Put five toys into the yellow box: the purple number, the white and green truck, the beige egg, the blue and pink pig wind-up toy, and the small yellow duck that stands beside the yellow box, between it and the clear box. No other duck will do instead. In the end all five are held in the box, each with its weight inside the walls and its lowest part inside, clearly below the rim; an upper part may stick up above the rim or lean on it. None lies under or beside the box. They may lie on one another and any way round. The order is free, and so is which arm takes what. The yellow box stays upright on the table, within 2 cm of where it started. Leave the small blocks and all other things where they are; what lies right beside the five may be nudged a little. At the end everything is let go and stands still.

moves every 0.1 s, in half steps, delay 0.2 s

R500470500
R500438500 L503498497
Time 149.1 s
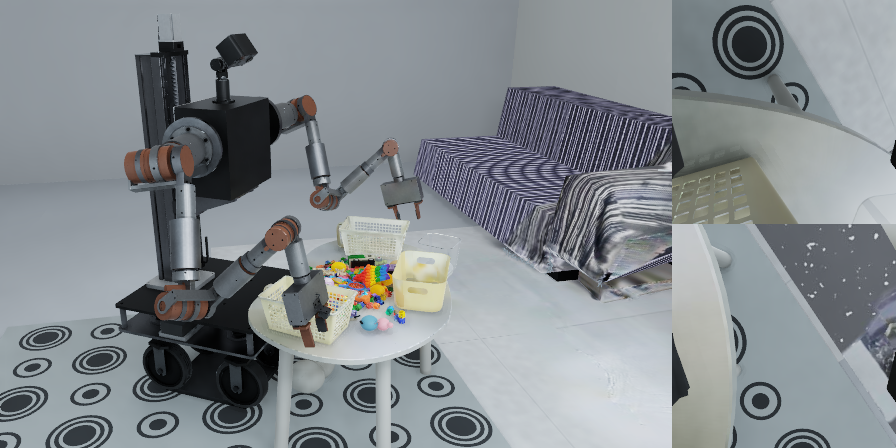C520 R489702578521597492464501407072e416682584 L568700793527596491590472467072e492679787

R523416524499494503500 L503498497
R542404547501490508500e605430474
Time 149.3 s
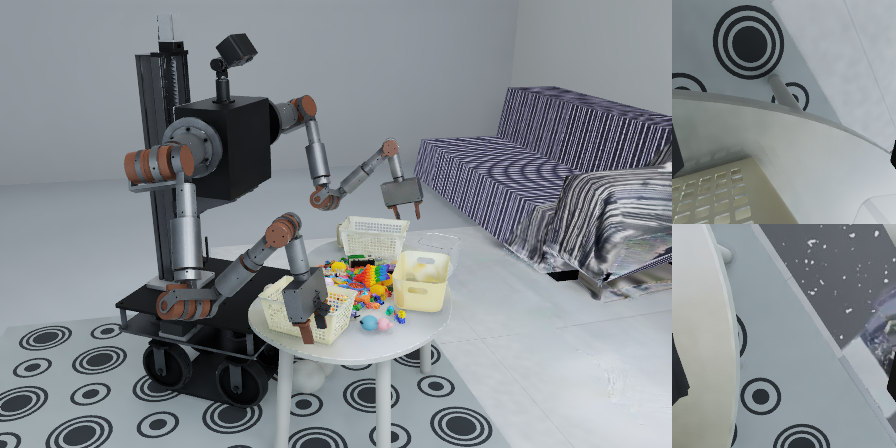C520 R488697579520598493464501407072e421679583 L568700793527596491590472467072e492679787

R568436574500484511500e606430495
R580472591498480513500
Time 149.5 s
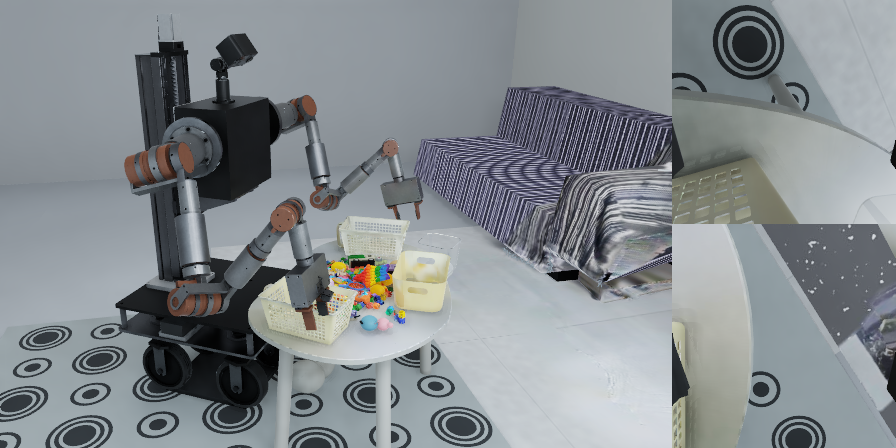C520 R492687585517598494468500405072e430673581 L568700793527596491590472467072e492679787

R581488603501480516495
R583490604501480516495
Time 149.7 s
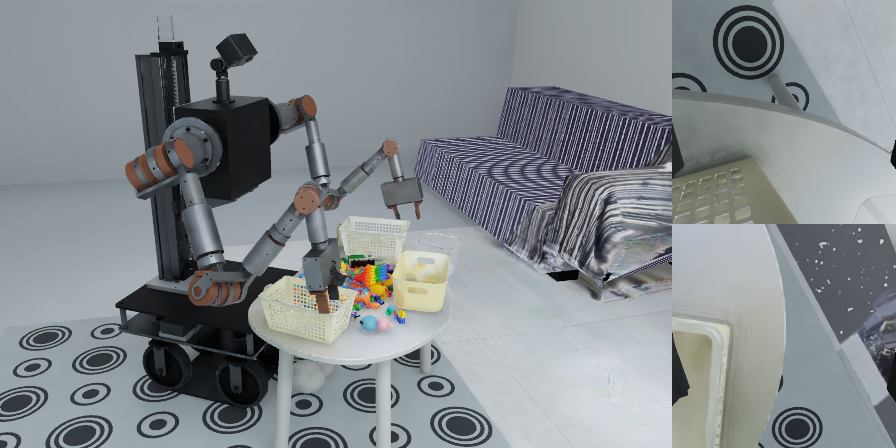C520 R500684594511599494475497403072e441667584 L568700793527596491590472467072e492679787

R584492606501478516500e587436561
R584492606501478516500e584428564
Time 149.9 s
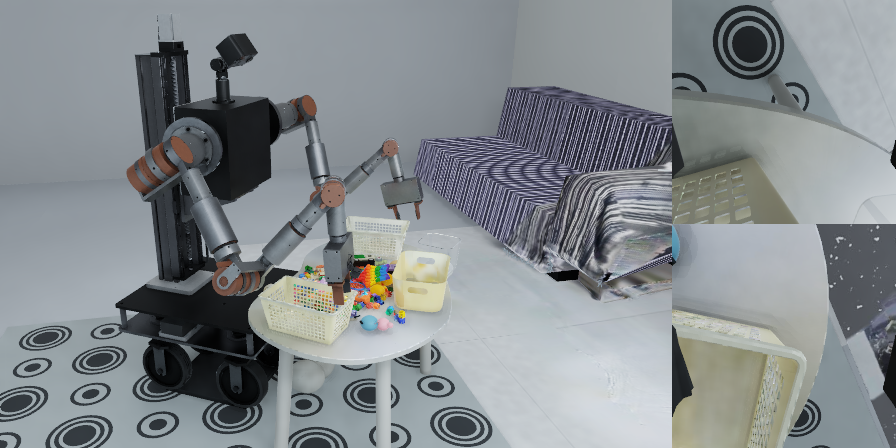C520 R509684605504600496483496402068e451662591 L568700793527596491590472467072e492679787

R569516588500484513495
R556542576501488510495
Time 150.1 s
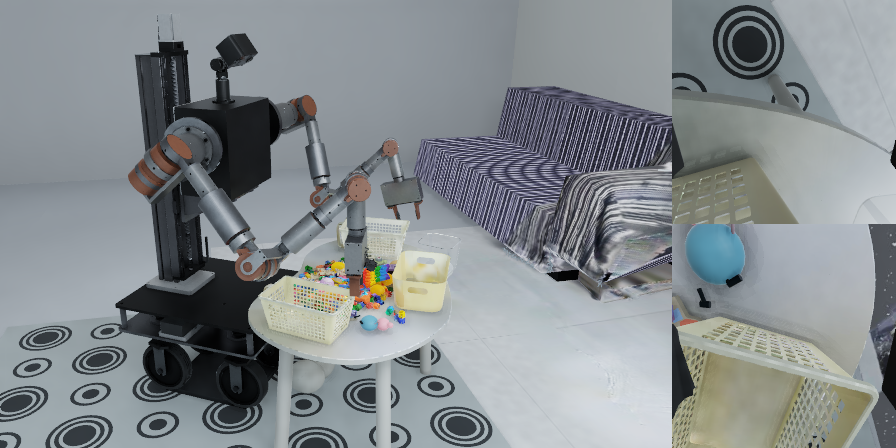C520 R518684616497600496491496400068e459656598 L568700793527596491590472467072e492679787

R525556540500494506500
R501558508
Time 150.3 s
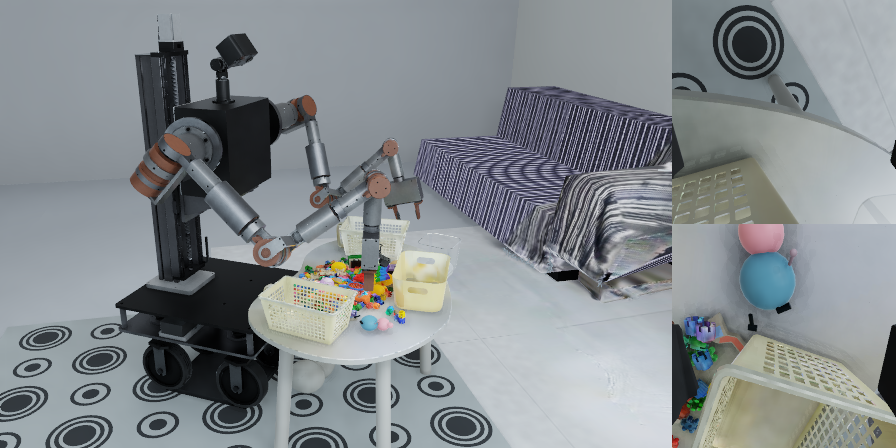C520 R524690624493600496496496400064e463652604 L568700793527596491590472467072e492679787

R496534499
R497506499
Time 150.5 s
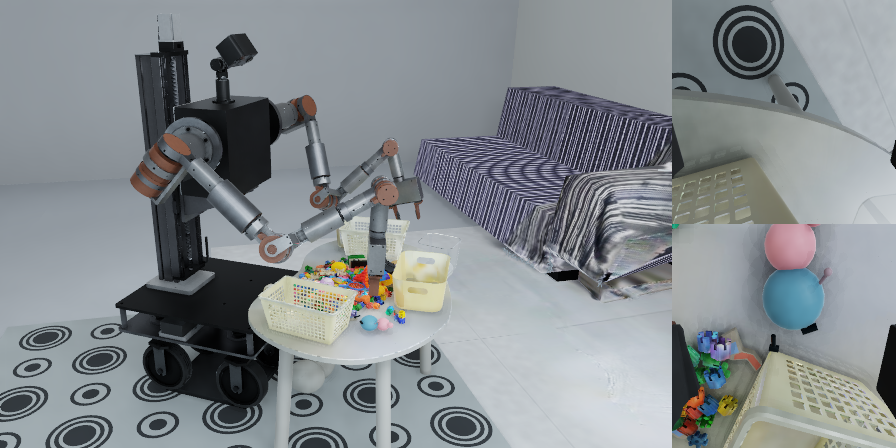C520 R525695626494600496497496400064e463653606 L568700793527596491590472467072e492679787

hold
hold
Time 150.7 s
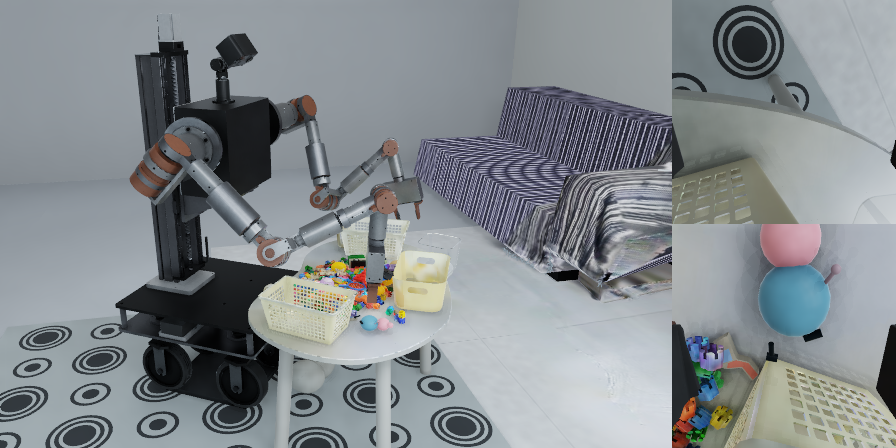C520 R524697626493600496498495400064e462654606 L568700793527596491590472467072e492679787

hold
R499524496502498499500
R499550492502496499500
R494562489500496500500
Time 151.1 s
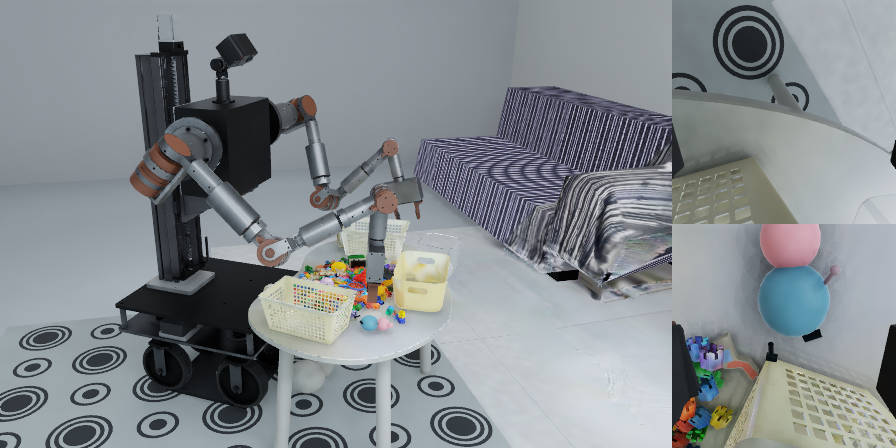C520 R525698626494600496498496400064e462655606 L568700793527596491590472467072e492679787

R493566492
R494556496
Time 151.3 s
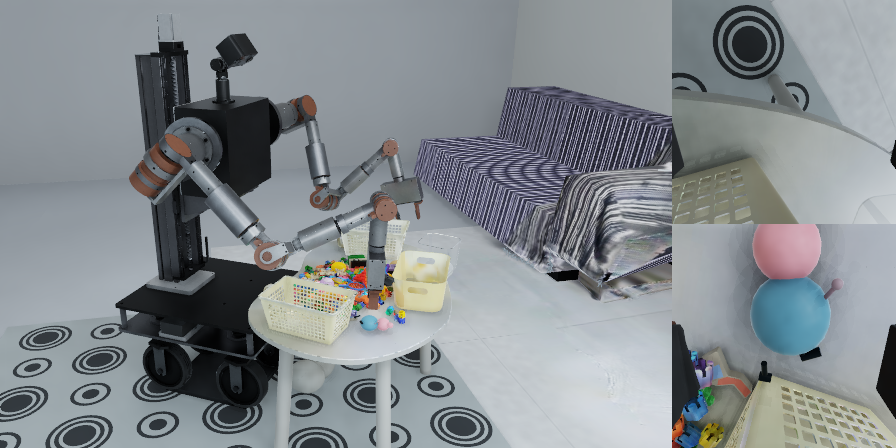C520 R525705625495600496500496400064e460658605 L568700793527596491590472467072e492679787

R495544498
R496538499
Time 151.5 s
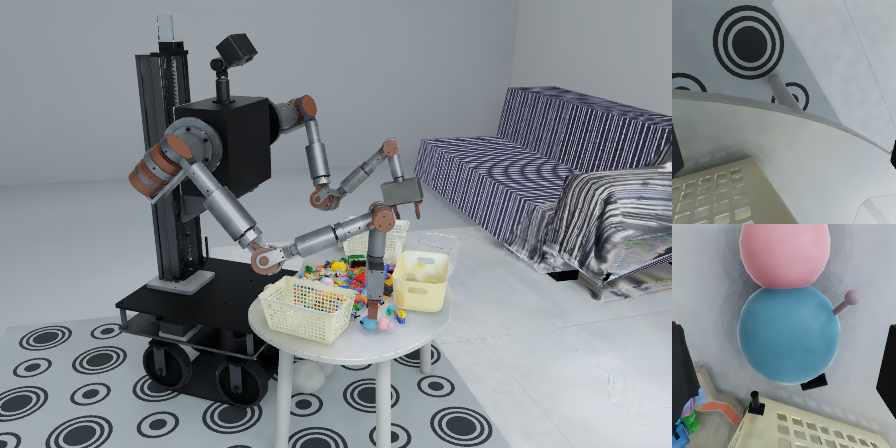C520 R524712624494600496500496400064e458660605 L568700793527596491590472467072e492679787

R496534499
R497518499
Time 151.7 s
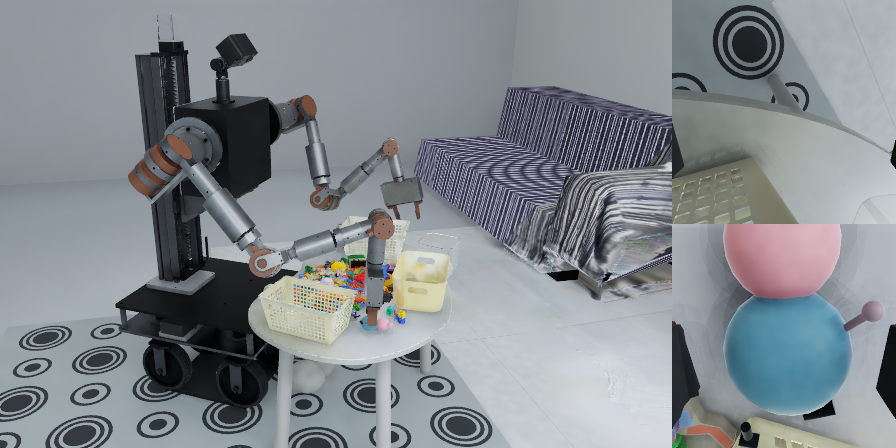C520 R524716624494600496500496400064e456662605 L568700793527596491590472467072e492679787

hold
hold
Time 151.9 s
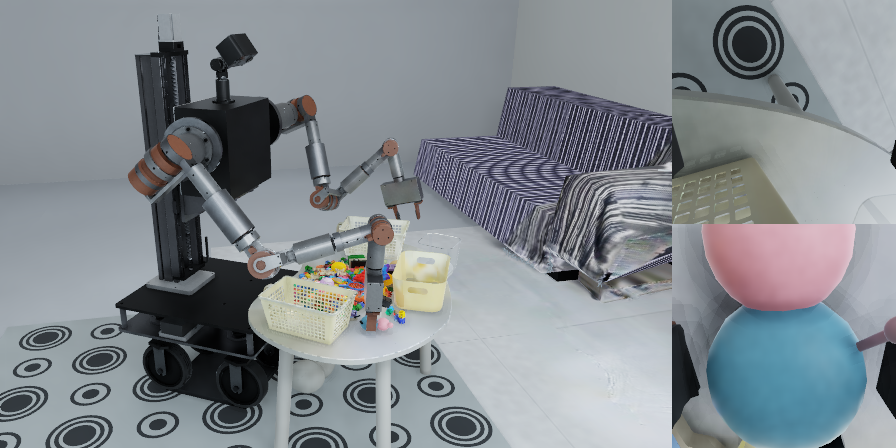C520 R524718624494600496500496400064e456662605 L568700793527596491590472467072e492679787

hold
R500500500500498500465
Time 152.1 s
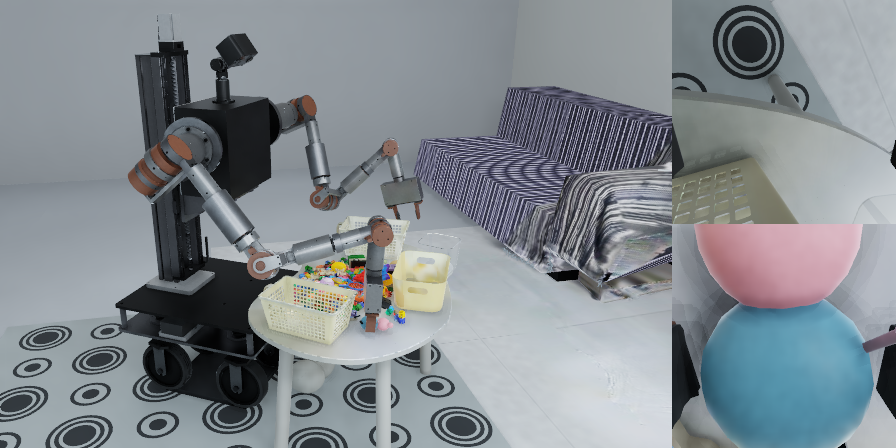C520 R524718624494600496500496400064e455663605 L568700793527596491590472467072e492679787

R500500500500498500465
R500500500500500500480
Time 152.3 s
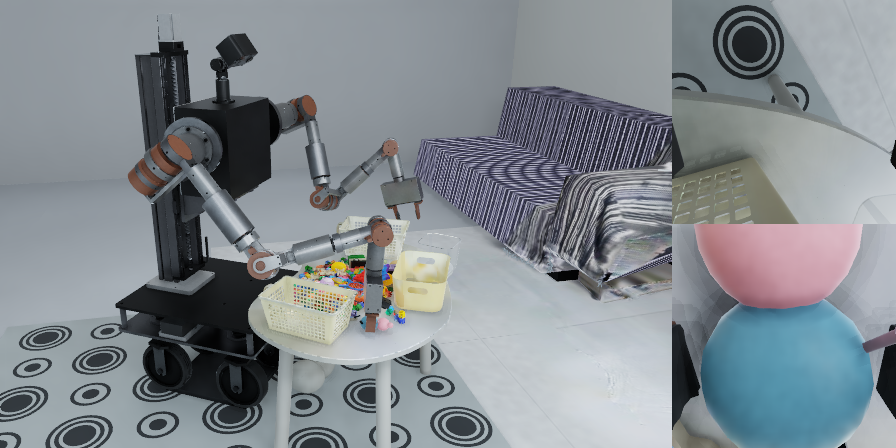C520 R524718624494600496501496400050e455663605 L568700793527596491590472467072e492679787

R500500500500500500480
R500500500500500500480
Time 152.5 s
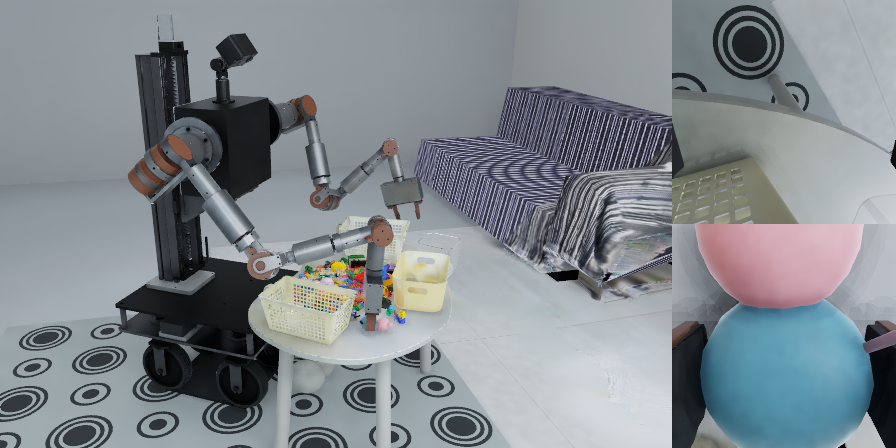C520 R524718624494600496501496400050e456662605 L568700793527596491590472467072e492679787

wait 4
R504478499
R510458499
R520430497497502497490
R525406498495502493490
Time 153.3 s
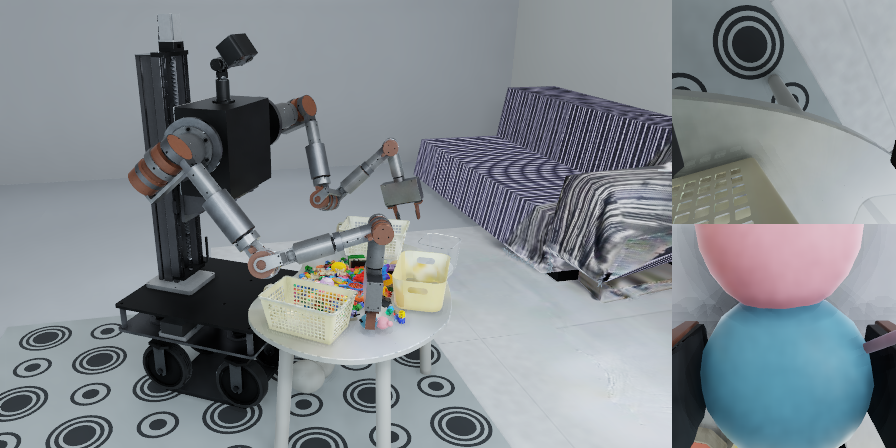C520 R524714623493600496501496400050e457660605 L568700793527596491590472467072e492679787

R541398515493504486490
R554400532486508479490
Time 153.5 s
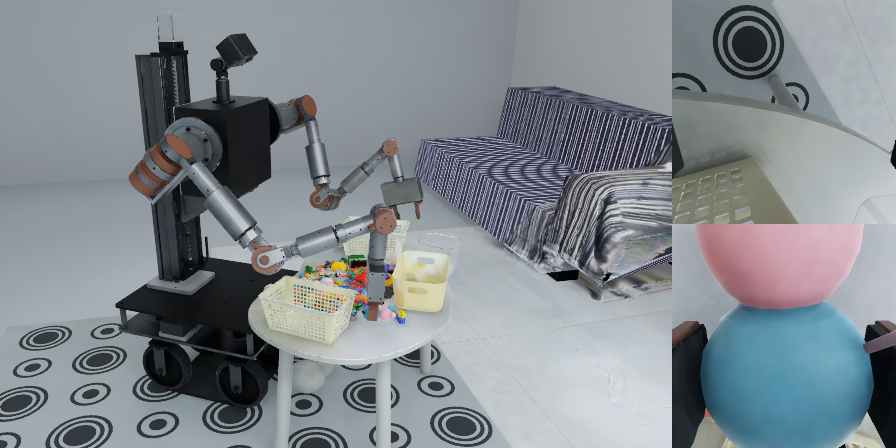C520 R526705623495600494500494400050e460657606 L568700793527596491590472467072e492679787

R564426562485508476490
R571454583485508476490
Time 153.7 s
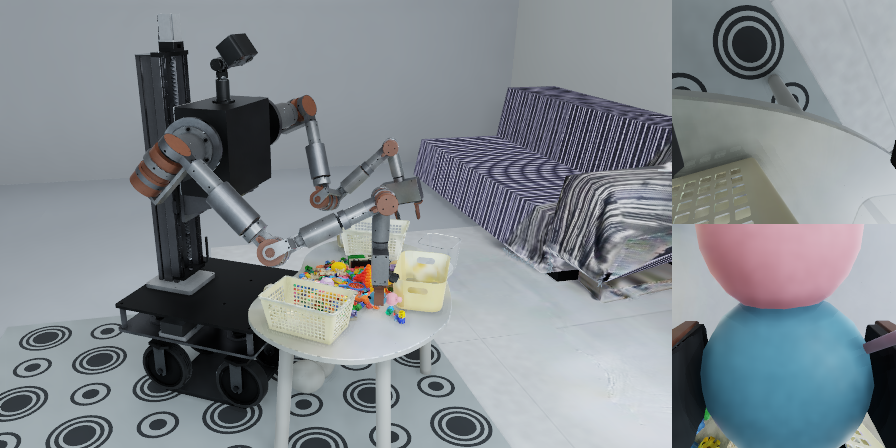C520 R532694626502599489495489401050e464652609 L568700793527596491590472467072e492679787

R569478595486508477490
R569492601486506477490
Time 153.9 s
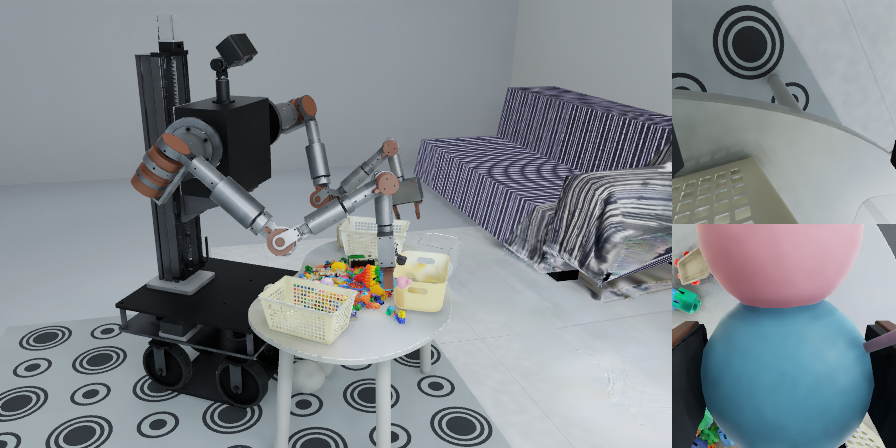C520 R540689634511598483490484402050e468648616 L568700793527596491590472467072e492679787

R568502603486506479490
R565510600484508478490
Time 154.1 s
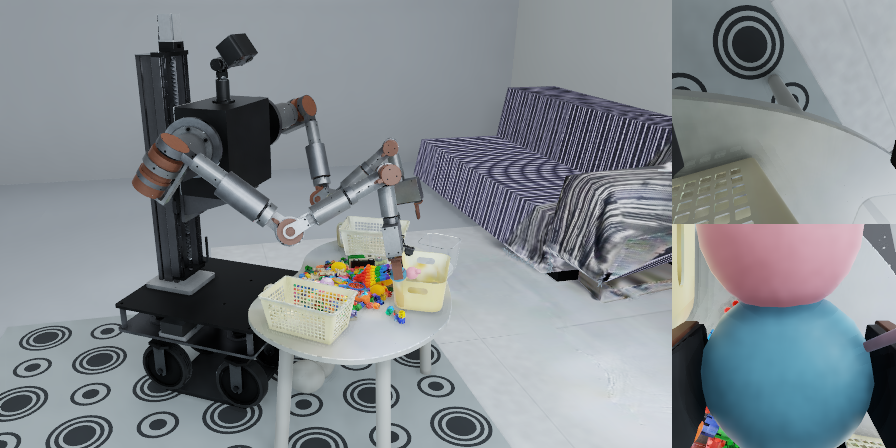C520 R548688644520595477486480403050e470644626 L568700793527596491590472467072e492679787

R546548577485506482490
R531584557490504484490
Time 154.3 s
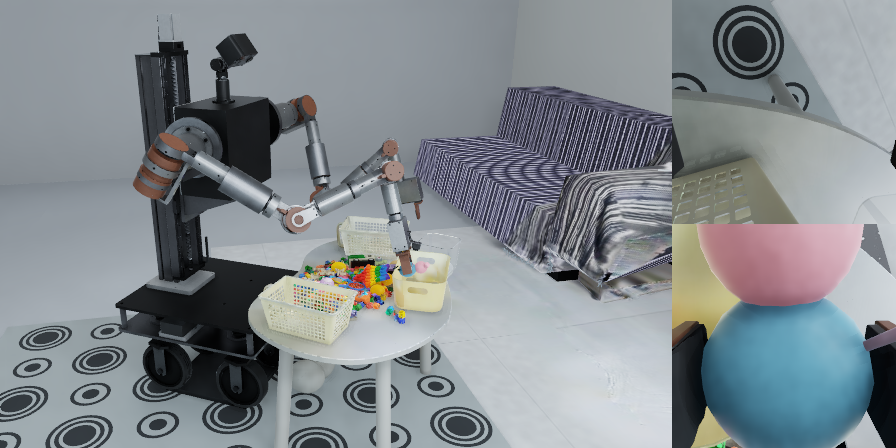C520 R556690655527592470480475405050e471640637 L568700793527596491590472467072e492679787

R513586525493504492490
R498574507
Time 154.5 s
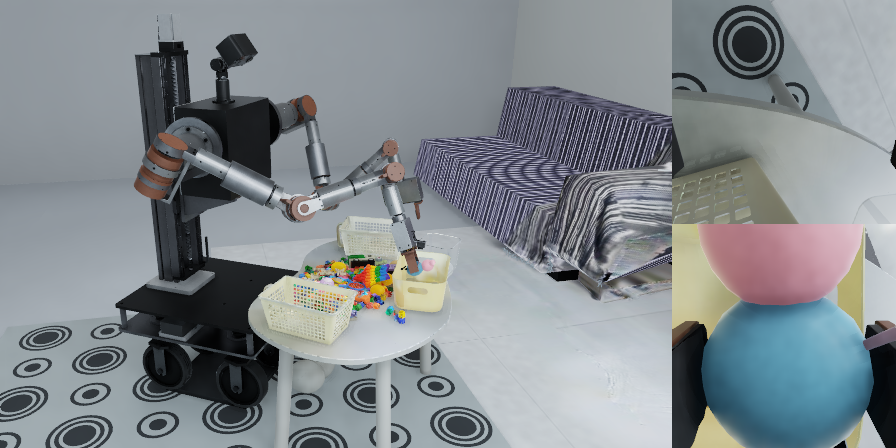C520 R561698660533588466476473407050e470637645 L568700793527596491590472467072e492679787

R497554503
R496540501
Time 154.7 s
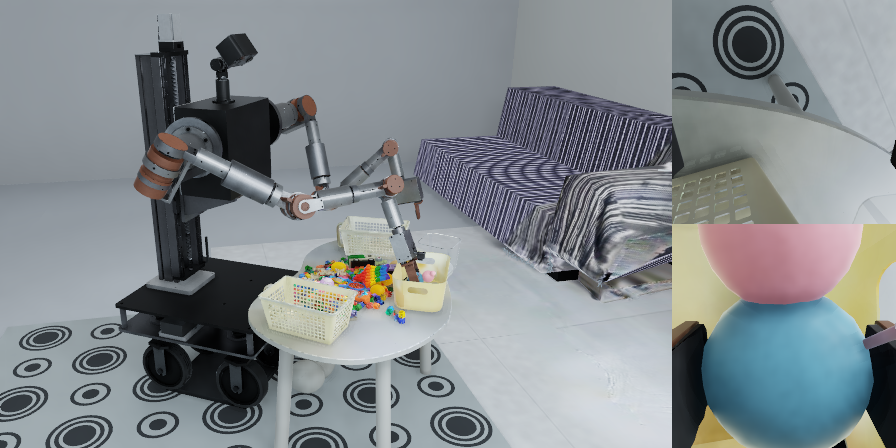C520 R561706662533587465476472407050e470637648 L568700793527596491590472467072e492679787

R498520501
hold
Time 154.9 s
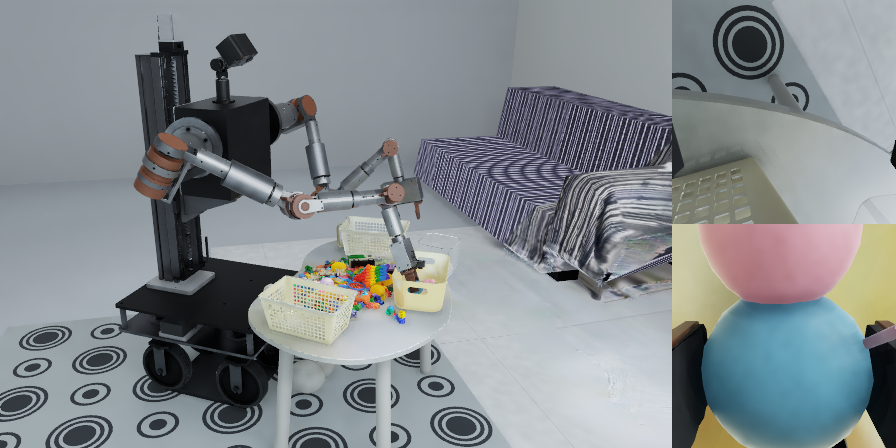C520 R560711661533588465476471407049e469637649 L568700793527596491590472467072e492679787

hold
hold
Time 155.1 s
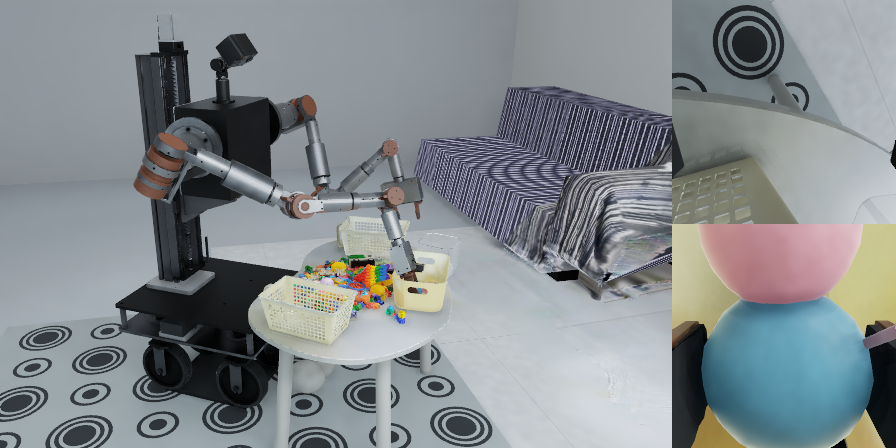C520 R560712661532588464476471407049e469637649 L568700793527596491590472467072e492679787

hold
R500500500499500498514 L500472500
R500500500499500498512 L499446498
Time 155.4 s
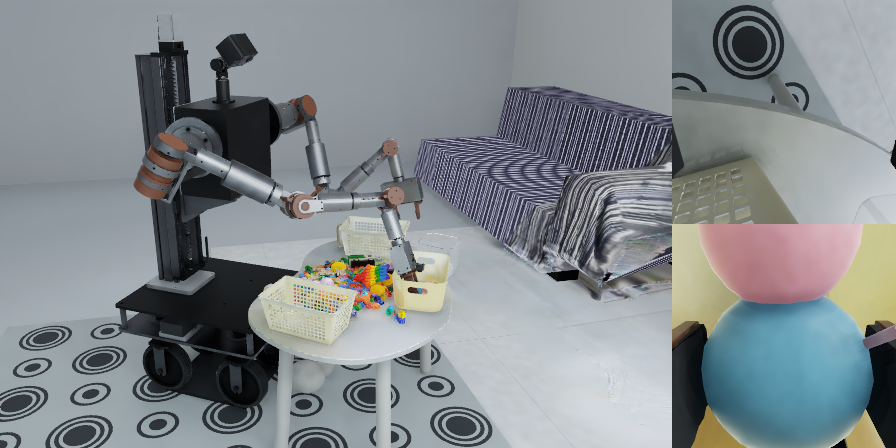C520 R560712661532588464476471407049e469637649 L568700793527596491590472467072e492679786

L493432475506524498500
L488426453509546497500e543480502
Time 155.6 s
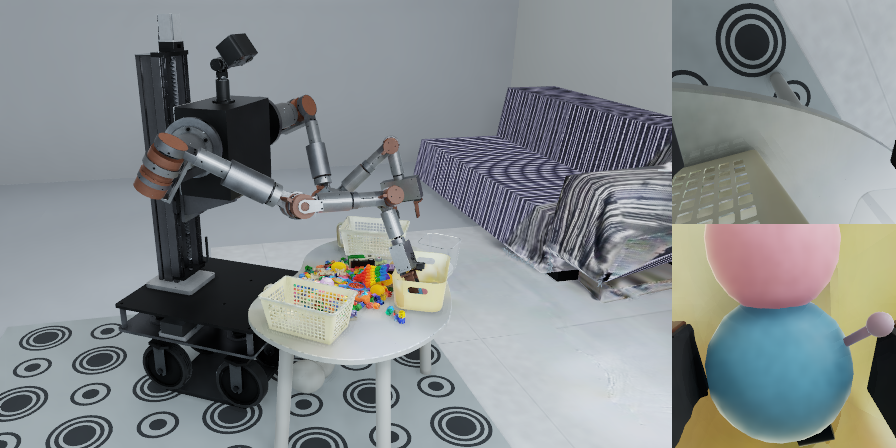C520 R561711662534587465476472407060e469637649 L568696792526596490590472467072e494678786

L486456448511554496500e527494512
L486486448513560495500
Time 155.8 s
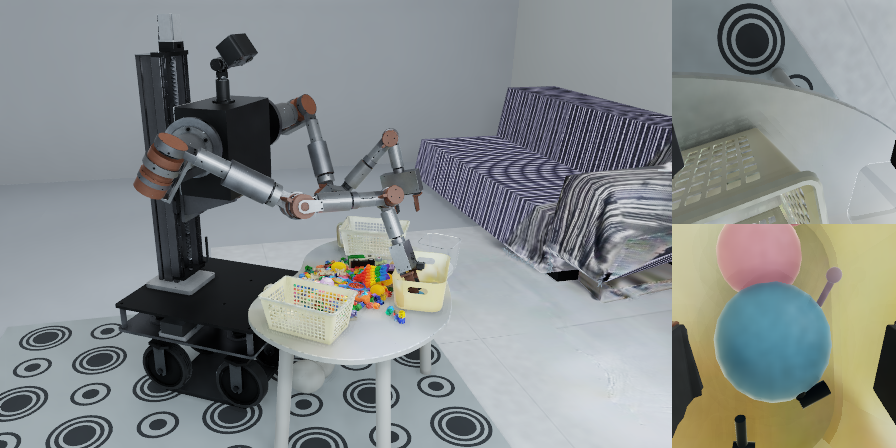C520 R560711662534587465476472407062e469637649 L566687787525596489583473450072e499675786

R500470500 L482498449514560497500
R500440500 L483500451514560497500
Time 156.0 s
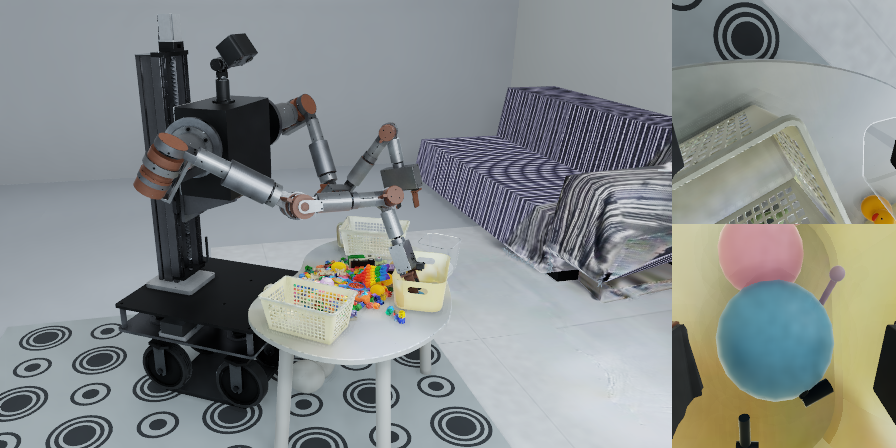C520 R560711662533587465476472407062e469638649 L565684781524596488568474431072e501675787

R492412488 L483500451514560497500
R483390474e511506441 L482500453514560497500
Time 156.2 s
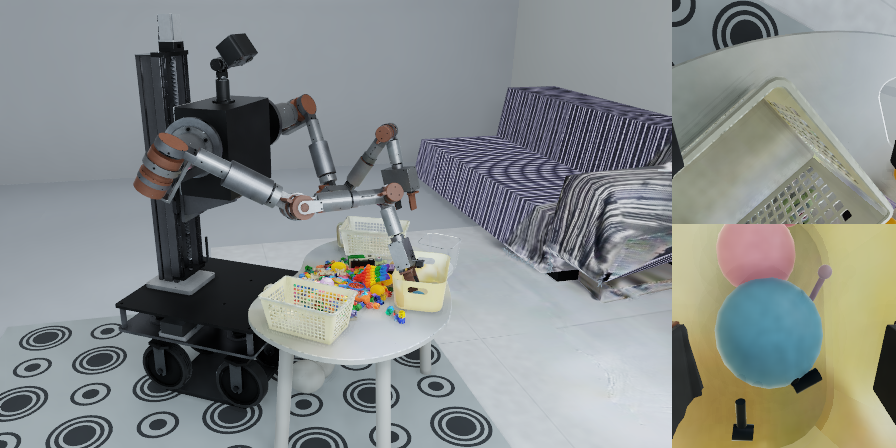C520 R560705662533587464476471407062e469639647 L563684775523597488549478416072e502675788

R457416443e502534408 L482500453514560497495
R435444412 L484500453514560497495
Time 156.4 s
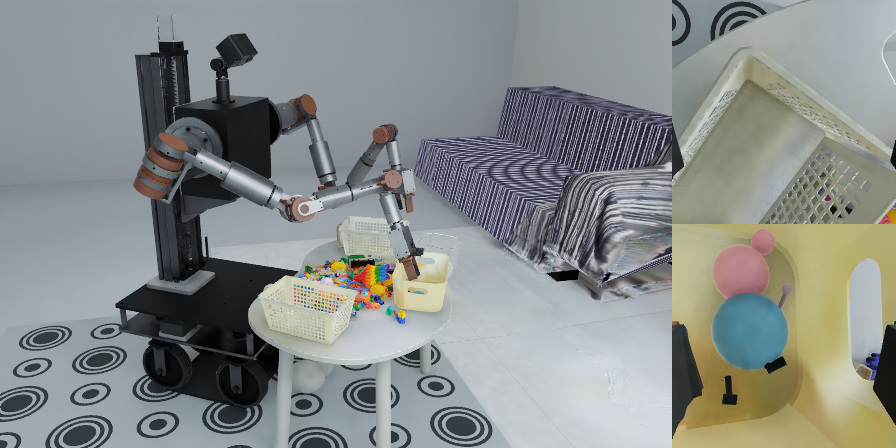C520 R557693660532588465476472407062e470640641 L561684770521597488528482406072e503675789

R423464402 L483500451514560497500e524498521
R423466402 L483500451513560495500e528494524
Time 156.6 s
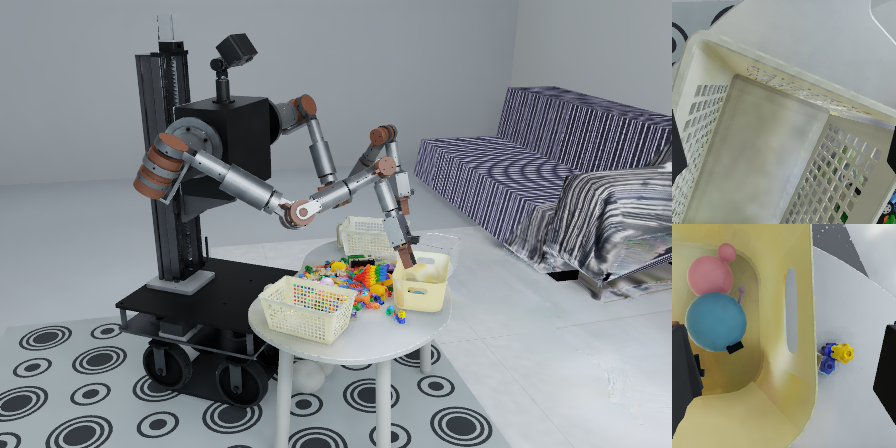C520 R550686651533587465475472407062e469645630 L558684765519598488504487401069e504675790

R427468405 L484500453513562495500
R430468410 L484500453514560497500
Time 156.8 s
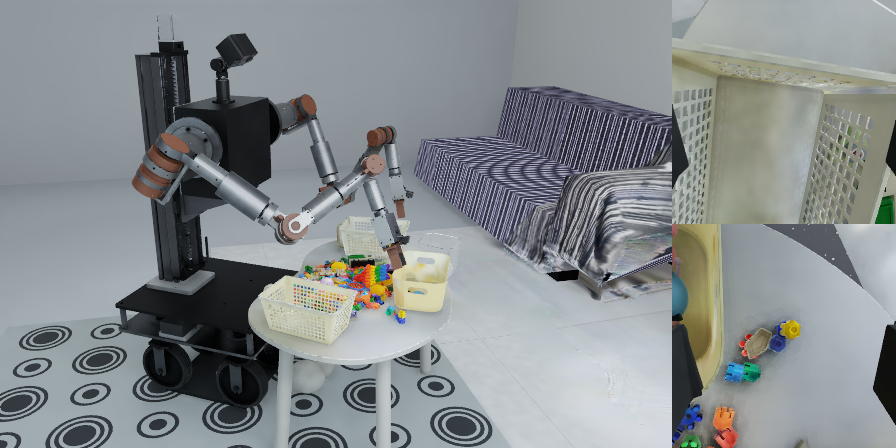C520 R542681641533587465476472407062e466650619 L556684759517598489481492402069e507675792

R447476434 L484500453514558497495
R464484451 L484500453514560497495
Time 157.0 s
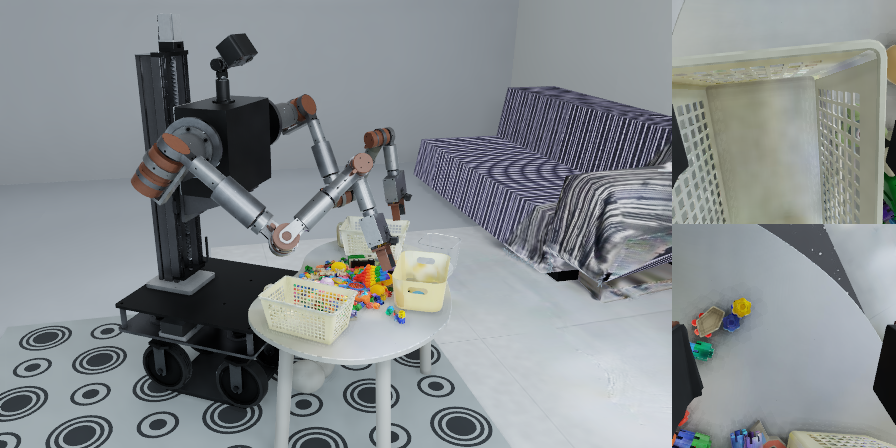C520 R534678631533587465476472407062e464652609 L554685754516598490458498409069e509673793

R483492476 L484500453514560497500e541476513
R495498493 L484498453514560497500e545470514
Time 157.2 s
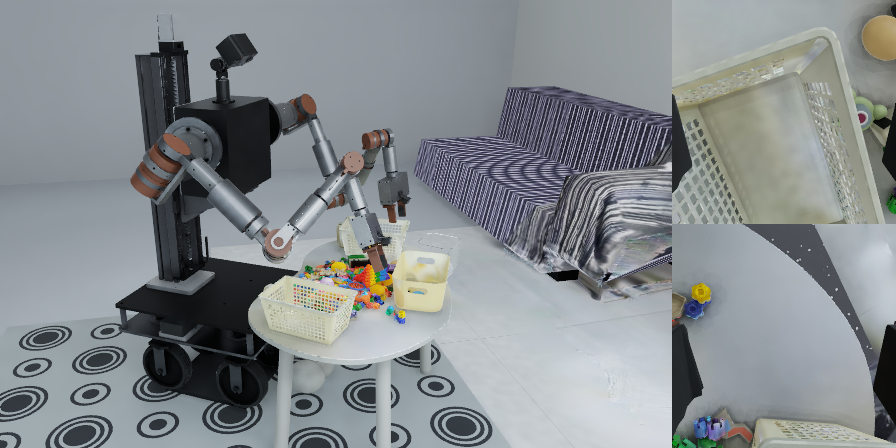C520 R530676626534587465476472407062e462653604 L552685749514599492438503422065e513671793

L484498455514562497500
L486498454513560495500
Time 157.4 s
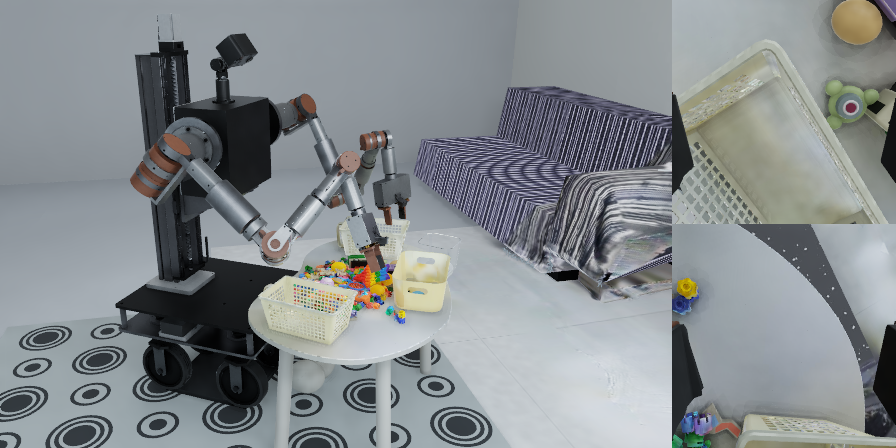C520 R529676625534587464475471407062e462653602 L550685743513599494421507439065e517668794

L485504450513558495495
L484508448514560497495e538460493
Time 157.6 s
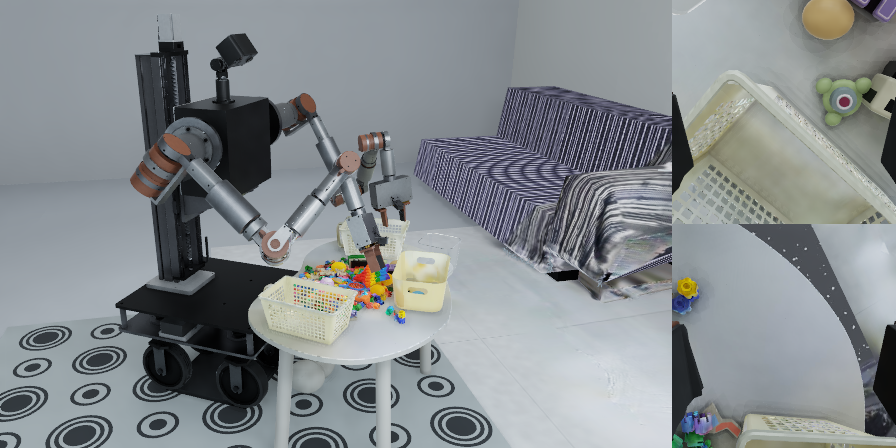C520 R529676625533587464475471407062e462653602 L548685738513599495409510460065e520665793

L490540455514554497500e532472508
L499570462511546496500
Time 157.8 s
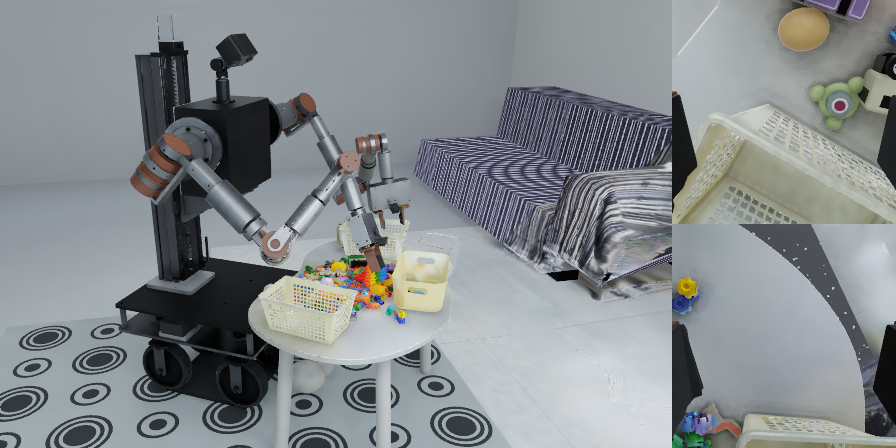C520 R529676625534587464475471407062e462653602 L546686732513599497402512483062e523662793

L502572482508524497500
L508562499
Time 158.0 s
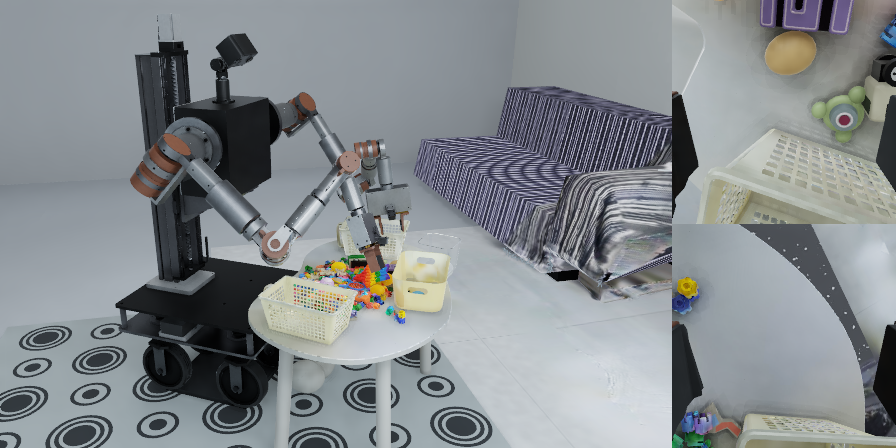C520 R529676625534587464475471407062e462653602 L546693727515599498401515502062e525660793

L503534503
L499508503
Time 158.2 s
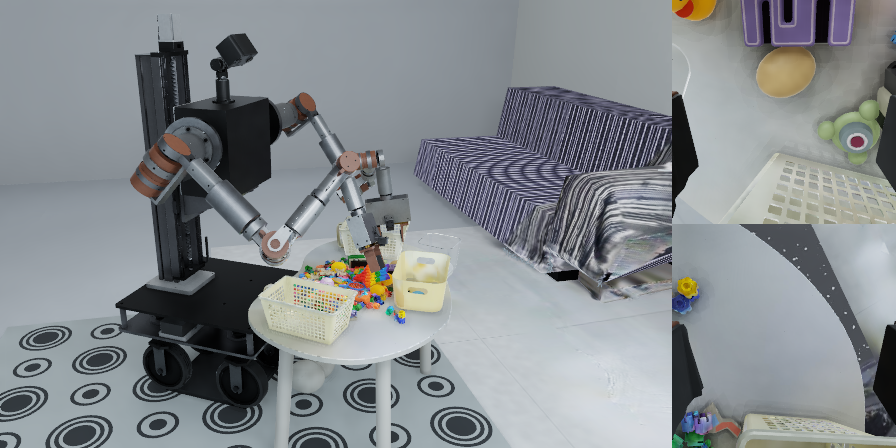C520 R529676625534587464475471407062e462653602 L547700727515599499401515504062e525662795

hold
hold
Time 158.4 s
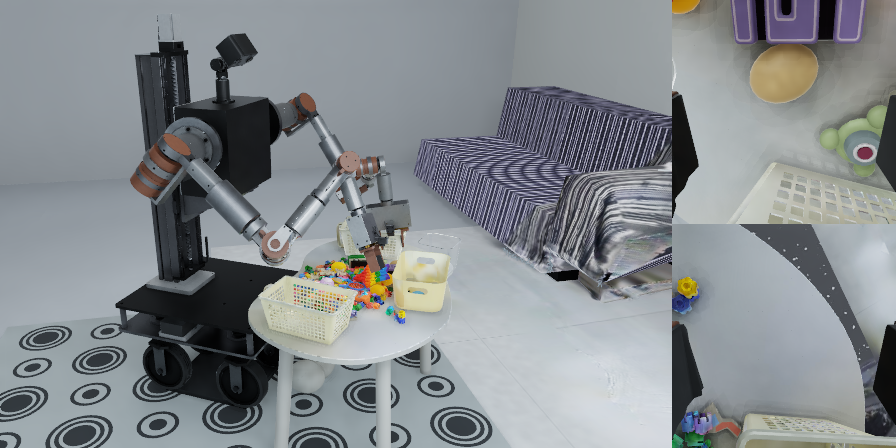C520 R529676625534587464475471407062e461653602 L547701727515599499401515504062e524662796

L504520499501502502495
L508542497501502502495
L510552499
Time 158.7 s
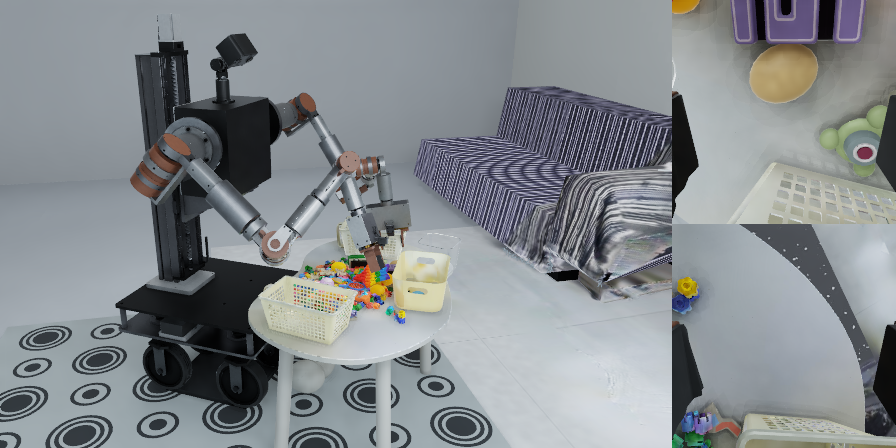C520 R529676625534587464475471407062e461653602 L548702726515599499401515505059e524663796

L509558501
L505546502
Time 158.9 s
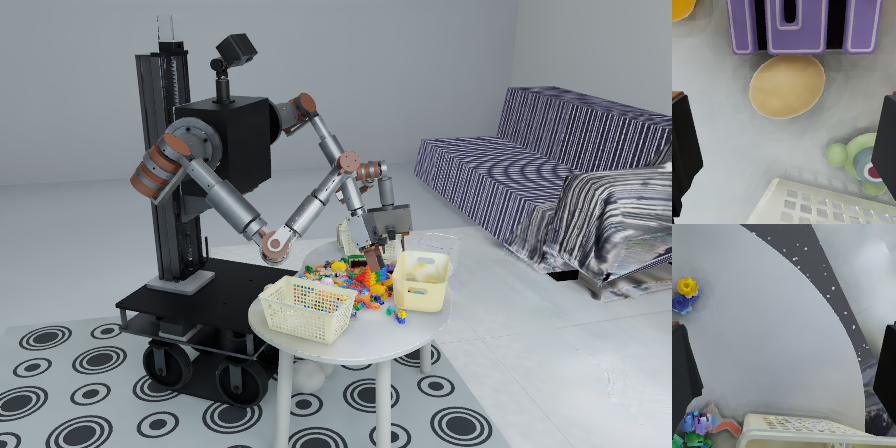C520 R529676625534587464475471407062e461653602 L549708726514599499401514505058e524664797

L505534502
L504530501
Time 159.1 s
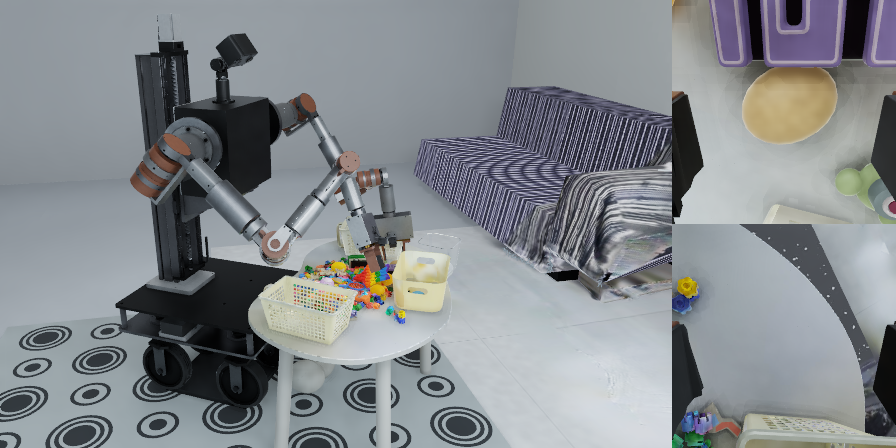C520 R529676625534587464475471407062e461653602 L549713726514599499401514505058e523665798

L503530503
L501516502
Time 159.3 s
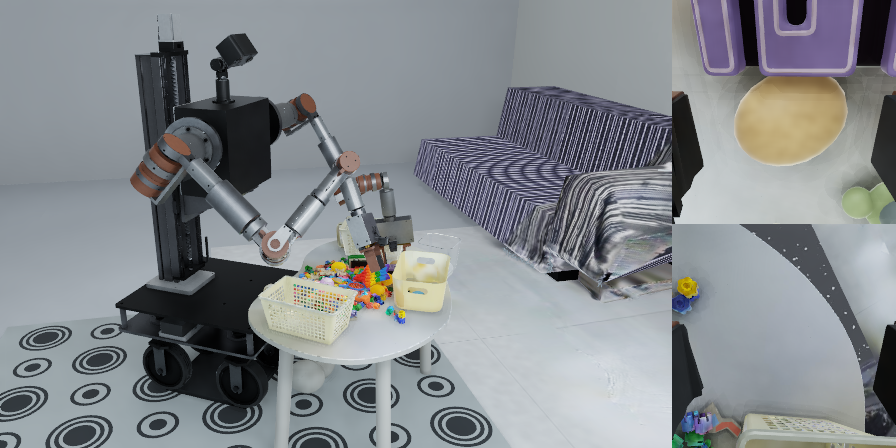C520 R529676625534587464475471407062e461653602 L550716726514599499401514505058e522666799

hold
hold
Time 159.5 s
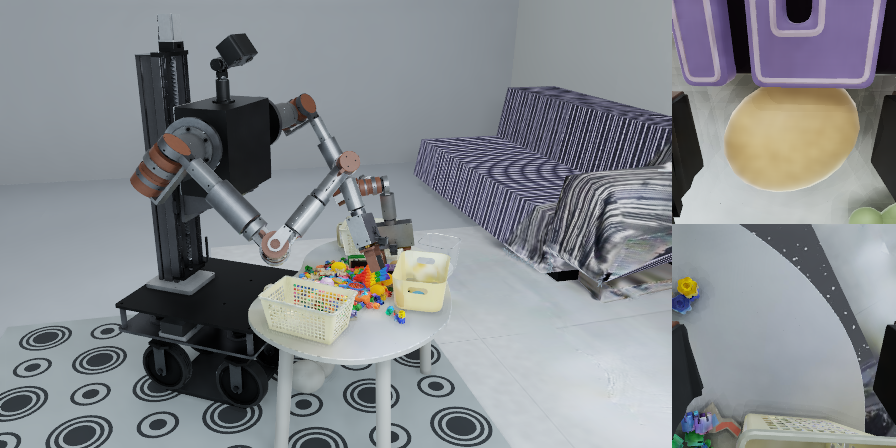C520 R529676625534587464475471407062e461653602 L550719727514599499401514505058e522667799

hold
L500502500500500500466
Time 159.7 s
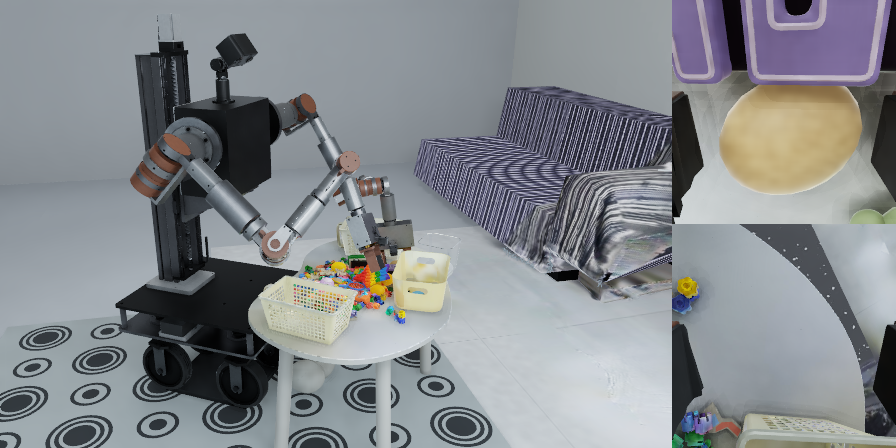C520 R529676625534587464475471407062e461653602 L550719727514599499401514505058e522667799

L500500500500500500466
L500500500500500500485
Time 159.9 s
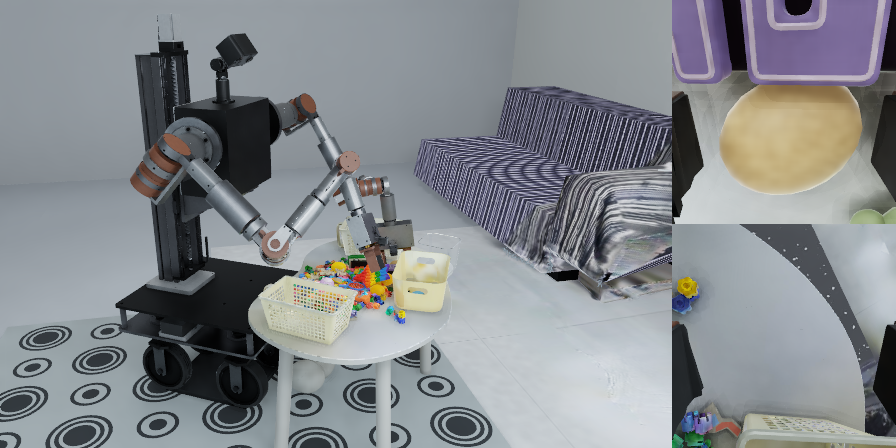C520 R529676625534587464475471407062e461653602 L550719727514599499401514505040e522667799

L500500500498500501485
L500500500498500501485
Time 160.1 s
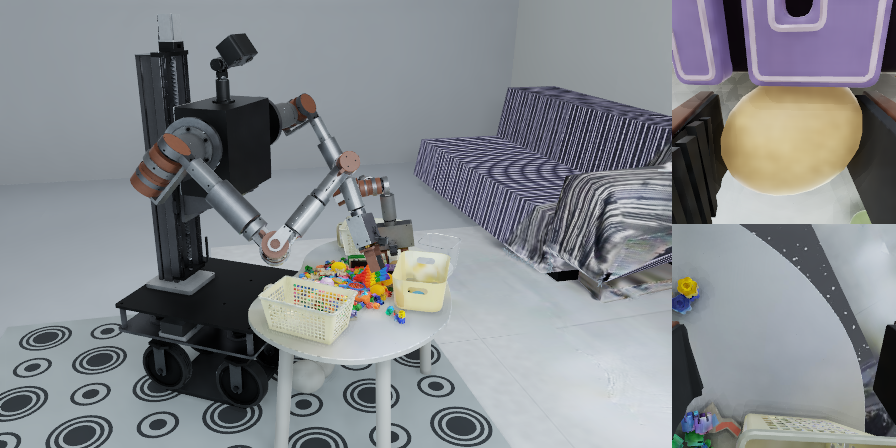C520 R529676625534587464475471407062e461653602 L550719727514599499401514505040e522667799

hold
hold
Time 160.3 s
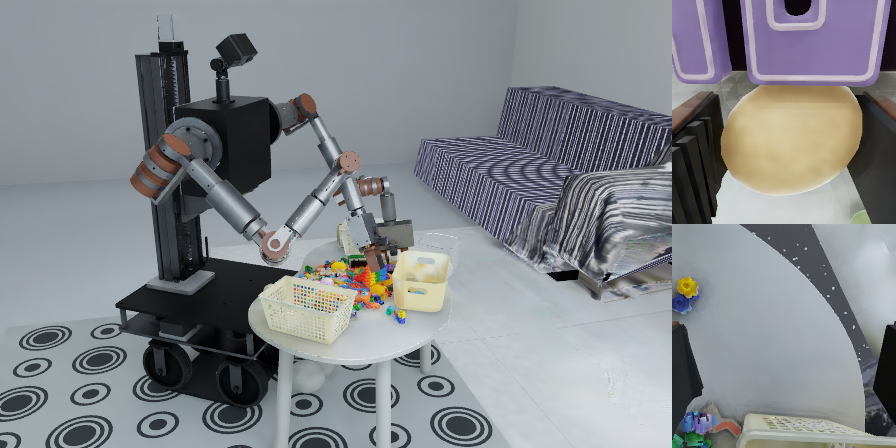C520 R529676625534587464475471407062e461653602 L550719727514599499401514505040e522667799

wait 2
L498478501
L496456499
L494424496497492499490
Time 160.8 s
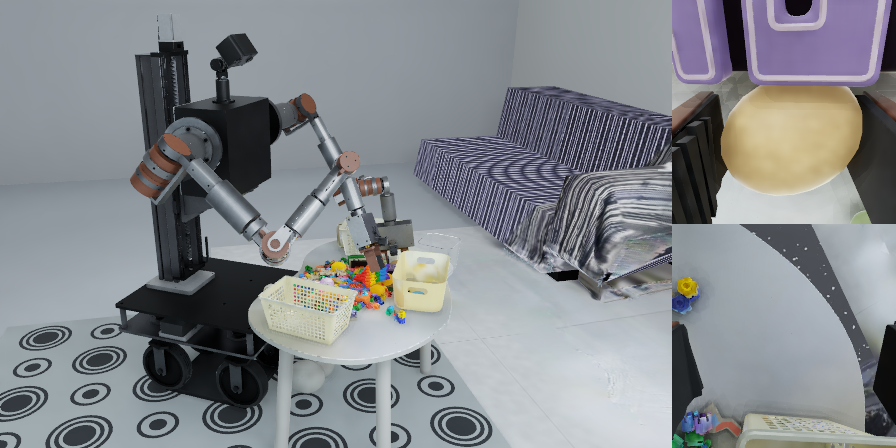C520 R529676625534587464475471407062e461653602 L550718727514599499401514505040e522666799

L495396493495484498490
L511392464486470496490
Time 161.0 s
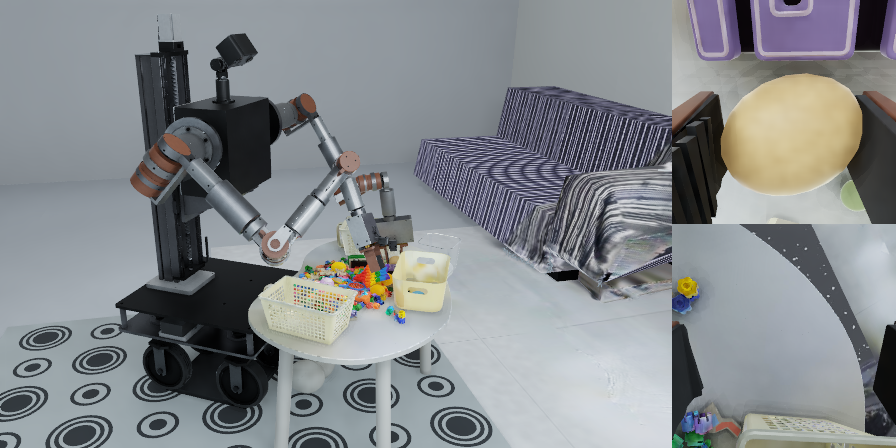C520 R529676625534587464475471407062e461653602 L549710728514599500401514502040e523665798

L526396442482456496490
L543432417482450496490
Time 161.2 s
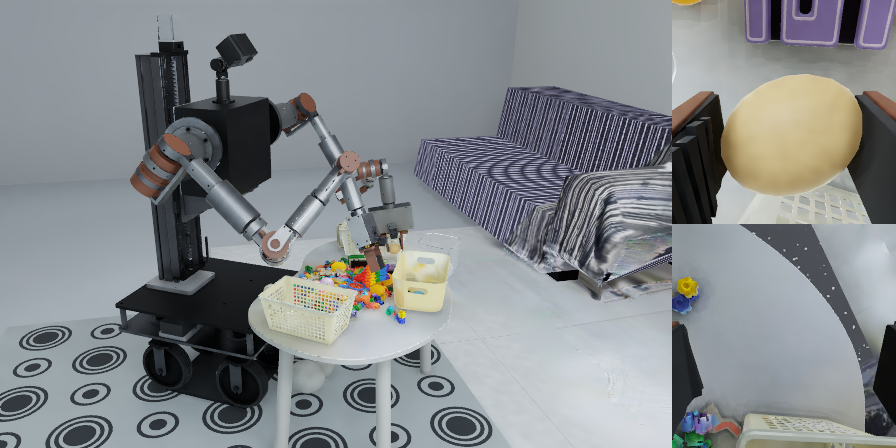C520 R529676625534587464475471407062e461653602 L550698724516599497402515490040e524661793

L559466395479450495490
L562484393482450496490
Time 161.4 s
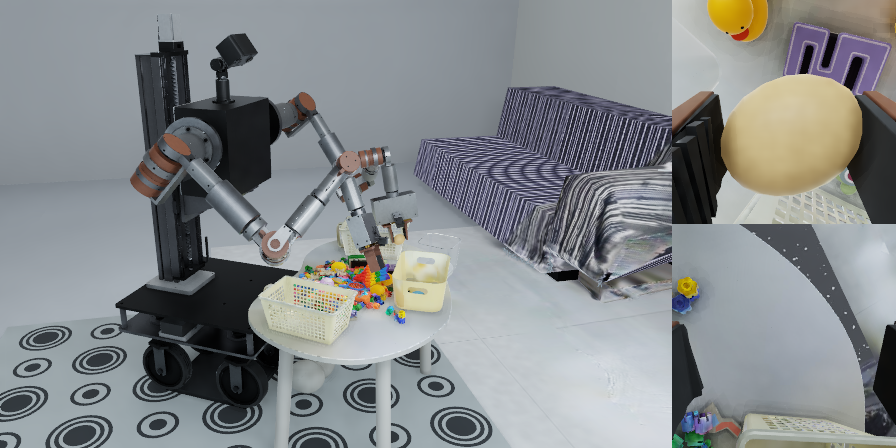C520 R529676625534587464475471407062e461653602 L556690716519598493406516469040e524656785

L564494393482450496490
L562514398482450496490
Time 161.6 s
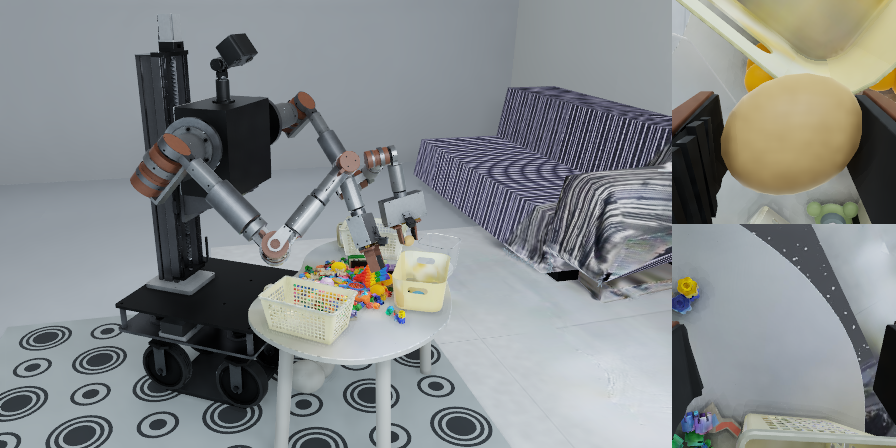C520 R529676625534587464475471407062e461653602 L563689704522597490415514450040e523651777

L561532400482450496490e491422433
L541568430484456497490e489450455
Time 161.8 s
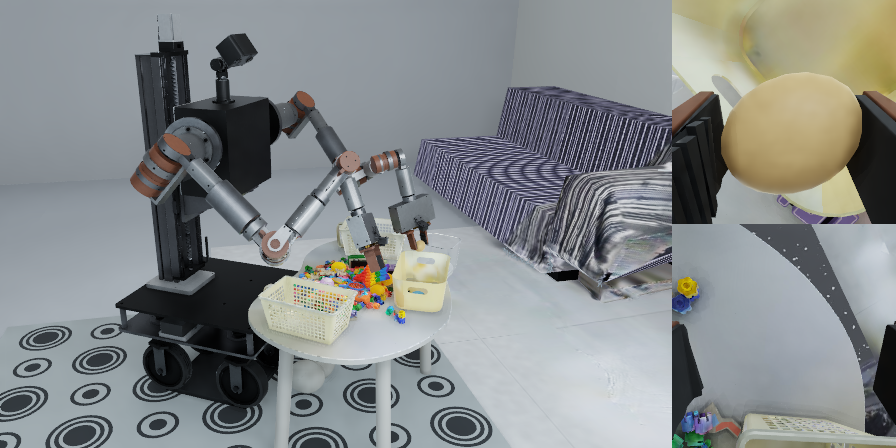C520 R529676625534587464475471407062e461653602 L570690692526596487427511433040e521643769

L527596461488462496490
L510596482493476498490
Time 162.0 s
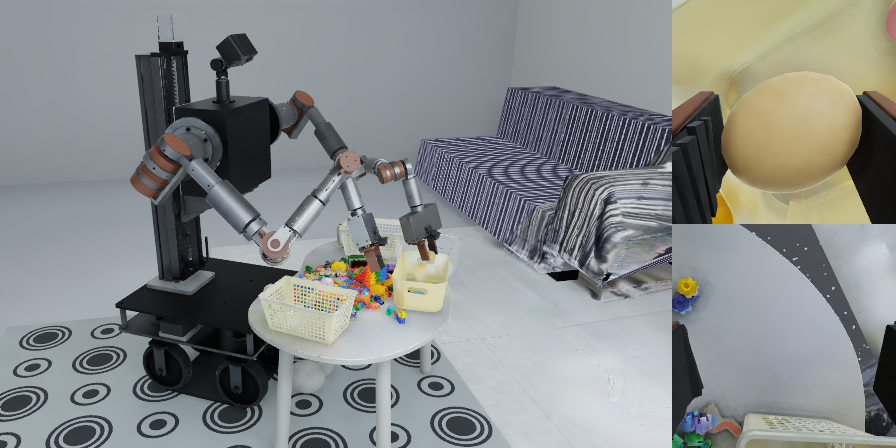C520 R529676625534587464475471407062e461653602 L576696683531594485440507420040e519638763

L499580496498492501490
L498556501
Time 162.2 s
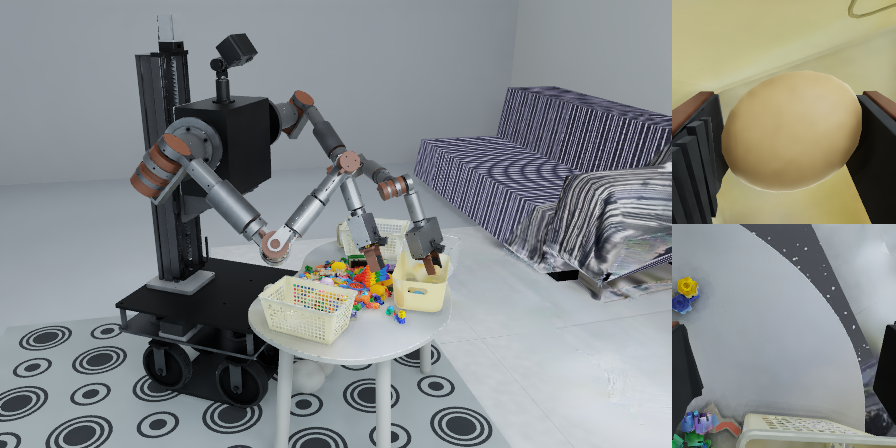C520 R529676625534587464475471407062e461653602 L577708681532593486449505414040e517637760

L499540503
L500520500
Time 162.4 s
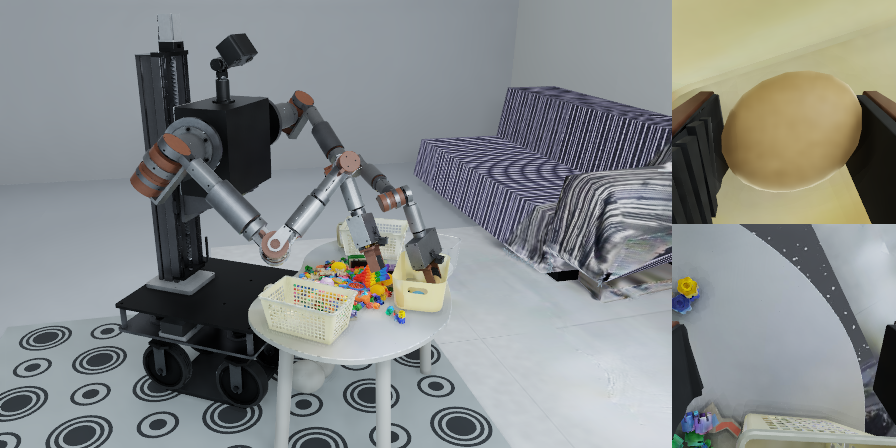C520 R529676625534587464475471407062e461653602 L577714681533593486450504414040e516637759

Le508494504
Le508496506
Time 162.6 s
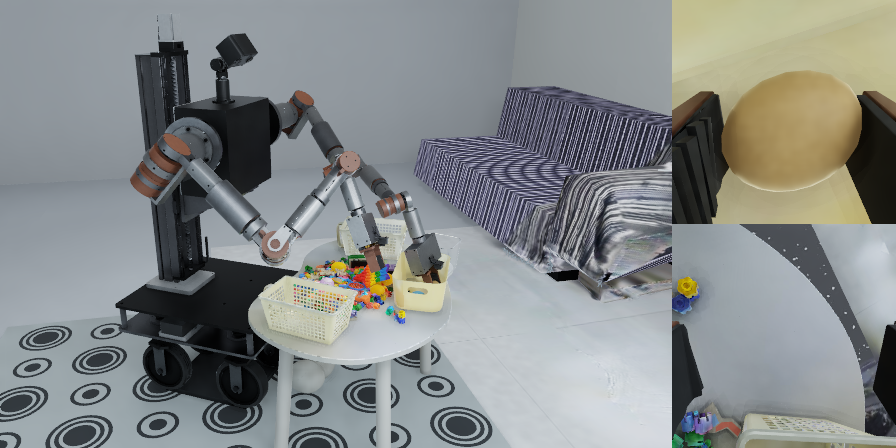C520 R529676625534587464475471407062e461653602 L577718682532594486450505414040e515637758

hold
hold
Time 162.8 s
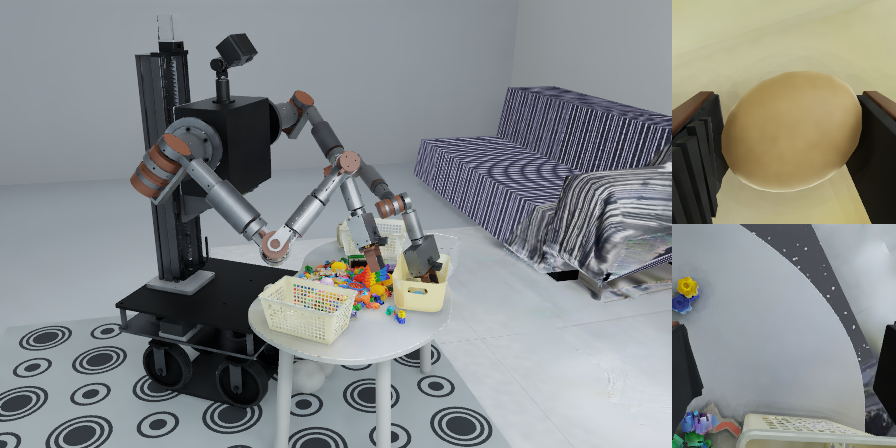C520 R529676625534587464475471407062e461653602 L576718681532594486449504414040e516637758

hold
hold
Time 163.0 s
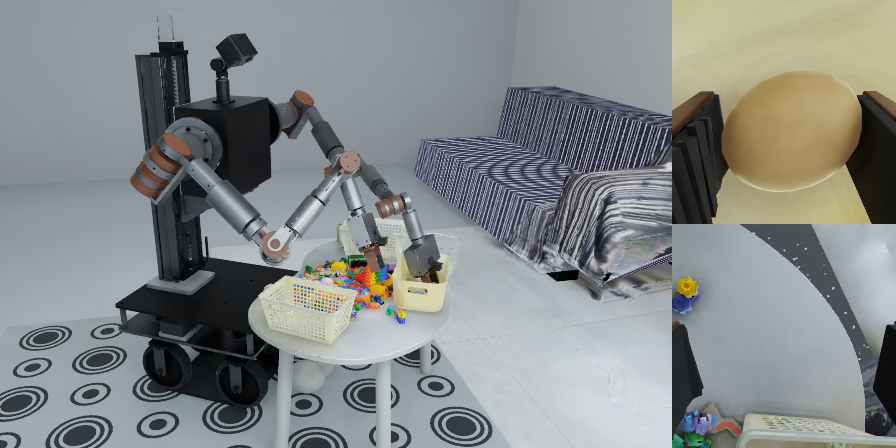C520 R529676625534587464475471407062e461653602 L577717681532594486449504414040e516636758

hold
L500500500500500500517
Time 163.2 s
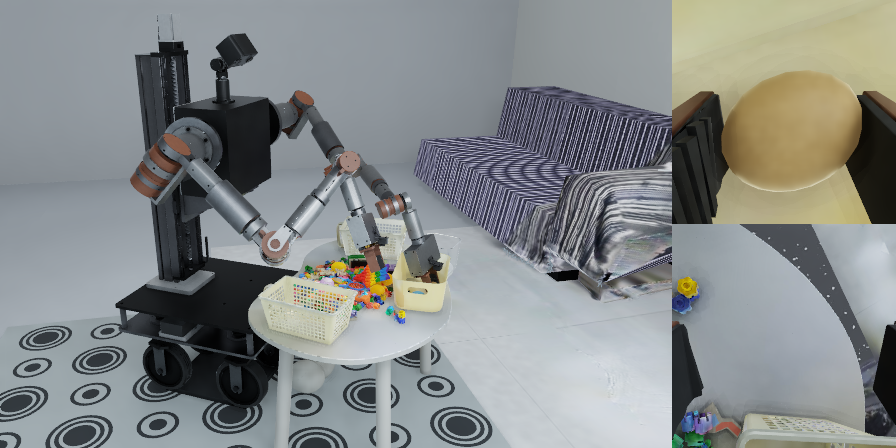C520 R529676625534587464475471407062e461653602 L576717681532594486449504414040e516636758

L500500500500500500517
L500500500500500500505
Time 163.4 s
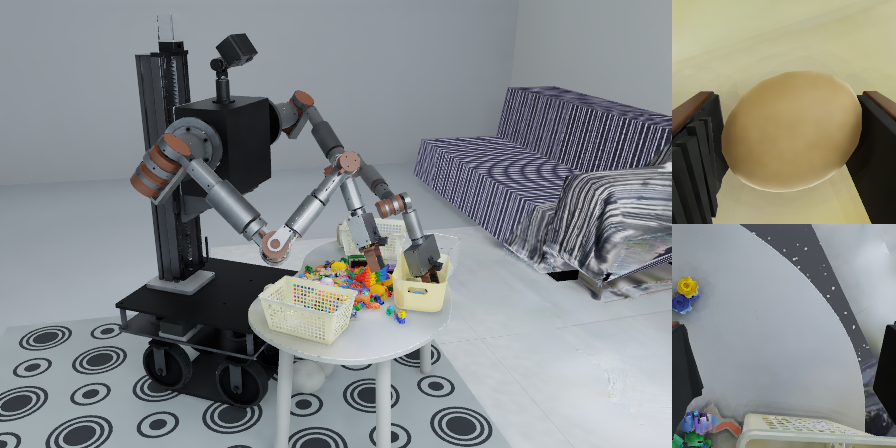C520 R529676625534587464475471407062e461653602 L576717681532594486449504414051e516636758

hold
hold
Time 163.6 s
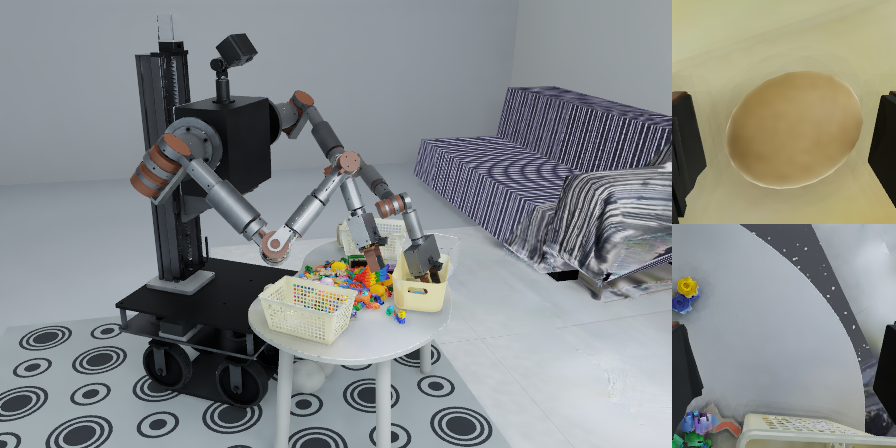C520 R529676625534587464475471407062e461653602 L576717681532594486449504414056e516636758

hold
L500470500
L500442500
L493408505498490501500
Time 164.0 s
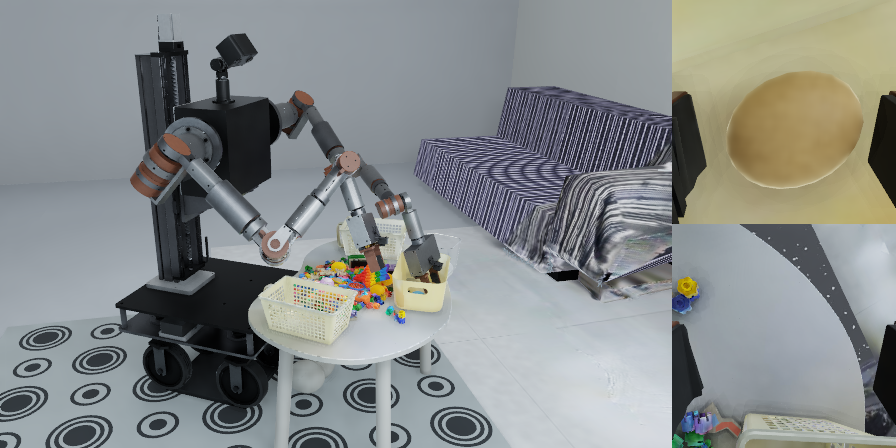C520 R529676625534587464475471407062e461653602 L576715681532594486449505414056e516637759

L487384511498482501500
L459400535496478501500
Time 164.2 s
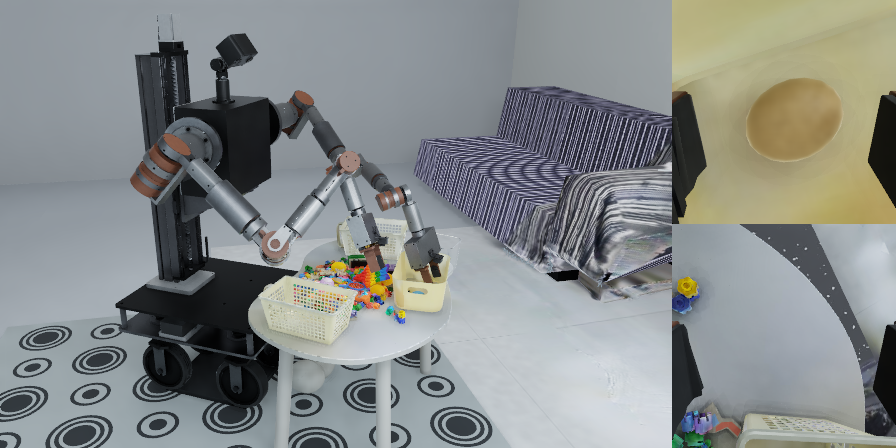C520 R529676625534587464475471407062e461653602 L575705682532594488453505412056e518636761

L433422562497470503500e525544553
L414466576498470505500e515558556
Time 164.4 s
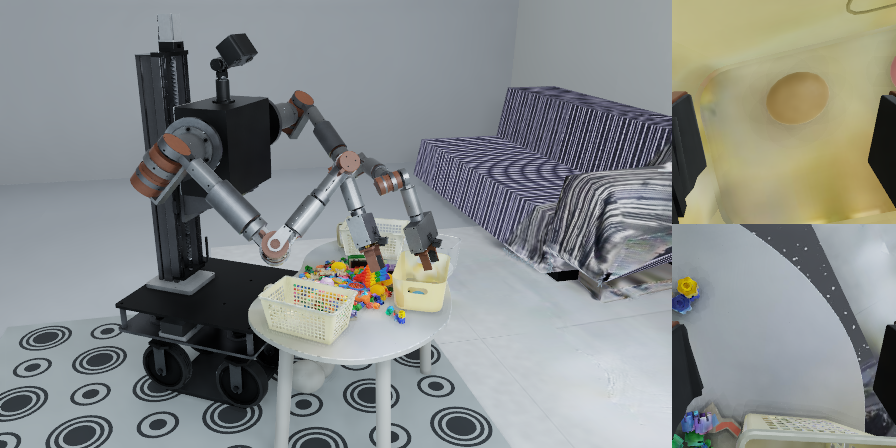C520 R529676625534587464475471407062e461653602 L572691685534594489461503408056e520638764

L409492585497472503500
L404506589497470503500
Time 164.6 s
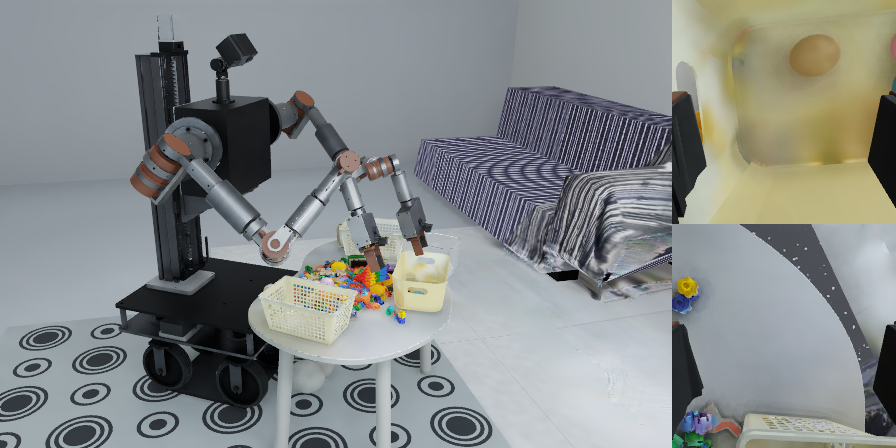C520 R529676625534587464475471407062e461653602 L563687694533594492473502404056e521645769

L403506587497470503500
L427540570498478505495e475564545
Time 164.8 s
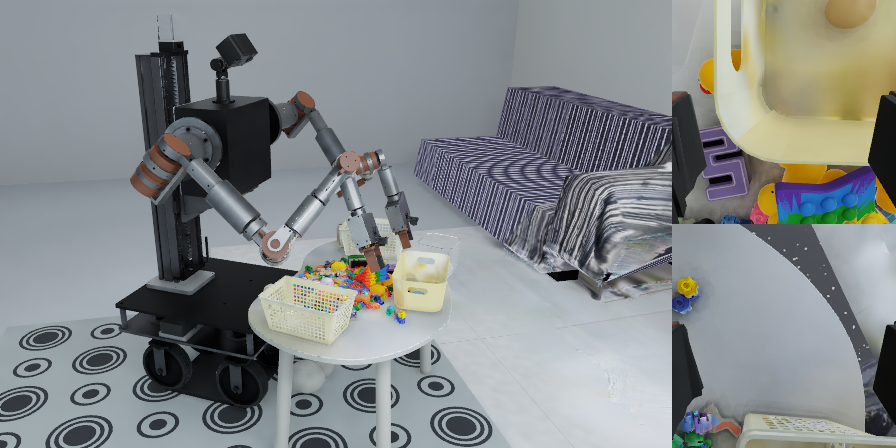C520 R529676625534587464475471407062e461653602 L555687701532594495482501402056e520651773

L454572556498484505495e483558555
L488572534501490502500
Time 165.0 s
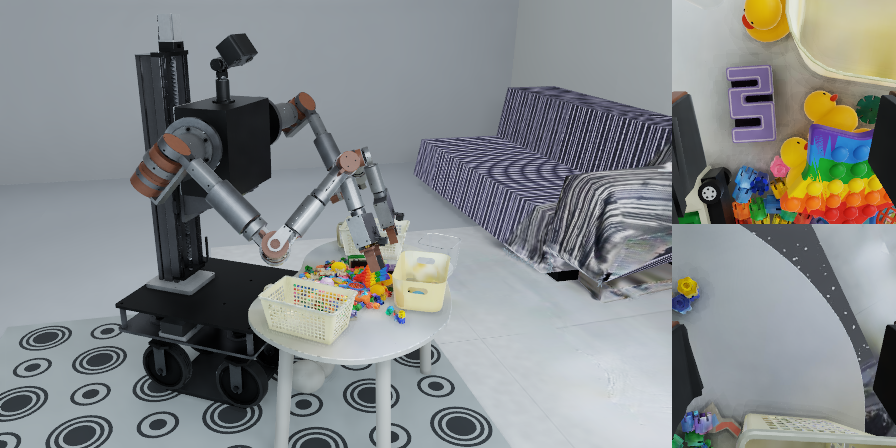C520 R529676625534587464475471407062e461653602 L544690712531595497495499400054e516661779

L512566509
L510534503
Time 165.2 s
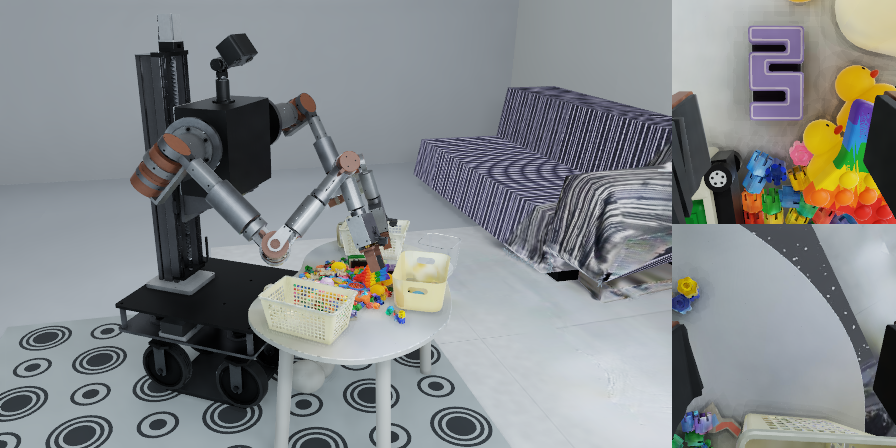C520 R529676625534587464475471407062e461653602 L542699716530595499499499400053e515665784

L501508504
hold
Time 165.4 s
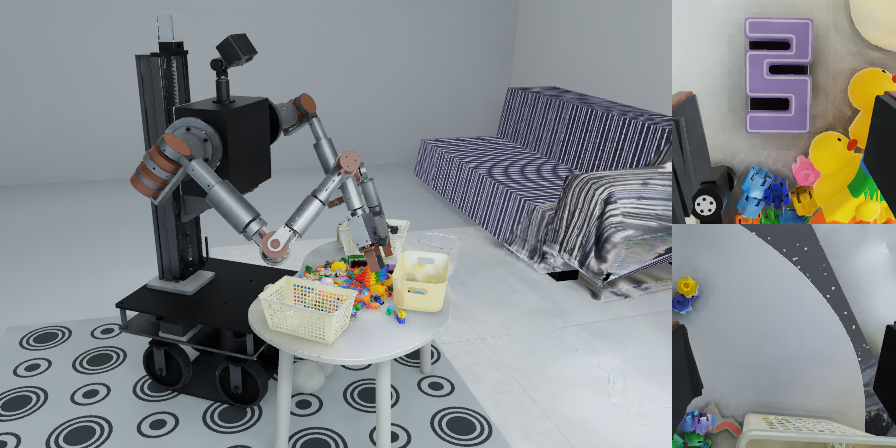C520 R529676625534587464475471407062e461653602 L543703717530595499500500400053e514667785

hold
L510526499500504500500
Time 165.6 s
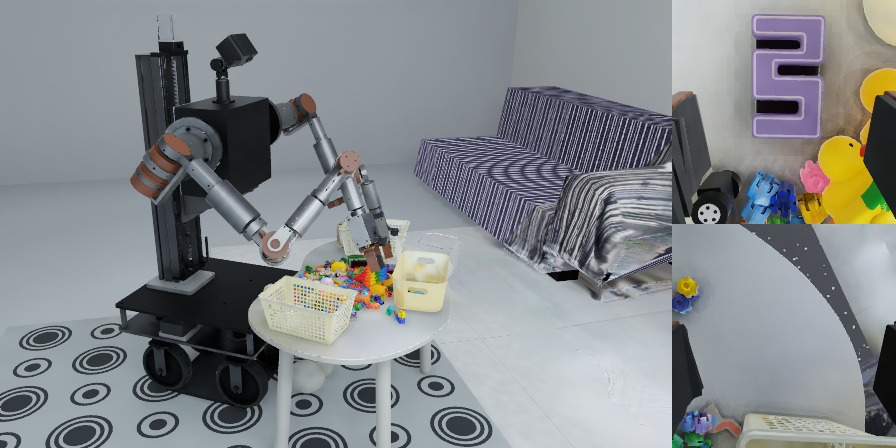C520 R529676625534587464475471407062e461653602 L543703717530595499500500400053e514667786

L518550498
L516552503
L513546502
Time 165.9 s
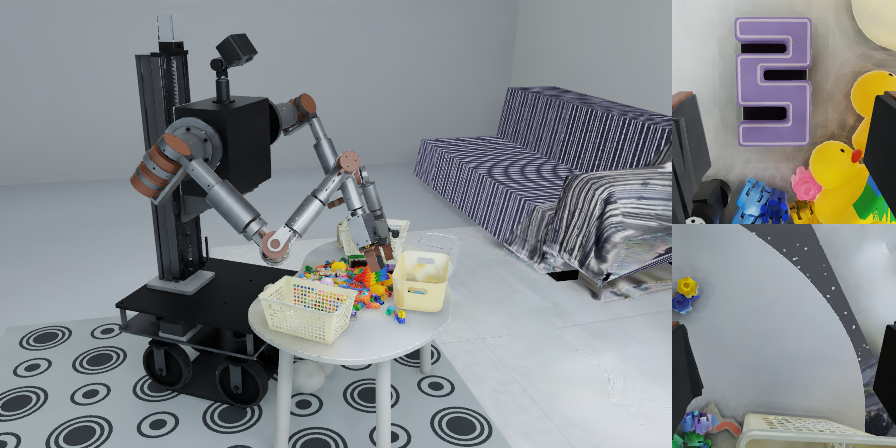C520 R529676625534587464475471407062e461653602 L545708716530595498498499400053e514668787

L511538502
L510534503
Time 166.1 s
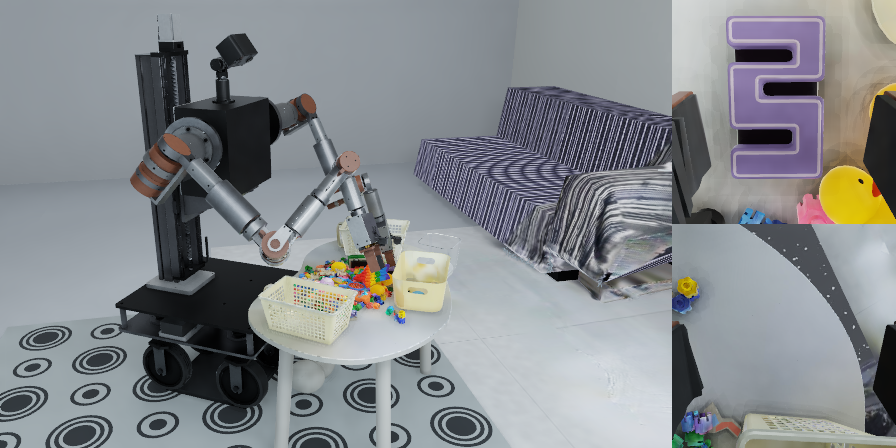C520 R529676625534587464475471407062e461653602 L547713715530595498498499400053e514669789

L504518501
L501504502
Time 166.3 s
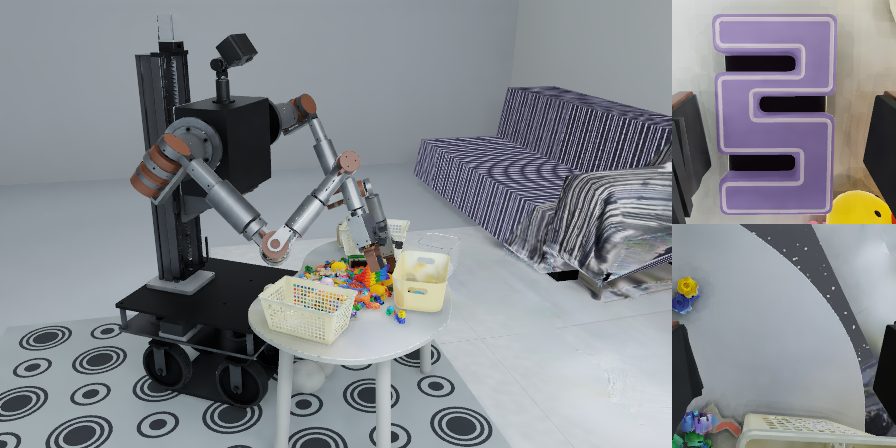C520 R529676625534587464475471407062e461653602 L548717716530595498498499400053e514669789

hold
hold
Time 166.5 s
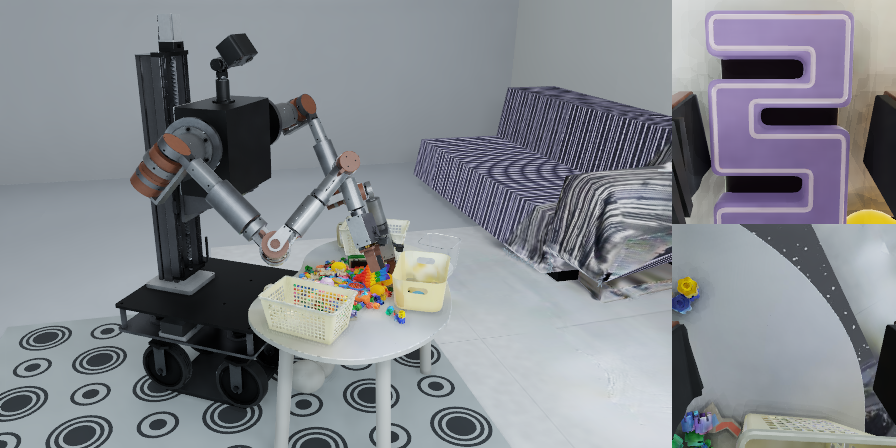C520 R529676625534587464475471407062e461653602 L548717716530595499498499400053e514670790

L500500500500502500468
L500500500500502500468
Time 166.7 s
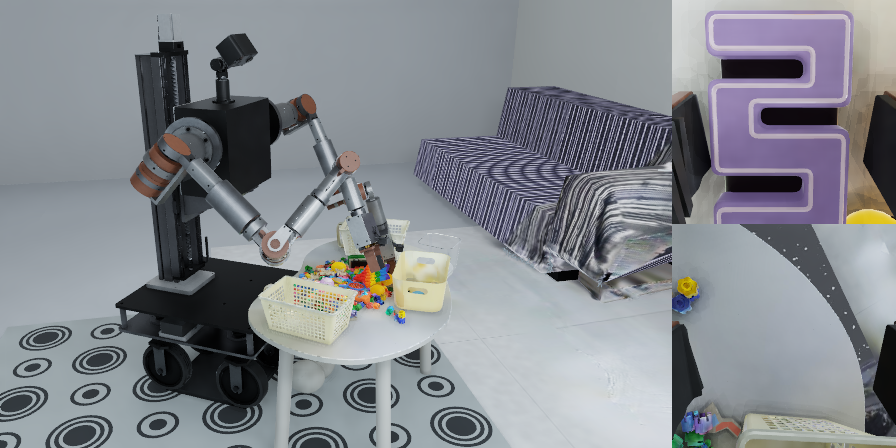C520 R529676625534587464475471407062e461653602 L548717716530595499498499400053e514670790

L500500500502500499481
L500500500500500500481
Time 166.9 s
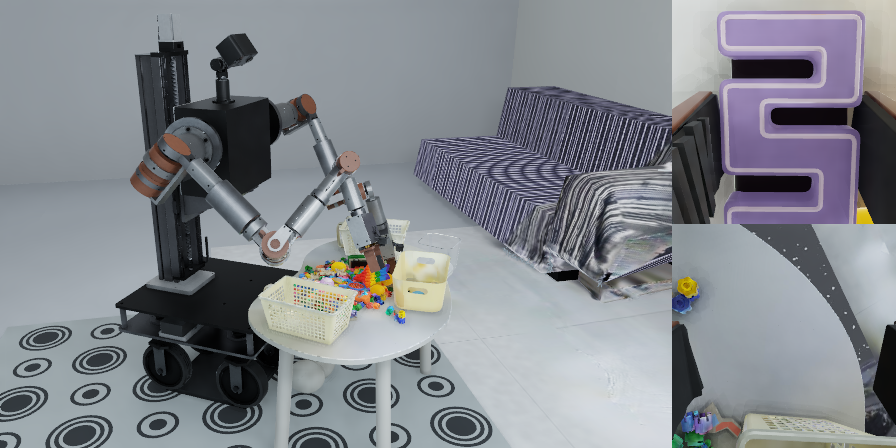C520 R529676625534587464475471407062e461653602 L548717716531595498497499400041e514669790

L500500500500500500481
hold
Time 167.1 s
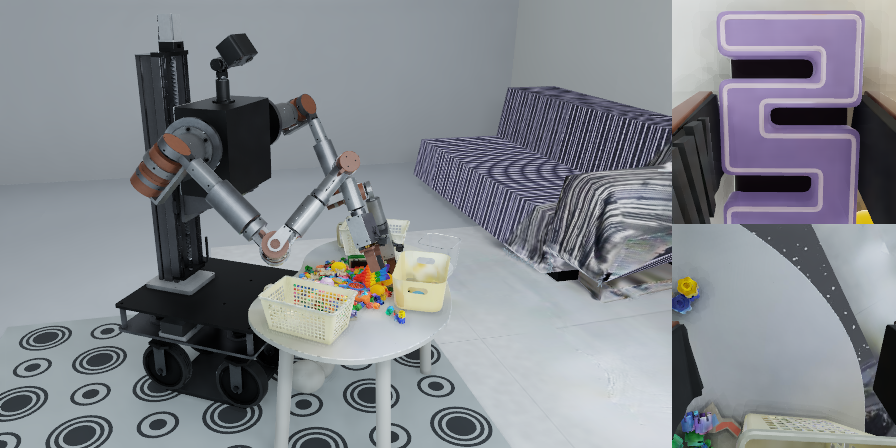C520 R529676625534587464475471407062e461653602 L548717716531595499497499400041e514669790

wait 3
L499480503
L494458506
L491426510
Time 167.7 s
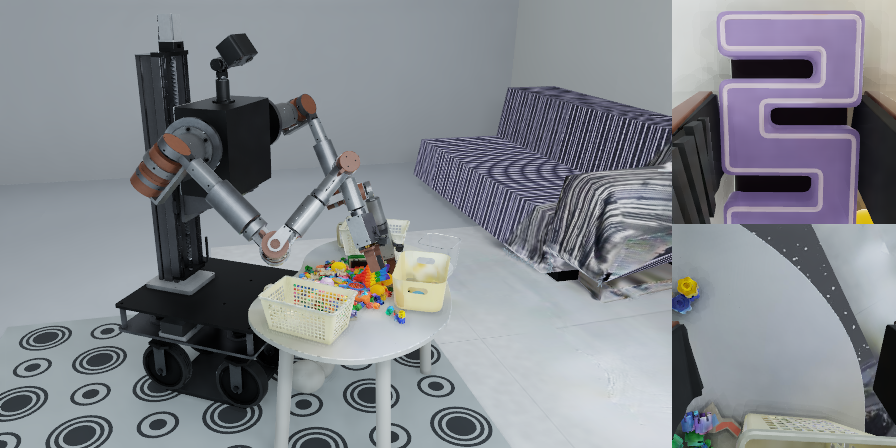C520 R529676625534587464475471407062e461653602 L548716717530595500497501400041e514669790

L488400515
L493386498498504501490
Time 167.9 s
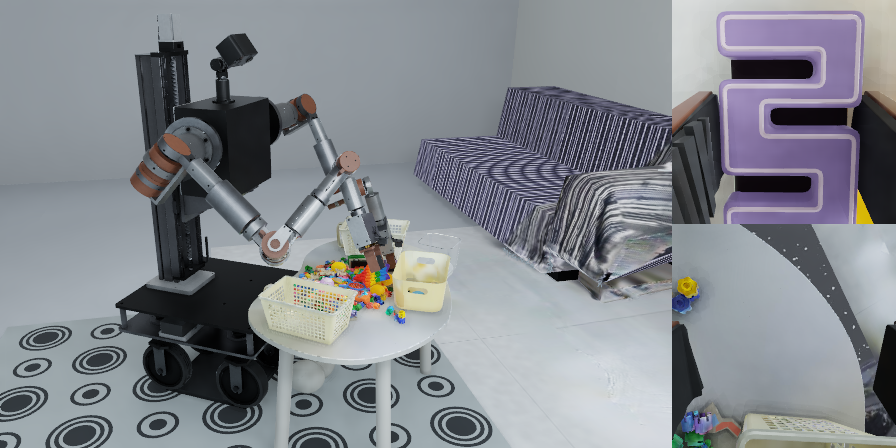C520 R529676625534587464475471407062e461653602 L547709719530595500497501400041e515668789

L499380484
L520404442498504501490
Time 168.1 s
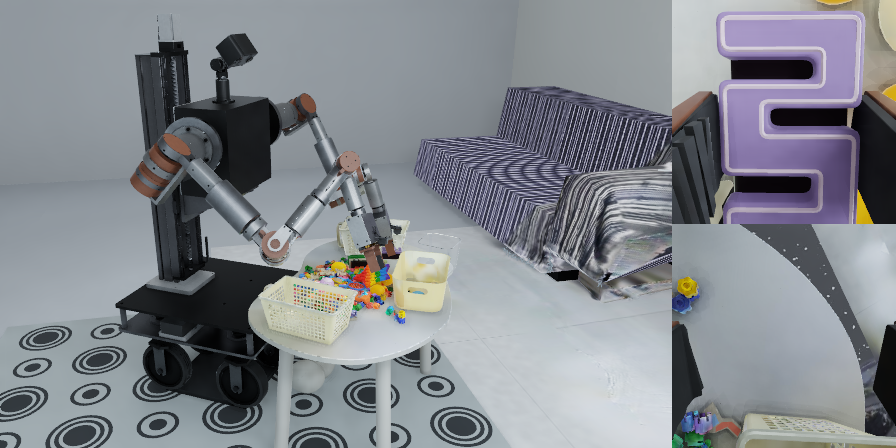C520 R529676625534587464475471407062e461653602 L546697719530595500496501400041e517664785

L537432406498506501490
L544464396498506501490
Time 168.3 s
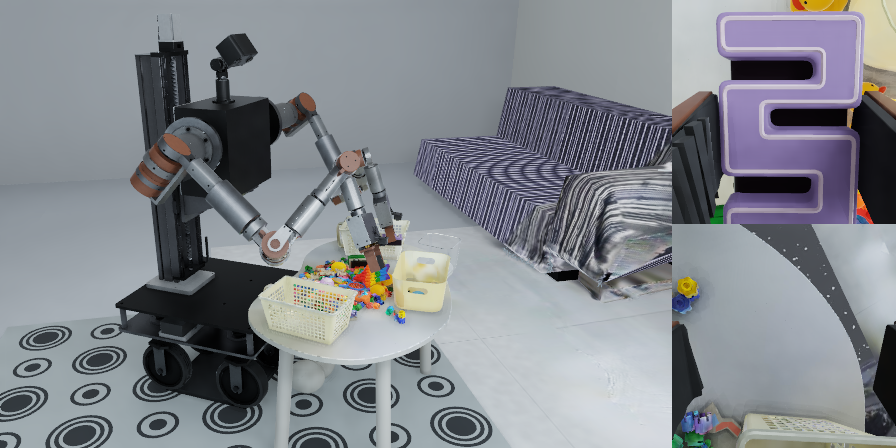C520 R529676625534587464475471407062e461653602 L548686714530596499495500400041e520657779

L548490388498506501490e514402436
L547526397501506502490e505410441
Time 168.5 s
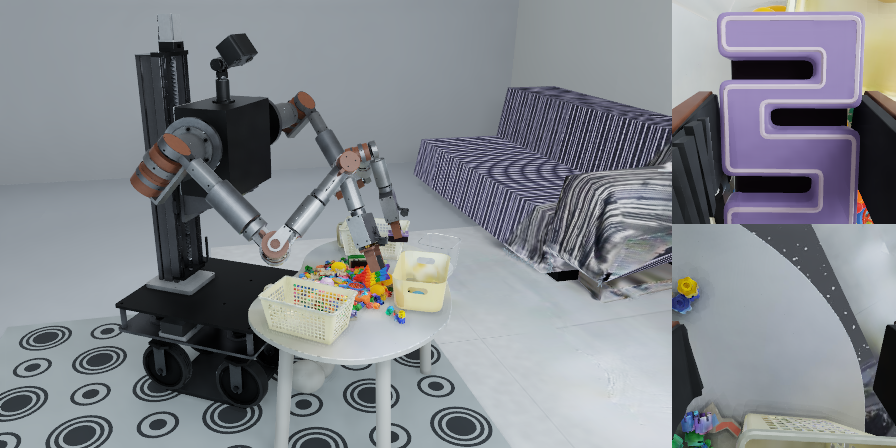C520 R529676625533587464475471407062e461653602 L553682702529596497492499400041e521647771

L546552408502504499490
L527584438501504502490
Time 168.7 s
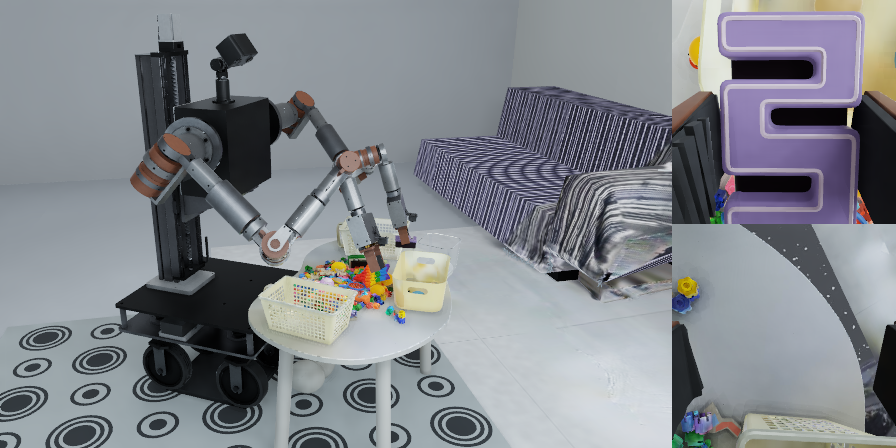C520 R529676625533587464475471407062e461653602 L558684689528596495489498401040e521638764

L513606466501506502490
L506604487
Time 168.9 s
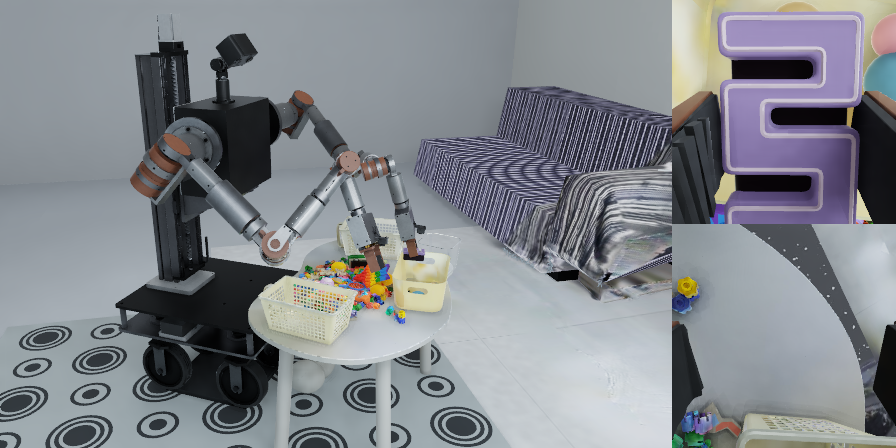C520 R529676625534587464475471407062e461653602 L561693681528596494487497401040e518633759

L499590503
L498566501
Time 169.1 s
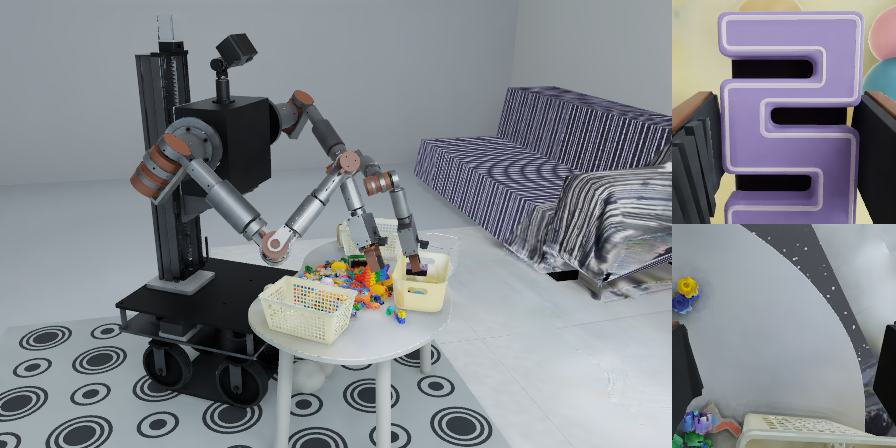C520 R529676625534587464475471407062e461653602 L563705680528596495487498401040e515633757

L499546503
L498522501
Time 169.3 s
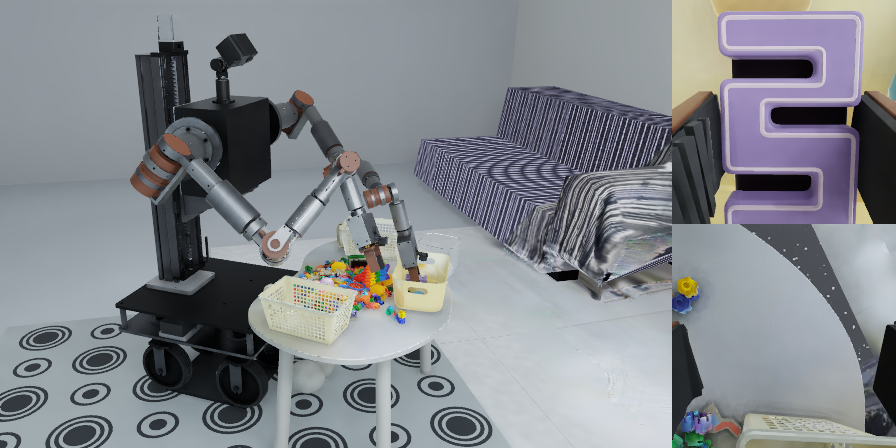C520 R529676625534587464475471407062e461653602 L562713680527596495487498401040e513634755

L498504501
hold
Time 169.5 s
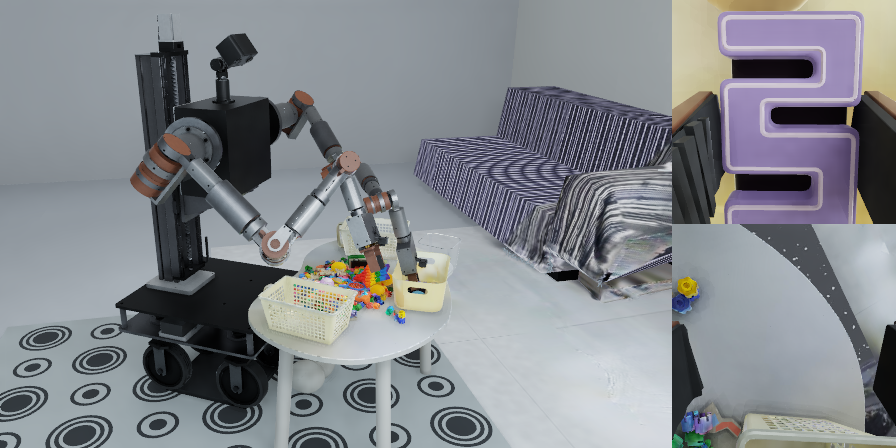C520 R529676625534587464475471407062e461653602 L562716680527596495486499401040e513635755

hold
L500500500500500500514
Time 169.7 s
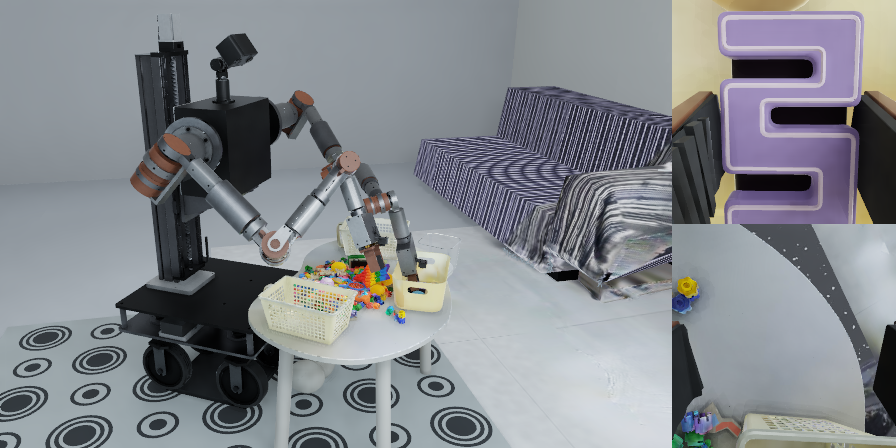C520 R529676625533587464475471407062e461653602 L562716680527596495486499401040e513634755

L500500500500500500513
hold
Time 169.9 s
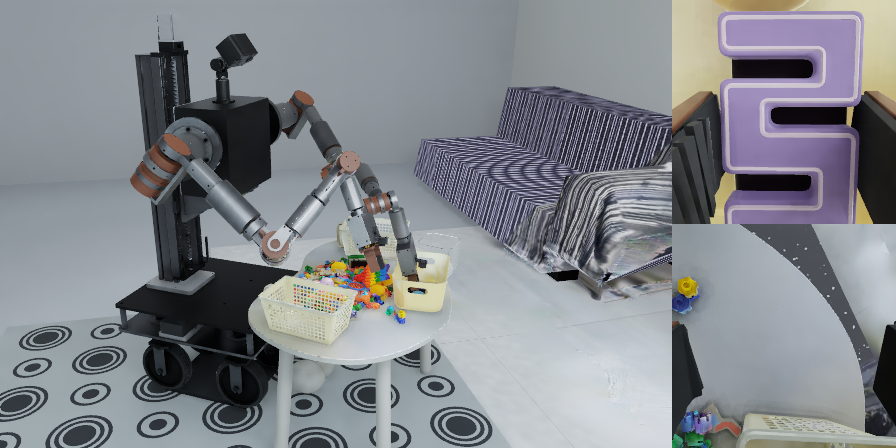C520 R529676625533587464475471407062e461653602 L562716680527596495486499401049e513634755

hold
hold
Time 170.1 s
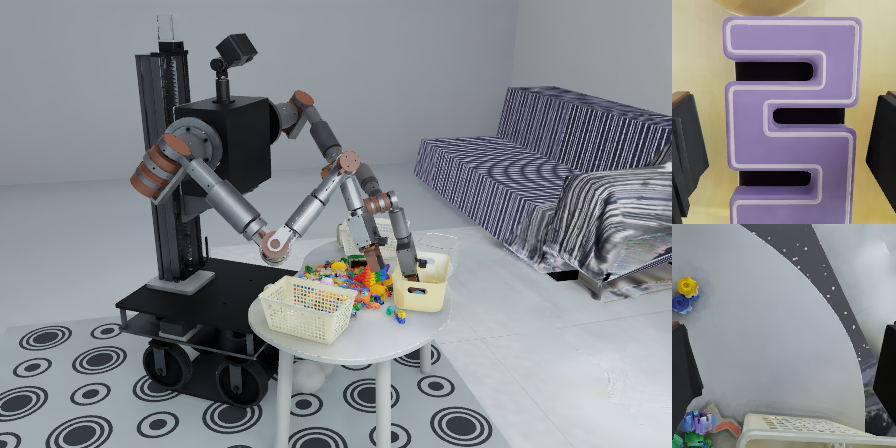C520 R529676625533587464475471407062e461653602 L562716680527596495486499401054e513634755

hold
L500476500
L500450500
L499420503500498500500
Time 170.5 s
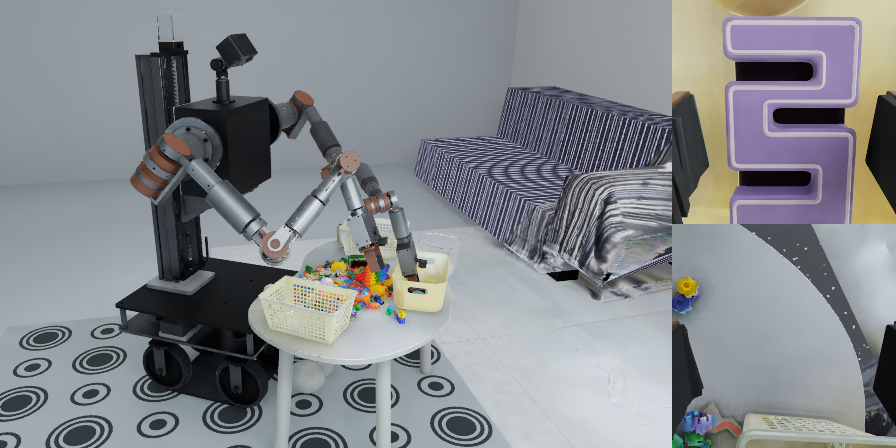C520 R529676625533587464475471407062e461653602 L561714680527596495486499401054e513634755

L496394506500496500500
L474396522503492501500
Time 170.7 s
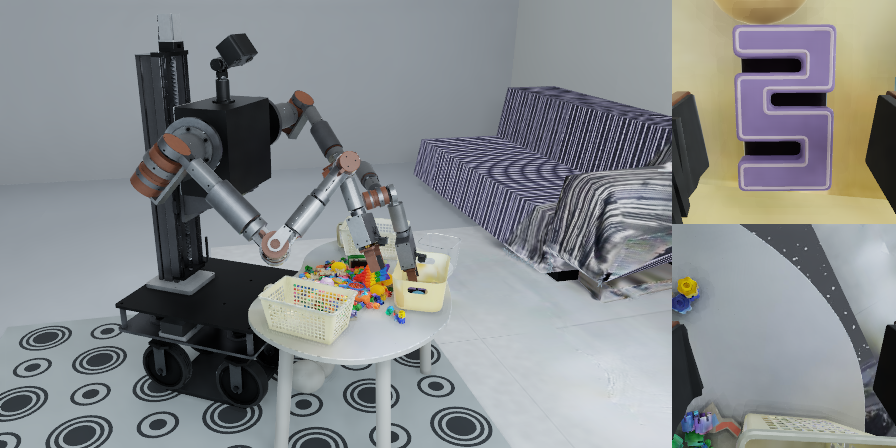C520 R529676625533587464475471407062e461653602 L561706681527596496487500401054e515633756

L455406541504490501500
L436440558503490501506e525534542
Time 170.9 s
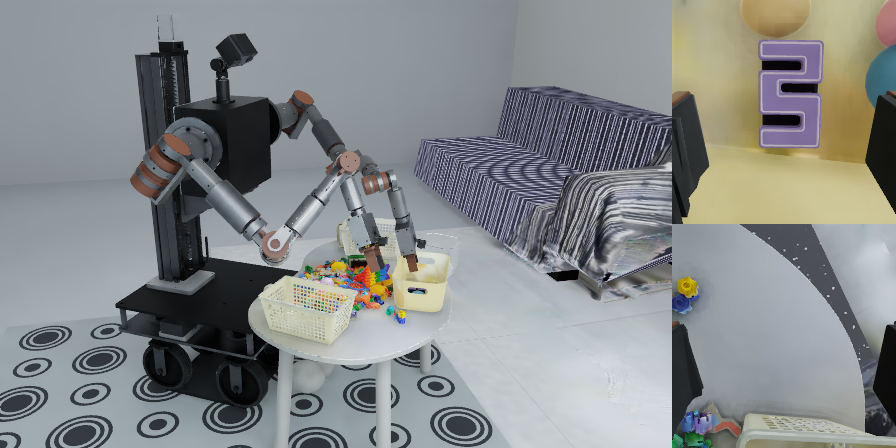C520 R529676625533587464475471407062e461653602 L559693683527596498490501401054e517633758

L421472572503488501506e518554547
L418494580504490501505
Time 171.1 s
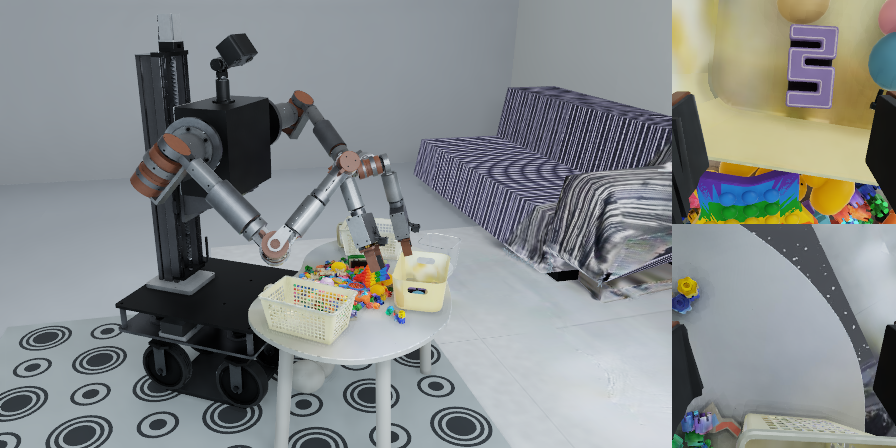C520 R529676625533587464475471407062e461653602 L551685689526596500495501400058e520636762

L414502576504490501500
L411504580505490502500
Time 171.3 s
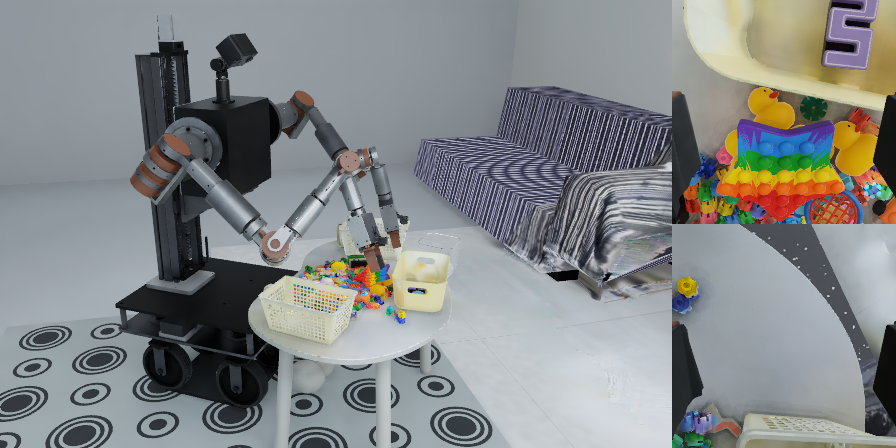C520 R529676625533587464475471407062e461653602 L542684698526596503499503400062e520643766

L411504580505490502500
L411504578505490502507
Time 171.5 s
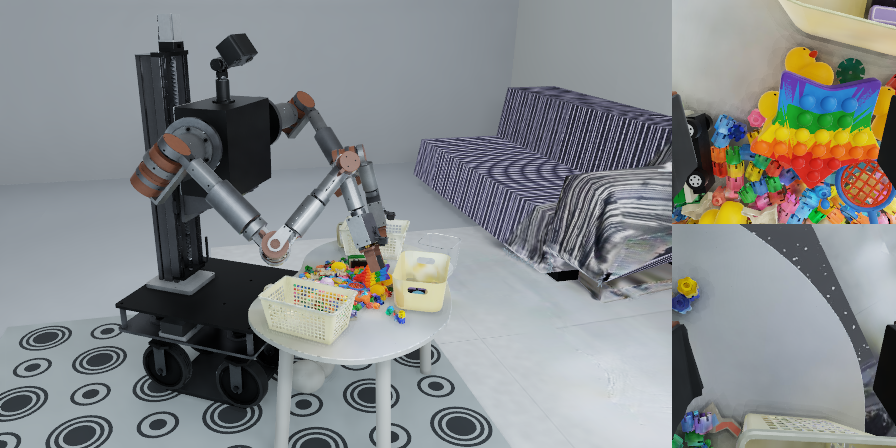C520 R529676625533587464475471407062e461653602 L533684707526596507504506400062e518650769

L411504578503490503507e476548521
L435530567503494501500e490544537
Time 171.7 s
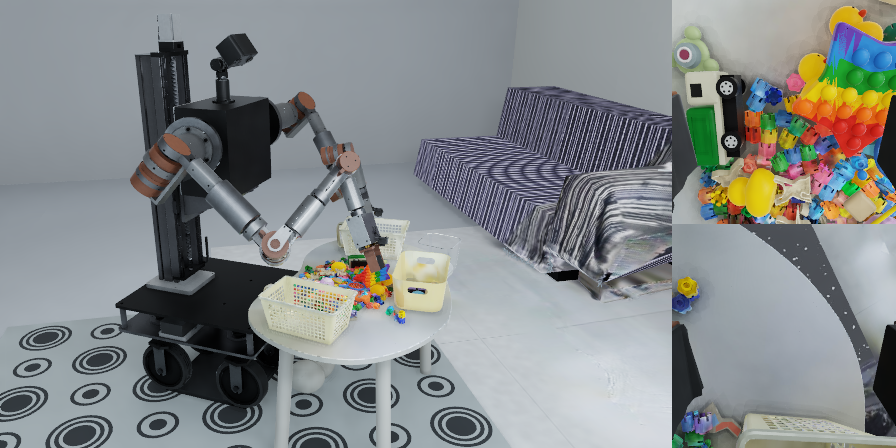C520 R529676625533587464475471407062e461653602 L526684714525596509507508401065e515654771

L458554557502498499500
L485560535
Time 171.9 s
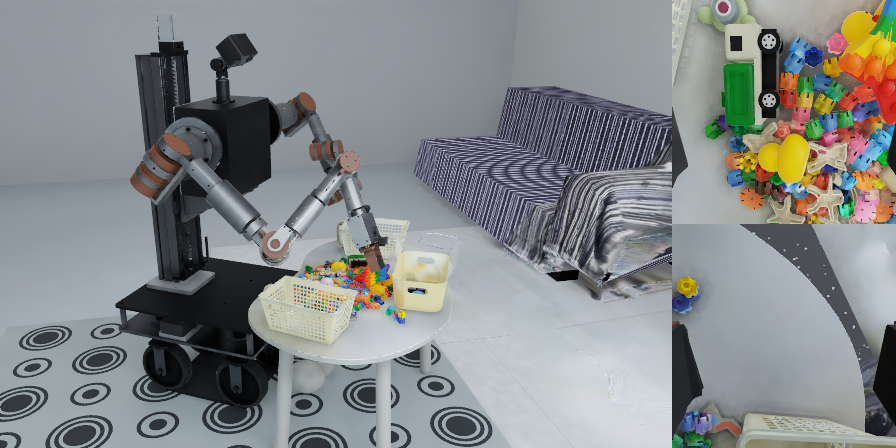C520 R529676625533587464475471407062e461653602 L515686723524596511511509401069e512661775

L507556513
L509530507
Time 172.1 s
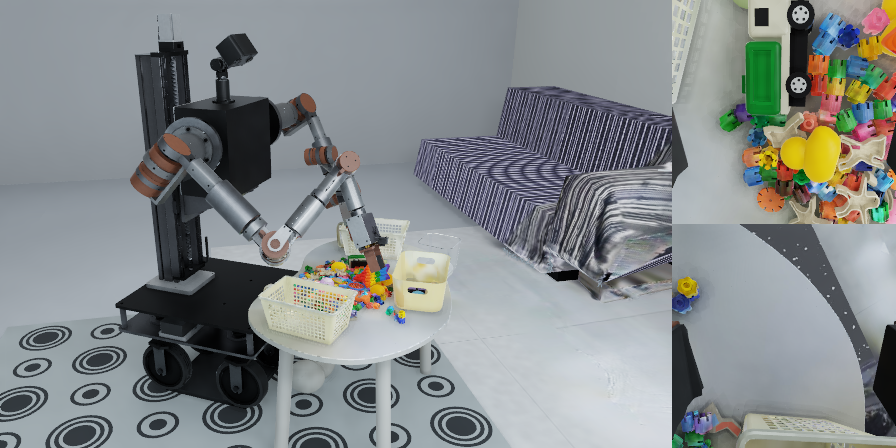C520 R529676625533587464475471407062e461653602 L513693728524596511511509401069e512665780

L502506506
hold
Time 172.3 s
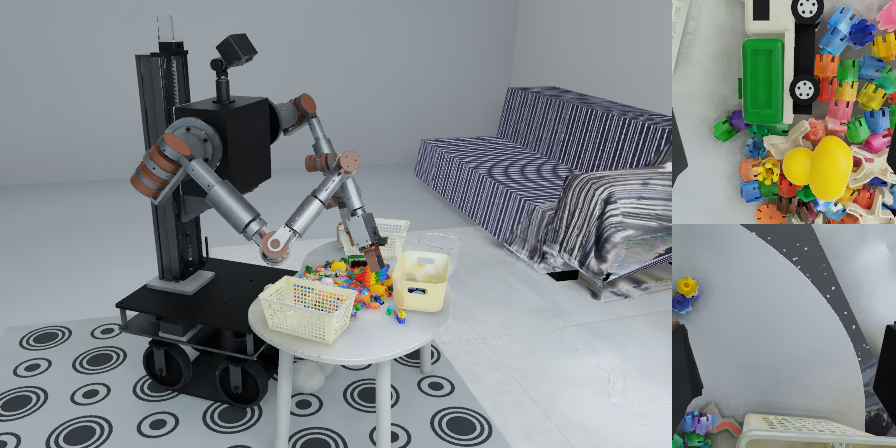C520 R529676625533587464475471407062e461653602 L515697729524596512512509401069e512667782

hold
hold
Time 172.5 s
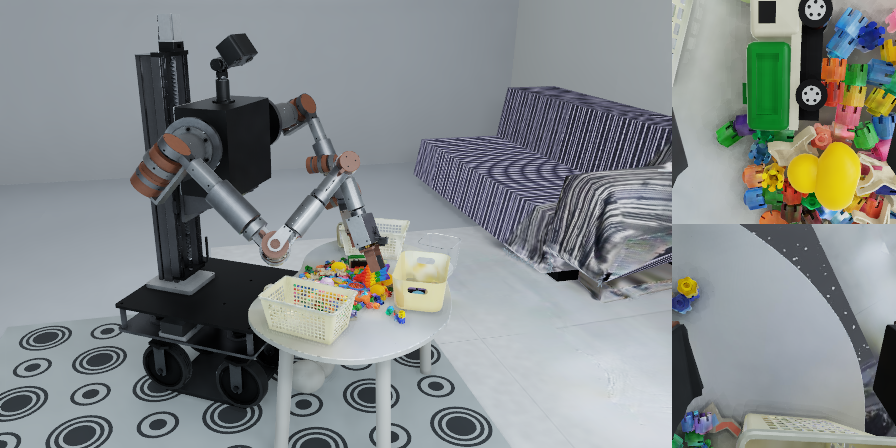C520 R529676625533587464475471407062e461653602 L515697729524596512512509401069e512667783

L505522502
L508544506501498497500
L510554509
L512558509
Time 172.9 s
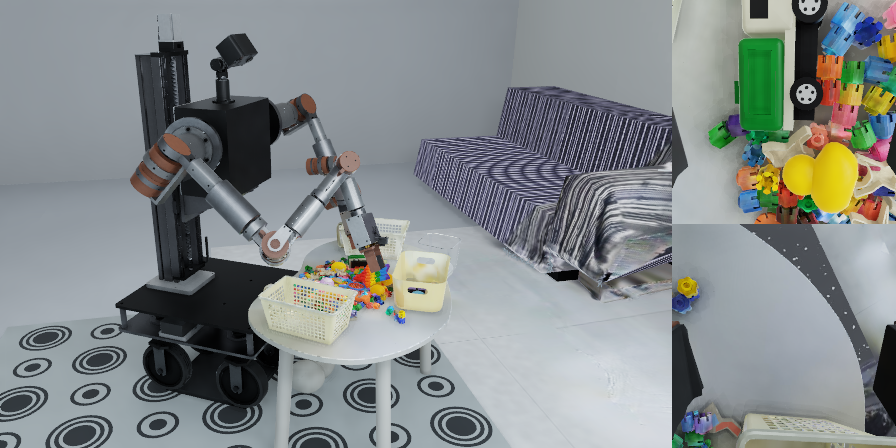C520 R529676625533587464475471407062e461653602 L515701729525596512512509401069e512668785

L512546509
L509534507e474526516
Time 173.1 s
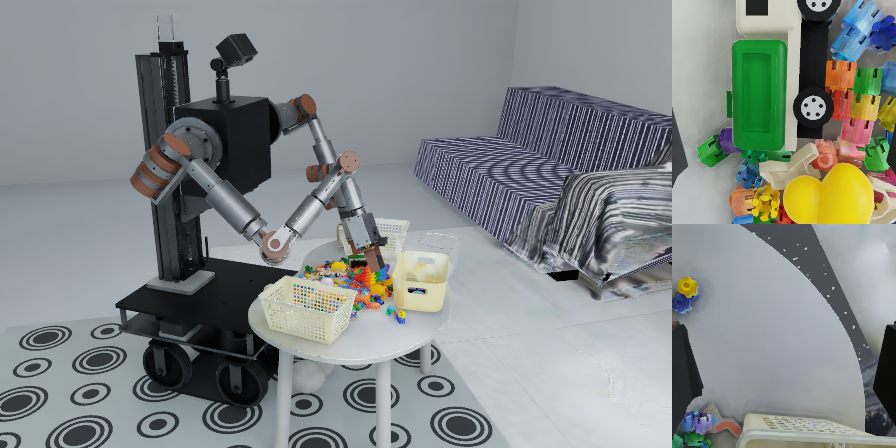C520 R529676625533587464475471407062e461653602 L516707729525596512512509401069e512670788

L508530506e466530512
L504530505
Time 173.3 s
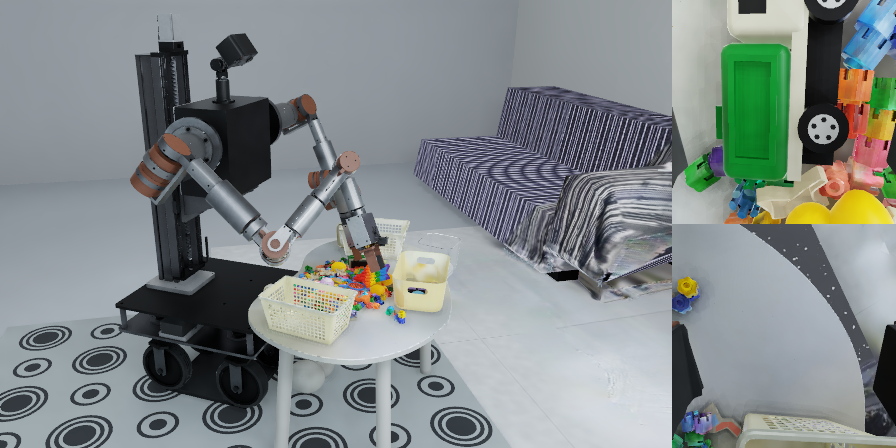C520 R529676625533587464475471407062e461653602 L518710730525596512512509401069e511671790

L503516503
hold
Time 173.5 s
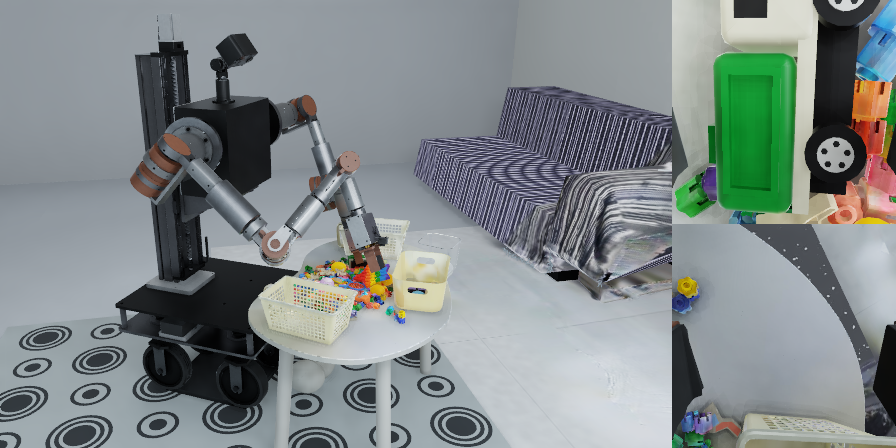C520 R529676625533587464475471407062e461653602 L518714730525596512512509401069e508674791

hold
hold
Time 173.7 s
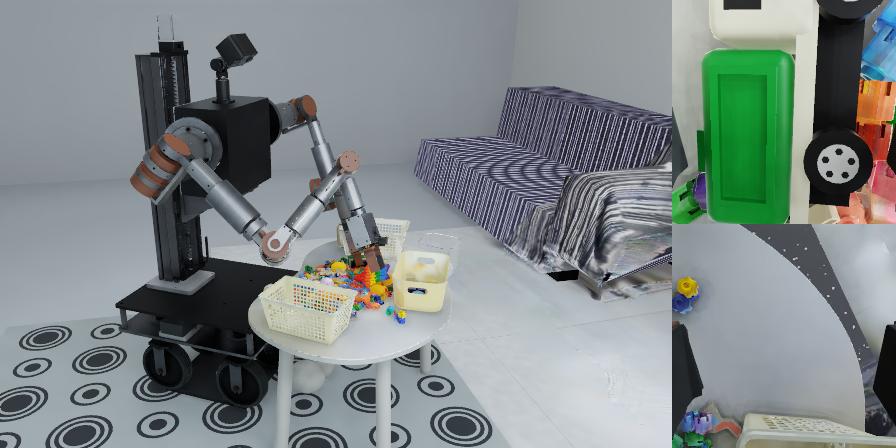C520 R529676625533587464475471407062e461653602 L518715731525596512512509401069e508675791

L500500500500500500460
L500500500500500500460
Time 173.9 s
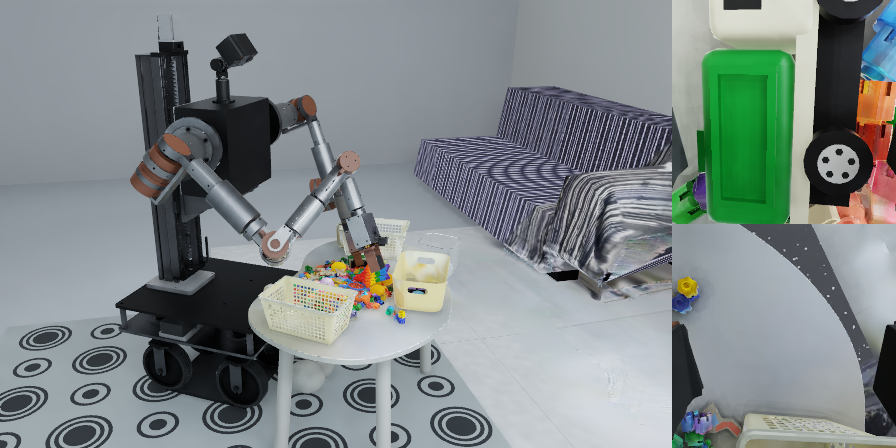C520 R529676625533587464475471407062e461653602 L518715731525596512512509401069e508675791

L500500500500500500479
L500500500500500500479
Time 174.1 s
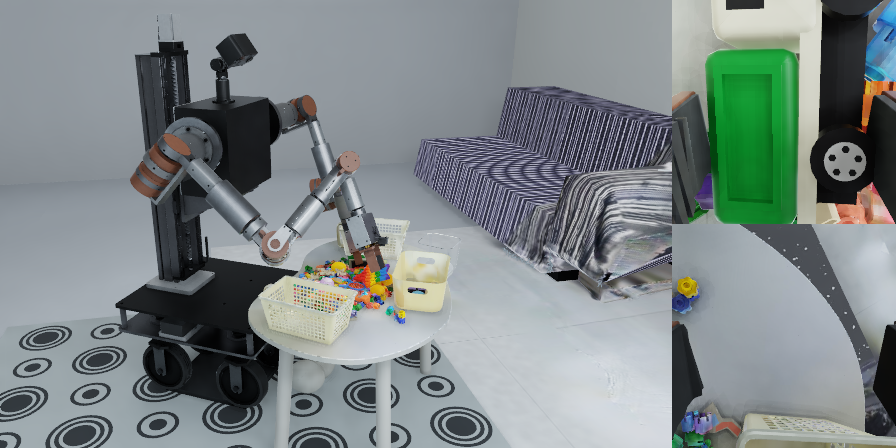C520 R529676625533587464475471407062e461653602 L518715731525596512512509401051e508675791

L500500500500500500479
hold
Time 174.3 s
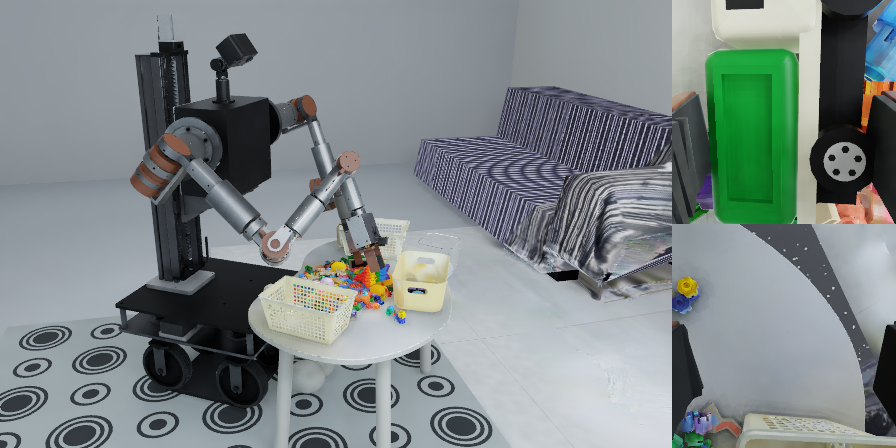C520 R529676625533587464475471407062e461653602 L518715731525596512512509401051e508675791

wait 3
L500480500
L500460500
L501430497
L503406497498502501490e500478458
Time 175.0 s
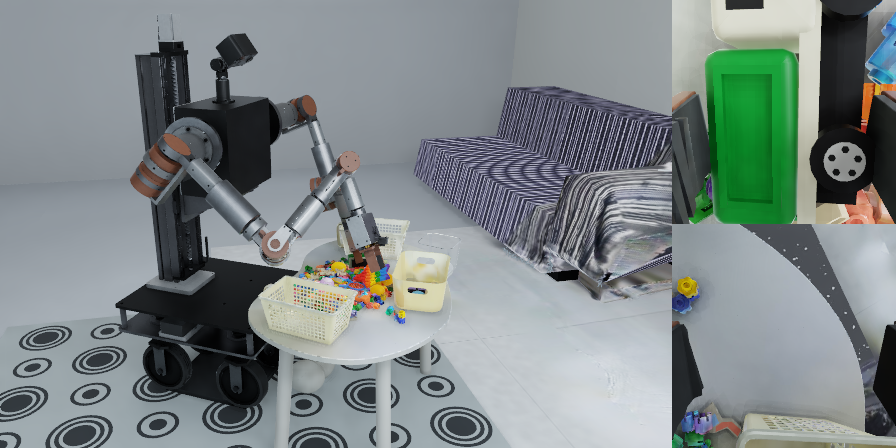C520 R529676625533587464475471407062e461653602 L518711732525596513513510401051e509674790

L519400474497506499490e513460447
L531400455497508499490
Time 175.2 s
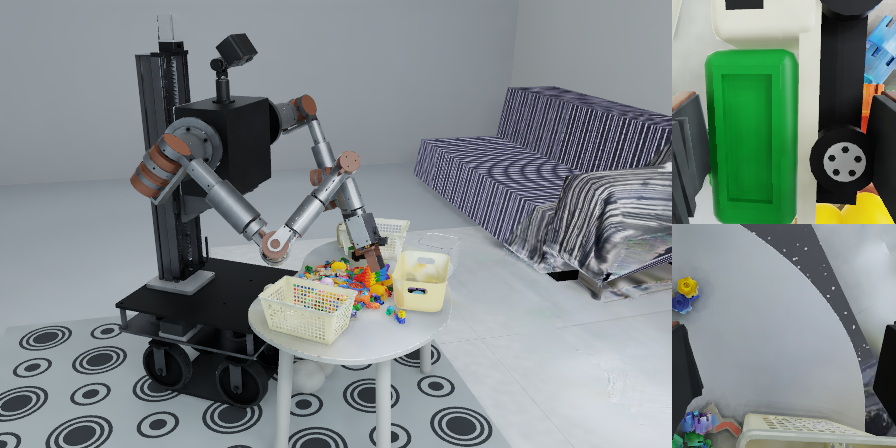C520 R529676625533587464475471407062e461653602 L519701732525596513512511401051e510671786

L555426432496510499490
L570460416496510499490
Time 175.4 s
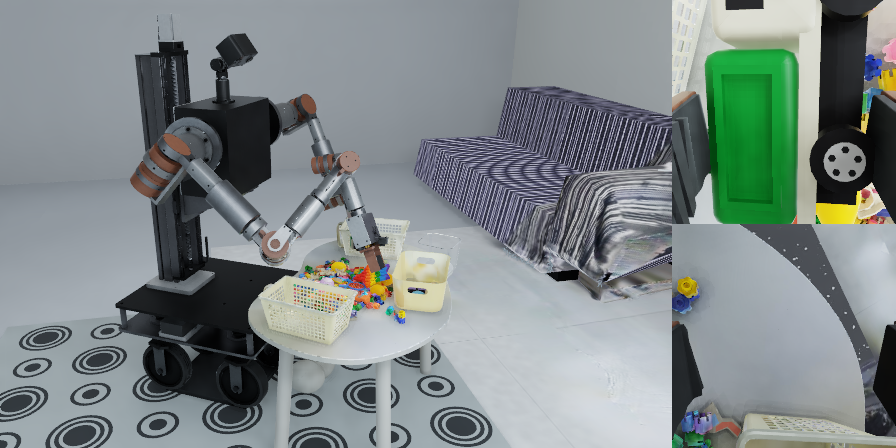C520 R529676625533587464475471407062e461653602 L522690727526596512509510401051e512665780

L578478414499508498490e547418465
L577490412499510498490e539418465
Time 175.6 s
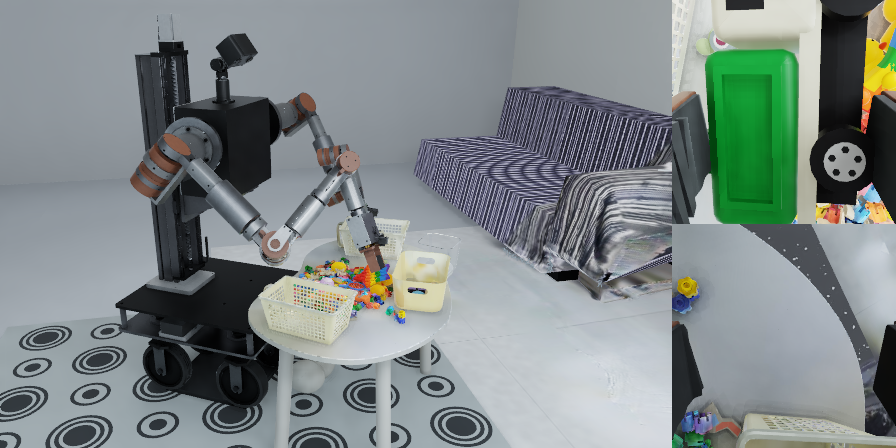C520 R529676625533587464475471407062e461653602 L530686718526596509504508400051e516657775

L580494413499510498490
L577496412497508499490
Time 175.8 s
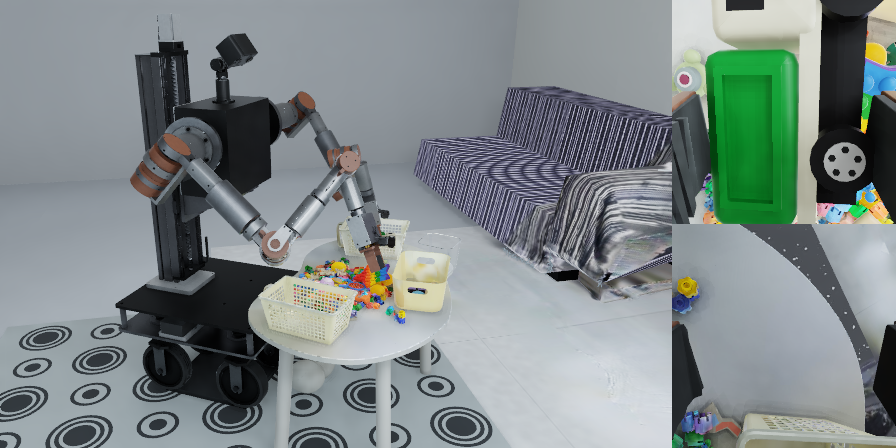C520 R529676625533587464475471407062e461653602 L538686708527596508500508400051e520648771

L577496412497508499490
L578498414499510498490
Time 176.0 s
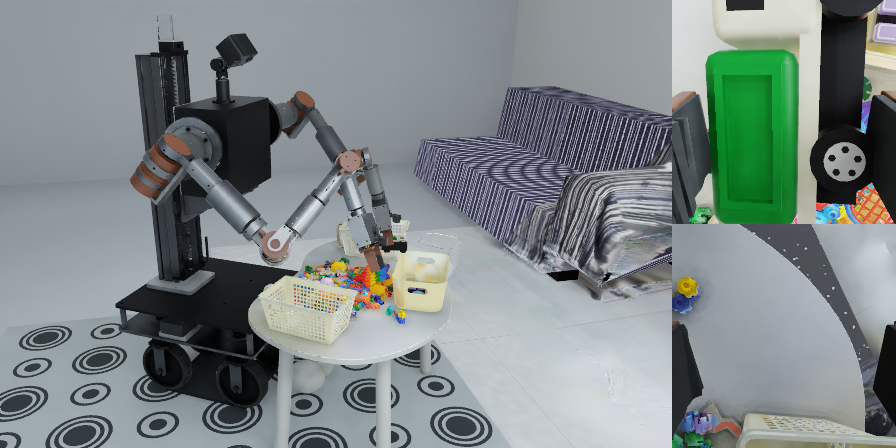C520 R529676625533587464475471407062e461653602 L547686698527596506496507400051e521640766

L560530430499508498490
L544568451499506498490
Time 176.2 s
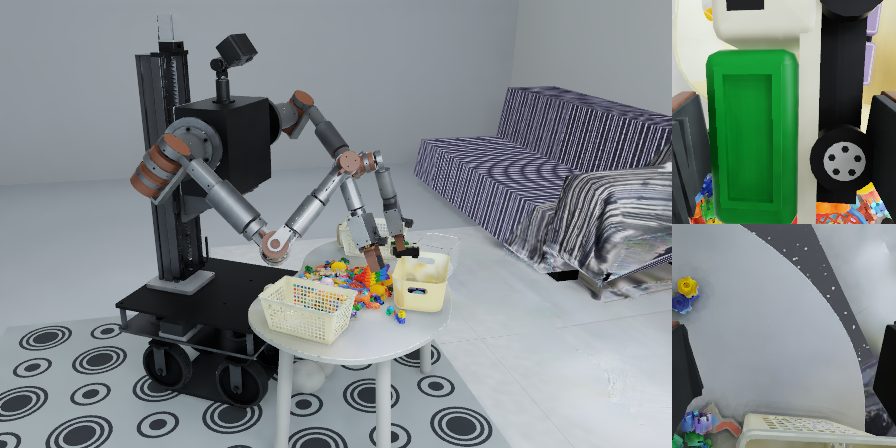C520 R529676625533587464475471407062e461653602 L556686688527596504492506401051e520631759

L518574479
L499564498
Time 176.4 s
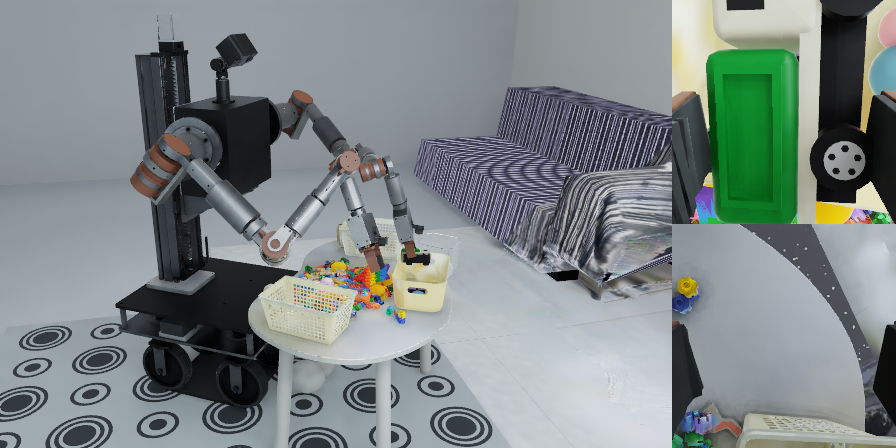C520 R529676625533587464475471407062e461653602 L561694682528596502490505401051e516626754

L502548499
L501536502
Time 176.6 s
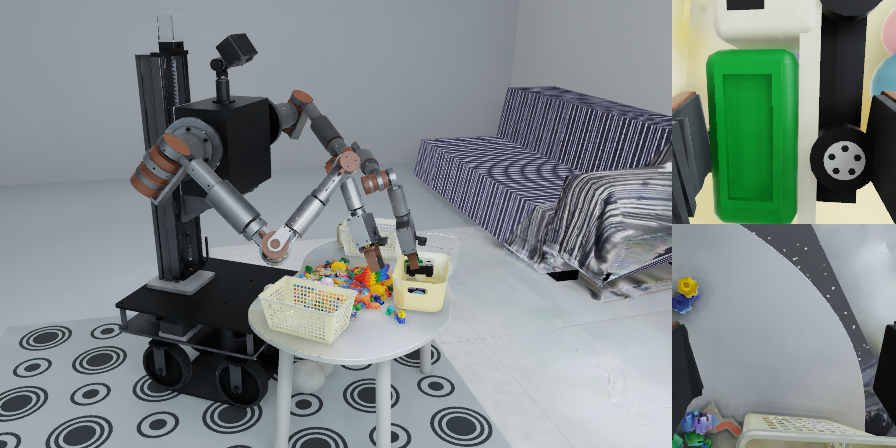C520 R529676625533587464475471407062e461653602 L561699681528596502489505401051e515625752

L501518504
hold
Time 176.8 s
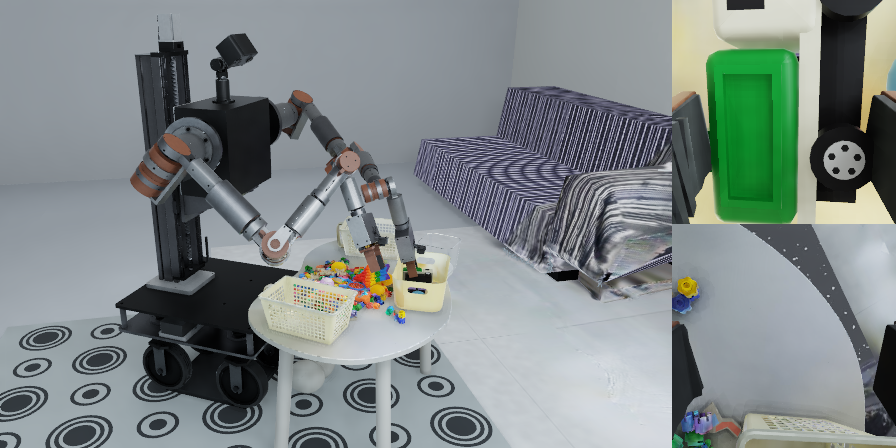C520 R529676625533587464475471407062e461653602 L560705681528596502489506401051e514624752

hold
hold
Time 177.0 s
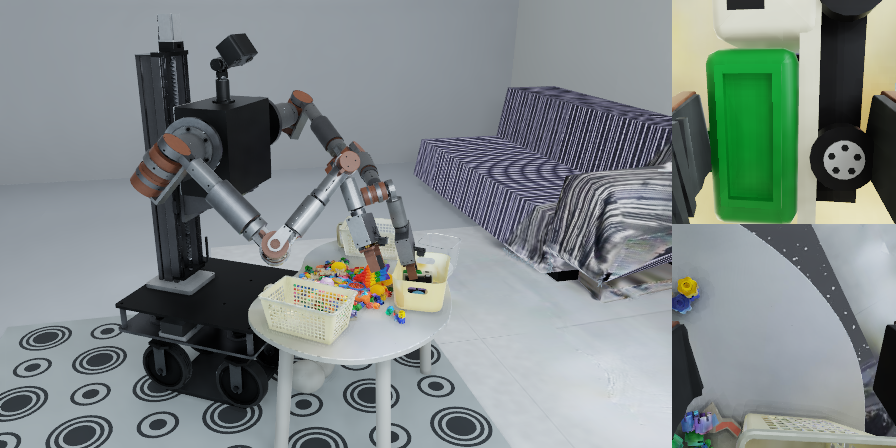C520 R529676625533587464475471407062e461653602 L561706681528596503489506401051e514624751

L499500498500500500516
L499500498500500500516
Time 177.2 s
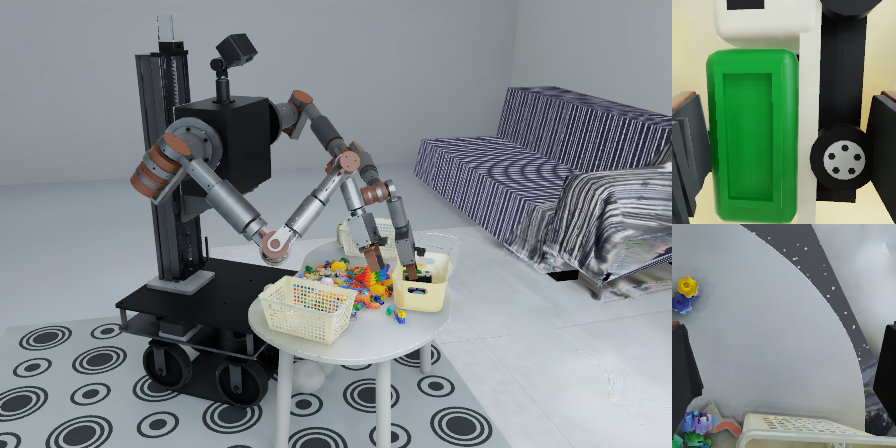C520 R529676625533587464475471407062e461653602 L561706681528596503489506401051e514624751

L500498500500500500506
hold
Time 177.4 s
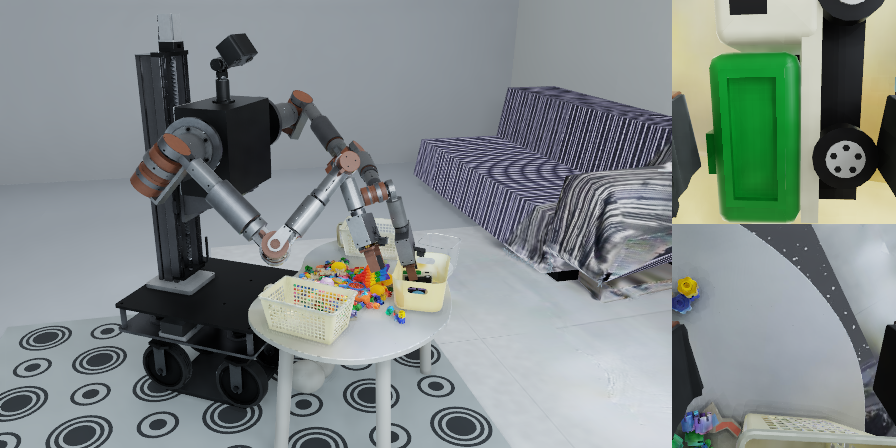C520 R529676625533587464475471407062e461654602 L561706681528596503489506401067e514624751

hold
hold
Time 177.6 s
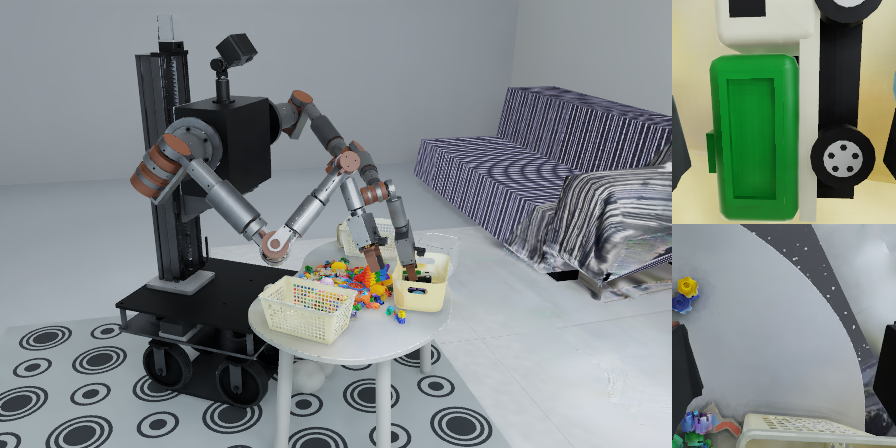C520 R529676625533587464475471407062e461654602 L560705681528596502489506401067e514623751

L500472500
L500442500
L500422506485478501500
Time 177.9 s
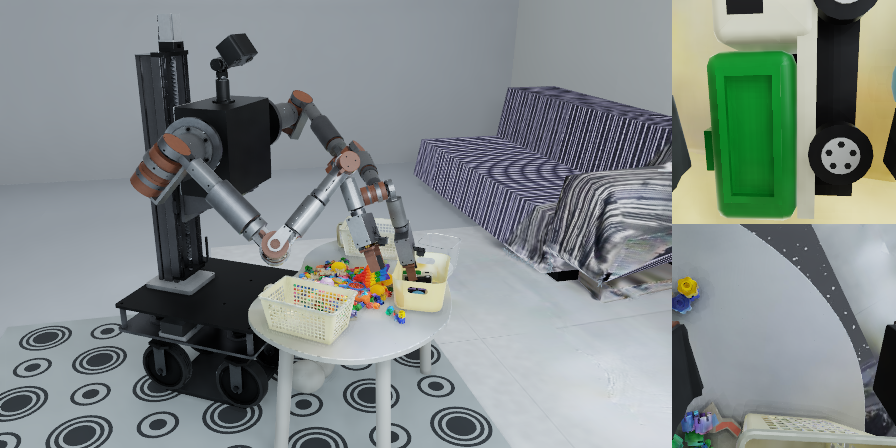C520 R529676625533587464475471407062e461654602 L560703681528596503489506401067e515623752

L499410515475458500500e548546558
L499438540470452500500e538582572
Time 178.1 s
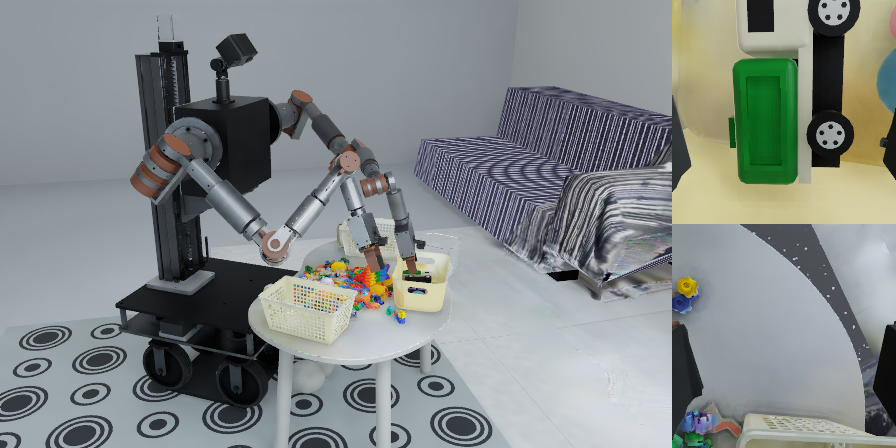C520 R529676625533587464475471407062e461654602 L559694681528596500497501400067e519624756

L484472557465446504500
L486490569468448500493
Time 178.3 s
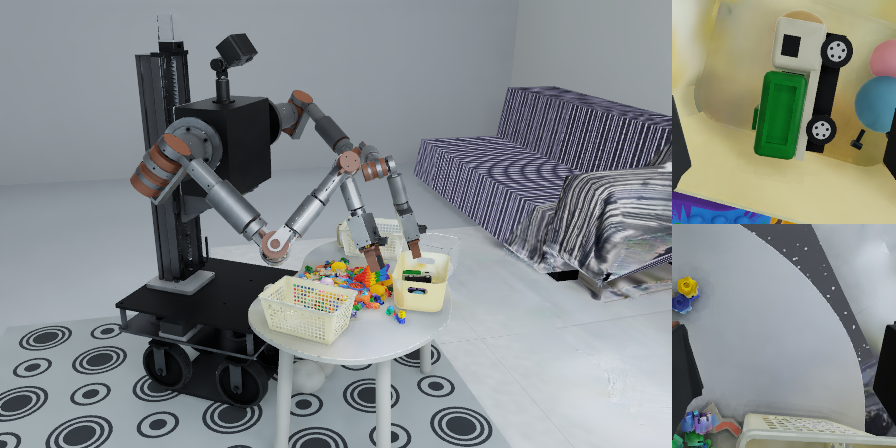C520 R529676625533587464475471407062e461654602 L559685684529596494516489402067e524631763

L486502570468448500493
L485506571468448500495
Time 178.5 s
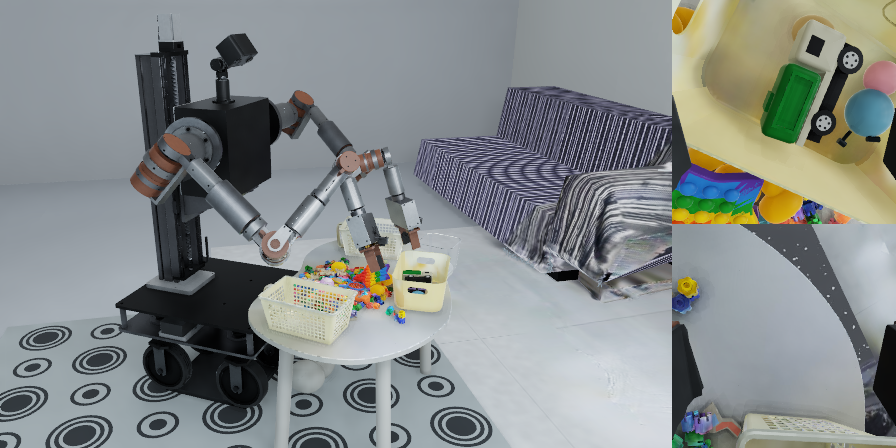C520 R529676625533587464475471407062e461654602 L559684690530595490532480407065e526638770

L483506574468448500500
L485506573469448502495
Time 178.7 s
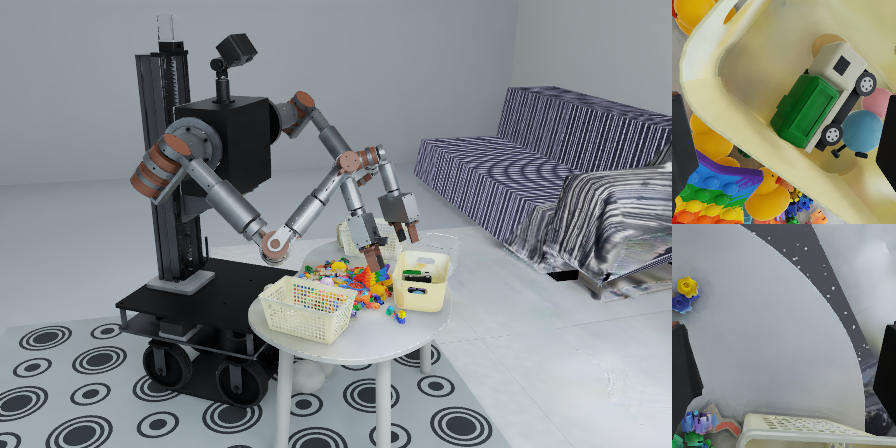C520 R529676625533587464475471407062e461654602 L557684700534593484555467423060e526650780

L483506572469448502500
L490522569471454502495
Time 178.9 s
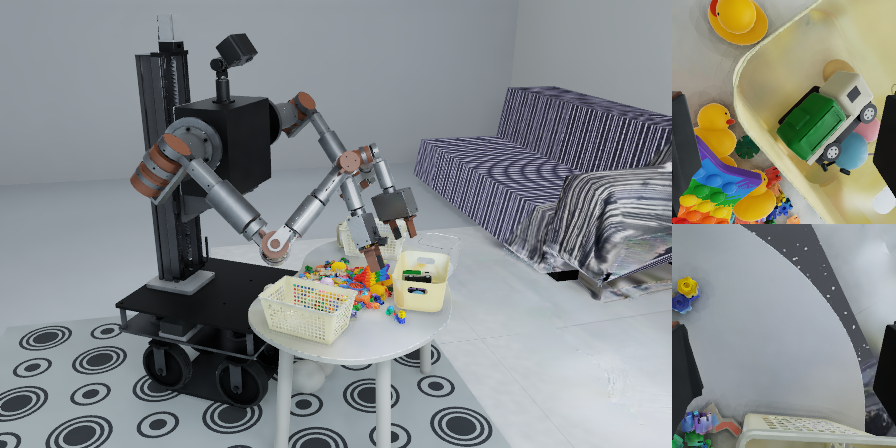C520 R529676625533587464475471407062e461654602 L556683708537590480569458441057e523659787

L497538569475458500500
L510548535487478500500e442558527
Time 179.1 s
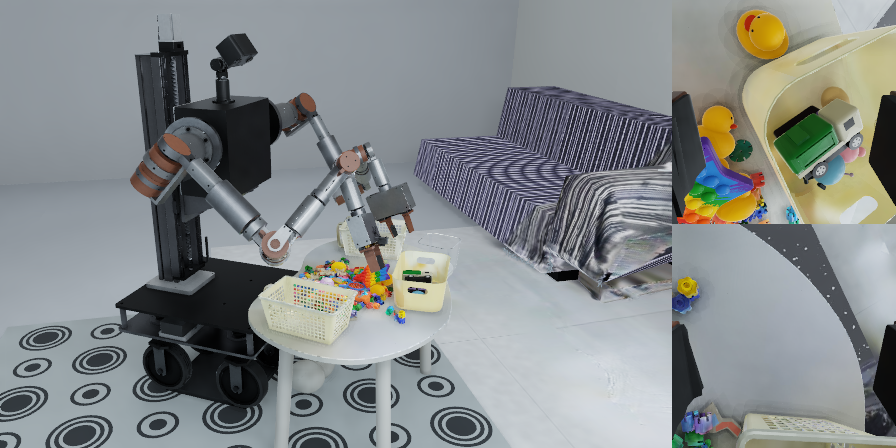C520 R529676625533587464475471407062e461654602 L555685715541588476579452460054e519667794

L520558497e452536502
L508534493
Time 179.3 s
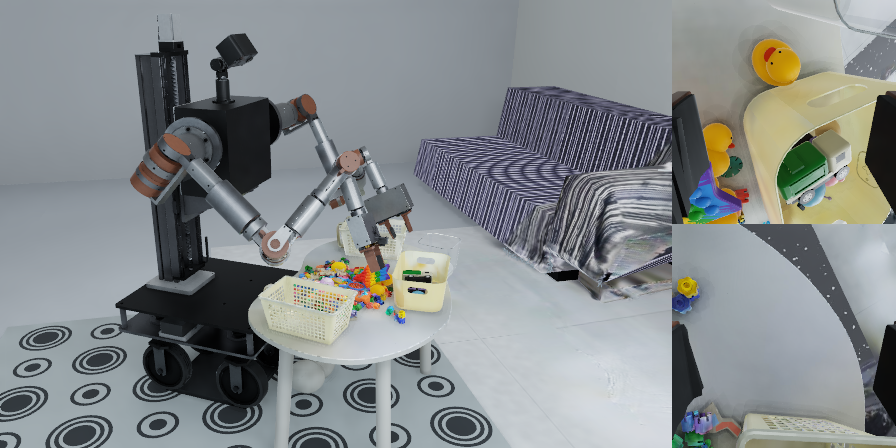C520 R529676625533587464475471407062e461654602 L557690721544586476582450471054e514673798

L500508500
hold
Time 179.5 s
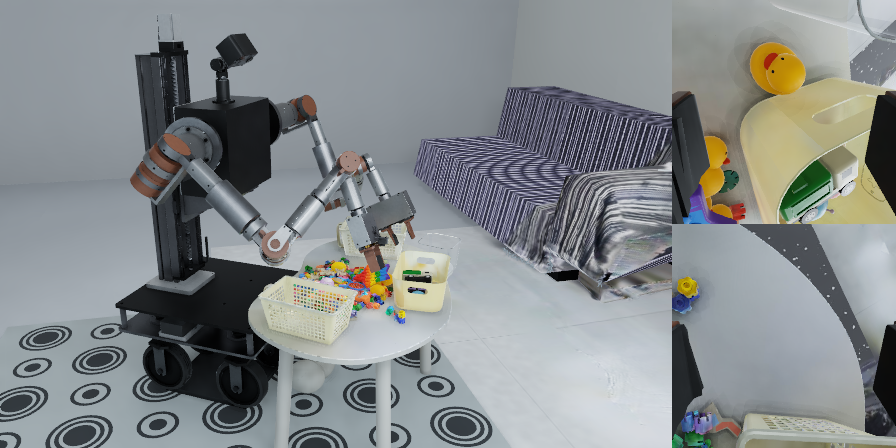C520 R529676625533587464475471407062e461654602 L558694719544587476582451471054e511675798

hold
L507524485498494501500
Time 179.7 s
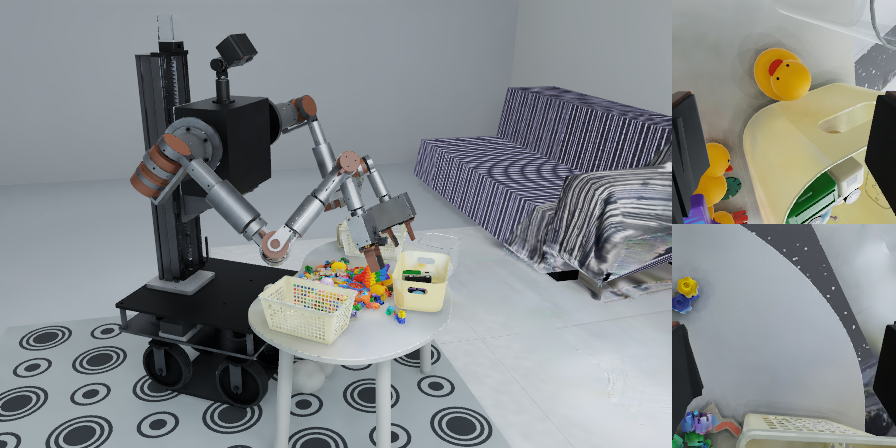C520 R529676625533587464475471407062e461654602 L558694719544587476582451471054e510676798

L516548473498490501500
L519556476498492501500
L521554482498494501500e473514488
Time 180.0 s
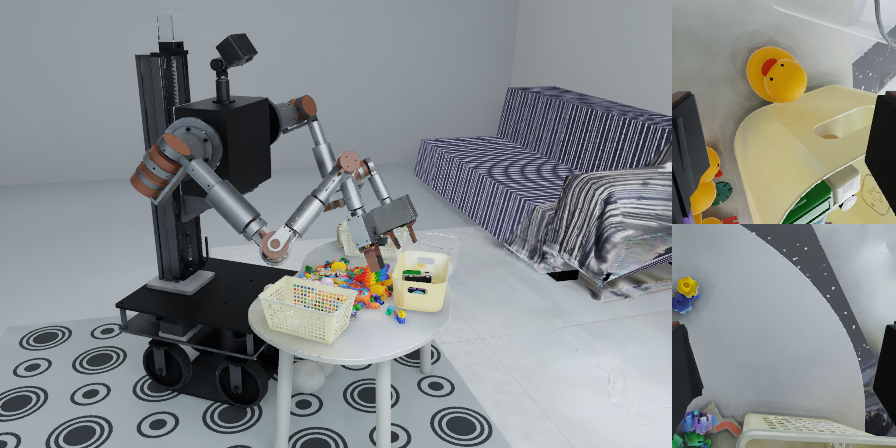C520 R529676625533587464475471407062e461654602 L560699717545586477583450475054e509676797

L516540490e475512488
L509526495
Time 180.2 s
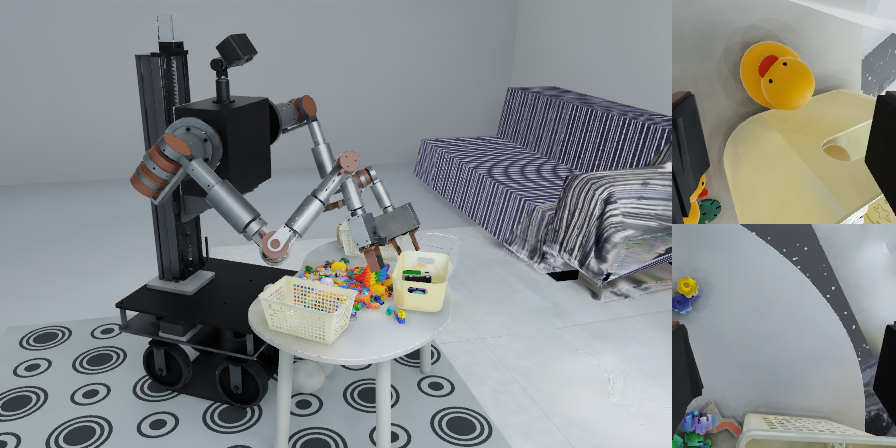C520 R529676625533587464475471407062e461654602 L563705715546586477584450478054e507677796

L511522494
L511522494
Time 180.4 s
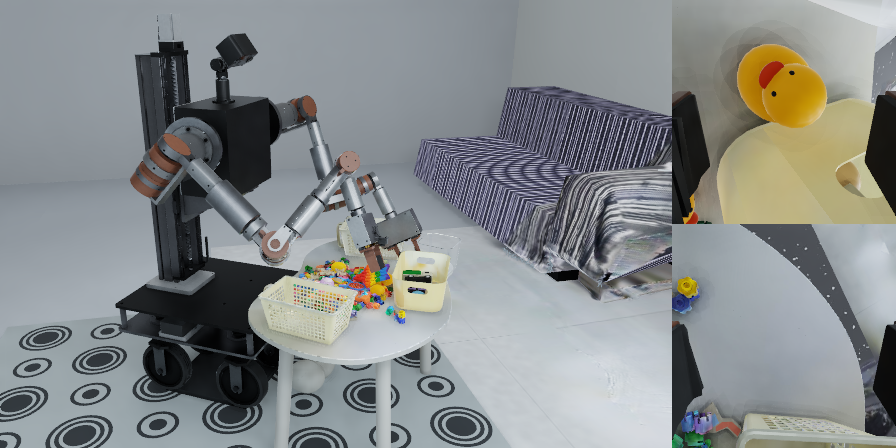C520 R529676625533587464475471407062e461654602 L564707714545586477584450478054e505678796

L509520495
L509520495
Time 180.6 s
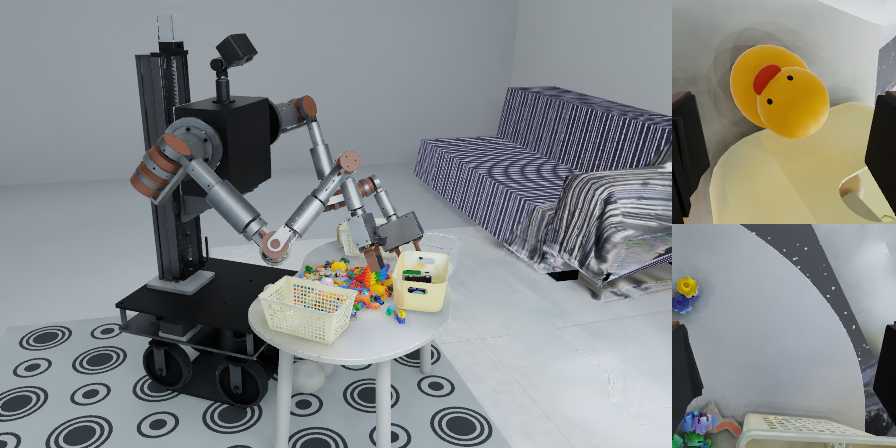C520 R529676625533587464475471407062e461654602 L565710713545586477584450478054e505678796

L511520494
L511520494e492502494
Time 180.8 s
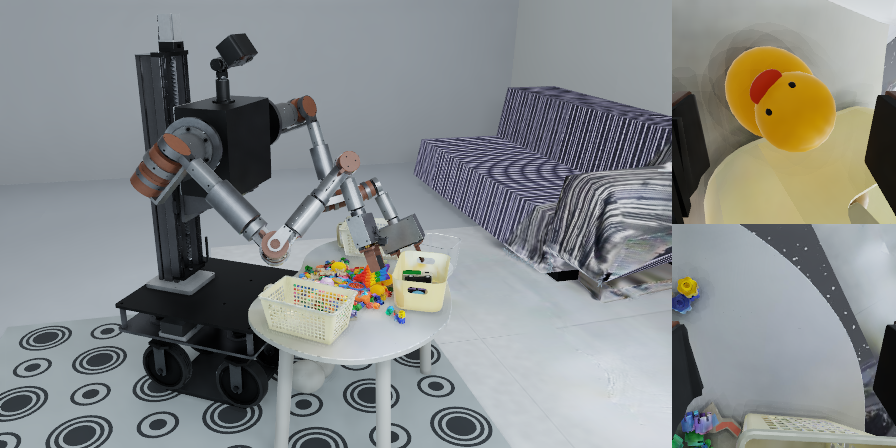C520 R529676625533587464475471407062e461654602 L566712712545586477584450478054e505678796

L504512499e490504495
hold
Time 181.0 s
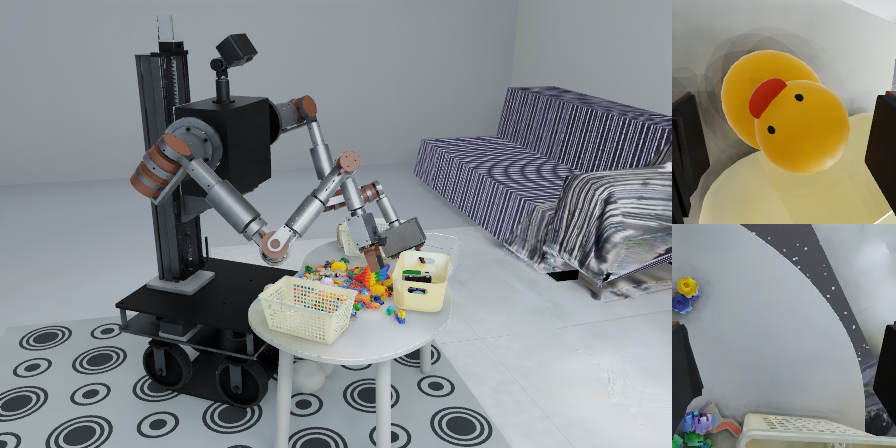C520 R529676625533587464475471407062e461654602 L568714712545586477584450478054e505678795

hold
hold
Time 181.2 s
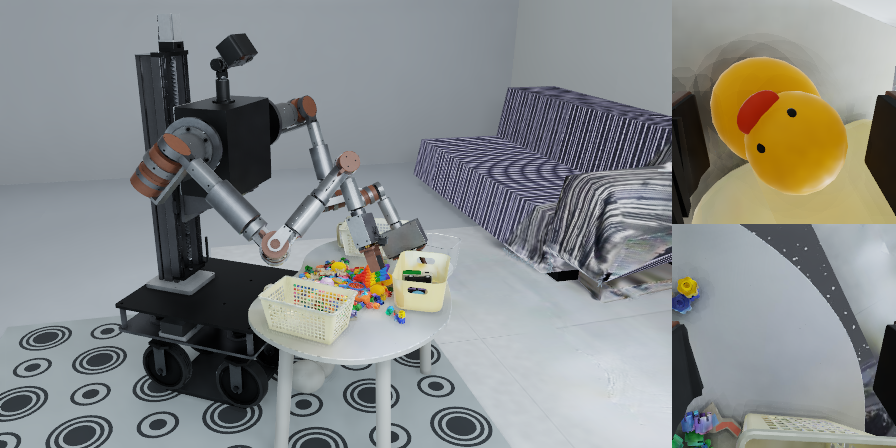C520 R529676625533587464475471407062e461654602 L568715712545586477584450478054e504678795

hold
L499500498500500500460
L500500500500500500460
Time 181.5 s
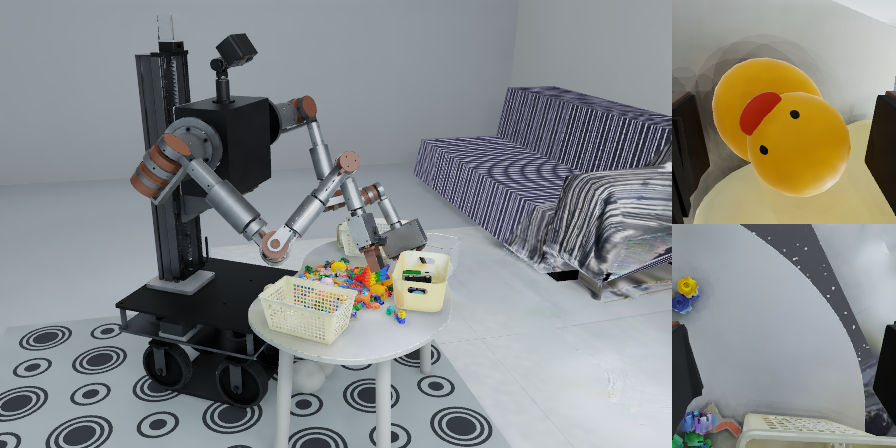C520 R529676625533587464475471407062e461654602 L568715712545586477584450478054e504678795

L500500500500500500480
L500500500500500500490
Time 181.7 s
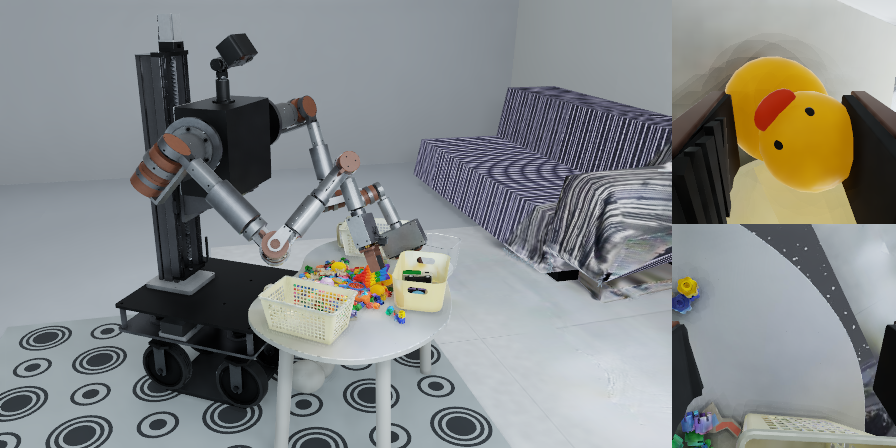C520 R529676625533587464475471407062e461654602 L568715712545586477584450478028e504678795

L500500500500500500490
L502500499500500500490
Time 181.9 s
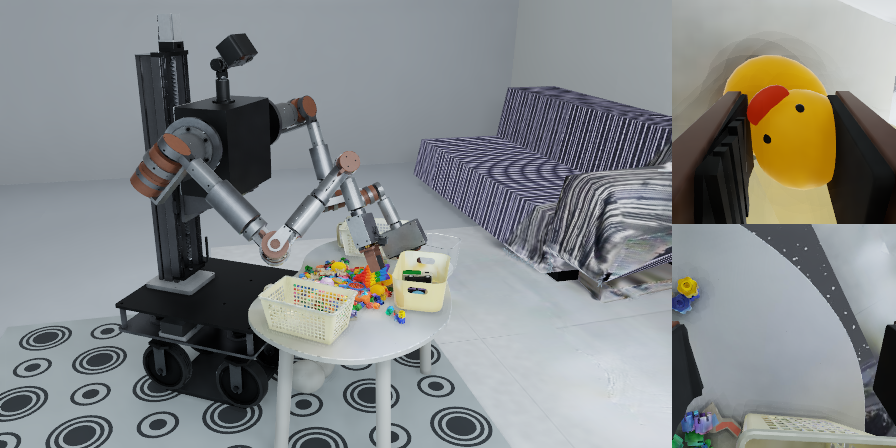C520 R529676625533587464475471407062e461654602 L568715712545586477584450478023e504678795

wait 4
L492484507
L486470513
L483464512
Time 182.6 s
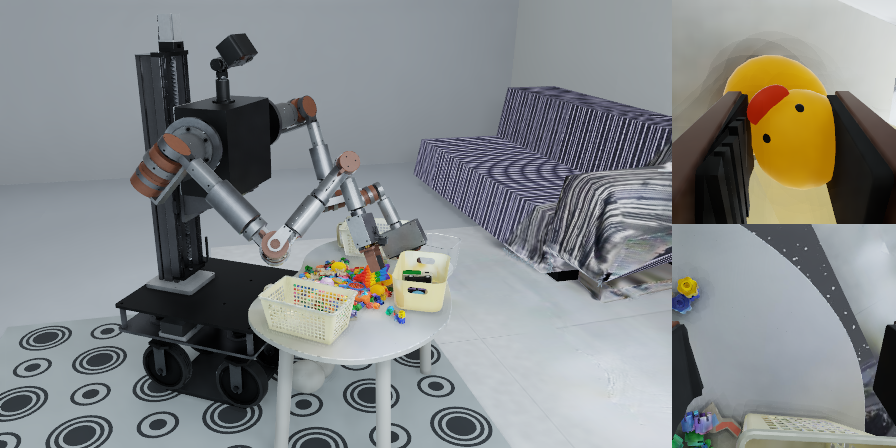C520 R529676625533587464475471407062e461654602 L567713713545586477584450478023e504678795

L482464515
L474442522506506506490
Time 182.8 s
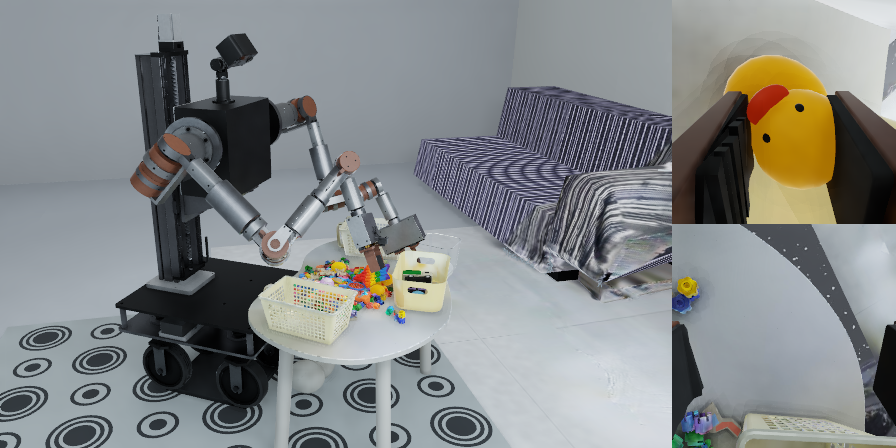C520 R529676625533587464475471407062e461654602 L565710714545586477584451478023e504678795

L464422530511512513490
L473400501512516517490
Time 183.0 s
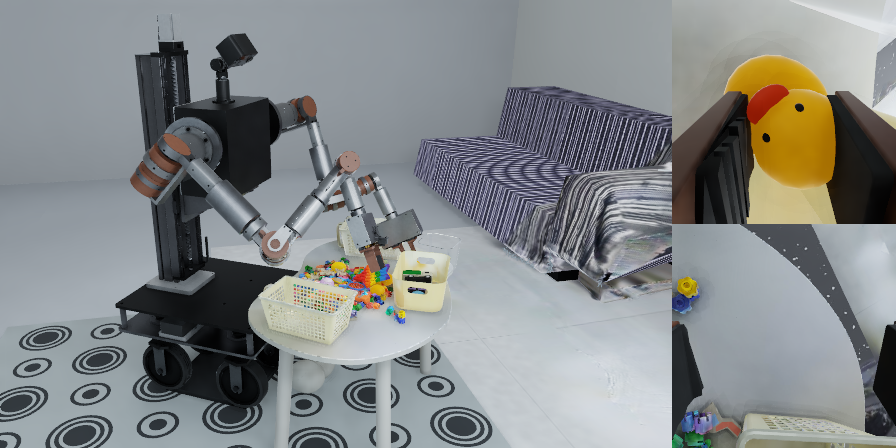C520 R529676625533587464475471407062e461654602 L561705717542588480585454475023e505677795

L481392477518518521490
L515424429518520521490
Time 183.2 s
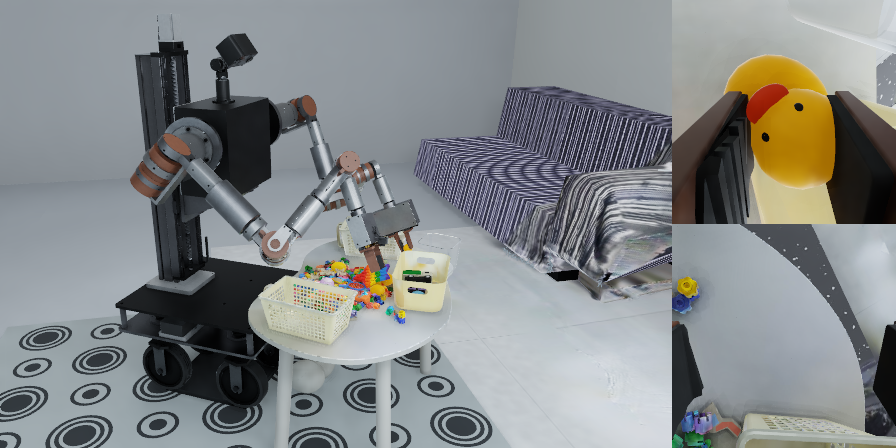C520 R529676625533587464475471407062e461654602 L558695719535592482586461467022e509672789

L545464393516520522490e568360410
L544518406518518521490e554368430
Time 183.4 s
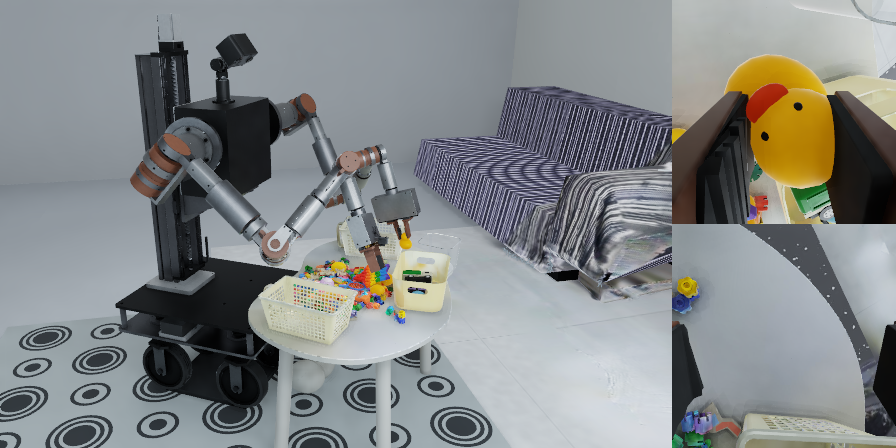C520 R529676625533587464475471407062e461654602 L558688715527595486586469460022e514664782

L540564427520518521490
L520576461513512514490
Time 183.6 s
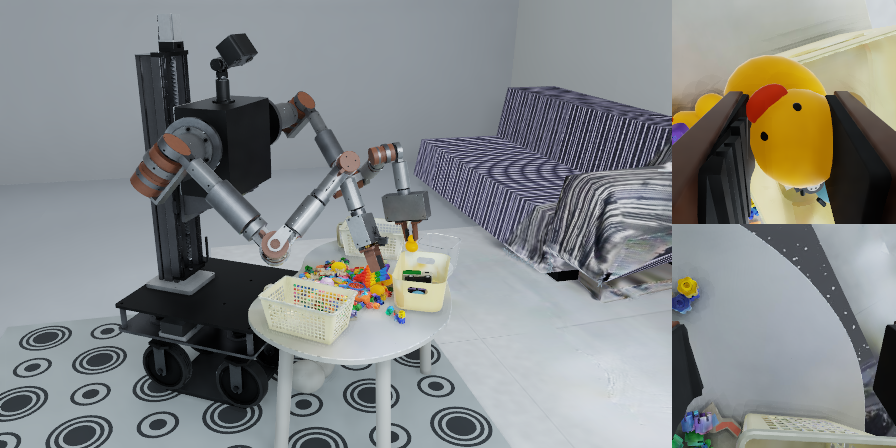C520 R529676625533587464475471407062e461654602 L564688701516598491585482450022e521646771

L506572492506504506490
L497564499
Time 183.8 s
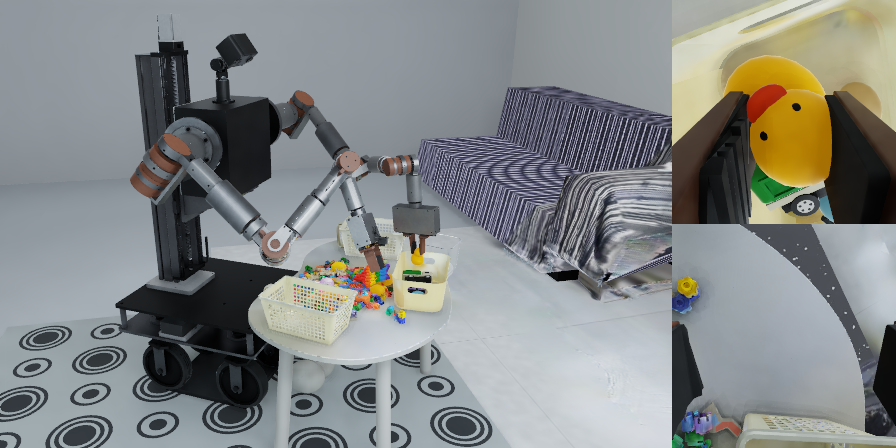C520 R529676625533587464475471407062e461654602 L566697695510599496583490445021e522638766

L499544503
L498522501e507502508
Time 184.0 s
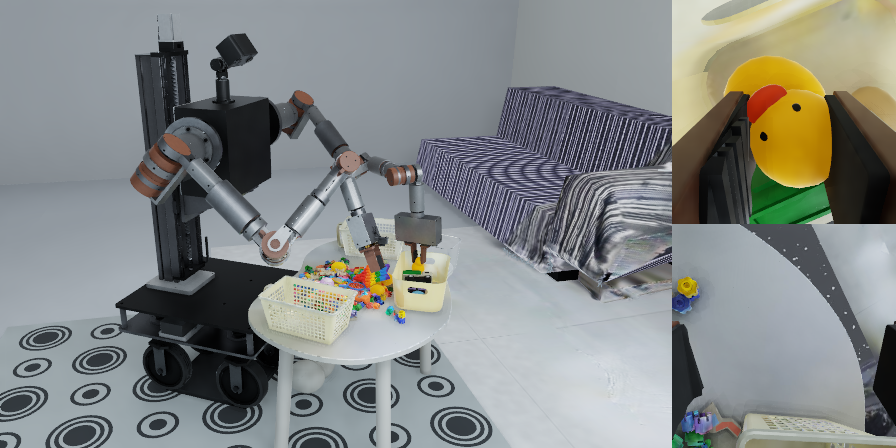C520 R529676625533587464475471407062e461654602 L566705696508600498583492444021e521637764

L498504501e510498509
hold
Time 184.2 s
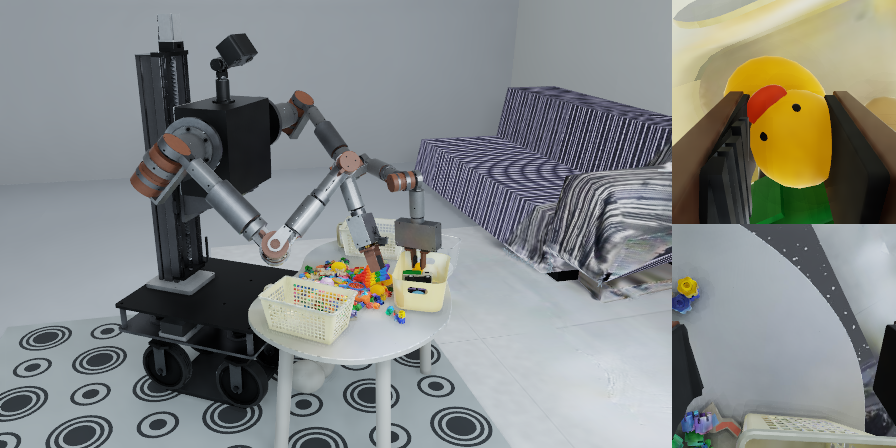C520 R529676625533587464475471407062e461654602 L565708696507600498582493444021e521638765

hold
hold
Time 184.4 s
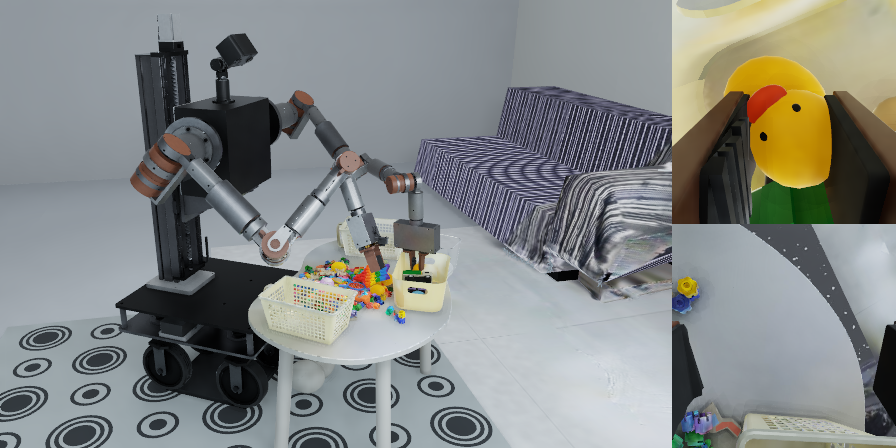C520 R529676625533587464475471407062e461654602 L565708696508600498582492444021e522637765

hold
L500500500500500500522
L500502500500500500522
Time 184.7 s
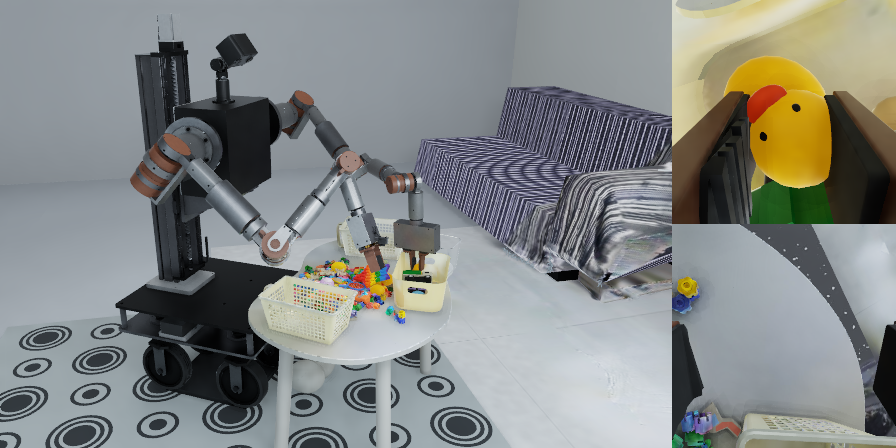C520 R529676625533587464475471407062e461654602 L565708696508600498582492444021e522637765

L500500500500500500507
hold
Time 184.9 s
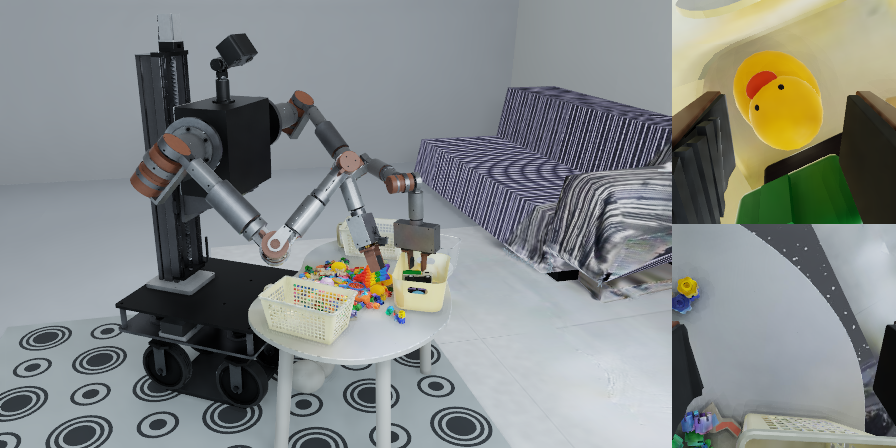C520 R529676625533587464475471407062e461654602 L565708696508600498582492444043e522637765

hold
hold
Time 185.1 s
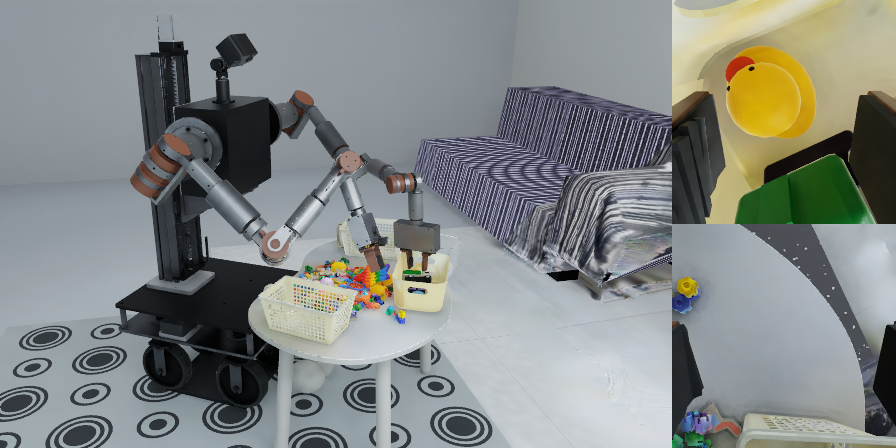C520 R529676625533587464475471407062e461654602 L565708696508600498582492444043e522637765

L500470500
L500440500
L488414515
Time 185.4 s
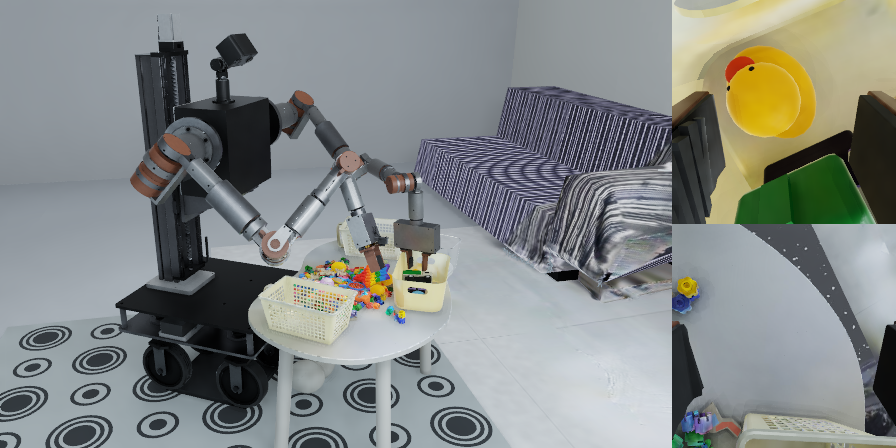C520 R529676625533587464475471407062e461654602 L565705696508600498582493444043e522637765

L473400533
L461414552
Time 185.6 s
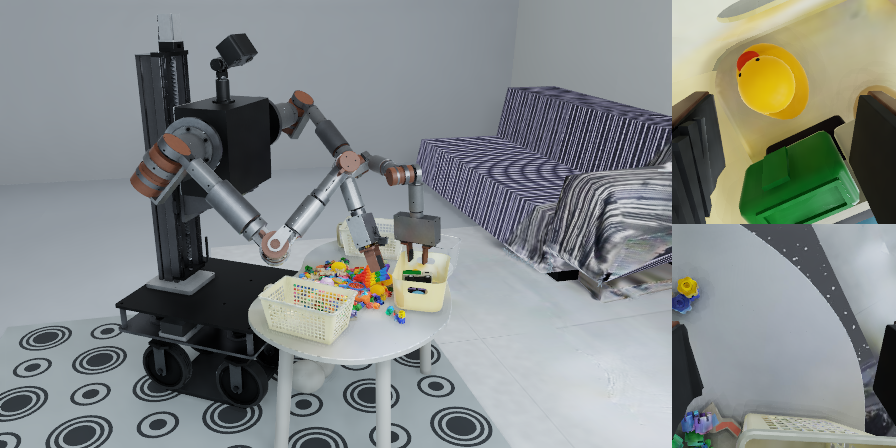C520 R529676625533587464475471407062e461654602 L564695697508600498582492444043e524636766

L449432567e522540556
L457454553e520526546
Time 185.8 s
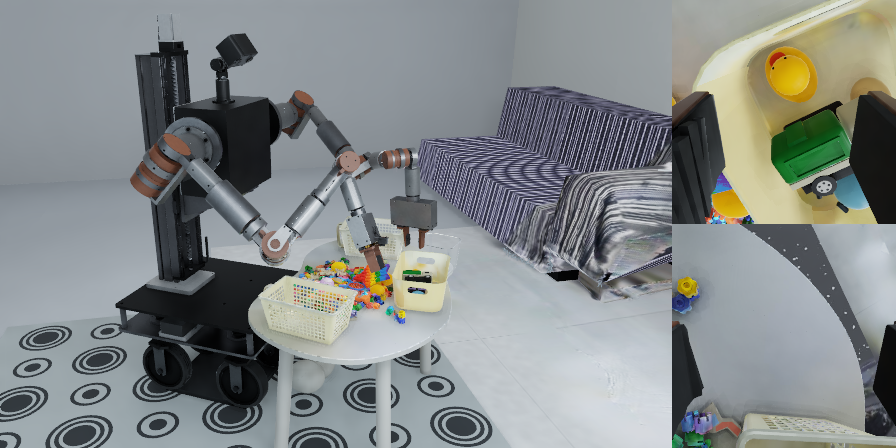C520 R529676625533587464475471407062e461654602 L560685703508600498582492444043e526639771

L471468540
L486486520
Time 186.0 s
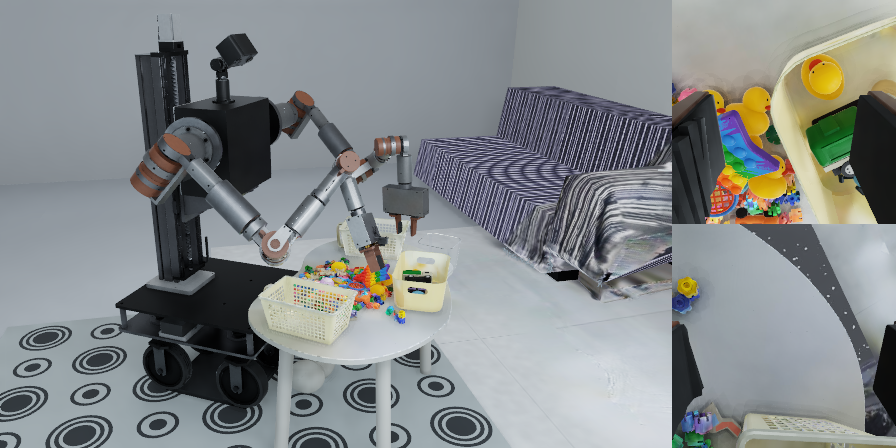C520 R529676625533587464475471407062e461654602 L555679710508600498583492444043e527643775

L499498503
hold
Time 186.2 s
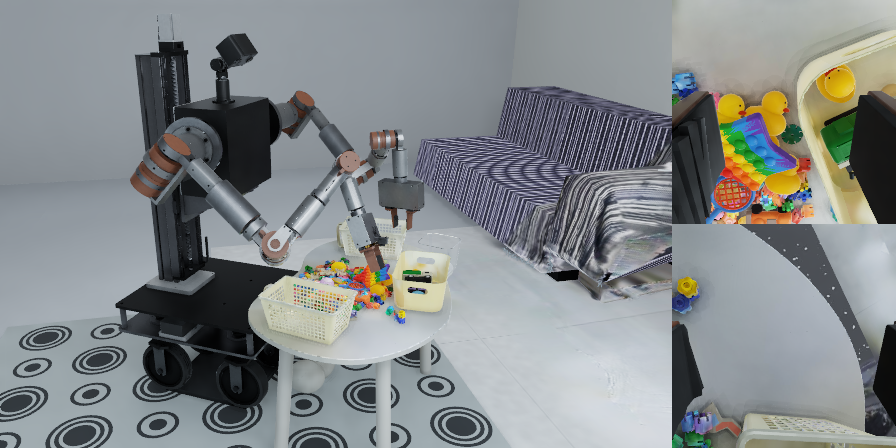C520 R529676625533587464475471407062e461654602 L553677712508600498582492444043e528644777

hold
hold
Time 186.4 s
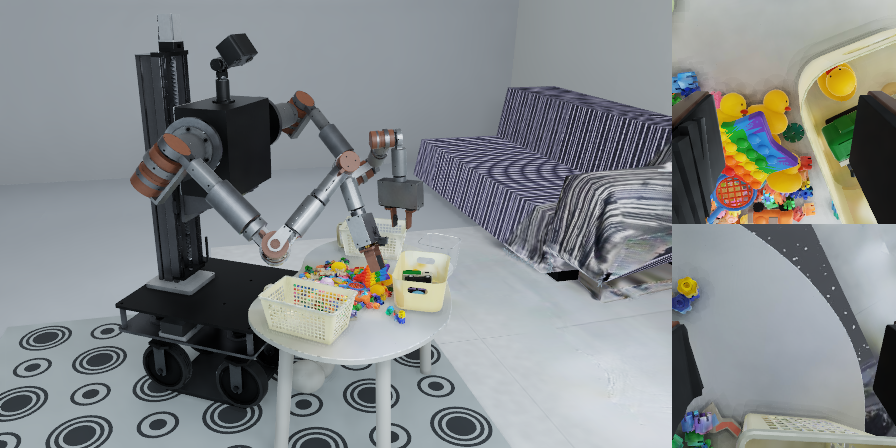C520 R529676625533587464475471407062e461654602 L553677712508600498582492444043e528644777

hold
hold
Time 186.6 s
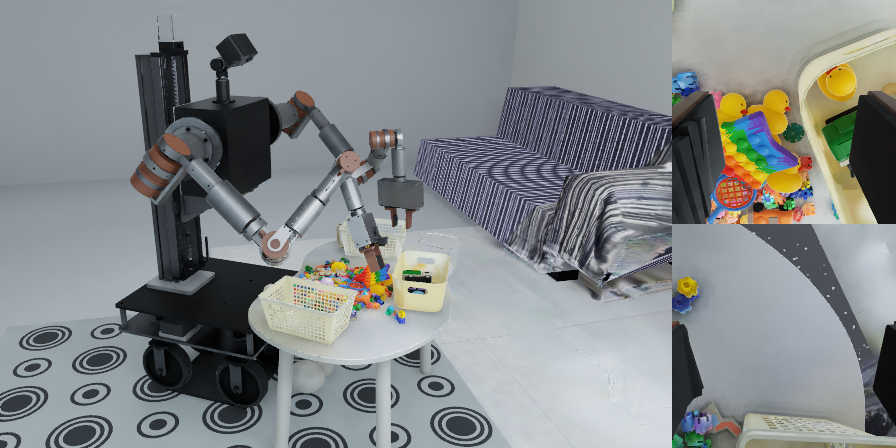C520 R529676625533587464475471407062e461654602 L553677712508600498582492444043e528644777

hold
hold
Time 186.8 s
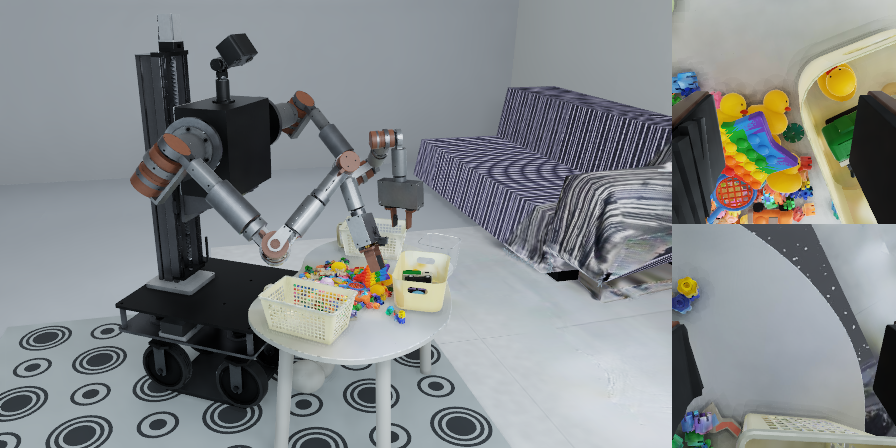C520 R529676625533587464475471407062e461654602 L553677712508600498582492444043e528644777

hold
hold
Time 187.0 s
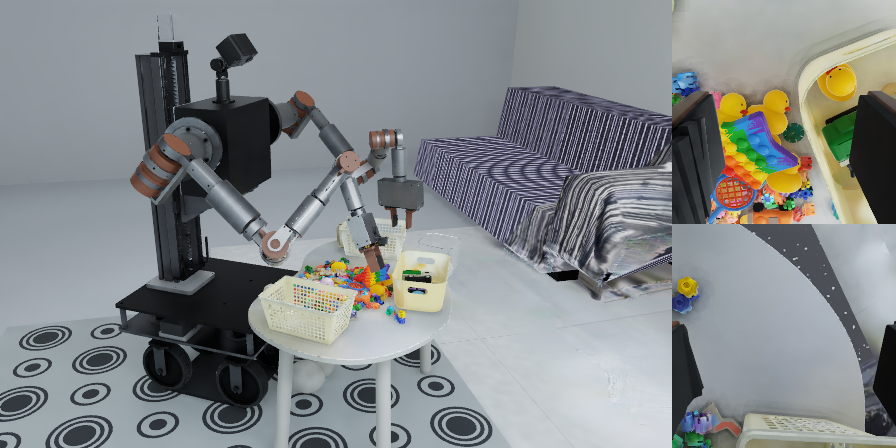C520 R529676625533587464475471407062e461654602 L553677712508600498582492444043e528644777

hold
hold
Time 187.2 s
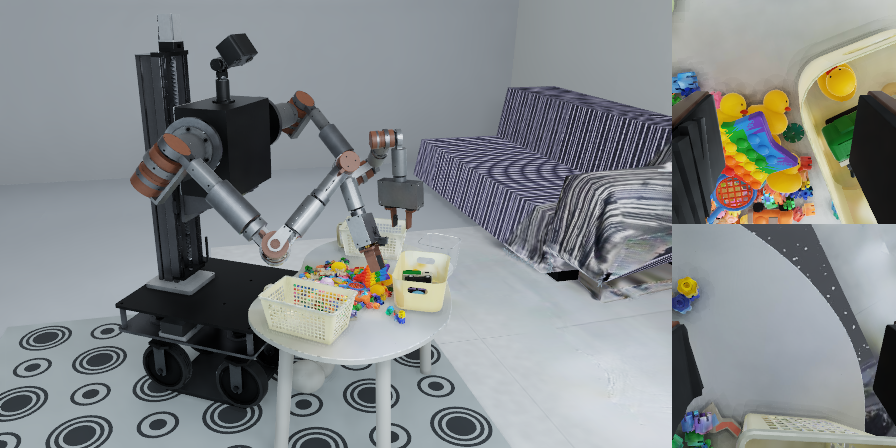C520 R529676625533587464475471407062e461654602 L553677712508600498582492444043e528644777

hold
hold
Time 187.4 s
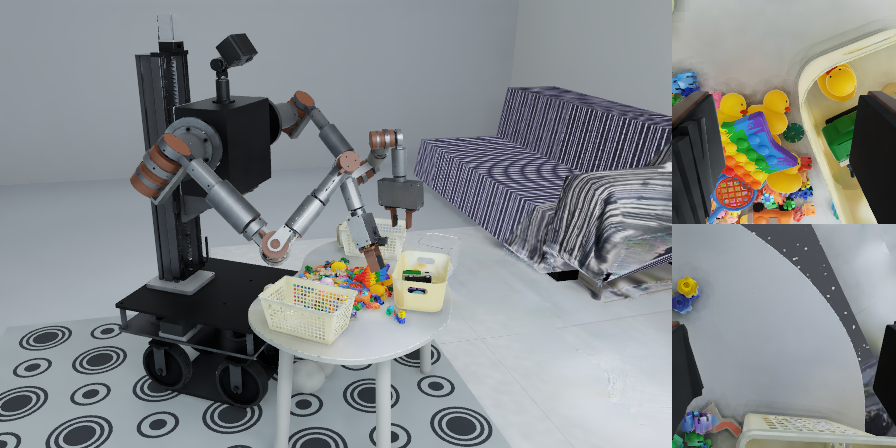C520 R529676625533587464475471407062e461654602 L553677712508600498582492444043e528644777

done
